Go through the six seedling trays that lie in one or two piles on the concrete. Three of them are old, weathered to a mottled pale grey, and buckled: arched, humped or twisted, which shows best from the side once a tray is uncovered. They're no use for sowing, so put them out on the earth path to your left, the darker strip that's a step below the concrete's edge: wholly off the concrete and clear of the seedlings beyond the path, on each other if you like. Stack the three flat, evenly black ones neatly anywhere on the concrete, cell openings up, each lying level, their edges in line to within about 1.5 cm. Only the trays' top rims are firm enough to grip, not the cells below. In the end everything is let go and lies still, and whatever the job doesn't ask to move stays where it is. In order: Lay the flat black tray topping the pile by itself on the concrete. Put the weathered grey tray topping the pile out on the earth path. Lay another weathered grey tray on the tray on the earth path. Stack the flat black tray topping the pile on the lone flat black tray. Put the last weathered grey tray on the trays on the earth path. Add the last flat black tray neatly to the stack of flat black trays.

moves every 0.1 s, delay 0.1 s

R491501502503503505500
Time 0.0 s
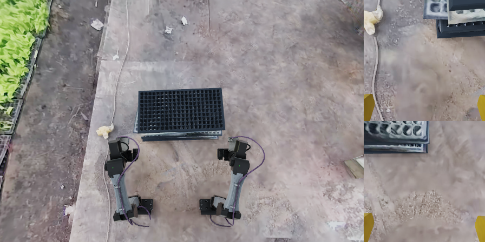C569 R578814327498588547600500503093 L434814325501586550600499499093

R481503504506507510500
R472503507510511516491
R463496510515513520491
R461490513518514522490
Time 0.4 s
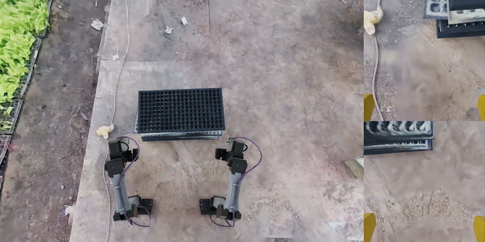C569 R574819327495588547600507496087 L434814325501586550600499499093

R460489515519515524494
R460489517519516525492
R460489517519517526495
R461487518520517526492
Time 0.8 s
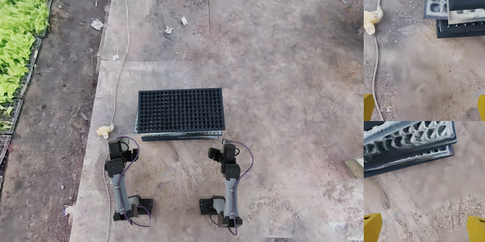C569 R562822329486580558595527485076 L434814325501586550600499499093

R464486519520518526494
R466484520520519525492
R468483521521520525495
R468481520521521525492
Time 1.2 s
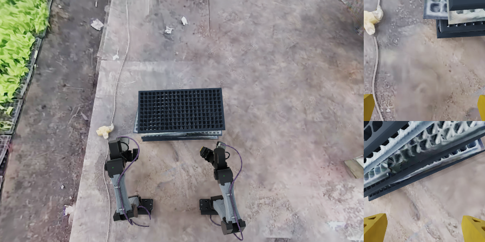C569 R549825331478570568584549478066 L434814325501586550600499499093

R470480520521522526495
R471477520522522526492
R473477520522522527495
R473477519522522528492
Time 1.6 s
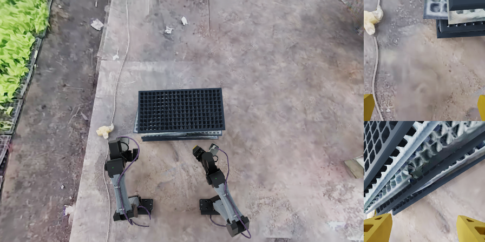C569 R537827334477557579570566473056 L434814325501586550600499499093

R474476519522522528494
R473477519521522529492
R473480519520522529495
R473482518520522529492
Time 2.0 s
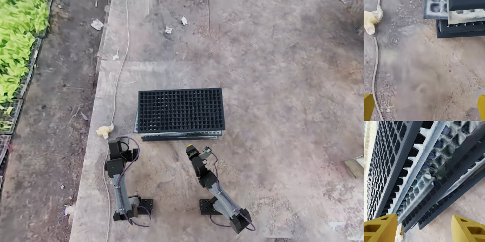C569 R526828337480541589550583474046 L434814325501586550600499499093

R474481516520522529494
R478482521520520528493
R483483523518518525495
R489484523516515522500
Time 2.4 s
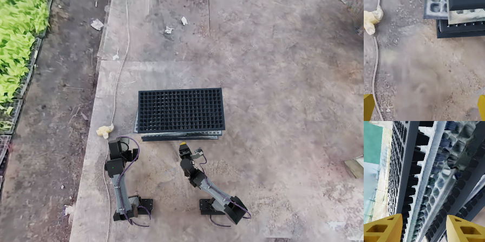C569 R515829342488526596529593479037 L434814325501586550600499499093

R493483516513511518500
R496481514512507514500
R497481513510505511500
R498484514508503508500
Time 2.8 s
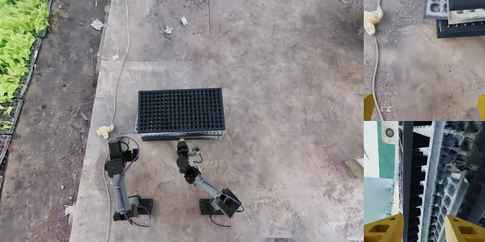C569 R513830347494517598516598484035 L434814325501586550600499499093

R499487513507503507500
R498485513507502506500
R499485514506502506500
R499485514506501505500
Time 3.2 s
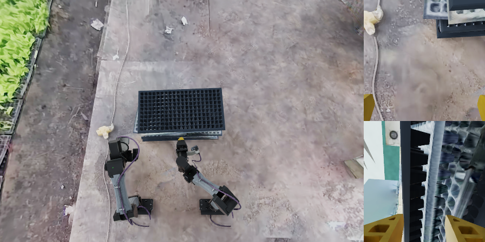C569 R512831349495514599513598487035 L434814325501586550600499499093

R497484514506501505500
R496483511506500505500
R495482509505499505500
R496481507505499504500
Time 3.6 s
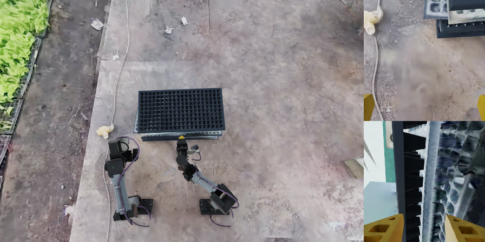C569 R513832352497513599512599487035 L434814325501586550600499499093

R496481506505499504500
R495481506505499504500
R495482506505499504500
R495482506505499504500
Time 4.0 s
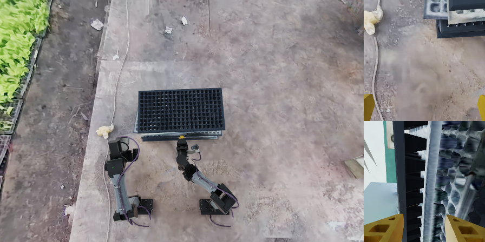C569 R513832352497513599511599488035 L434814325501586550600499499093

R495482506504499503500
R495483506504499503500
R495483505504499503500
R496485505504499503500
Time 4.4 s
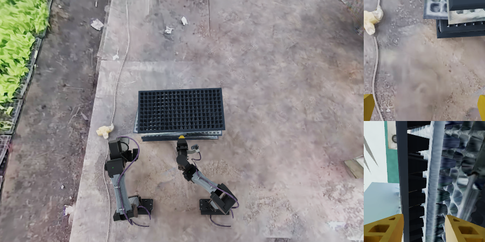C569 R513831352497512599511599488035 L434814325501586550600499499093

R496485505504499503500
R496485505504499503500
R496485505504499503500
R496485505504499503500
R496486505503499502500
R497490503
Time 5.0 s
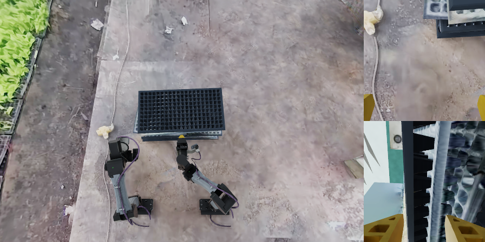C569 R512829353497510599509599490035 L434814325501586550600499499093

R498496502
hold
hold
R499498507
R499495514
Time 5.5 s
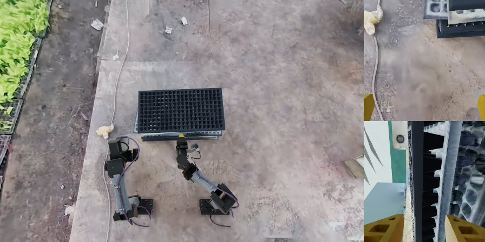C569 R512827353496509600508599491035 L434814325501586550600499499093

R499494519501500499500
R498494520
R497496519501499498500
R497495520
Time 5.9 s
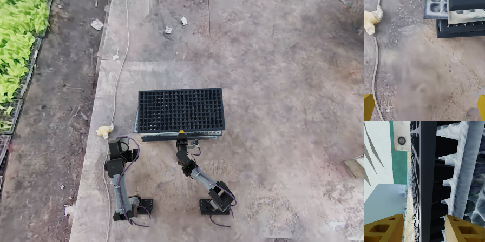C569 R512825359498508600507599492035 L434814325501586550600499499093

R497495516
R497496513
R497498507501498499483
R497500503500498499483
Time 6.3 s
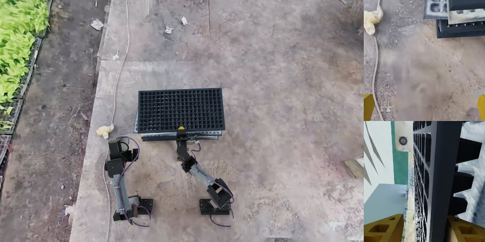C569 R511824365497507600508599493031 L434814325501586550600499499093

R498501502500499499474
R499499501500499499482
R500487499504499501490
R502480495506500503491
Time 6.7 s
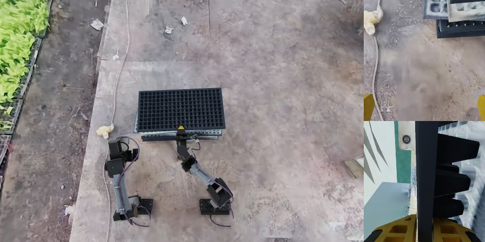C569 R511821365496504600507600497010 L434814325501586550600499499093

R505461492511500507492
R507440489517500510492
R520424488522502512492
R519429488520502511492
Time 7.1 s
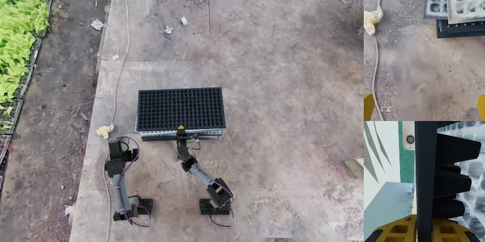C569 R511818365496500600506600501009 L434814325501586550600499499093

R530421488522503513492
R538437492518505511492
R546450496514507508492
R550462497511508506492
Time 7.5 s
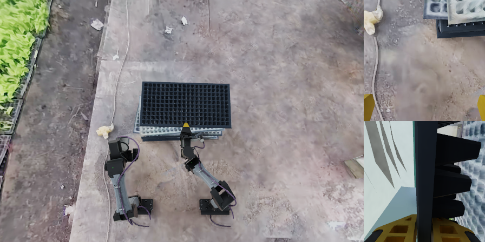C569 R519806366502488599500599512009 L434814325501586550600499499093

R537471494508505504492
R534478493507505503492
R535484494506504503492
R542488496504506502492
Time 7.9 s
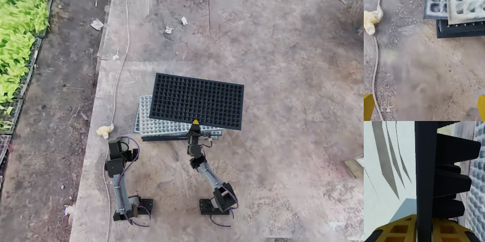C569 R532802369512484598499599516009 L434814325501586550600499499093

R536488494504505502492
R535487493505504502492
R535489493504504502492
R540492495503505502492
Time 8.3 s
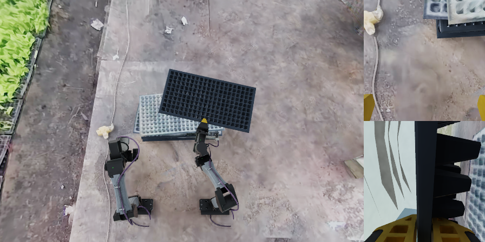C569 R545802371521484597501599516009 L434814325501586550600499499093

R534491494503504502492
R533491493503504502492
R532492493503503502492
R538494494503504502492
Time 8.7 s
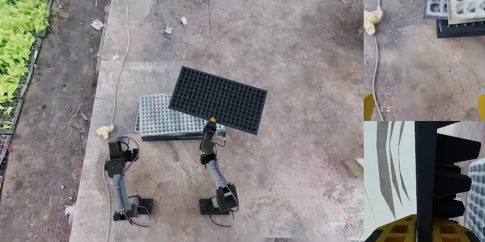C569 R558802373529484594503599516009 L434814325501586550600499499093

R532495493502504502492
R531495492502504502492
R531496492502503502492
R537496493502504502492
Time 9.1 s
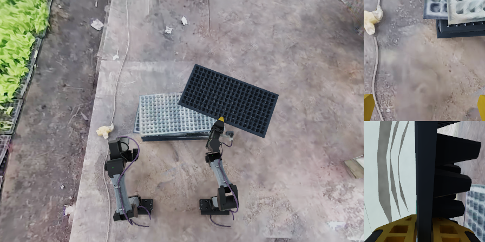C569 R570802374537484592505599515009 L434814325501586550600499499093

R531496493502504503492
R530497493502504503492
R530496494502503502492
R536497494502504502492
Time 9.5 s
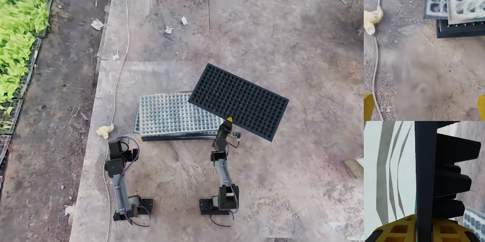C569 R583802374544485588506599514009 L434814325501586550600499499093

R529496495502504502492
R529497496502504502492
R529497498502504502492
R535497498502504502492
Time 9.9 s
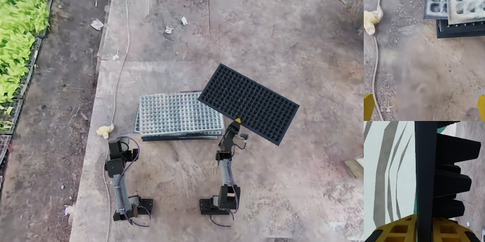C569 R595803372551485585507599513009 L434814325501586550600499499093

R530495498502504502492
R530491498503504502492
R530488498504504501492
R535488498504504501492
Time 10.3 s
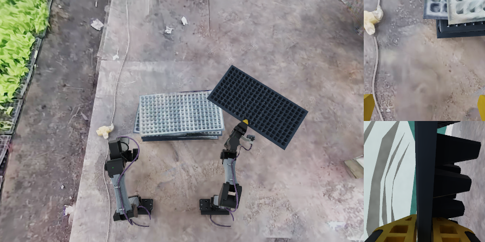C569 R608805371558488580507599510009 L434814325501586550600499499093

R530490497504504501492
R530491497504504501492
R530490498504504501492
R535490498504504501492
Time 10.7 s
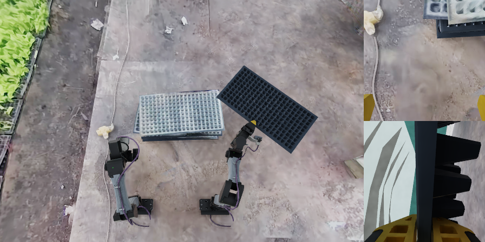C569 R620806370564488576508599509009 L434814325501586550600499499093

R530489497504504501492
R529494497504504501492
R529498498504504501492
R534502498503504501492
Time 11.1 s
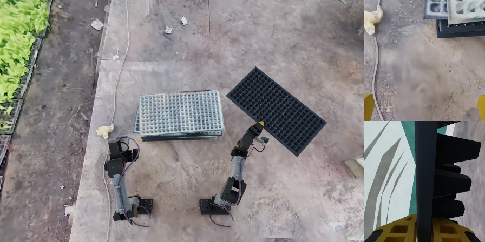C569 R632807369570489571508599507009 L434814325501586550600499499093

R528499497504504501492
R522504498505503501492
R516509500506502500492
R518516500506502500492
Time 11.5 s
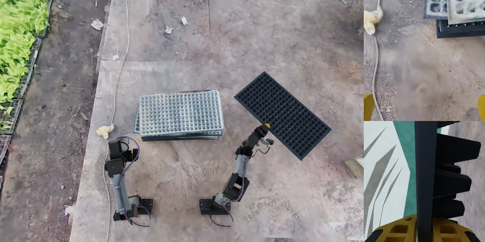C569 R642814368575494566506600502009 L434814325501586550600499499093

R513510499507501500492
R508513497507501500492
R501517497508500499492
R498528499507499499492
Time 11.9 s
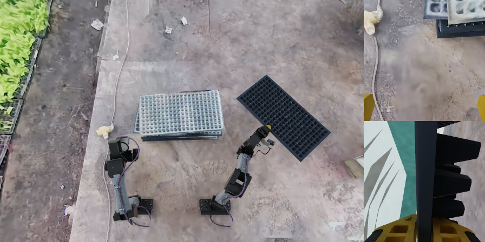C569 R647822369577496564505600501009 L434814325501586550600499499093

R498528498505499500492
R498529498505499501492
R497525497507499500492
R497523497508499499492
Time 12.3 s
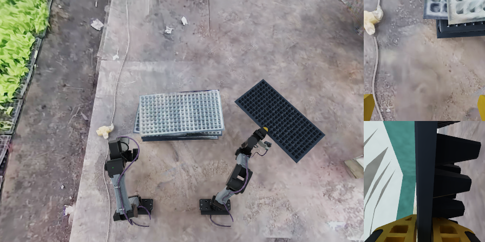C569 R648835369577499564503600498009 L434814325501586550600499499093

R497521497507499499492
R497517497506499500492
R497510497506499500492
R497506496506499500492
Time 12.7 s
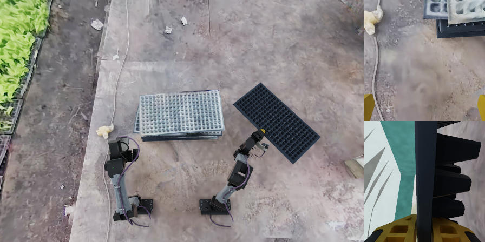C569 R648846369577501564502600497009 L434814325501586550600499499093

R497507496505499500492
R497507496505499500492
R497507496505499500492
R497506496505499500492
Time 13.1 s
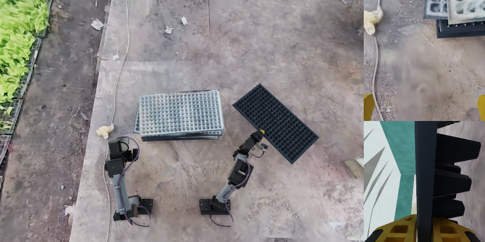C569 R648849370576501565502600496009 L434814325501586550600499499093

R497505496504500501492
R497504496504500501492
R497504496504500501492
R497503496504500500492
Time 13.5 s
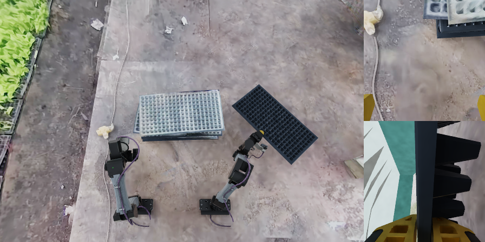C569 R648851370576502565501600496009 L434814325501586550600499499093

R497501496505500500492
R497499496505500500492
R497496496505500500492
R497496496505500500492
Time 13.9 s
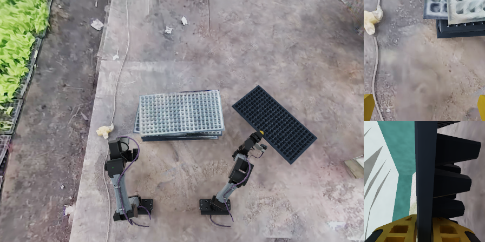C569 R648853370576503565501600495009 L434814325501586550600499499093

R497496496505500500492
R497496496505500500492
R497496496505500500492
R497496496505500500492
R497497496505500500492
R498496497504500500492
R499496499
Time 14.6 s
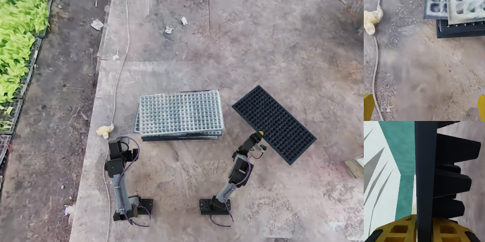C569 R647853369576501565500600498009 L434814325501586550600499499093

R499497500
R499498500
R499498500
hold
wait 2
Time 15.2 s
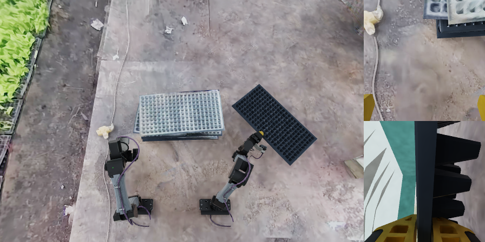C569 R647852369576500565500600500009 L434814325501586550600499499093

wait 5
R501513500499500501492 L510502502503497495500
R502527501497500502492 L521504504505493490500
R503542501496500504492 L531506506509489485492
R503553502494500506492 L536501507513486481492
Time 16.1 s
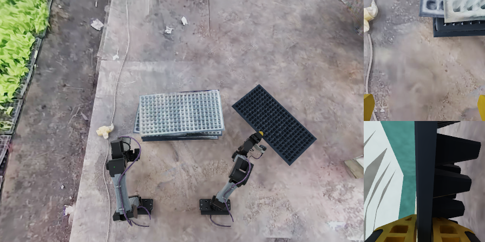C569 R647855369576501565500600499009 L438817325504587549600495501091

R502539501496500505492 L526495508513488484495
R503529501498500503492 L527492511514486483495
R504523502499500502492 L531494514515485481495
R504523503499500502492 L538499513515484478493
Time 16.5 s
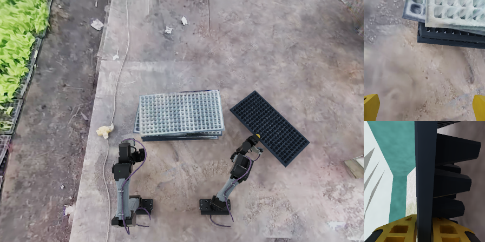C569 R647869368576509564494600493009 L447819326510581557597480511082

R504524503 L538497514516482477495
R505512504 L535493517518479476492
R505504505 L533491519518478476494
R505502505 L532490520519477476493
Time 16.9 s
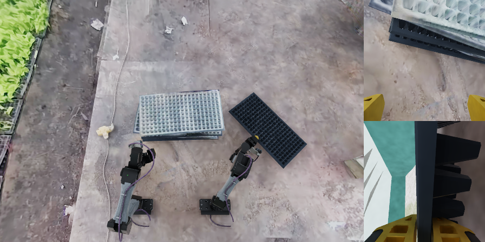C569 R647875368576511564492599493009 L462824326519573565590461518073

R505502505 L531488521519476475495
R505502505 L531488520519476474492
R505502505 L530486521520476474495
R505502505 L529485520520476473493
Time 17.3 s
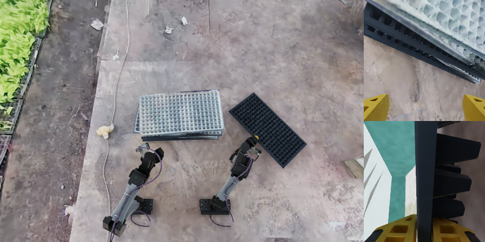C569 R647875368576511564492599493009 L475828329521562575578443526064

R505501505 L529484520520475473495
R505501504 L529485521520475472492
R503501502 L530488521519475472495
R502502502 L529490519518476472493
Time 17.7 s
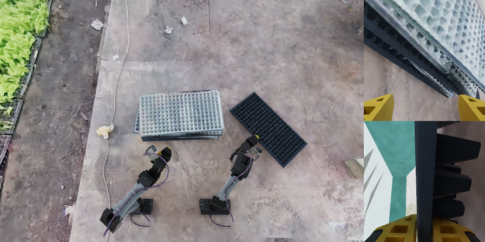C569 R648875369576510564492600494009 L488829332519547586560425528055

R501502502 L528488518518476472495
R502502502 L528488517518476471492
R502502502 L527489515518477471494
R501502502 L527491513518477471492
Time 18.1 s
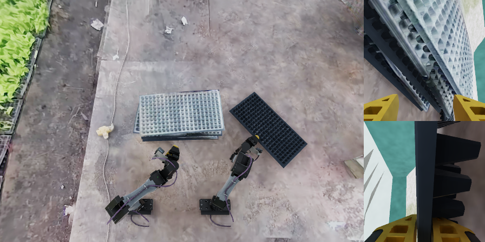C569 R648875369576510564492600494009 L501831336512533594538411526045

R501502502 L526491512518478471495
R502501502 L522492518517479473494
R502501502 L517488522516482475500
R501501502 L513482524515485477500
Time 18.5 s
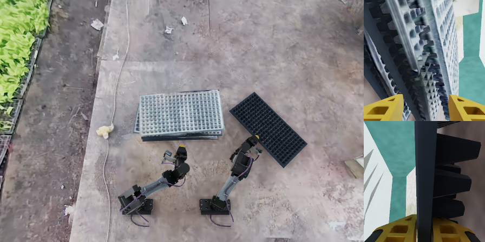C569 R648875369576510564492600494009 L512837340502520598518404519037

R501501502 L508478517513488481500
R501501502 L503481516510491485500
R501501502 L499485516508493489500
R501501502 L498490516506495492500
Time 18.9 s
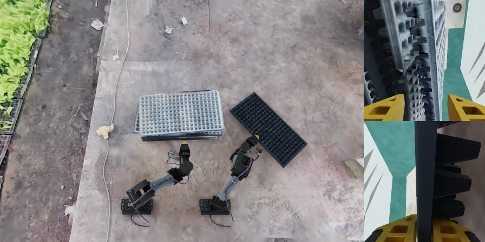C569 R648875369576510564492600494009 L515835345496511599504401511036

R501502502 L497493517505495495500
R501502501 L497494516504496496500
R501503500 L499494515504497497500
R501504500 L499495514503498498500
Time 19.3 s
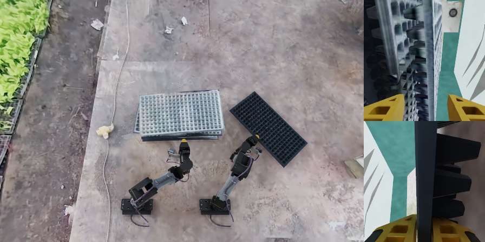C569 R648875369576509564493600494009 L515835348494508600499400508036

R501504500 L500495514503498499500
R500504500 L501495511
R500504500 L502494509
R500504500 L502494507
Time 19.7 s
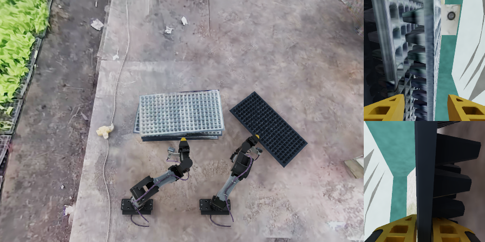C569 R648875369576509564493600494009 L514835350492506599497400506036

R500504500 L502494507
R500504500 L502495506
R500504500 L502496506
R500503500 L501497505
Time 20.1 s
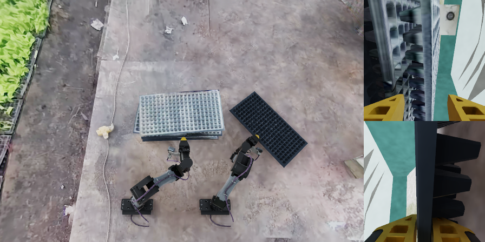C569 R648875369576510564493600494009 L514834351492506599497400505036

R500503500 L501498504
L501498504
L500498504
L500498504
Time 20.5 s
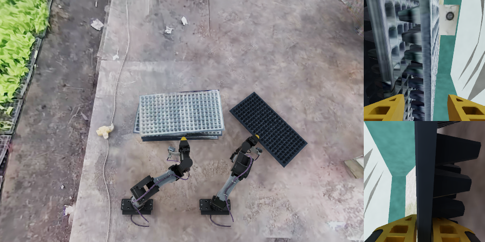C569 R648875369576510564493599493009 L515834351492505600497400505036

L500498503
L501498503
L501498503
L501498502
L500499502
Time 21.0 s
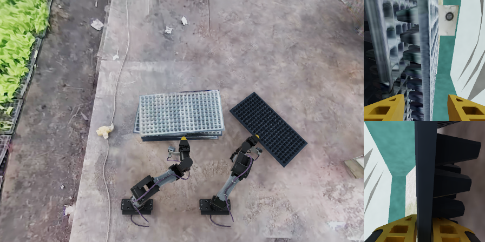C569 R648875369576510564493599493009 L515834351491505599497400505036

L500499502
L500499502
L500499502
L500499502
L500499502
L500499502
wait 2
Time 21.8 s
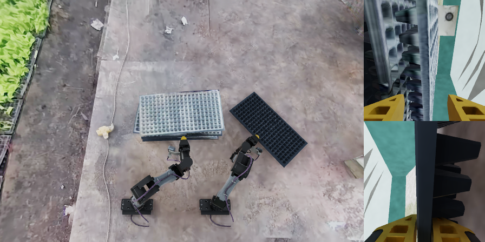C569 R648875369576510564493599493009 L514834352491505599497400505036

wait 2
R499503499497500504514 L500500507
R499505498495500506513 L499500515
R498507498491500510527 L499500521
R499502498492500512517 L499500522500501499500
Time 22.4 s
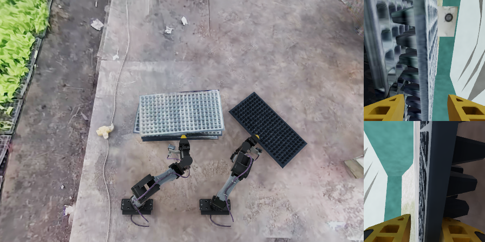C569 R648879369575516564490599488025 L514834355490505599497400504036

R499496498494500512511 L501498520
R498498498494501513500 L502497519501502500500
R497500497495501511500 L503498515
R497502497496501511500 L502500512
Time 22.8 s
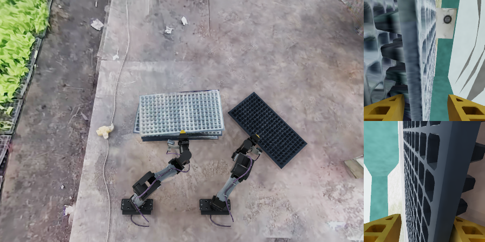C569 R648881369573528562482596479040 L513832362489504599496400503036

R485498486496501510500 L503500506500502501483
R474495476496501510500 L503499503500502500483
R473494475497501509500 L503500501500502500491
R474481476501500504500 L502501500500501500481
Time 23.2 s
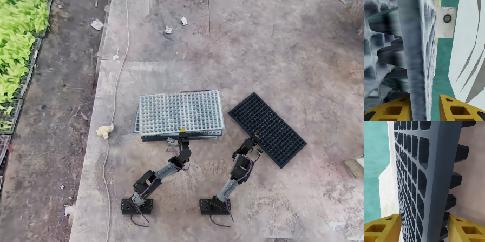C569 R646882365571536560476593473040 L513832364490503599496400503020

R473469481506498500500 L502500501500501500481
R471464482507496497500 L502501500499501501491
R472452485511494494494 L500493498502501502492
R474443488514493490494 L499479496506500501492
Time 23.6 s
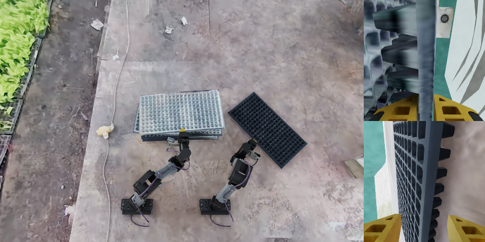C569 R640877358570537561475593472039 L513830365490501600494400501009

R479452492512494491500 L497464495510500500492
R485464498510496494500 L496452493514499498492
R489477501507497496500 L495441491517499495492
R490485500505498498500 L495446492515499493492
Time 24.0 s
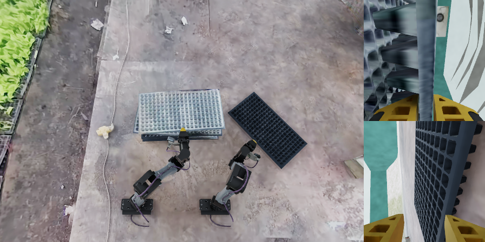C569 R637868356569528566482596478035 L513826365490496599498400496009

R490486499505499499500 L483447493514497492492
R490487499505499499500 L470448495514495492492
R490487499505499499500 L462448496514493492492
R490487498505499499500 L452455497512491492492
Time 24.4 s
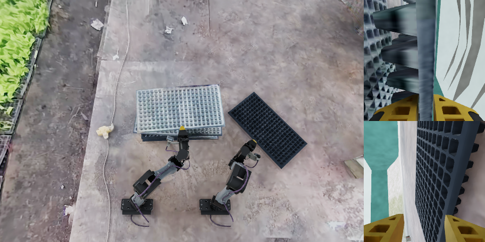C569 R636867356569527567483596478035 L510819366487488598498401487009

R490487498504499499500 L448466495509491493492
R491488498504499499500 L447479495506491495492
R490488498504499499500 L458484494504493496492
R490488498504499499500 L459486495504493496492
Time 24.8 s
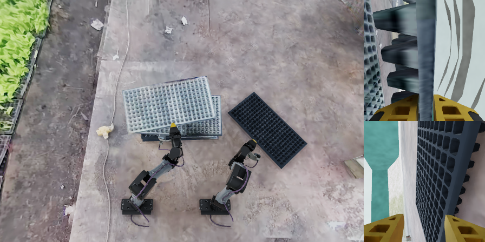C569 R636867356569527567483596479035 L496814368477483596498402482009

R491488498504499499500 L458486495504493496492
R491488498504499499500 L451486496504491496492
R491488498504499499500 L459484495505493495492
R491488498504499499500 L460484494505493495492
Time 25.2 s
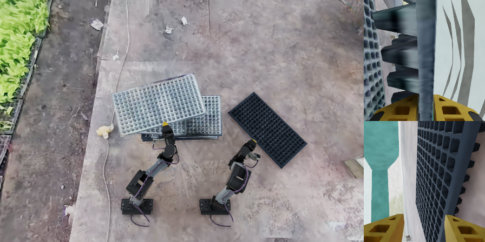C569 R636867356569527567483596479035 L483816371468484593501401484009

R491488498504499499500 L459485492505494495492
R492488498504499499500 L453486493505492496492
R495488500504500499500 L461485493505494495492
R498492500503500500500 L463485492505495495492
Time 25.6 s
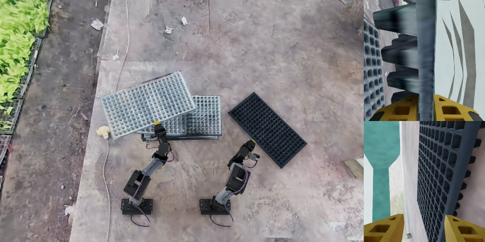C569 R634865356569526568484597480035 L470817372459485590503401485009

R499497499 L463487491505495496492
L456488492505494496492
L464488493505496496492
L466488492505496496492
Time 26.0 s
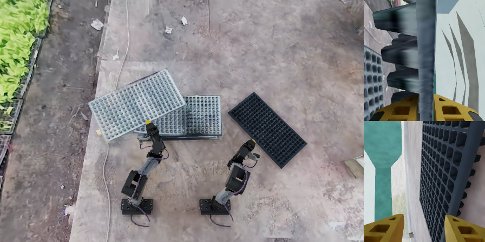C569 R634864356568525569484597481035 L457817373450486585504401486009

L467488491505497496492
L460489491505496497492
L467489491505497497492
L468490491505497497492
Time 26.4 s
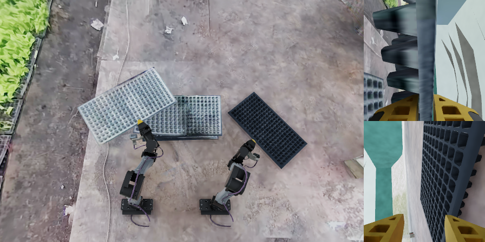C569 R634864356569524569485597481035 L444818373442486581506401487009

L468490491505497497492
L462490490505496497492
L468489490505497497492
L469490489505497497492
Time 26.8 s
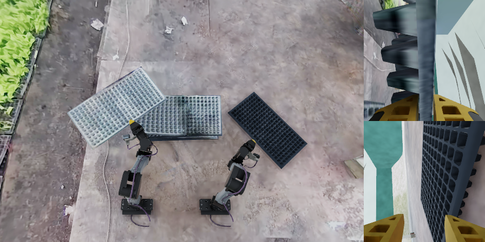C569 R634864356569524569484597482035 L432819372436486575507401487009

L470490490504498498492
L463491489504496498492
L470491489504497498492
L471493489503497498492
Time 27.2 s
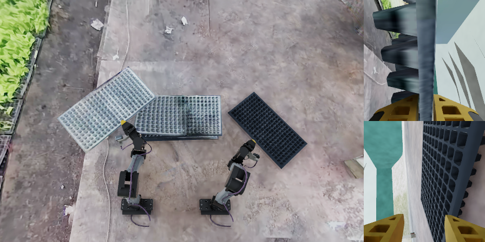C569 R634864356569524569484597482035 L419819371429486569508401488009

L471495490503498498492
L464496490503497498492
L471496490503497498492
L472498491502497499492
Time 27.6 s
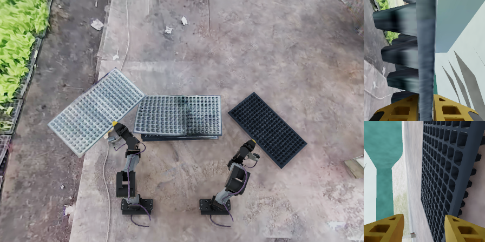C569 R634864356569524569484597482035 L407819369424486563509401488009

L472500492502498499492
L466502492502497499492
L472503494502497498492
L473506495501497498492
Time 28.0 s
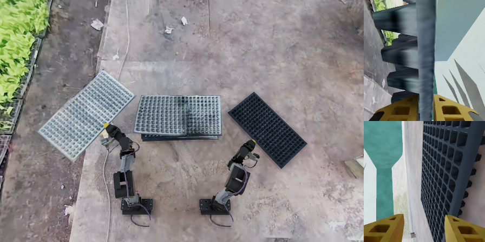C569 R634864356569524569484597482035 L395819365419486557510401489009

L472506496502498498492
L465505495502496499492
L471501496503497499492
L473499496504497499492
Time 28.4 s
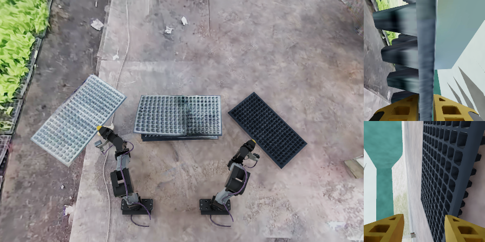C569 R634864356569524569484597482035 L383824362415488551510401494009

L473497496505497499492
L466498494505496500492
L472498494505497500492
L472498493505497500492
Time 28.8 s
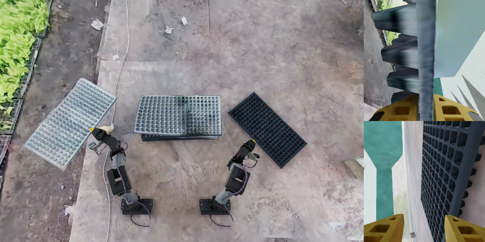C569 R634864356569524569484597482035 L372827359411490545509401496009

L471496494506497500492
L466496493507496501492
L472495494507497501492
L473497493506496501492
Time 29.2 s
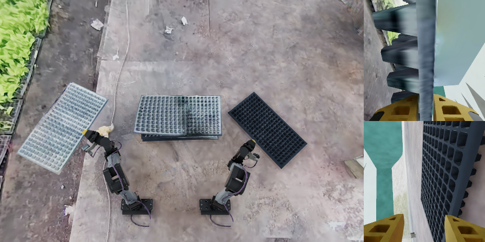C569 R634864356569524569484597482035 L360831356408491538509400499009

L472496493507496501492
L466495492507496502492
L473494492507497502492
L472495491507496502492
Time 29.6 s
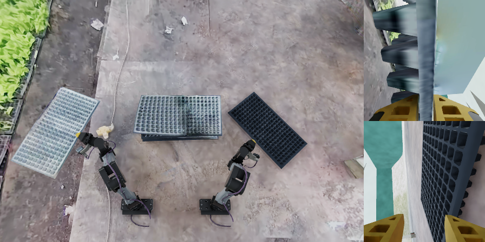C569 R634864356569524569484597482035 L350835353405493531508400502009

L473495493507496502492
L471495494507496503492
L474495492507496503492
L479495493506497502492
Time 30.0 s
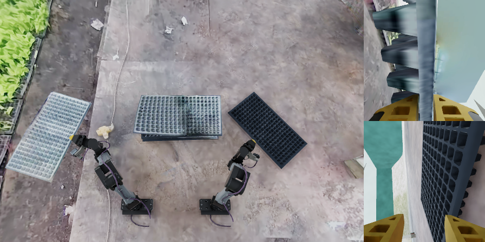C569 R634864356569524569484597482035 L339839349403494524507400503009

L484493496506499502492
L488491499506500502492
L490493500505500502492
L492495500505500501492
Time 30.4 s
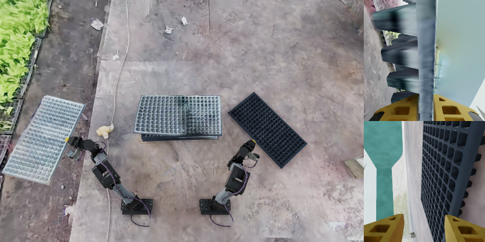C569 R634864356569524569484597482034 L333840346402494520507400503009

L493496501504500501492
L494495500504500501492
L493495500504500501492
L493496500504500501492
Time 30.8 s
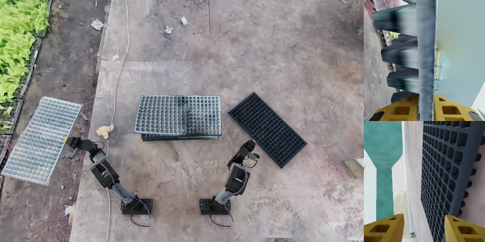C569 R634864356569524569484597482034 L331842346402494519507400504009

L495495501504500501492
L498495502504501501492
L500493502504501501492
L500492502504501501492
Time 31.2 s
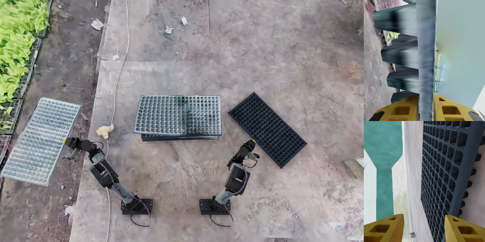C569 R634864356569524569484597482034 L329843345402494518507400504009

L500492502504502501492
L501492502504502501492
L501492502504502501492
L501492502504501501492
L501492502504501501492
L501492502504501501492
L501492502504501501492
L501492502504501501492
L501492502504501501492
L501493502503501501492
L501494501
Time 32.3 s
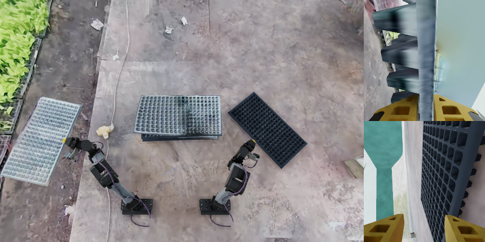C569 R634864356569524569484597482034 L329842345402494518507400502009

L501495501
L501495501
L501495501
L501495501
L501495501
L501495501
L501495501
L501495500
L501496500
L501496500
L501496500
L490502492501498499492
L479507485501495497492
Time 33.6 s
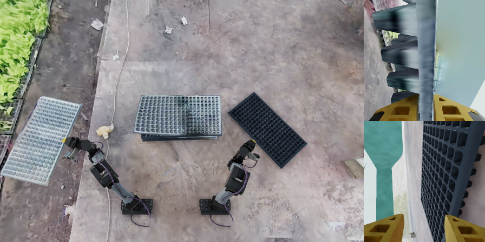C569 R634864356569524569484597482034 L329842346402493519507400501009

L469515478501493495492
L463526473499491493492
L466536475497492491492
L471547480496493489492
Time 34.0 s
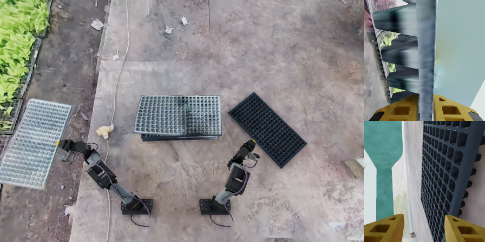C569 R634864356569524569484597482034 L320840339401493511507400497009

L474551483496494489492
L476550485496494490492
L480554485496495489492
L483556486497496489492
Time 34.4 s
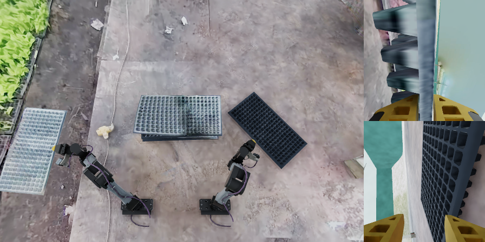C569 R634864356569524569484597482034 L311851334400500505500400498009

L487556488497496489492
L491558492498497490492
L495560494498498490492
L498552495498498491492
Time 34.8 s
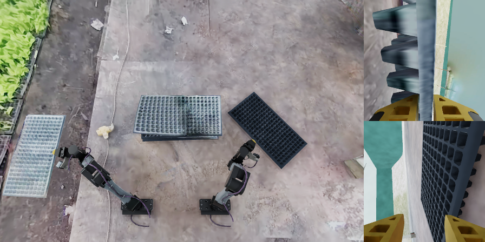C569 R634864356569524569484597482034 L307864331400508502492400499009

L499549494498499492492
L499544494498498493492
L499534494498498494492
L500529494498498491514
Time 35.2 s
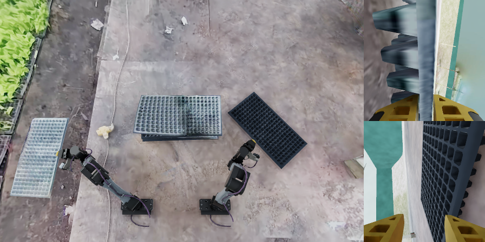C569 R634864356569524569484597482034 L307876331401515503485401499009

L501526493497498488513
L501528493497498484528
L502533491495498479518
L503528490495498482509
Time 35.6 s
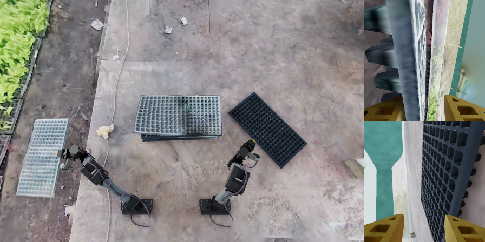C569 R634864356569524569484597482034 L307880332403522503478403498034

L504525489495498484500
L505522489495498486500
L505519490495498487500
L504516490496498489500
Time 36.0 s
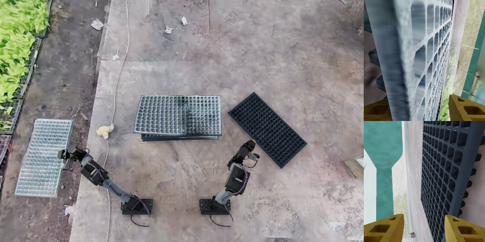C569 R634864356569524569484597482034 L307886332406534504466406499038

L505516490496498489500
L505517490496498489500
L505516490495498490500
L505513489495498492500
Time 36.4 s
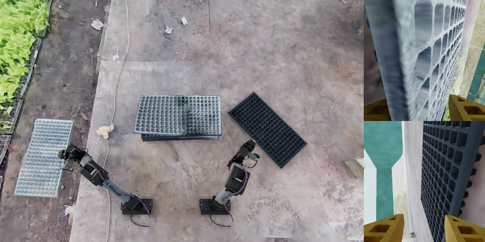C569 R634864356569524569484597482034 L307889332408540504460408499038

L505513488495498493500
L505512488495498494500
L505510488495498494500
L504510489495497495500
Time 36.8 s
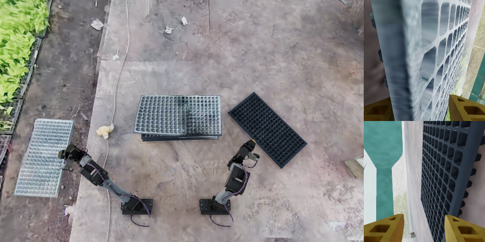C569 R634864356569524569484597482034 L307890332409542504458409499038

L505509489495497495500
L504508489495497495500
L505509489495498495500
L504509489495498496500
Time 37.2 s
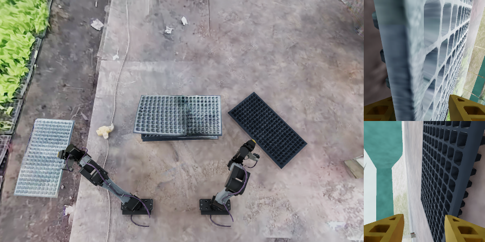C569 R634864356569524569484597482034 L307890332410543504457410499038

L504508489495498496500
L504508489495498496500
L504508489495498496500
L504508489495498496500
L504508489495498496500
L504508489495498496500
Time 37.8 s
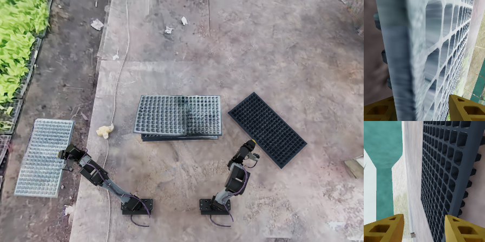C569 R634864356569524569484597482034 L307890332410543504457410499038

L504506491496498497500
L504503493497498498500
L503502495498498499500
L503501495
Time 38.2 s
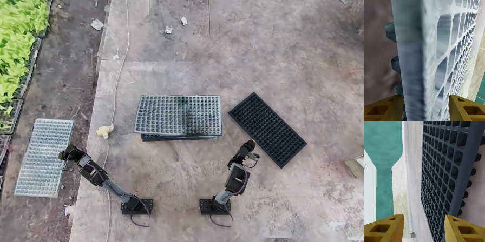C569 R634864356569524569484597482034 L308892331411546503454411501038

L503500495
L503500496
L503500496
L503500495
L503500495
L503500495
L516495494498498498500
L529491493498498496500
L534471494499499498500
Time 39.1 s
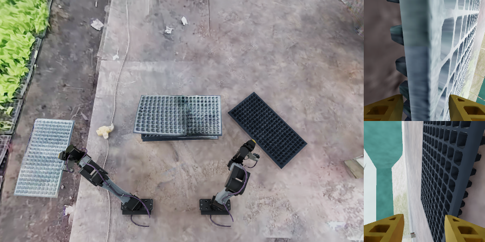C569 R634864356569524569484597482034 L309892329412547502453412501038

L531452498500500503500
L524435503501502508500
L519429503500502511500
L525434504499504512500
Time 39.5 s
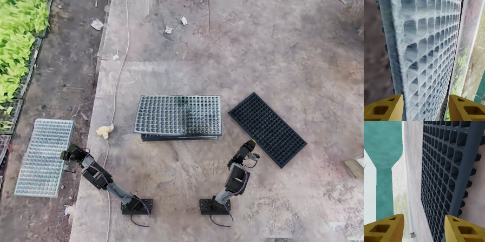C569 R634864356569524569484597482034 L317876329411544504455410500038

L534441504497507511500
L542460508497509509500
L544471512499511508500
L543479513500511507500
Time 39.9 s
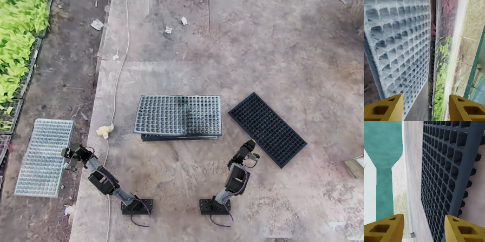C569 R634864356569524569484597482034 L328859330408537511463407502038

L531487510500508505500
L532488512501509505500
L536489513502510505500
L545492514502512504500
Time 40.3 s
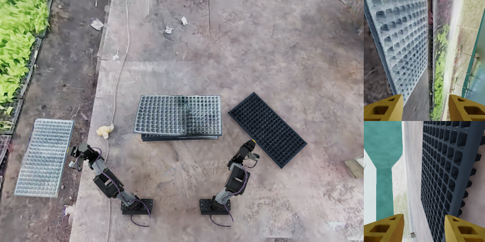C569 R634864356569524569484597482034 L338856332408535518466406505038

L535491514503511504500
L534490515503511504500
L537491515503511504500
L545493514503513504500
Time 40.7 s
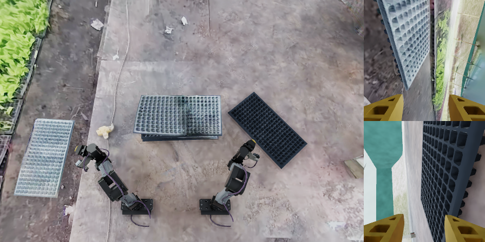C569 R634864356569524569484597482034 L350855335410534527467406507038

L537492514503511504500
L535491513504511504500
L537491514504511504500
L545493513503512503500
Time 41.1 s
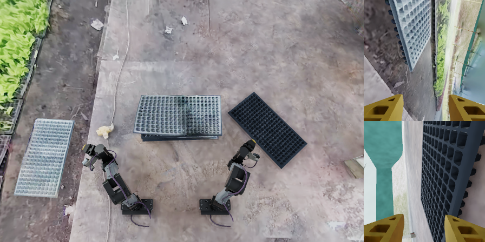C569 R634864356569524569484597482034 L362854338412532536469405509038

L537493513503511503500
L536492511503510503500
L537494510503510503500
L544496509503511503500
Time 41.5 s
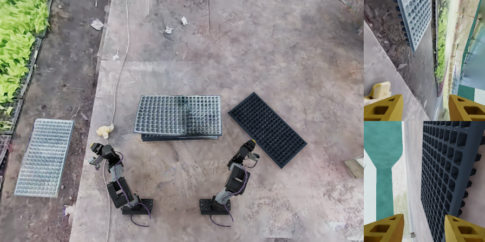C569 R634864356569524569484597482034 L374852341417531546471405511038

L536495509503509503500
L535494507504508503500
L536493505504508503500
L542494504504509503500
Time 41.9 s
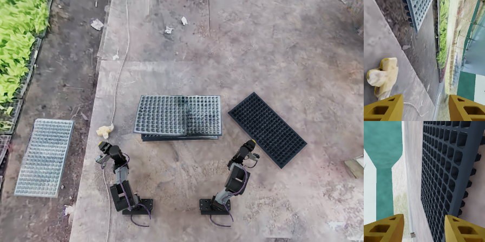C569 R634864356569524569484597482034 L386852344422530555473405514038

L534494504504507502500
L533494503504506502500
L535495501504506502500
L541496500504508502500
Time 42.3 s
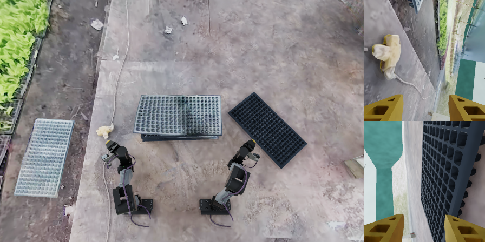C569 R634864356569524569484597482034 L399851346428528564475404515038

L533497501504506501500
L531496500504505501500
L534496500504506501500
L542497499505508501500
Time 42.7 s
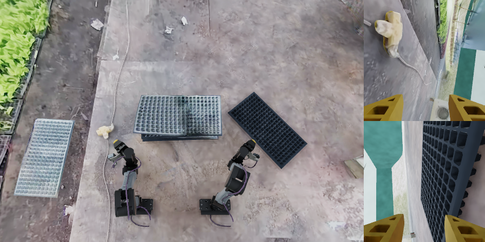C569 R634864356569524569484597482034 L411850348435527571478404516038

L533497498504506501500
L531497497504505501500
L534496497504506500500
L540496497504508500500
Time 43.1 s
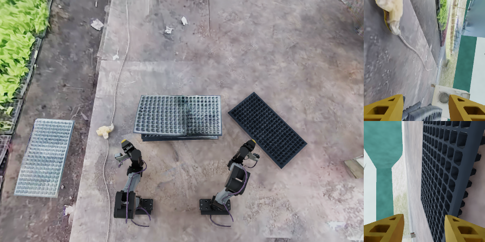C569 R634864356569524569484597482034 L423849348442525578480403516038

L532498497504506500500
L530500496503505500500
L533500495503506501500
L541499495504508501500
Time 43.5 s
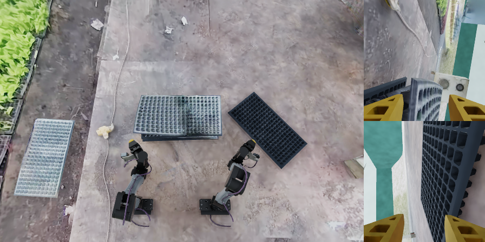C569 R634864356569524569484597482034 L435848349451523584482403517038

L532499495504506500500
L530498495504505500500
L532498494504506500500
L539498494504507500500
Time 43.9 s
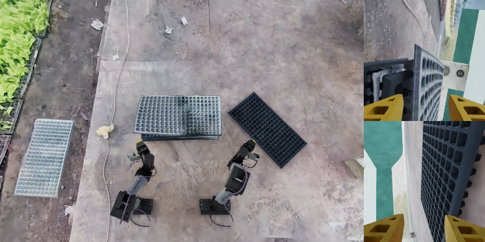C569 R634864356569524569484597482034 L448847348459521589485403517038

L532499495503506500500
L531500495503505500500
L534500496503506500500
L541500496503508500500
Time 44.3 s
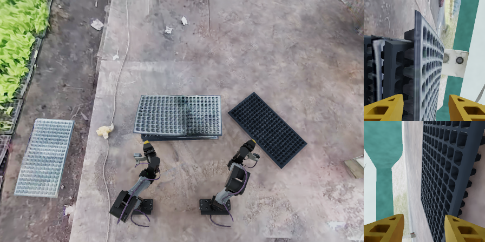C569 R634864356568524569484597482034 L459846346468519593487402516038

L534499497503506500500
L534496499503506499500
L537493499504507499500
L545493498504509499500
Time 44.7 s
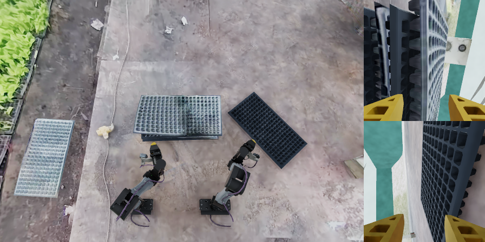C569 R634864356568524569484597482034 L470847344477519596490402517038

L536496499504507499500
L536496499504506500500
L538495499504507500500
L546493497504509500500
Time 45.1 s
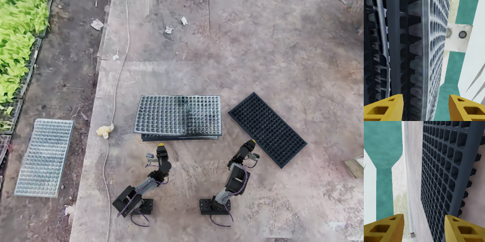C569 R634864356568524569484597482034 L482846343487517598491402516038

L537494498504507501500
L535497504504507501500
L534500510504506502500
L536500511504507501500
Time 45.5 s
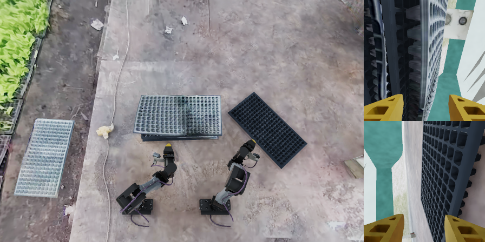C569 R634864356568524569484597482034 L493845343495515599492401515038

L535499509504508501500
L527498506504507500500
L521500508504506500500
L518502510503505501500
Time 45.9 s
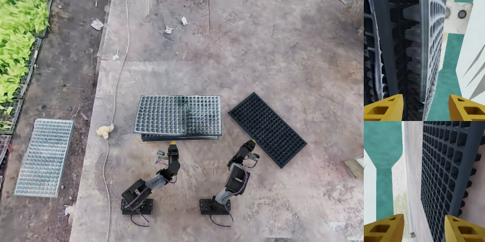C569 R634864356568524569484597482034 L500846346499513599493401513038

L516503512503504501500
L515502512503504501500
L512502512503504500500
L510503512503503500500
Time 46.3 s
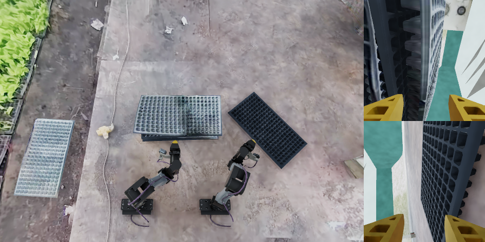C569 R634864356568524569484597482034 L503846349501512599493401512038

L510503512502503500500
L511503511502503501500
L510502508502503501500
L509502505502503501500
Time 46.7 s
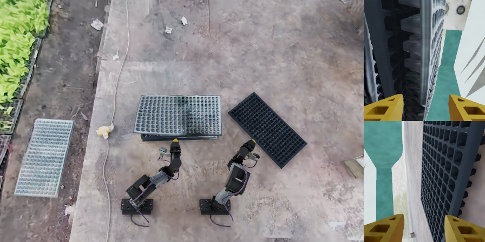C569 R634864356568524569484597482034 L503846351501511599493401511038

L508503504502503501500
L507503504502503501500
L507504504
L507504503
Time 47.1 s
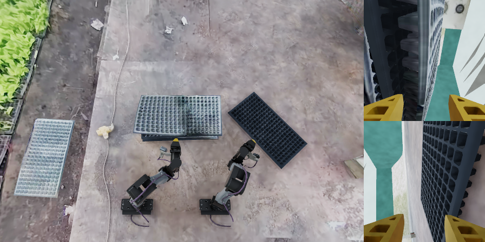C569 R634864356568524569484597482034 L504846352502510599492401510038

L507505503
L506505503
L506505503
L506505503
L506505503
L506505502
L506504502
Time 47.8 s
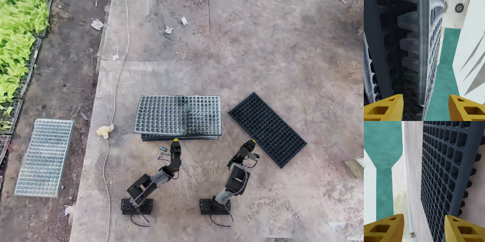C569 R634864356568524569484597482034 L504847352503509600493401510038

L504500501
L503498501
L503499501
L503499501
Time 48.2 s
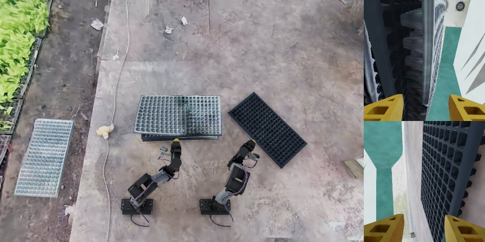C569 R634864356568524569484597482034 L505847352504509599494401510038

L503499501
L503499501
L503500501
L503499501
L503500501
L502500501
L502500501
L502500501
L502500508
L502500515
L502499520
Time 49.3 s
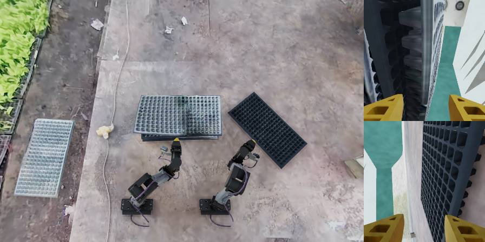C569 R634864356568524569484597482034 L505847353504509600494401509038

L502499521
L503499520501501500500
L504499520
L504500516
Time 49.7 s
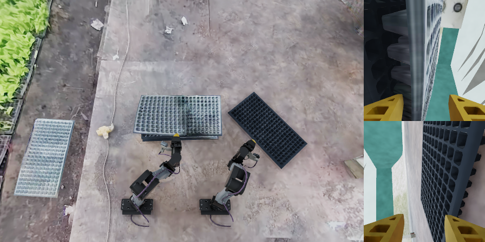C569 R634864356568524569484597482034 L505846361503508600492401508038

L504499512501501501500
L503502506500501502480
L502504503499501502480
L502502502500501501471
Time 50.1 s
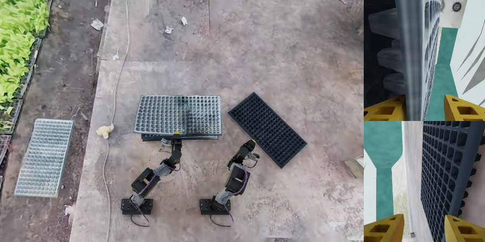C569 R634864356568524569484597482034 L505846364503507600493401507024

L502500501500501501481
L501486500504500499491
L500474498508500498491
L499453496514499496491
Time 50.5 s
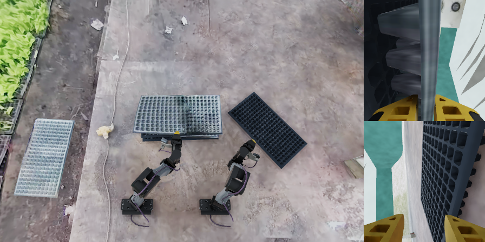C569 R634864356568524569484597482034 L505844365503505600493400505009

L498434494519499493492
L483425495522495492492
L483430495520496490492
L470425496521493489492
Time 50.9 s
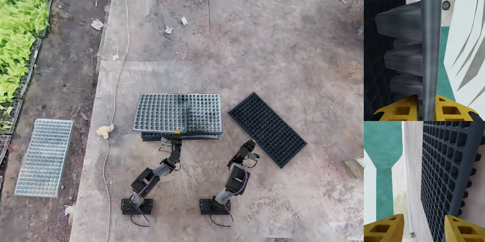C569 R634864356568524569484597482034 L505838365503497600494400497009

L459441499517490490492
L451456500513488492492
L447469500509487493492
L458478496507490495492
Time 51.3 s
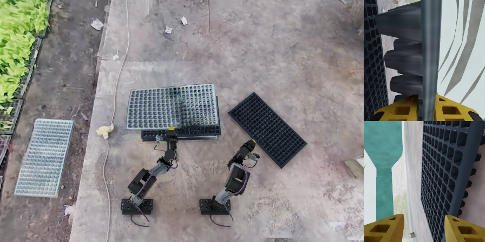C569 R634864356568524569484597482034 L494827368494486599491402485009

L459482495505491496492
L457483496505491496492
L451483497505489496492
L460482496506491496492
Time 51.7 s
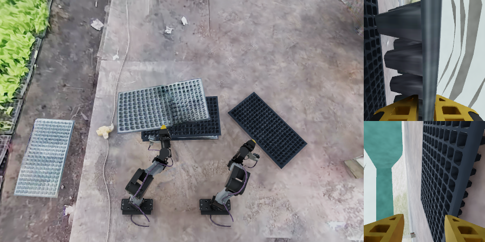C569 R634864356568524569484597482034 L482827369483486598493401485009

L461483495506491496492
L460483494506491496492
L453484494506490496492
L461482493506491496492
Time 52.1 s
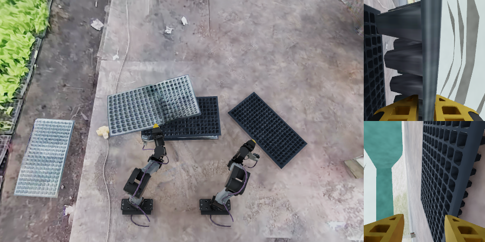C569 R634864356568524569484597482034 L469829371473487595495401485009

L462481492506492496492
L462481492507492496492
L454483492506490497492
L463485492506492497492
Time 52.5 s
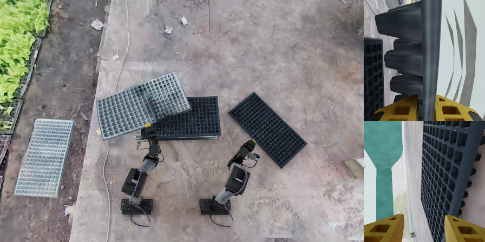C569 R634864356568524569484597482034 L456829372463487592497401485009

L465485490506493497492
L465484490506493497492
L457484490506492497492
L465482490507494497492
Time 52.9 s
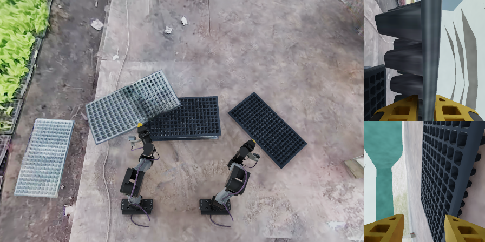C569 R634864356568524569484597482034 L444830372454488588499401486009

L467484490507494498492
L468485490506495498492
L462486490506494498492
L468486490506495498492
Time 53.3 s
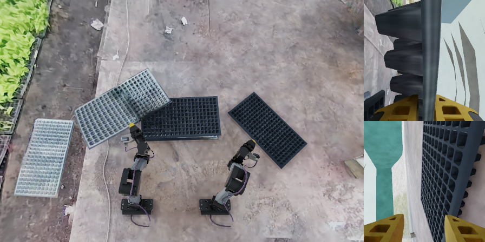C569 R634864356568524569484597482034 L431830372445488583500401486009

L470487489506495498492
L470488490506495498492
L463489490506494498492
L470489490506495498492
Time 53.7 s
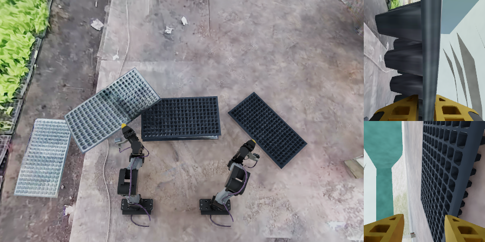C569 R634864356568524569484597482034 L418830370437488577502401486009

L470490491506495498492
L470492492505496499492
L463493491505494499492
L470493493505495499492
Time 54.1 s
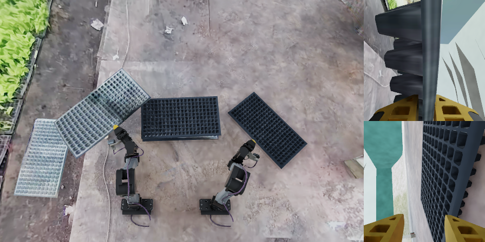C569 R634864356568524569484597482034 L406830367431487571503401486009

L472495494505495498492
L472495496505496499492
L464495494505494499492
L470493495506495499492
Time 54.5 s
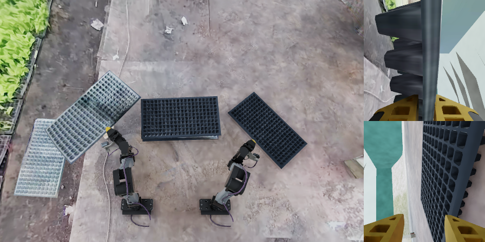C569 R634864356568524569484597482034 L395831364424488565504401487009

L471493495506495499492
L471493495506496499492
L464494493506494499492
L471493493506495499492
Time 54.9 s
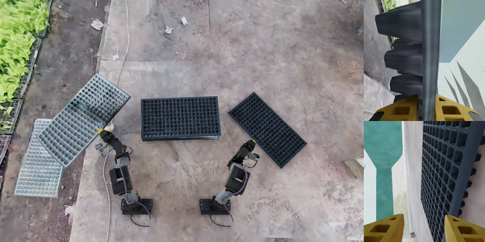C569 R634864356568524569484597482034 L383833361419489558505401488009

L471495494505495499492
L470496494505495500492
L463497492505494500492
L470497492504495500492
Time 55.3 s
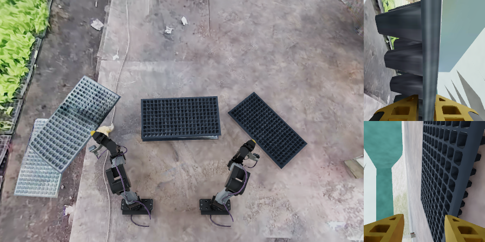C569 R634864356568524569484597482034 L372834357414489550506401489009

L471496492505495500492
L471495493505495500492
L465497492505494500492
L471498492504495500492
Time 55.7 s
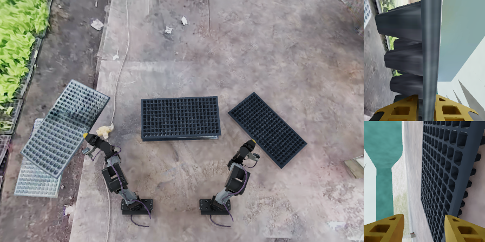C569 R634864356568524569484597482034 L360836353410489542507401490009

L471499491504495500492
L470500492504495500492
L464500490503494500492
L471499492503495500492
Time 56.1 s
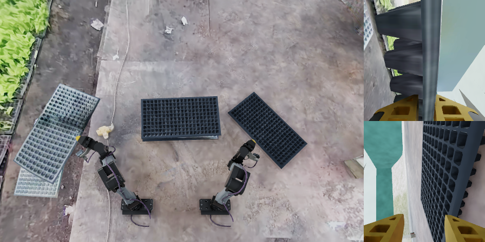C569 R634864356568524569484597482034 L349837349407489534508401491009

L471500491503495499492
L471501492503495500492
L469503491503494500492
L471504491502495499492
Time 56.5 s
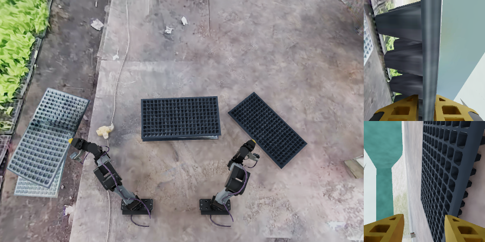C569 R634864356568524569484597482034 L339839345404489527509401491009

L477504493501496499492
L482502496501497499492
L486502498502498499492
L488502499501498499492
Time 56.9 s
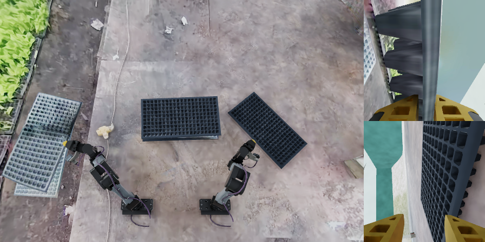C569 R634864356568524569484597482034 L331841341403490521508401493009

L490502499
L491501499501499499492
L491501498501498499492
L491500499
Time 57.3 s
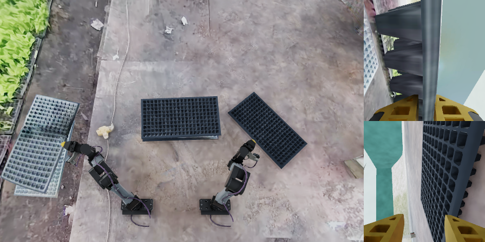C569 R634864356568524569484597482034 L328843340402492519507400494009

L491501499
L494500499
L496499500
L498497502
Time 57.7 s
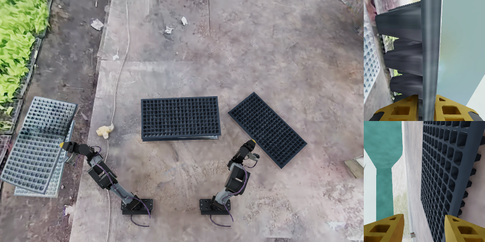C569 R634864356568524569484597482034 L326844339402493518507400495009

L499496503
L499496503
L499497502
L499497503
L499497502
L499498502
L500498502
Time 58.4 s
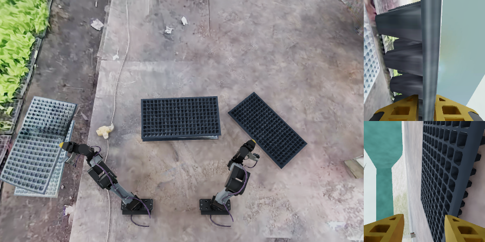C569 R634864356568524569484597482034 L325843339402492517507400495009

L500498502
L500498502
L500498502
L500498502
L500498502
L500498502
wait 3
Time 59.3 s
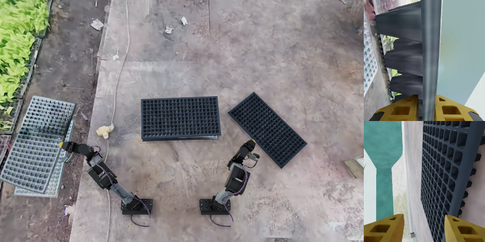C569 R634864356568524569484597482034 L325843339402492517507400493009

hold
R485500499500497500500 L493506495499498498492
R470499498501494499500 L486510489498496498492
R463498497501493499500 L482512486498495497492
R458491499504491498500 L479518482498494497492
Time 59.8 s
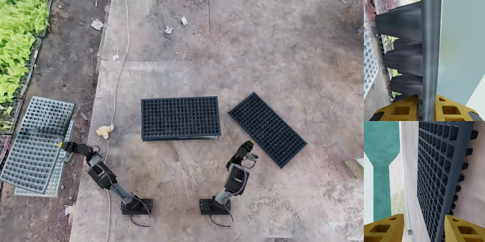C569 R629867355566527570483596479034 L323844339402493516506400493009

R460484499506492497500 L479521481497494496492
R457483498507492497500 L479524482497494496492
R468485498506494498500 L485519486498496497492
R469486497506495498500 L487521488499496497492
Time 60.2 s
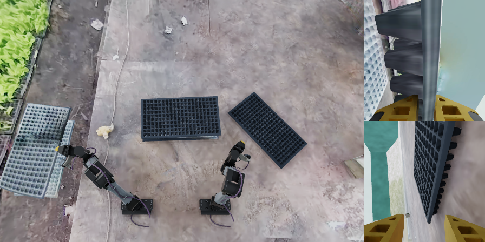C569 R614866354557527578486596477034 L316851333401497511503400497009

R468486495506495498500 L489525490499497497492
R460488494506494498500 L488529490499497497492
R470487495506496498500 L491524490499497497492
R471487495507497499500 L494522491500498498492
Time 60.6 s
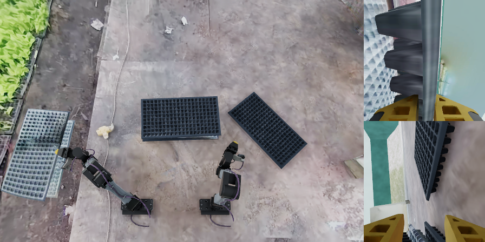C569 R602865353549525584489597477034 L313860331400502508498400499009

R469487494507497499500 L496518494501498499492
R461488494506495499500 L497520496
R471488495506497500500 L498515497502499500492
R473488494507498500500 L499511496
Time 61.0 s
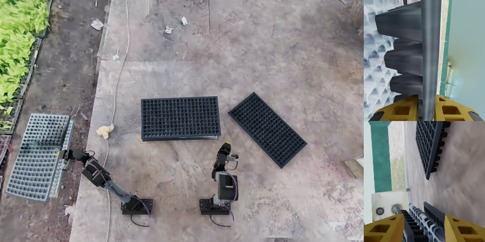C569 R589865352541523588493597478034 L312869330400506507494400500009

R471489493506497500500 L499506496502499502492
R463490492506495500500 L499510497
R473488494506497501500 L499509496
R474488494506498501500 L500507496499499498518
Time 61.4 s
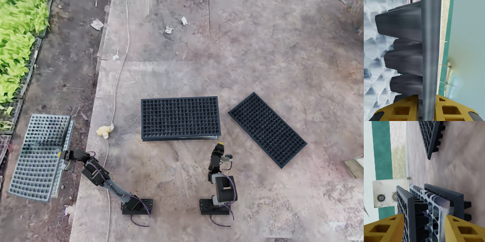C569 R577864351533521592496598479034 L312872330400506507494400498009

R471490494506498501500 L502504495498499496518
R462491493505496501500 L502504495497499494514
R473492494505498502500 L503503495497499493500
R475493493505498502500 L503502495497499492515
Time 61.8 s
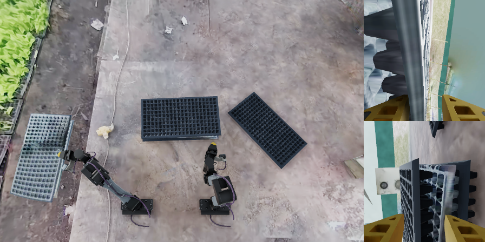C569 R564862350525519595498598481034 L312874330401508507492400498025

R473493493505498502500 L503499495497499491515
R464494493505496501500 L504495495498499491508
R473496494503498501500 L504491495498499493500
R474497496503498501500 L504492495499499493500
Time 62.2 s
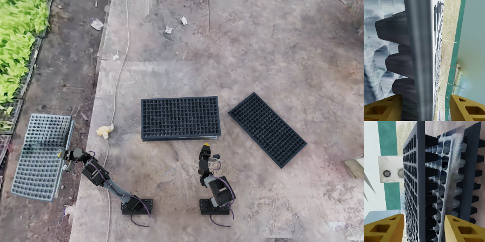C569 R552860348517516597500599484034 L312877330401515507484401499040

R471498497503498501500 L504496495498499493500
R462497498503495501500 L505498494498499493500
R470496500503497502500 L504496494498499494500
R471493501504498502500 L503492495498499496500
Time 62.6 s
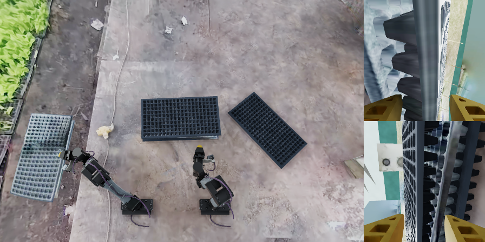C569 R541861346509515598503599484034 L313879330402521507479402500040

R468494501504497502500 L503489495
R459495500503495502500 L502488495
R468495501503497502500 L502487495
R470497507503498502500 L502486495
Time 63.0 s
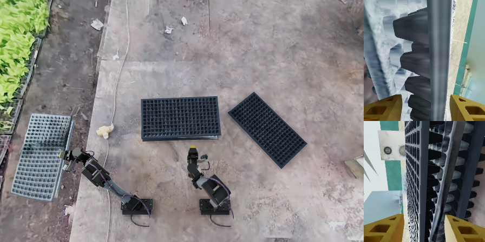C569 R529860345500513599503599487034 L313880330403524507476403501040

R473501512503498501500 L502485495
R471502514503497500500 L502485495
R473500512504497500500 L502485495
R481498508504498500500 L502486495
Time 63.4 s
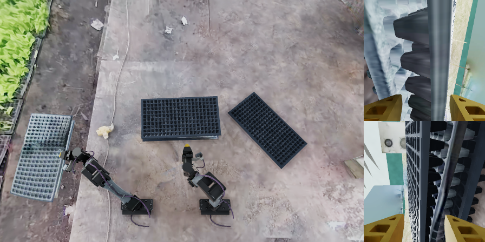C569 R521860347496512599503599488034 L313880330403524507476403501040

R487499510503498500500 L502486495
R491500512503499500500 L502488495
R492501514503499500500 L502494495
R493502514 L503497495
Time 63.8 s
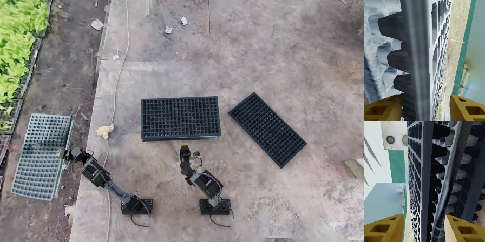C569 R517861349495510599503599490034 L313877330403523507477403500040

R494502513 L502497495
R496501514 L502498495
R496501514503499500500 L502498495
R496502513 L502498495
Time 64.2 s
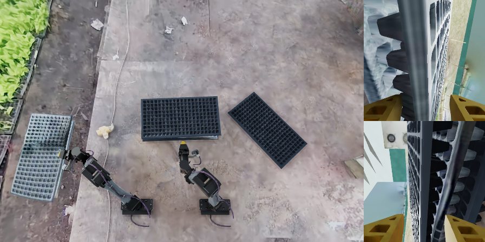C569 R515861352494509599503600491034 L313877330403523507477403500040

R497502510 L502497495
R497500508 L502498495
R498499506 L502500495
R498500506 L502501495
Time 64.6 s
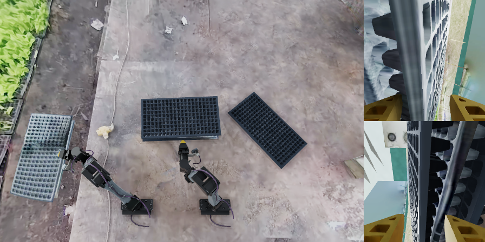C569 R515862354493508599503600492034 L313876330403523507477403500040

R499501506 L502502495
R499501506 L502502495
R499501506 L502501495
R499501506 L502502495
R499501506 L502502495
R499501506 L502501495
R499501504 L502501495
R499500502 L502502495
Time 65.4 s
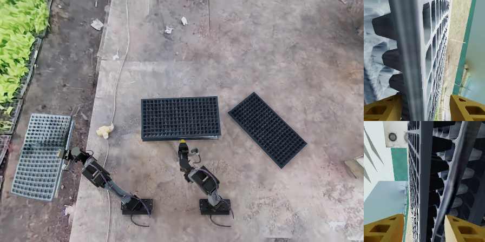C569 R515862355493507599503600493034 L313876330403523507477403500040

L502501495
L502501495
L502501495
L502501495
L502501495
L502501495
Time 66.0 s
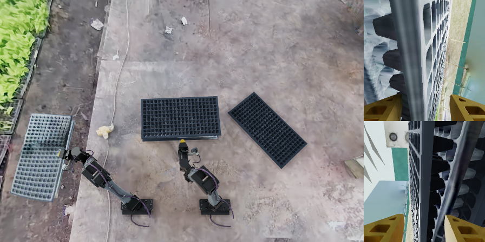C569 R514861355493507600503600493034 L313876330403523507477403500040

L501501496
L500501497
L500501497
L500501497
L500501497
L500501497
L500501498
L500500498
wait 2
R500500507 L515497496500499498500
R500499513501500501500 L529495494500499496500
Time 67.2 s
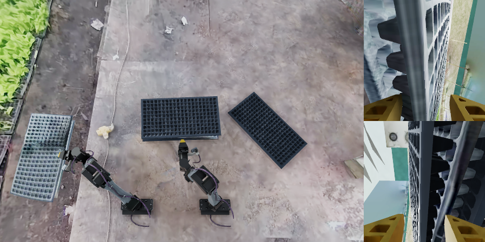C569 R514862355493507600503600493034 L314876329403524507476403501040

R500499513 L529494496500500496500
R500501512 L523480502
R499501511501500500500 L521471507500502500500
R499500513 L522466505
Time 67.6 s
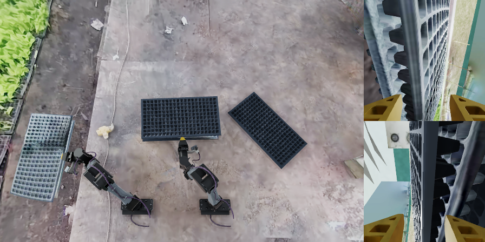C569 R514861359493505600502600495034 L321872326404527506473404501040

R500501509 L516476504
R501499509 L521480506498503500495
R500499510501499499500 L528487507497505499495
R500499513 L536486508496507499500
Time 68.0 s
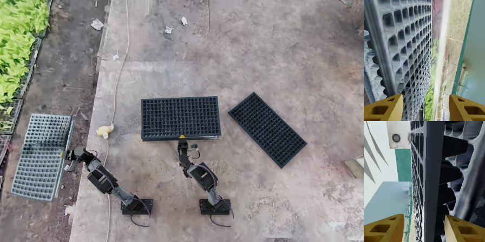C569 R514860363493504600501600496034 L326860326404525509475403500037

R500501509 L526486510497506500500
R500500506 L528489512498507501500
R499501505500500499500 L534498512497509501500
R500502506 L544504513496512500500
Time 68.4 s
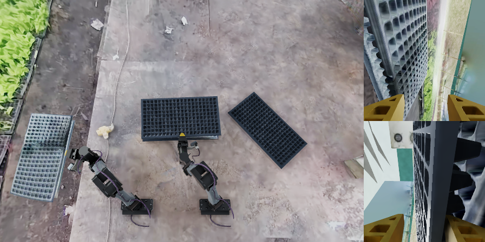C569 R513860366493502600501600498034 L335855328404525514475403501036

R501503505 L535500515498510501500
R501503503499500499484 L533494517500511503500
R501503502499500499484 L535494518501512503500
R501503501499500499492 L543497519501514503500
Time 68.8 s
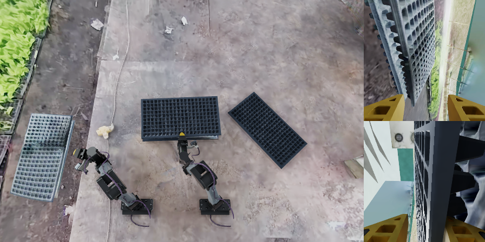C569 R513859367493502600501600498023 L347856329406527521473404506036

R501502501 L534494519502512504500
R501502501499500499482 L533493520503512504500
R501502501499500499482 L536493519503512504500
R501504501499500499491 L543494519503514504500
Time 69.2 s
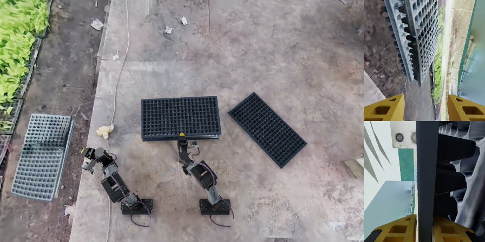C569 R513858367493500600501600500010 L359857332409527530474404509036

R502510499496500499492 L535493518503512504500
R502502498499500500492 L534492517503511504500
R502493498501500501492 L536493517503512504500
R503484498503500502492 L543494516502513504500
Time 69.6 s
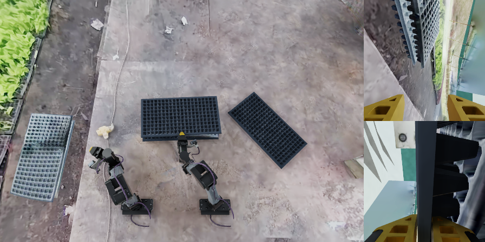C569 R513857368493499600501600501009 L371857336412526540476404510036

R502483498504500502492 L535494514502511504500
R503469498508500503492 L534493512503510504500
R503454497512500505492 L536494511503510504500
R504440497515500507492 L543495511503511504500
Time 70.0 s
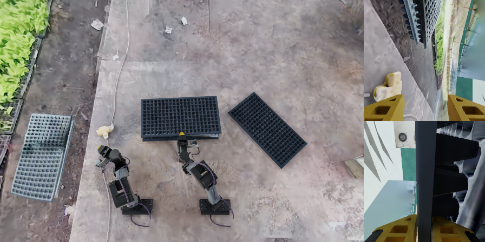C569 R513857368493499600502600501009 L383857339418525551478403512036

R504438497516500508492 L534494510503509503500
R510431498518502510492 L532493508503508503500
R516428500519503510492 L535493507503509503500
R521425501520504511492 L542495506503510503500
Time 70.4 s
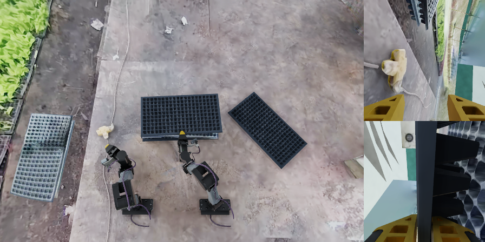C569 R514851368493493600501600507009 L395857341424524560480403514036

R518430500519503510492 L535495507503508503500
R525441500517504509492 L532495505503507503500
R534453501514506507492 L534495504503508503500
R544462503511508506492 L541496503504509502500
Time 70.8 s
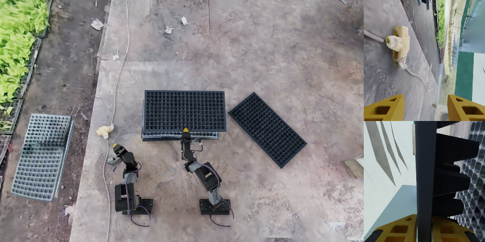C569 R520842370499486599498599514009 L407857343431524568483403516036

R537464500510506505492 L534495505504508502500
R537467498509506505492 L533495504504507502500
R537470497509505504492 L535495503504507502500
R541474498508506504492 L542496502504509502500
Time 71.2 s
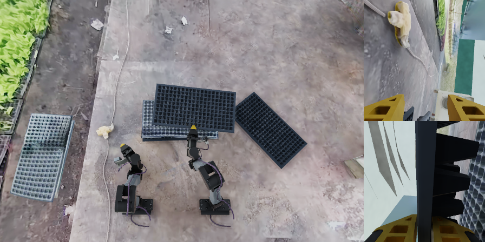C569 R532840374509484598499599516009 L419857344438522575486403517036

R535475497508505504492 L534495502504507501500
R536474496508506504492 L532495501504507501500
R535474496508505504492 L535495501504507500500
R540476498508506503492 L542497501504509500500
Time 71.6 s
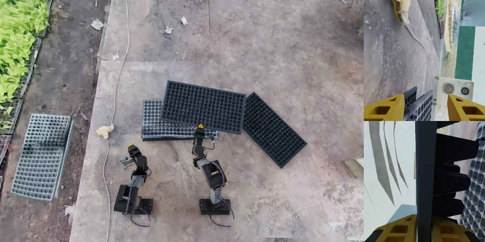C569 R545841377517485597501599515009 L431857344446521582489402518036

R535475497508505504492 L534497501504507500500
R535476496507505503492 L532498500503506500500
R534477495507505503492 L535500500503507500500
R539479496507506503492 L542502500502509500500
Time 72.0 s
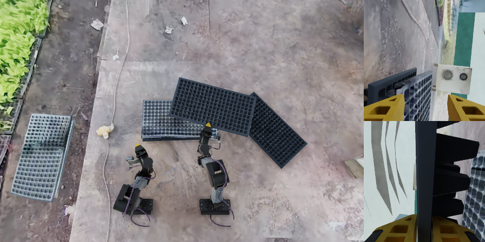C569 R557841379526485595503599515009 L443856344455519587491402517036

R533479495507505503492 L535503501502507500500
R534480495506505503492 L534503501502507500500
R533481495506505503492 L538502502502508500500
R538482495506506503492 L546501502502510500500
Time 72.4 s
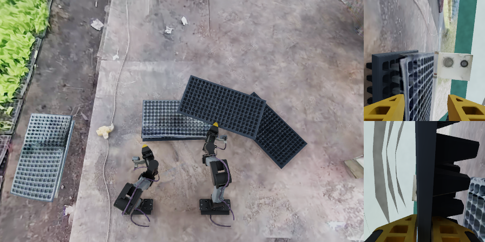C569 R570841380534485593504599515009 L455857343464518592494402517036

R532483495506505503492 L538499504503507500500
R533483495505505503492 L537497505503507499500
R533484495505505502492 L540497505504507499500
R538484495505506502492 L547497504503510499500
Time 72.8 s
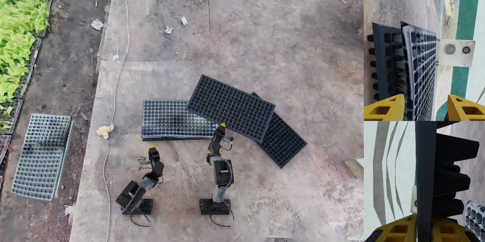C569 R582842380542485590506599514009 L466858343474518595497402518036

R532483495506505502492 L540498504503508499500
R531483495506505502492 L535497503503507499500
R532483496506504502492 L534499503503506500500
R537484496506505502492 L538500502502508500500
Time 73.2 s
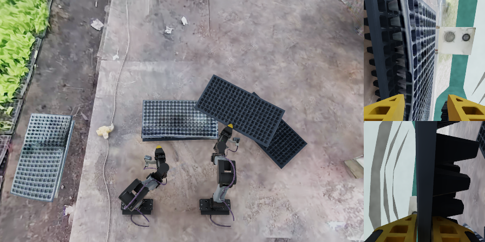C569 R594842378549486586507599512009 L477858342483517597498401517036

R532483496506505502492 L531499503502506501500
R531484496506505501492 L520499504502503501500
R532486495505505501492 L513500504
R537487494505506501492 L511501504
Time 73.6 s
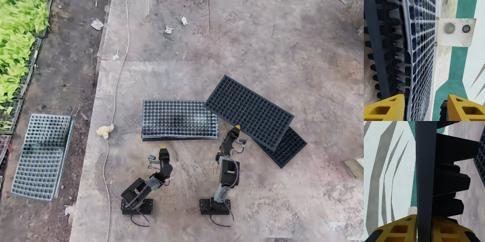C569 R607842376556487582508599511009 L483857342488516598498401516036

R532489495505505501492 L510500504
R532491495505505501492 L510500504
R532492495504505501492 L510500504
R537491494504505501492 L510500504
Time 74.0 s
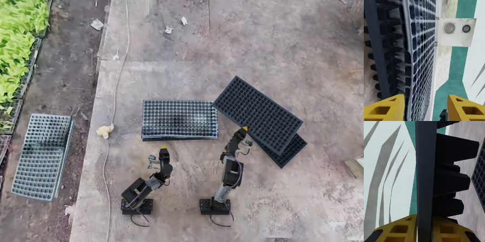C569 R619842374563487577509599510009 L484857342488516598498401516036

R532489494505505501492 L510500504
R533490494505505501492 L510501504
R533492496505505501492 L510501503
R538493495504505501492 L508500502
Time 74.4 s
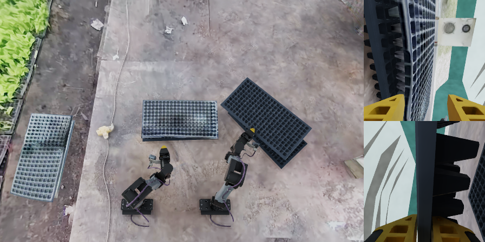C569 R631843371569488571509599509009 L484857343488516598498401516036

R531492495504505500492 L506499502
R527502495504504501492 L505500502
R521511498503503501492 L505500502
R521516498503503501492 L505500502
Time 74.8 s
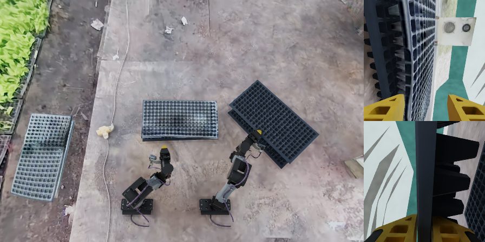C569 R642846369574490566509599506009 L485858343488516598499401516036

R515508498505502500492 L505500502
R510499498506501499492 L505500502
R504492501508500499492 L505500502
R501490503508499498492 L504500502
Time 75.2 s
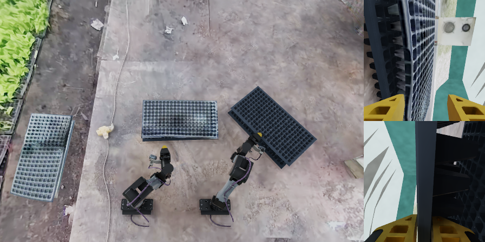C569 R646857368576497564505600498009 L485858343488516598499401516036

R501490503508499498492 L504500502
R501490502508499498492 L504500501
R501487502509500498492 L504500501
R501485502509500498492 L504500501
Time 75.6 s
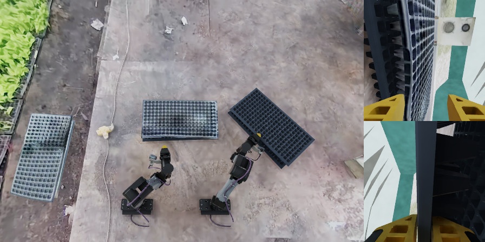C569 R646862368576500565503600495009 L485857343488515598499401515036

R502484501509500498492 L504500501
R502484501509500498492 L504500501
R502484502509500498492 L503500501
R502483502510500498492 L502500501
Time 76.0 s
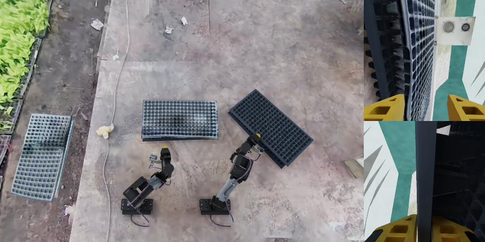C569 R646864368576502565503600494009 L486857343489515598499401515036

R502481501510500497492
R502478501510500497492
R502476501511500497492
R502476501511500497492
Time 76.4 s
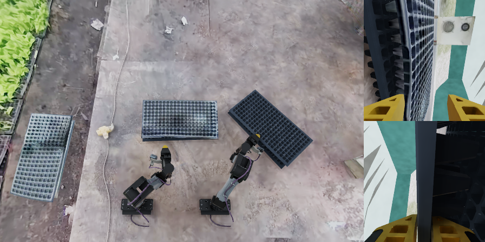C569 R646866368576503565502600493009 L486857343489515598499401515036

R502476501511500497492
R502476501511500497492
R502476501510500497492
R502477501510500497492
R502478501509500497492
R502480501509500497492
R501480501508500497492
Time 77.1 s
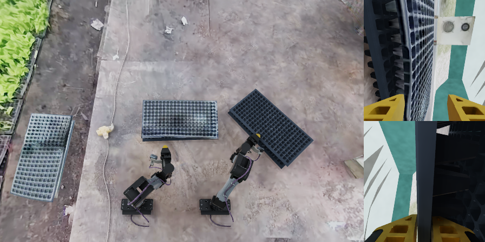C569 R646865368576501565503600495009 L486857343489515598499401515036

R501481501508500498492
R501482501508500498492
R501482501508500498492
R501482501507500498492
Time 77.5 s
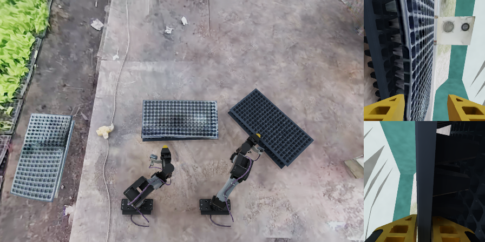C569 R647864368576500565503600496009 L486857343489515598499401515036

R501482501507500498492
R501483501507500498492
R501483501507500498492
R501483501507500498492
R501482501507500498492
R501482501507500498492
R501483501507500498492
R501484501506500498492
R501485501506500498492
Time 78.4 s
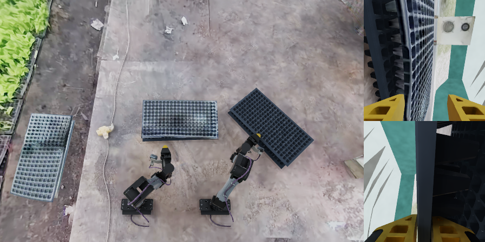C569 R647864368576500565503600497009 L486857343489515598499401515036

R501485500506500498492
R501486500505500498492
R501486500505500498492
R500487500505500498492
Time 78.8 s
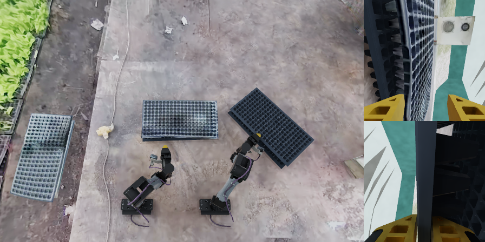C569 R647863368576499565503600498009 L486857343489515598499401515036

R500487500505500498492
R501496500505500498492 L514506502500502501500
R501505500505500499492 L528511505500503503500
R500506500504500499492 L527510505500503503500
R500509499503501500492 L529509505501503503500
R500505499504501500492 L529508506502502503500
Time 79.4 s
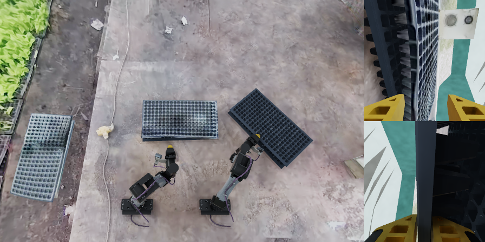C569 R647867368576499565503600498009 L494861345492516598503401516036

R501504499505501500492 L535512507501503504500
R501504499505501500492 L532513510501503504500
R501502499505501499492 L523511513502502504500
R500502498504501499492 L516510514502501503500
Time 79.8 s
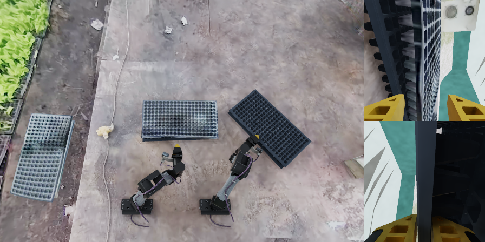C569 R647870368576499565502600499009 L506865348495514599507401514036

R501502498503501499492 L513509512502501503500
L509505508
L505504509
R501498499 L501504509
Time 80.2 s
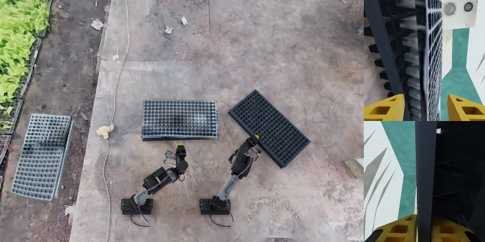C569 R647872368576498565502600501009 L511868351496512599510401513036

L501505510
R501498499 L500506510501501501500
R501498499 L499506511
R501498499 L499507512
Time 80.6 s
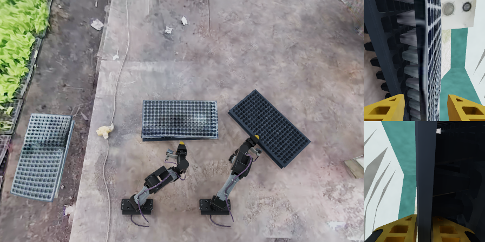C569 R647872368576498565502600501009 L512868353495511599510401511036

R501498499 L500505510
R501498499 L500503508
R500498499 L500503505
R500498499 L500504504
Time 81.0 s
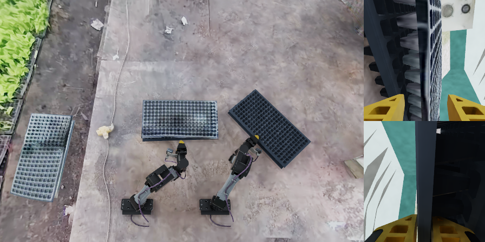C569 R647872368576498565502600501009 L511869355494510599510401510036

R500498499 L500504504
R500498499 L500504504
L499504504
L499504504
L499504504
L499504504
L500504503
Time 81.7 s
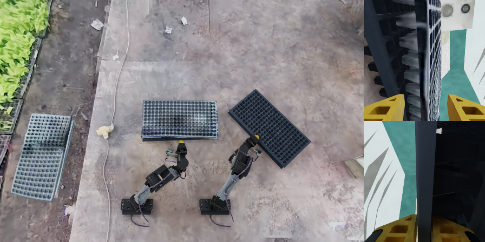C569 R647872368576497565502600502009 L511869355494510599510401510036

L500504503
L501504501
L501503500
L500502500
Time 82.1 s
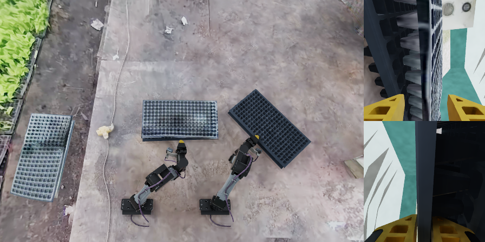C569 R647872368576497565502600502009 L511869356495510599510401511036

hold
hold
hold
hold
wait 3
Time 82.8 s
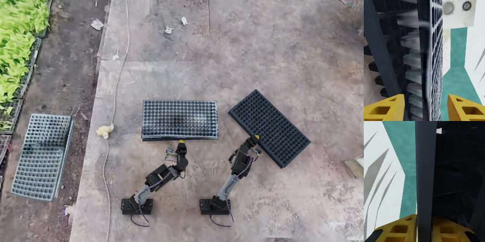C569 R647872368576497564502600502009 L512870356496510599510401511036

hold
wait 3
R500503500499500501535 L500501507
R500506500497500502535 L500501514501500500500
R500509501496500502524 L501500520
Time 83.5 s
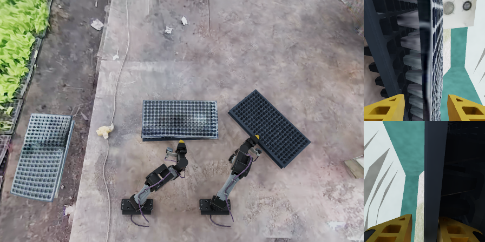C569 R647871368576496564503600503031 L511870357496511599511401511036

R500514501494500504500 L503497522
R491513493493500505500 L505493522503501499500
R481512484492500506500 L505492522503502500500
R472506476490499508500 L505494518502502500500
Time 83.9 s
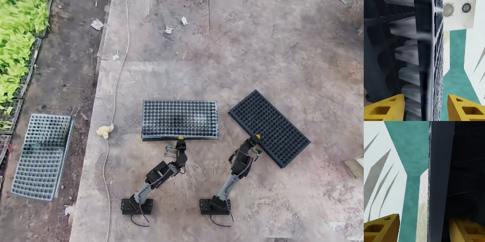C569 R646871366577497564502600503043 L510870364495509599510401510036

R468493475490498508500 L504494514
R473489485492497507500 L505494508
R477488489490495508492 L506496505501501500483
R479494488486494511492 L505498503501501501483
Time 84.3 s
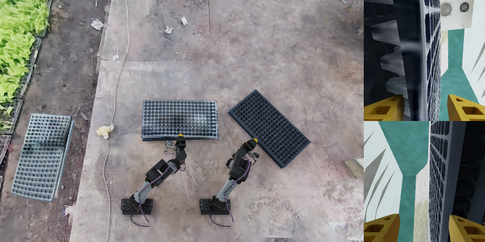C569 R639864359576500565499600501041 L510869367496508600510401508032

R482507490485495511495 L504499503501501500473
R485515496487495509500 L504498502501501500481
R488529501486495508500 L504484502504501499489
R489537502485495508500 L503481498503501503492
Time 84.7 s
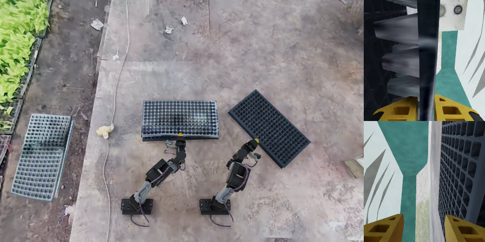C569 R637855356576502565496600501035 L510866369496503600505400504009

R489533502487495507500 L503467497506502501492
R489529502489495506500 L503453497510502499492
R489528501489495506500 L503440496513501497492
R489527501489495506500 L497430496515500494492
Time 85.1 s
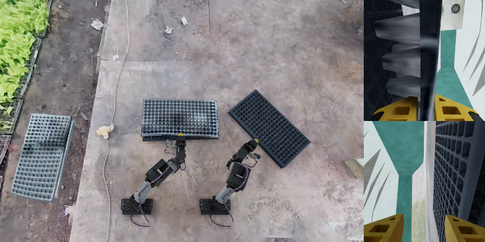C569 R637857356576505565494600498035 L511863369496501600508400502009

R489528501489496506500 L492422497518499491492
R489527501489496506500 L488418497519499488492
R489526501490496506500 L474432501516496490492
R490526501490496506500 L462448503512493492492
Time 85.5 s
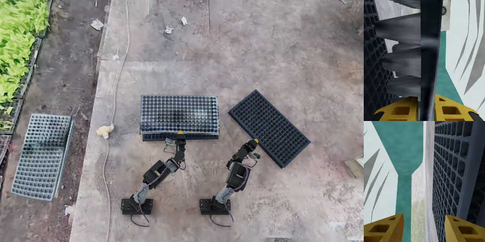C569 R637858356575506565494600498035 L509851369495492600506401492009

R490525501490496505500 L454461504509491493492
R490526501490496505500 L464467502508493494492
R490526501490496505500 L465467501508493494492
R490525501490496505500 L464465501508493494492
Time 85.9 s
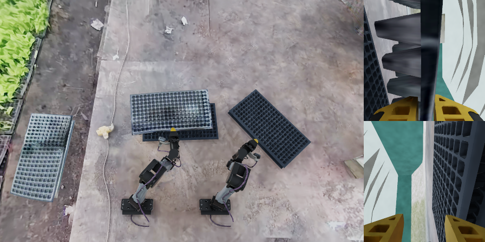C569 R637858356575506565494600498035 L496848372486489598507401490009

R490525501490496505500 L457465502508491494492
R490526501490496505500 L463464501508493493492
R490526501490496505500 L463465501508493494492
R490526501490496505500 L463467500508492494492
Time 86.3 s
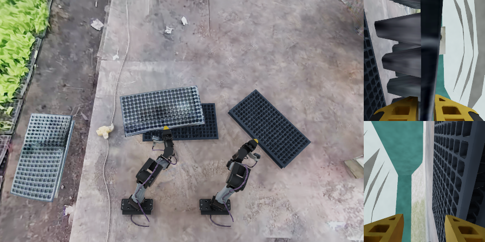C569 R637858356575506565494600498035 L484847375477489597508401491009

R490525501490496505500 L458468501508491494492
R490525501490496505500 L466469500508493494492
R491524501490496505500 L465469499508493495492
R492522501491496505500 L463468498508493495492
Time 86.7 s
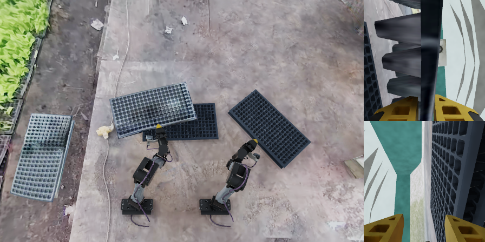C569 R636859356575507566493600497035 L472847377468490594509401492009

R492521501491496504500 L457469498508491495492
R492520501492497504500 L465469498508493495492
R493519500492497504500 L467470497508494495492
R493519500492497504500 L466471496508494496492
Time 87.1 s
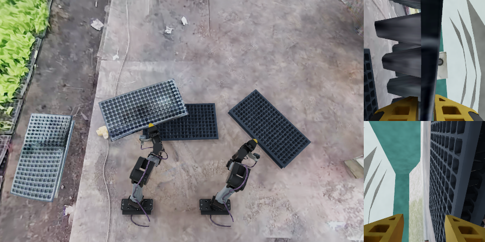C569 R636859356575508566493600496035 L459846378459489590510401493009

R493519500492497504500 L459472497507492496492
R493520500492497504500 L467472497507494496492
R493519500492497504500 L468472496507495496492
R494517500493498503500 L468473495507495496492
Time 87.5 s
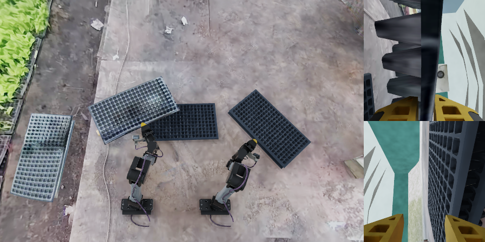C569 R636860356574510566492600495035 L447845378450489586510401493009

R495514501494498503500 L461475496506494497492
R495514501494498503500 L468477496506495497492
R495514500494498503500 L469477495506495497492
R495513500494498503500 L470477495506496497492
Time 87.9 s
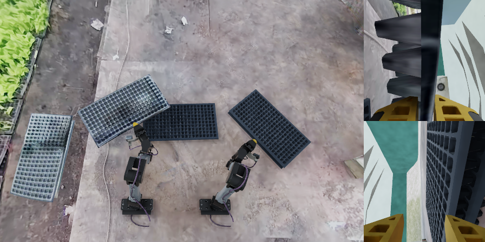C569 R635861356574511567492599494035 L434844378442489581511401494009

R495513500494498503500 L464476495506495497492
R495512500495498503500 L469476495506495497492
R495512500495498502500 L469476494506495497492
R495511500495498502500 L470475495506496497492
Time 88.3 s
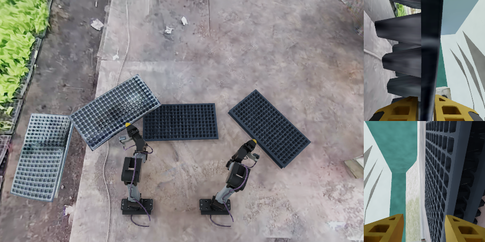C569 R635861356574511567491599493035 L422844377435489575512401496009

R496511500495498502500 L464474494507495497492
R496510501495498502500 L470472495508495498492
R496511501495498502500 L470471495508495498492
R496511500495499502500 L470470495508496498492
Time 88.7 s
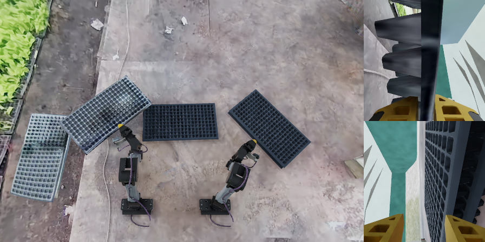C569 R635861356574511567491599493035 L410845374429491570511401499009

R496511500495499502500 L464469495508494498492
R496511501495498502500 L470468496509495498492
R496511500495499502500 L471466496510495499492
R496511500495499502500 L470466496510496499492
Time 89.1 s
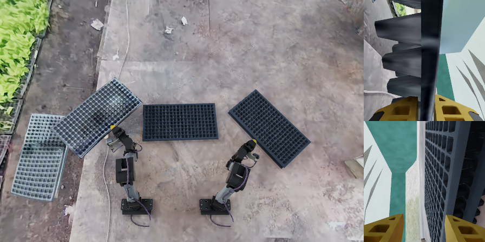C569 R635861356574511567491599493035 L398846372423493563511401502009

R496510500495499502500 L463467494510494499492
R496510500495499502500 L470468495509495499492
R496511500495499502500 L470470495509495499492
R496511500495499502500 L470472495508496499492
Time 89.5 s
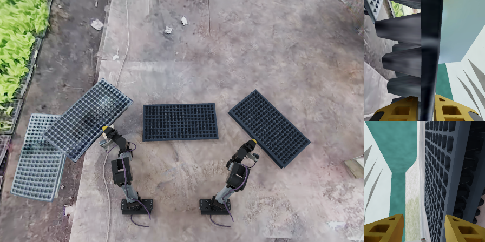C569 R635861356573511567491599493035 L386844369418492556511401502009

R497511500495499502500 L464472494508494500492
R497510500495499502500 L470473495508495500492
R497510500495499502500 L470476494507495500492
R497510500495499502500 L470480495506495500492
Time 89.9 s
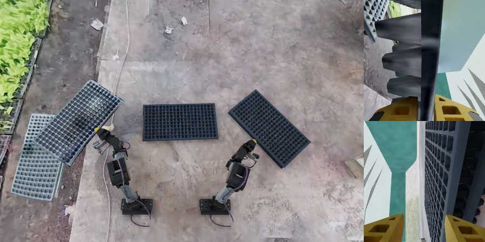C569 R635861356573511567491599493035 L374841365413491549511401501009

R497510500495499502500 L463482493506494499492
R497511500495499502500 L469483495506495499492
R497509500496499502500 L469487495505495499492
R497506500497499501500 L469490496504496499492
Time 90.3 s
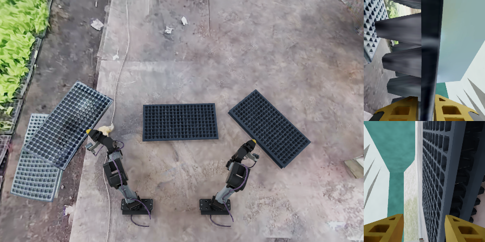C569 R635863356573513567490599491035 L363839361409491541511401501009

R498505500 L463490494503494499492
R498504500 L469489495504496499492
R498504500 L469488494504495500492
R498504500 L470488495504496500492
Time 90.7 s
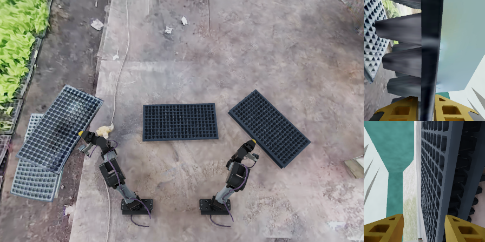C569 R635863356573514567490599490035 L352839357406492534510401503009

R498504500 L469488496504495500492
R498504500 L471488495504496500492
R498503500 L476489496504497500492
R498503500 L481490498503498499492
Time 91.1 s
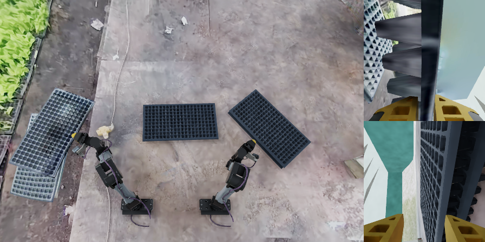C569 R635863356573515567490599490035 L342839353404492527509401504009

R498502500 L485491501503499499492
L488490502503499500492
L490490503504499500492
L491490502504499500492
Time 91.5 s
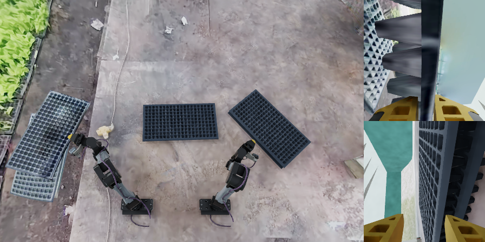C569 R634864356573515567489599489035 L337840351403494524507400507009

L490489501504499500492
L490488500504499500492
L490487501504499500492
L493487502505500501492
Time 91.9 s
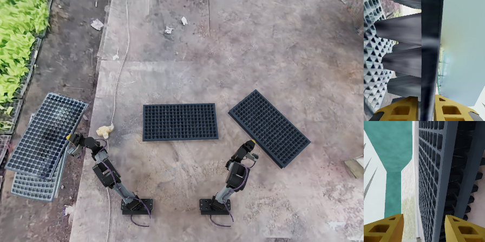C569 R634864356573515567489599489035 L334841350403496522506401508009

L496488504505501501492
L498488504505501501492
L499487505505501501492
L499486504506501501492
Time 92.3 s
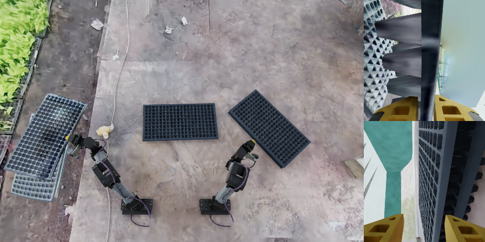C569 R634864356573515567489599489035 L333842350402496521506401509009

L499486504506501502492
L499485504506501502492
L499485504506501502492
L499485504506501502492
L499485504506501502492
L499485504506501502492
L499486504505501502492
L500489503504501501492
L500493502
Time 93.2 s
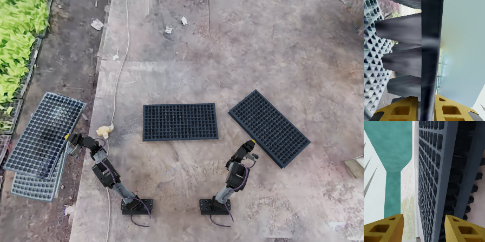C569 R634864356573515567490599488035 L333840351402495521506400506009

L501495501
L501495501
L501495501
L501495501
L501495501
L501495501
L501495501
L501495501
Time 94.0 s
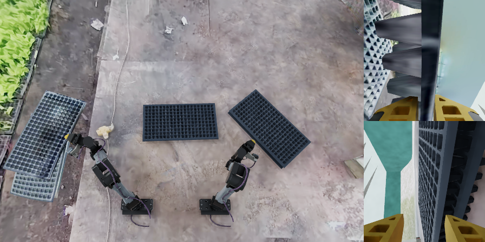C569 R634864356573515567490599488035 L333839351403495522506400505009

L501496500
L501496500
L501496501
R485501499499497501500 L492499493501498501492
R470502498498494501500 L482502485502495501492
R468501499499493501500 L480504483503494501492
R466497499500493501500 L474509478503493501492
R466497498500493500500 L473512477503492501492
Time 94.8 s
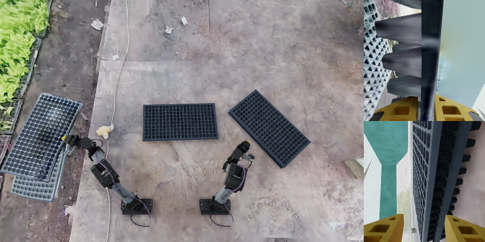C569 R625866355567519571489598484035 L328840347402495518506400504009

R460498497500492501500 L471511475504491502492
R473496498501495500500 L479504481505493503492
R474495498501496500500 L481508482505494503492
R472496497501496501500 L482512482506494504492
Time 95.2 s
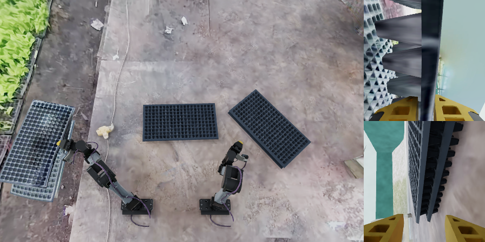C569 R612868355559522577490598480035 L320845341401496511505400504009

R463497495500494501500 L479519480506493504492
R475497496500497501500 L484515483505494503492
R477499495500498501500 L489516486504495502492
R475501494499499502500 L494514490504496503492
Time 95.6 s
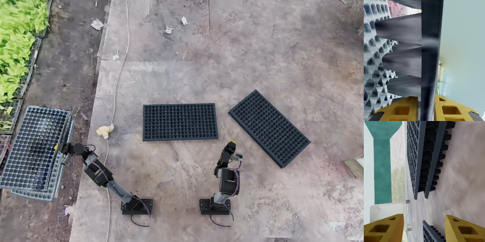C569 R600867354551523583492597478035 L314853336400496506504400503009

R466503492498497502500 L494517492505496504492
R477501494 L496514492504496503492
R479501494500500503500 L497513492503497503492
R477503493499500503500 L498509492504497503492
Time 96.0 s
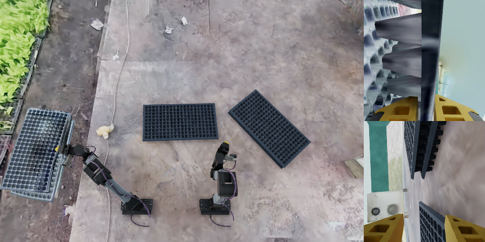C569 R588868354543525587494597475035 L312859336400496505504400502009

R467504493498497503500 L499508493504497504492
R478502494 L499507493503497503492
R480503494499500503500 L501504494503497500518
R477505493498500503500 L502500494502497497518
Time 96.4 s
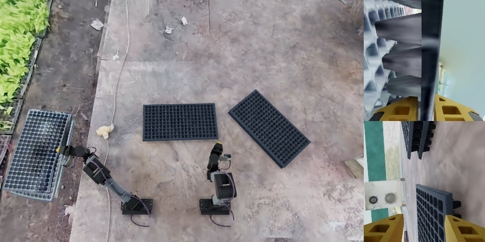C569 R577869353535527590495596473035 L312863335400496505504400502010

R467505493497498503500 L503499493502497494514
R478503494 L503499494500497494500
R480503494498501502500 L504499494499497491515
R478504495498500502500 L505499493498497490515
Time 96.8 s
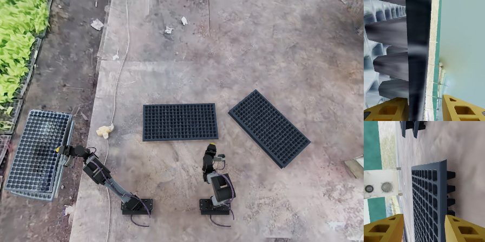C569 R565870351527530591497595470035 L312864335400498505502400499029

R468503495498498502500 L506500493497497488508
R479500498 L506501493496497489500
R479498500500501503500 L507507492496497489500
R476497502500500503500 L507511492495498489500
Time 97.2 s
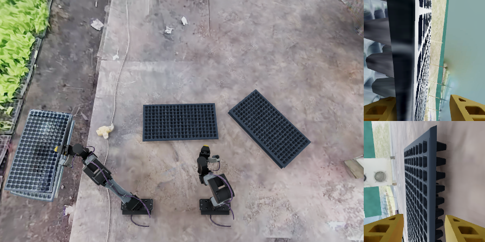C569 R554873348520534592500594465035 L312862335400505505495400498040

R465496503500498503500 L508512492495498489500
R476495504501500503500 L508508492496498491500
R477498504500501503500 L507504493496498493500
R475501503499500502500 L507502493497498495500
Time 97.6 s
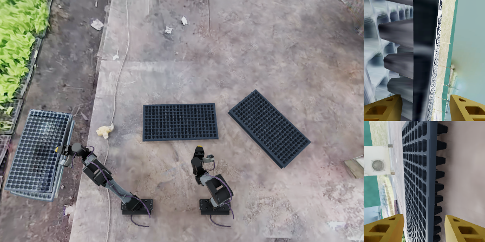C569 R543872347512535593501593464035 L312865335401512504488401499040

R464503502498498502500 L507501493497498496500
R475504503 L506499494497498497500
R476508503497500501500 L506499494497498497500
R475509503497500501500 L506499494497498497500
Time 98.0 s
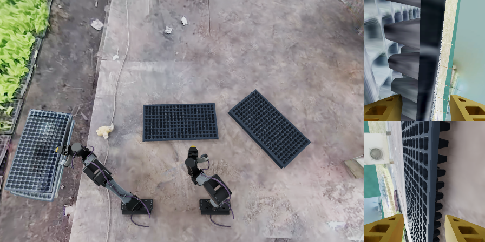C569 R532872346503536593502593464035 L312866335401513504487401499040

R464509504497498501500 L506498494497498497500
R474507504 L506498494497498497500
R481510512498501501500 L506498494497498498500
R488513517499502500500 L506497494497498498500
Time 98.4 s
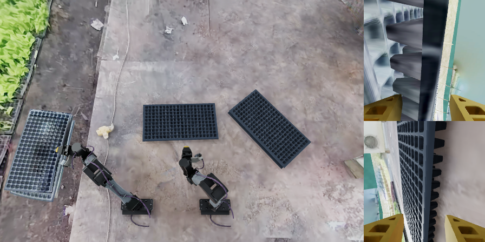C569 R521873346496538592504592462035 L312866335401514504486401499040

R485515520499502500500 L506497494497498498500
R485512519500501501500 L506497494497498498500
R488505516 L506497494497498498500
R491503516502500503500 L506497494497498498500
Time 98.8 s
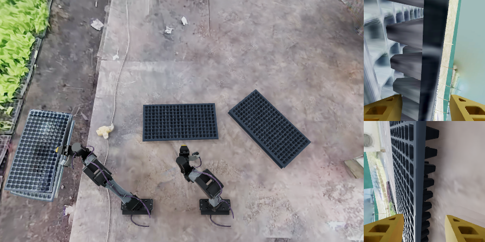C569 R517878349496541591506591459035 L312866335401514504486401499040

R493502516502501503500 L506498494497498498500
R494503518503501502500 L504500494497498498500
R495502518503501502500 L503504495497498498500
R497502518503501502500 L502506496
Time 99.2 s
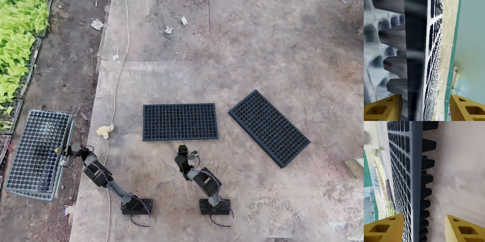C569 R514880351494541591506591459035 L313864334401514503486401500040

R498502519503502502500 L501505497
R499501520504502502500 L501504498
R500500517503502502500 L501503499
R501499514503502502500 L501502499
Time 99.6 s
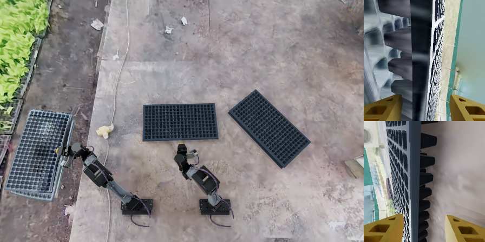C569 R513881353493541591506591460035 L314865333401515502485401501040

R501498512503503502500 L500502498
R501498512503503501500 L500502498
R502498512503503501500 L500502498
R502499512503503501500 L501502499
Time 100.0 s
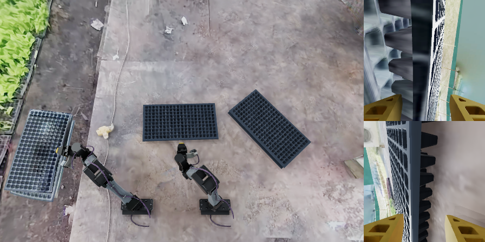C569 R513881354493540591505592460035 L314865333401515502485401501040

R502499511502503501500 L501502499
R502499511502503501500 L501502499
R502499511502503501500 L500502499
R502499511502503501500 L500502499
R502499511502503501500 L500502499
R502499511502503501500
R503500509502503501500 L500502499
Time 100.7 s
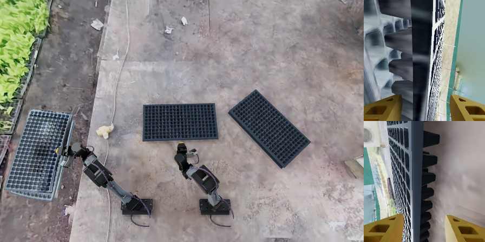C569 R513881355493540592505592461035 L314865333401515502485401501040

R504500505
R503500503
R502499502 L501502500
R502499502
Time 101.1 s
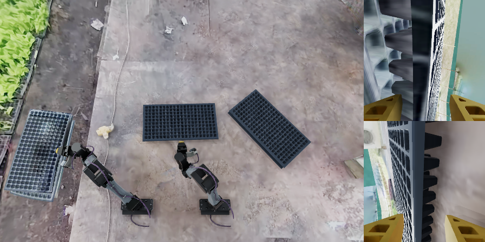C569 R513881356494539592504592461035 L314865333401515502485401501040

R502499502
R502499502
R502499502
R502499502
R502500501
R502500501
R503500501
R502499501
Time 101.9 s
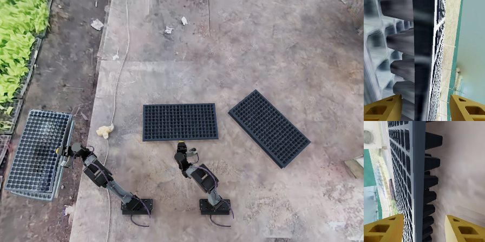C569 R513881356494539592504592462035 L314865333401516501484401501040

R502499501
hold
R502499500
R501501507 L514498498500500498500
R501502513 L529495497500501496500
R500503513 L529492498501500496500
R500503512 L529476502504501498512
R498504511 L527469502505501499512
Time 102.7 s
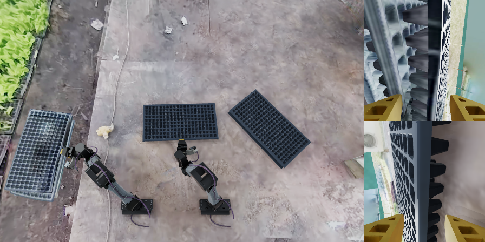C569 R513881360496538593502593462035 L321865332402520502480402505043

R497504513 L530470498504501498506
R497502515500497499500 L529468499503502498509
R496500517500496499500 L529469499503502498509
R495499514500496500500 L520482499502501498505
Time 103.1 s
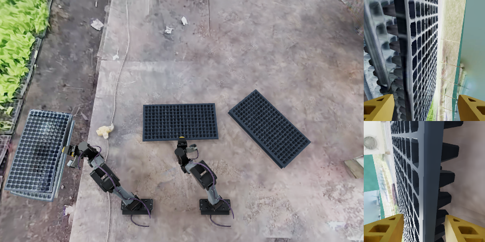C569 R514881365498536593502593464035 L331854332402520505480402504058

R494500511500496500500 L510494499
R493502505499496500484 L503505500
R494504502499496499484 L501509500501499497500
R495502501499497500473 L501507500
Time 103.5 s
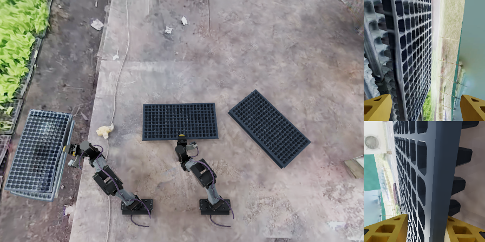C569 R514881369497536593502593465023 L334850332402521506480402504060

R495501501500497500481 L501506500
R496490499503497500485 L501505501
R497483496505497500486 L500504501
R498472495509498501487 L500504501
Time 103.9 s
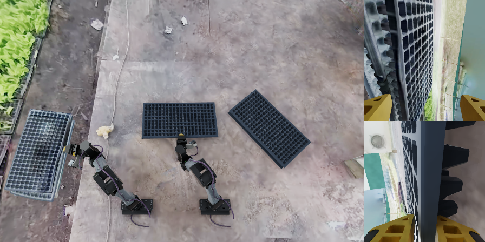C569 R513877371496531595501595469014 L334850331402521506479402504060

R498462493513498502490 L500504501
R499461491512498503489 L500503501
R501456490514499504490 L500504501
R501453490515500504492 L500503501
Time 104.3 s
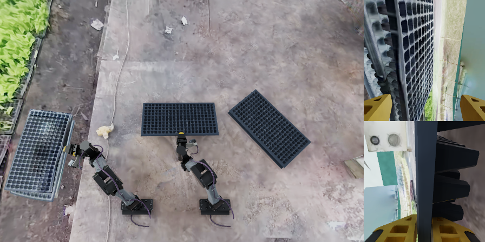C569 R512870371495520598501598480009 L334850331403522506479402504060

R500442492519500506492 L500503501
R498427494524500508492 L500503501
R496418493526499509492 L500503501
R496419492526499509492 L500503501
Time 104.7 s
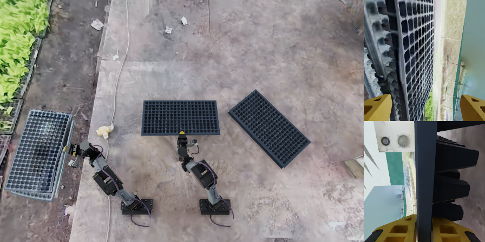C569 R513863371496510599500599490009 L334850331403522506479402504060

R508424493524501508492 L500503501
R519429494523503507492 L500503501
R523436495520504507492 L500502501
R534447497516505506492 L500502501
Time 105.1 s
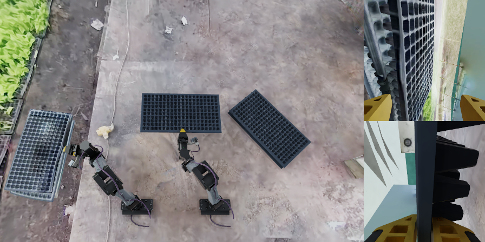C569 R515850372497494600497600506009 L334850331403522506478402502060

R543459499512507504492 L500502501
R547467499509507503492 L500502501
R532471497508504503492 L500502501
R530472496508503502492 L500502501
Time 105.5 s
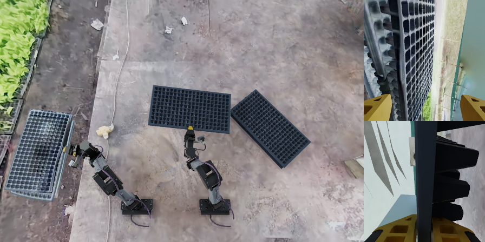C569 R528845375508489599497599511009 L334850331403522506478402502060

R531471497508503502492 L500502501
R537471498508504502492 L500502501
R529470497508503502492 L500502501
R528471497508502502492 L500502501
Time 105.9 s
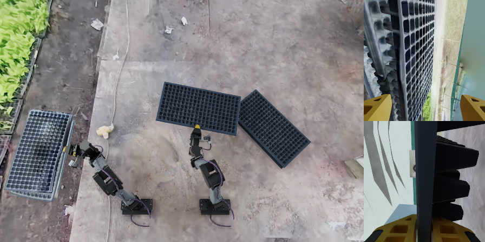C569 R541845377517489598498599511009 L334850331403522506478402502060

R528473497508502501492 L500502501
R533474498507503501492
R526474496507501501492
R527474496507501500492
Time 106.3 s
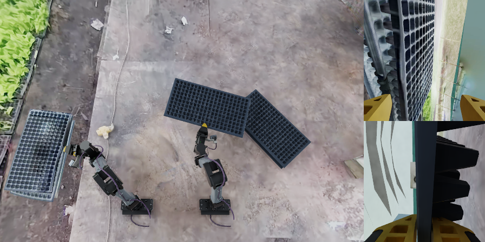C569 R552844379526489596499599512009 L334850331403522506478402502060

R526474496507501500492
R531475497507502499492
R524475496506501500492
R525475495506501500492
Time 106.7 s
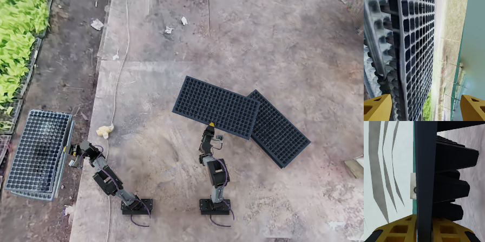C569 R564844381534488593501599512009 L334850331403522506478402502060

R525475495506501499492
R532475496506502499492
R524475495506501499492
R525475495506501499492
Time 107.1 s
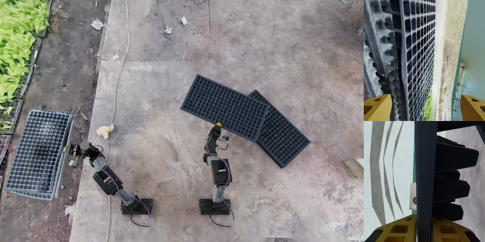C569 R576844381541488590502599512009 L334851331403522506478403502060

R524475495505501499492
R530475495505501498492
R522475496505500499492
R524474495506501499492
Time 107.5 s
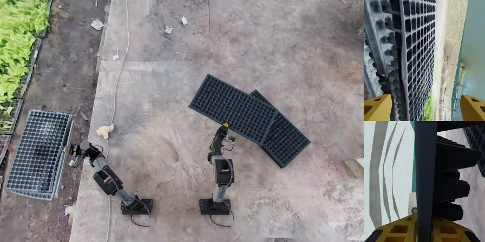C569 R588844380548489587503599511009 L334851331403522506478403502060

R524473496506501498492
R530472495506502498492
R522471497506500498492
R524471496506501498492
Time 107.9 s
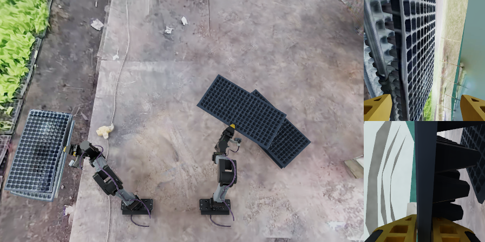C569 R600845378555489583504599510009 L334851331403522506478403502060

R524470497506501498492
R530470496506502498492
R522470497507500498492
R523471495507501497492
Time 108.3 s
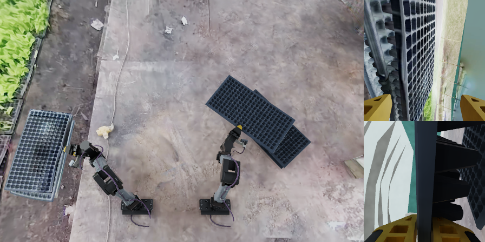C569 R611844376561490578505599509009 L334851331403522506478403502060

R524473496506500497492
R530473495506501497492
R523474497505500497492
R523478497504501498492
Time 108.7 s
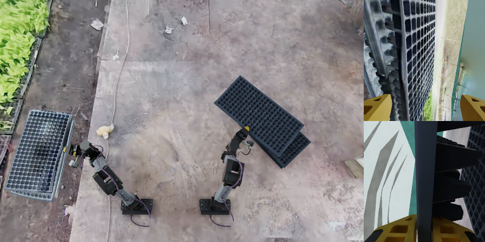C569 R623842373567488573507599510009 L334851331403522506478403502060

R524480498504501498492
R530480497504502498492
R523482499504500498492
R525493498502501498492
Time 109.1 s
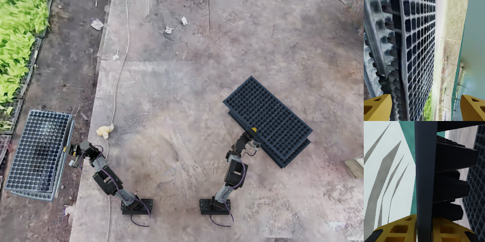C569 R634839370572487568508599511009 L334851331403522506478403502060

R522502501500500499492
R523506502500500499492
R517501502
R509501503501497499492
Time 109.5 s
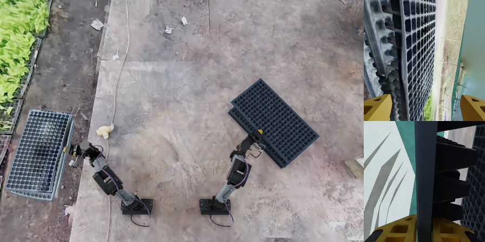C569 R643843368577489563508599508009 L334851331403522506478403502060

R500502507500495500492
R497503509500495500492
R497504509500495500492
R497502508501495500492
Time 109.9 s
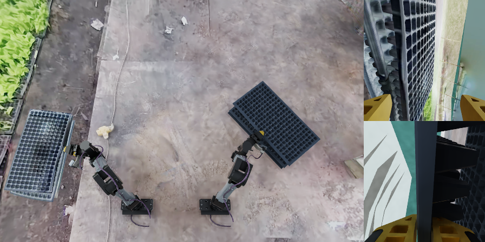C569 R646847367578491562507600505009 L334851331403522506478403502060

R497500507501495500492
R498498507501495500492
R498498506502496500492
R498500506501496500492
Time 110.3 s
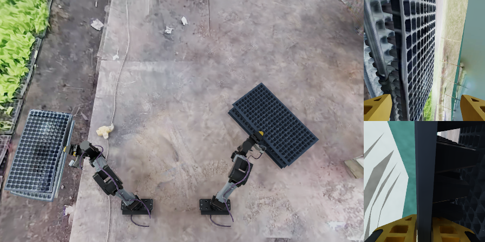C569 R646850368578494563505600503009 L334851331403522506478403502060

R498498507502496500492
R497494506503496499492
R497491506503496499492
R497489506504496499492
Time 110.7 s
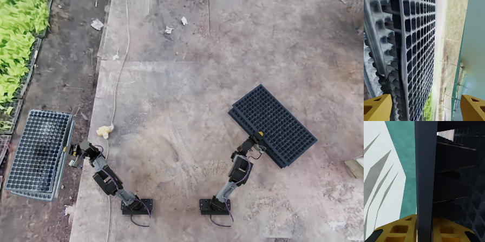C569 R647853368578496563504600501009 L334851332403522506478403502060

R497489506504496498492
R497489506504496498492
R497489506504496499492
R497488506504496498492
R497487506504496498492
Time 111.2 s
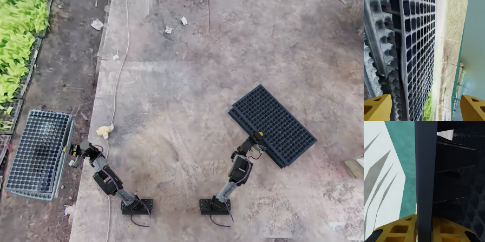C569 R647853368578496563504600501009 L334851332403522506478403502060

R497487506504496498492
R497487506504496498492
R497487506504496498492
R497487506504496498492
R497488505504496499492
R497490504504497499492
R498491502503498499492
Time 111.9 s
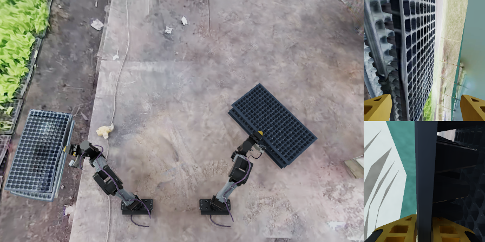C569 R646852369576495564505600501009 L334851332403522506478403502060

R499491501503499499492
R499491501503499499492
R499491500503499499492
R499491500503499499492
R499492500503499499492
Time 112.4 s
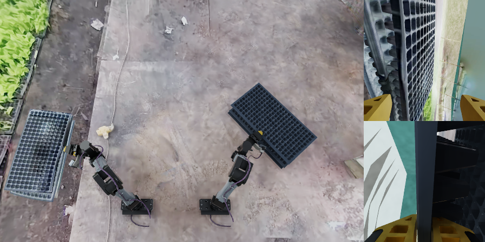C569 R646852369576495565505600502009 L334851332403522506478403502060

R499492500503500499492
R499492500503500499492
R499492500503500499492
R499492500503500499492
R499492500503500499492
R502501497503500500492
R504508495502500501492
R505511495
R504517495
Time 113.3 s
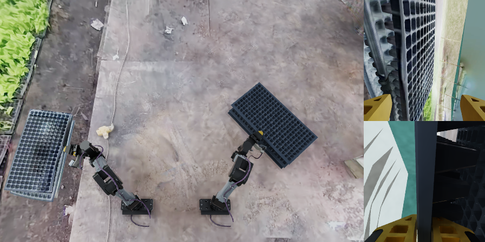C569 R647852369576494565505600503009 L334851332403522506478403502060

R502519496
R500518497
R500516496
R500512496
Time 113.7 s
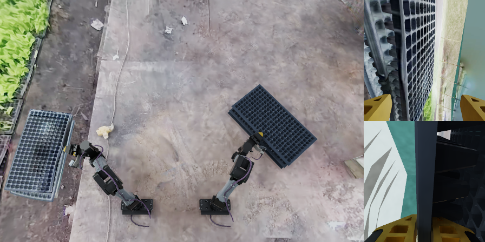C569 R648856368576495565505600502009 L334851332403522506478403502060

R499512496501499501492
R498513497
R498515497
R498515497
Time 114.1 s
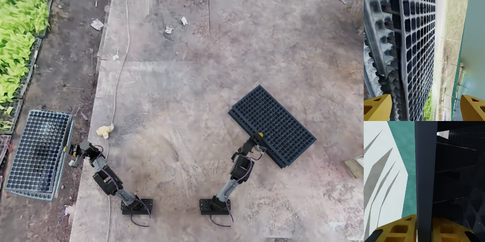C569 R648858368576494565505600503009 L334851332403522506478403502060

R498512497
R498508497
R498507497
R498507497
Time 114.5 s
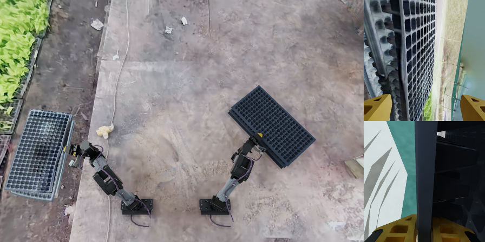C569 R648860368576494565505600503009 L334851332403522506478403502060

R498507497
R499508497
R498508497
R498508497
R499508497
R499508497
R498508497
R498508497
R498508497
R498508497
R498508497
R498508497
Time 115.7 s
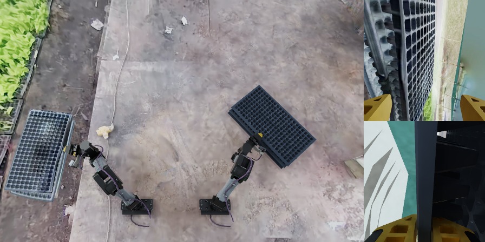C569 R648859368576494565505600504009 L334851332403522506478403502060

R499508497
R499507497
R499505497
R499503498
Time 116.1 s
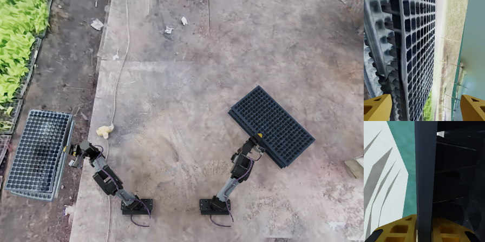C569 R648861368576494565504600504009 L334851332403522506478403502060

R499503498
R499503498
R499502498
R499503498
R499503498
R500506499497500501537
R500509499496500502537
R500512499495500503526
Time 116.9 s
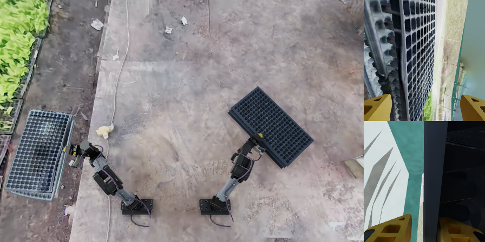C569 R648860367575493565505600505032 L334851332403522506478403502060

R500519499492500505500
R489519489490500506500
R478518479489500508500
R476517478489500508500
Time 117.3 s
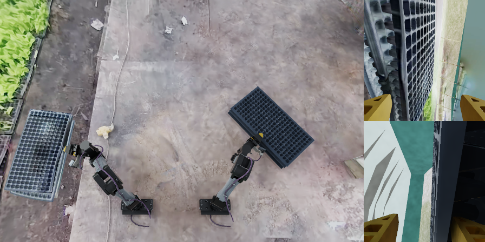C569 R647861365575494565504600504045 L334851332403522506478403502060

R473491476490501508508
R466472477491501509508
R464466476490502510511
R469470477489503511508
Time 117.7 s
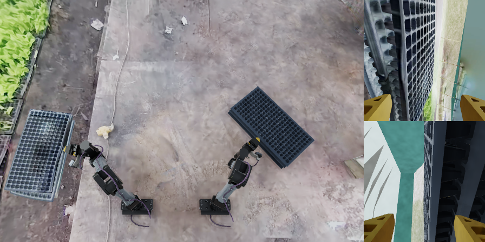C569 R639856358574502567498600500054 L334851332403522506478403502060

R482497483486504510500
R491522486484504510500
R495536490483503509500
R496534491485503507500
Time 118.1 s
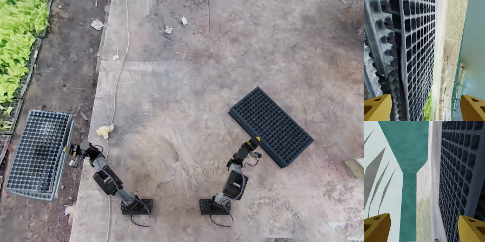C569 R634844355575504567495600501060 L334851332403522506478403502060

R496526492488503505500
R496521493490503504500
R496521493490503504500
R496521493490502504500
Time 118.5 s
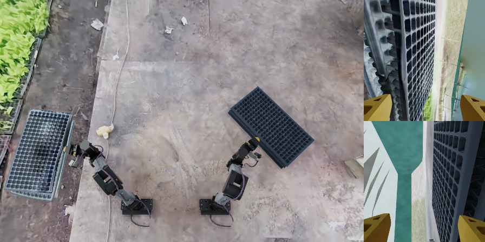C569 R634847354575507566493600498060 L334851332403522506478403502060

R496521493490502504500
R495521493490502504500
R496520494490502504500
R496520494490502504500
R496520494490502504500
R496519494490502504500
R496519494491502504500
R496517494491502504500
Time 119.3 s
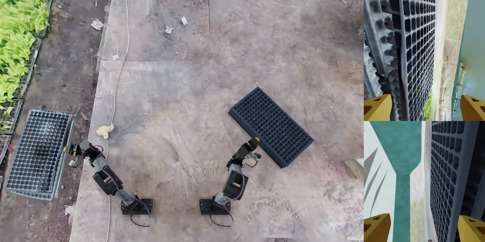C569 R634848354575509566492600496060 L334851332403522506478403502060

R496515495492502503500
R496514495493502503500
R496513495493501503500
R496512495493501503500
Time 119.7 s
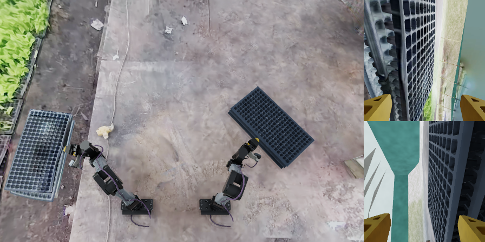C569 R634849354575510565491599495060 L334851332403522506478403502060

R496513495493501503500
R496512495493501502500
R496512495493501502500
R496512495493501502500
R496511496494501502500
R496511496494501502500
R496511496494501502500
R496511496494501502500
R496511496494501502500
R496510496494501502500
R498507497495501502500
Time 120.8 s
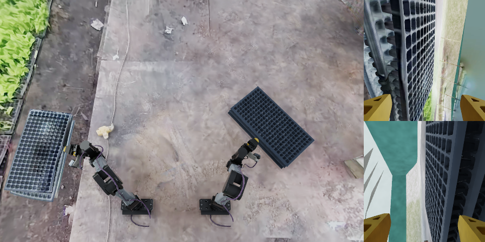C569 R633851353575513565490599492060 L334851332403522506478403502060

R499502497497501501500
R500498498
R500496498
R500495498
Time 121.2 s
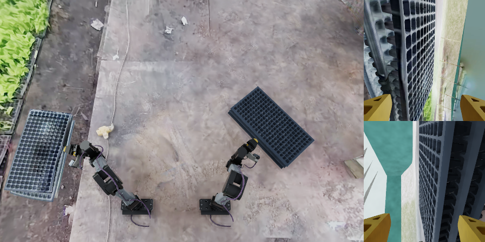C569 R633853353575516564489599489060 L334851332403522506478403502060

R500495499
R500495499
R500495499
R500495499
R500495499
R500495499
R500497499
hold
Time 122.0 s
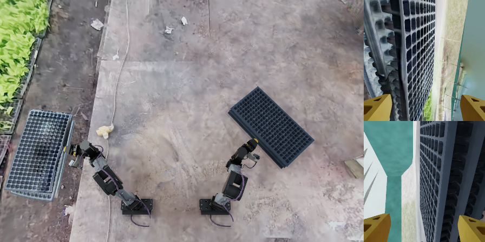C569 R633852352575516564489599489060 L334851332403522506478403502060

hold
hold
hold
hold
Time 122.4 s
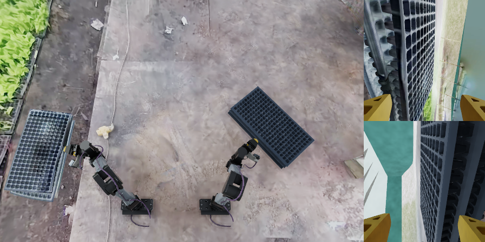C569 R633852352575515564489599489060 L334851332403522506478403502060

done
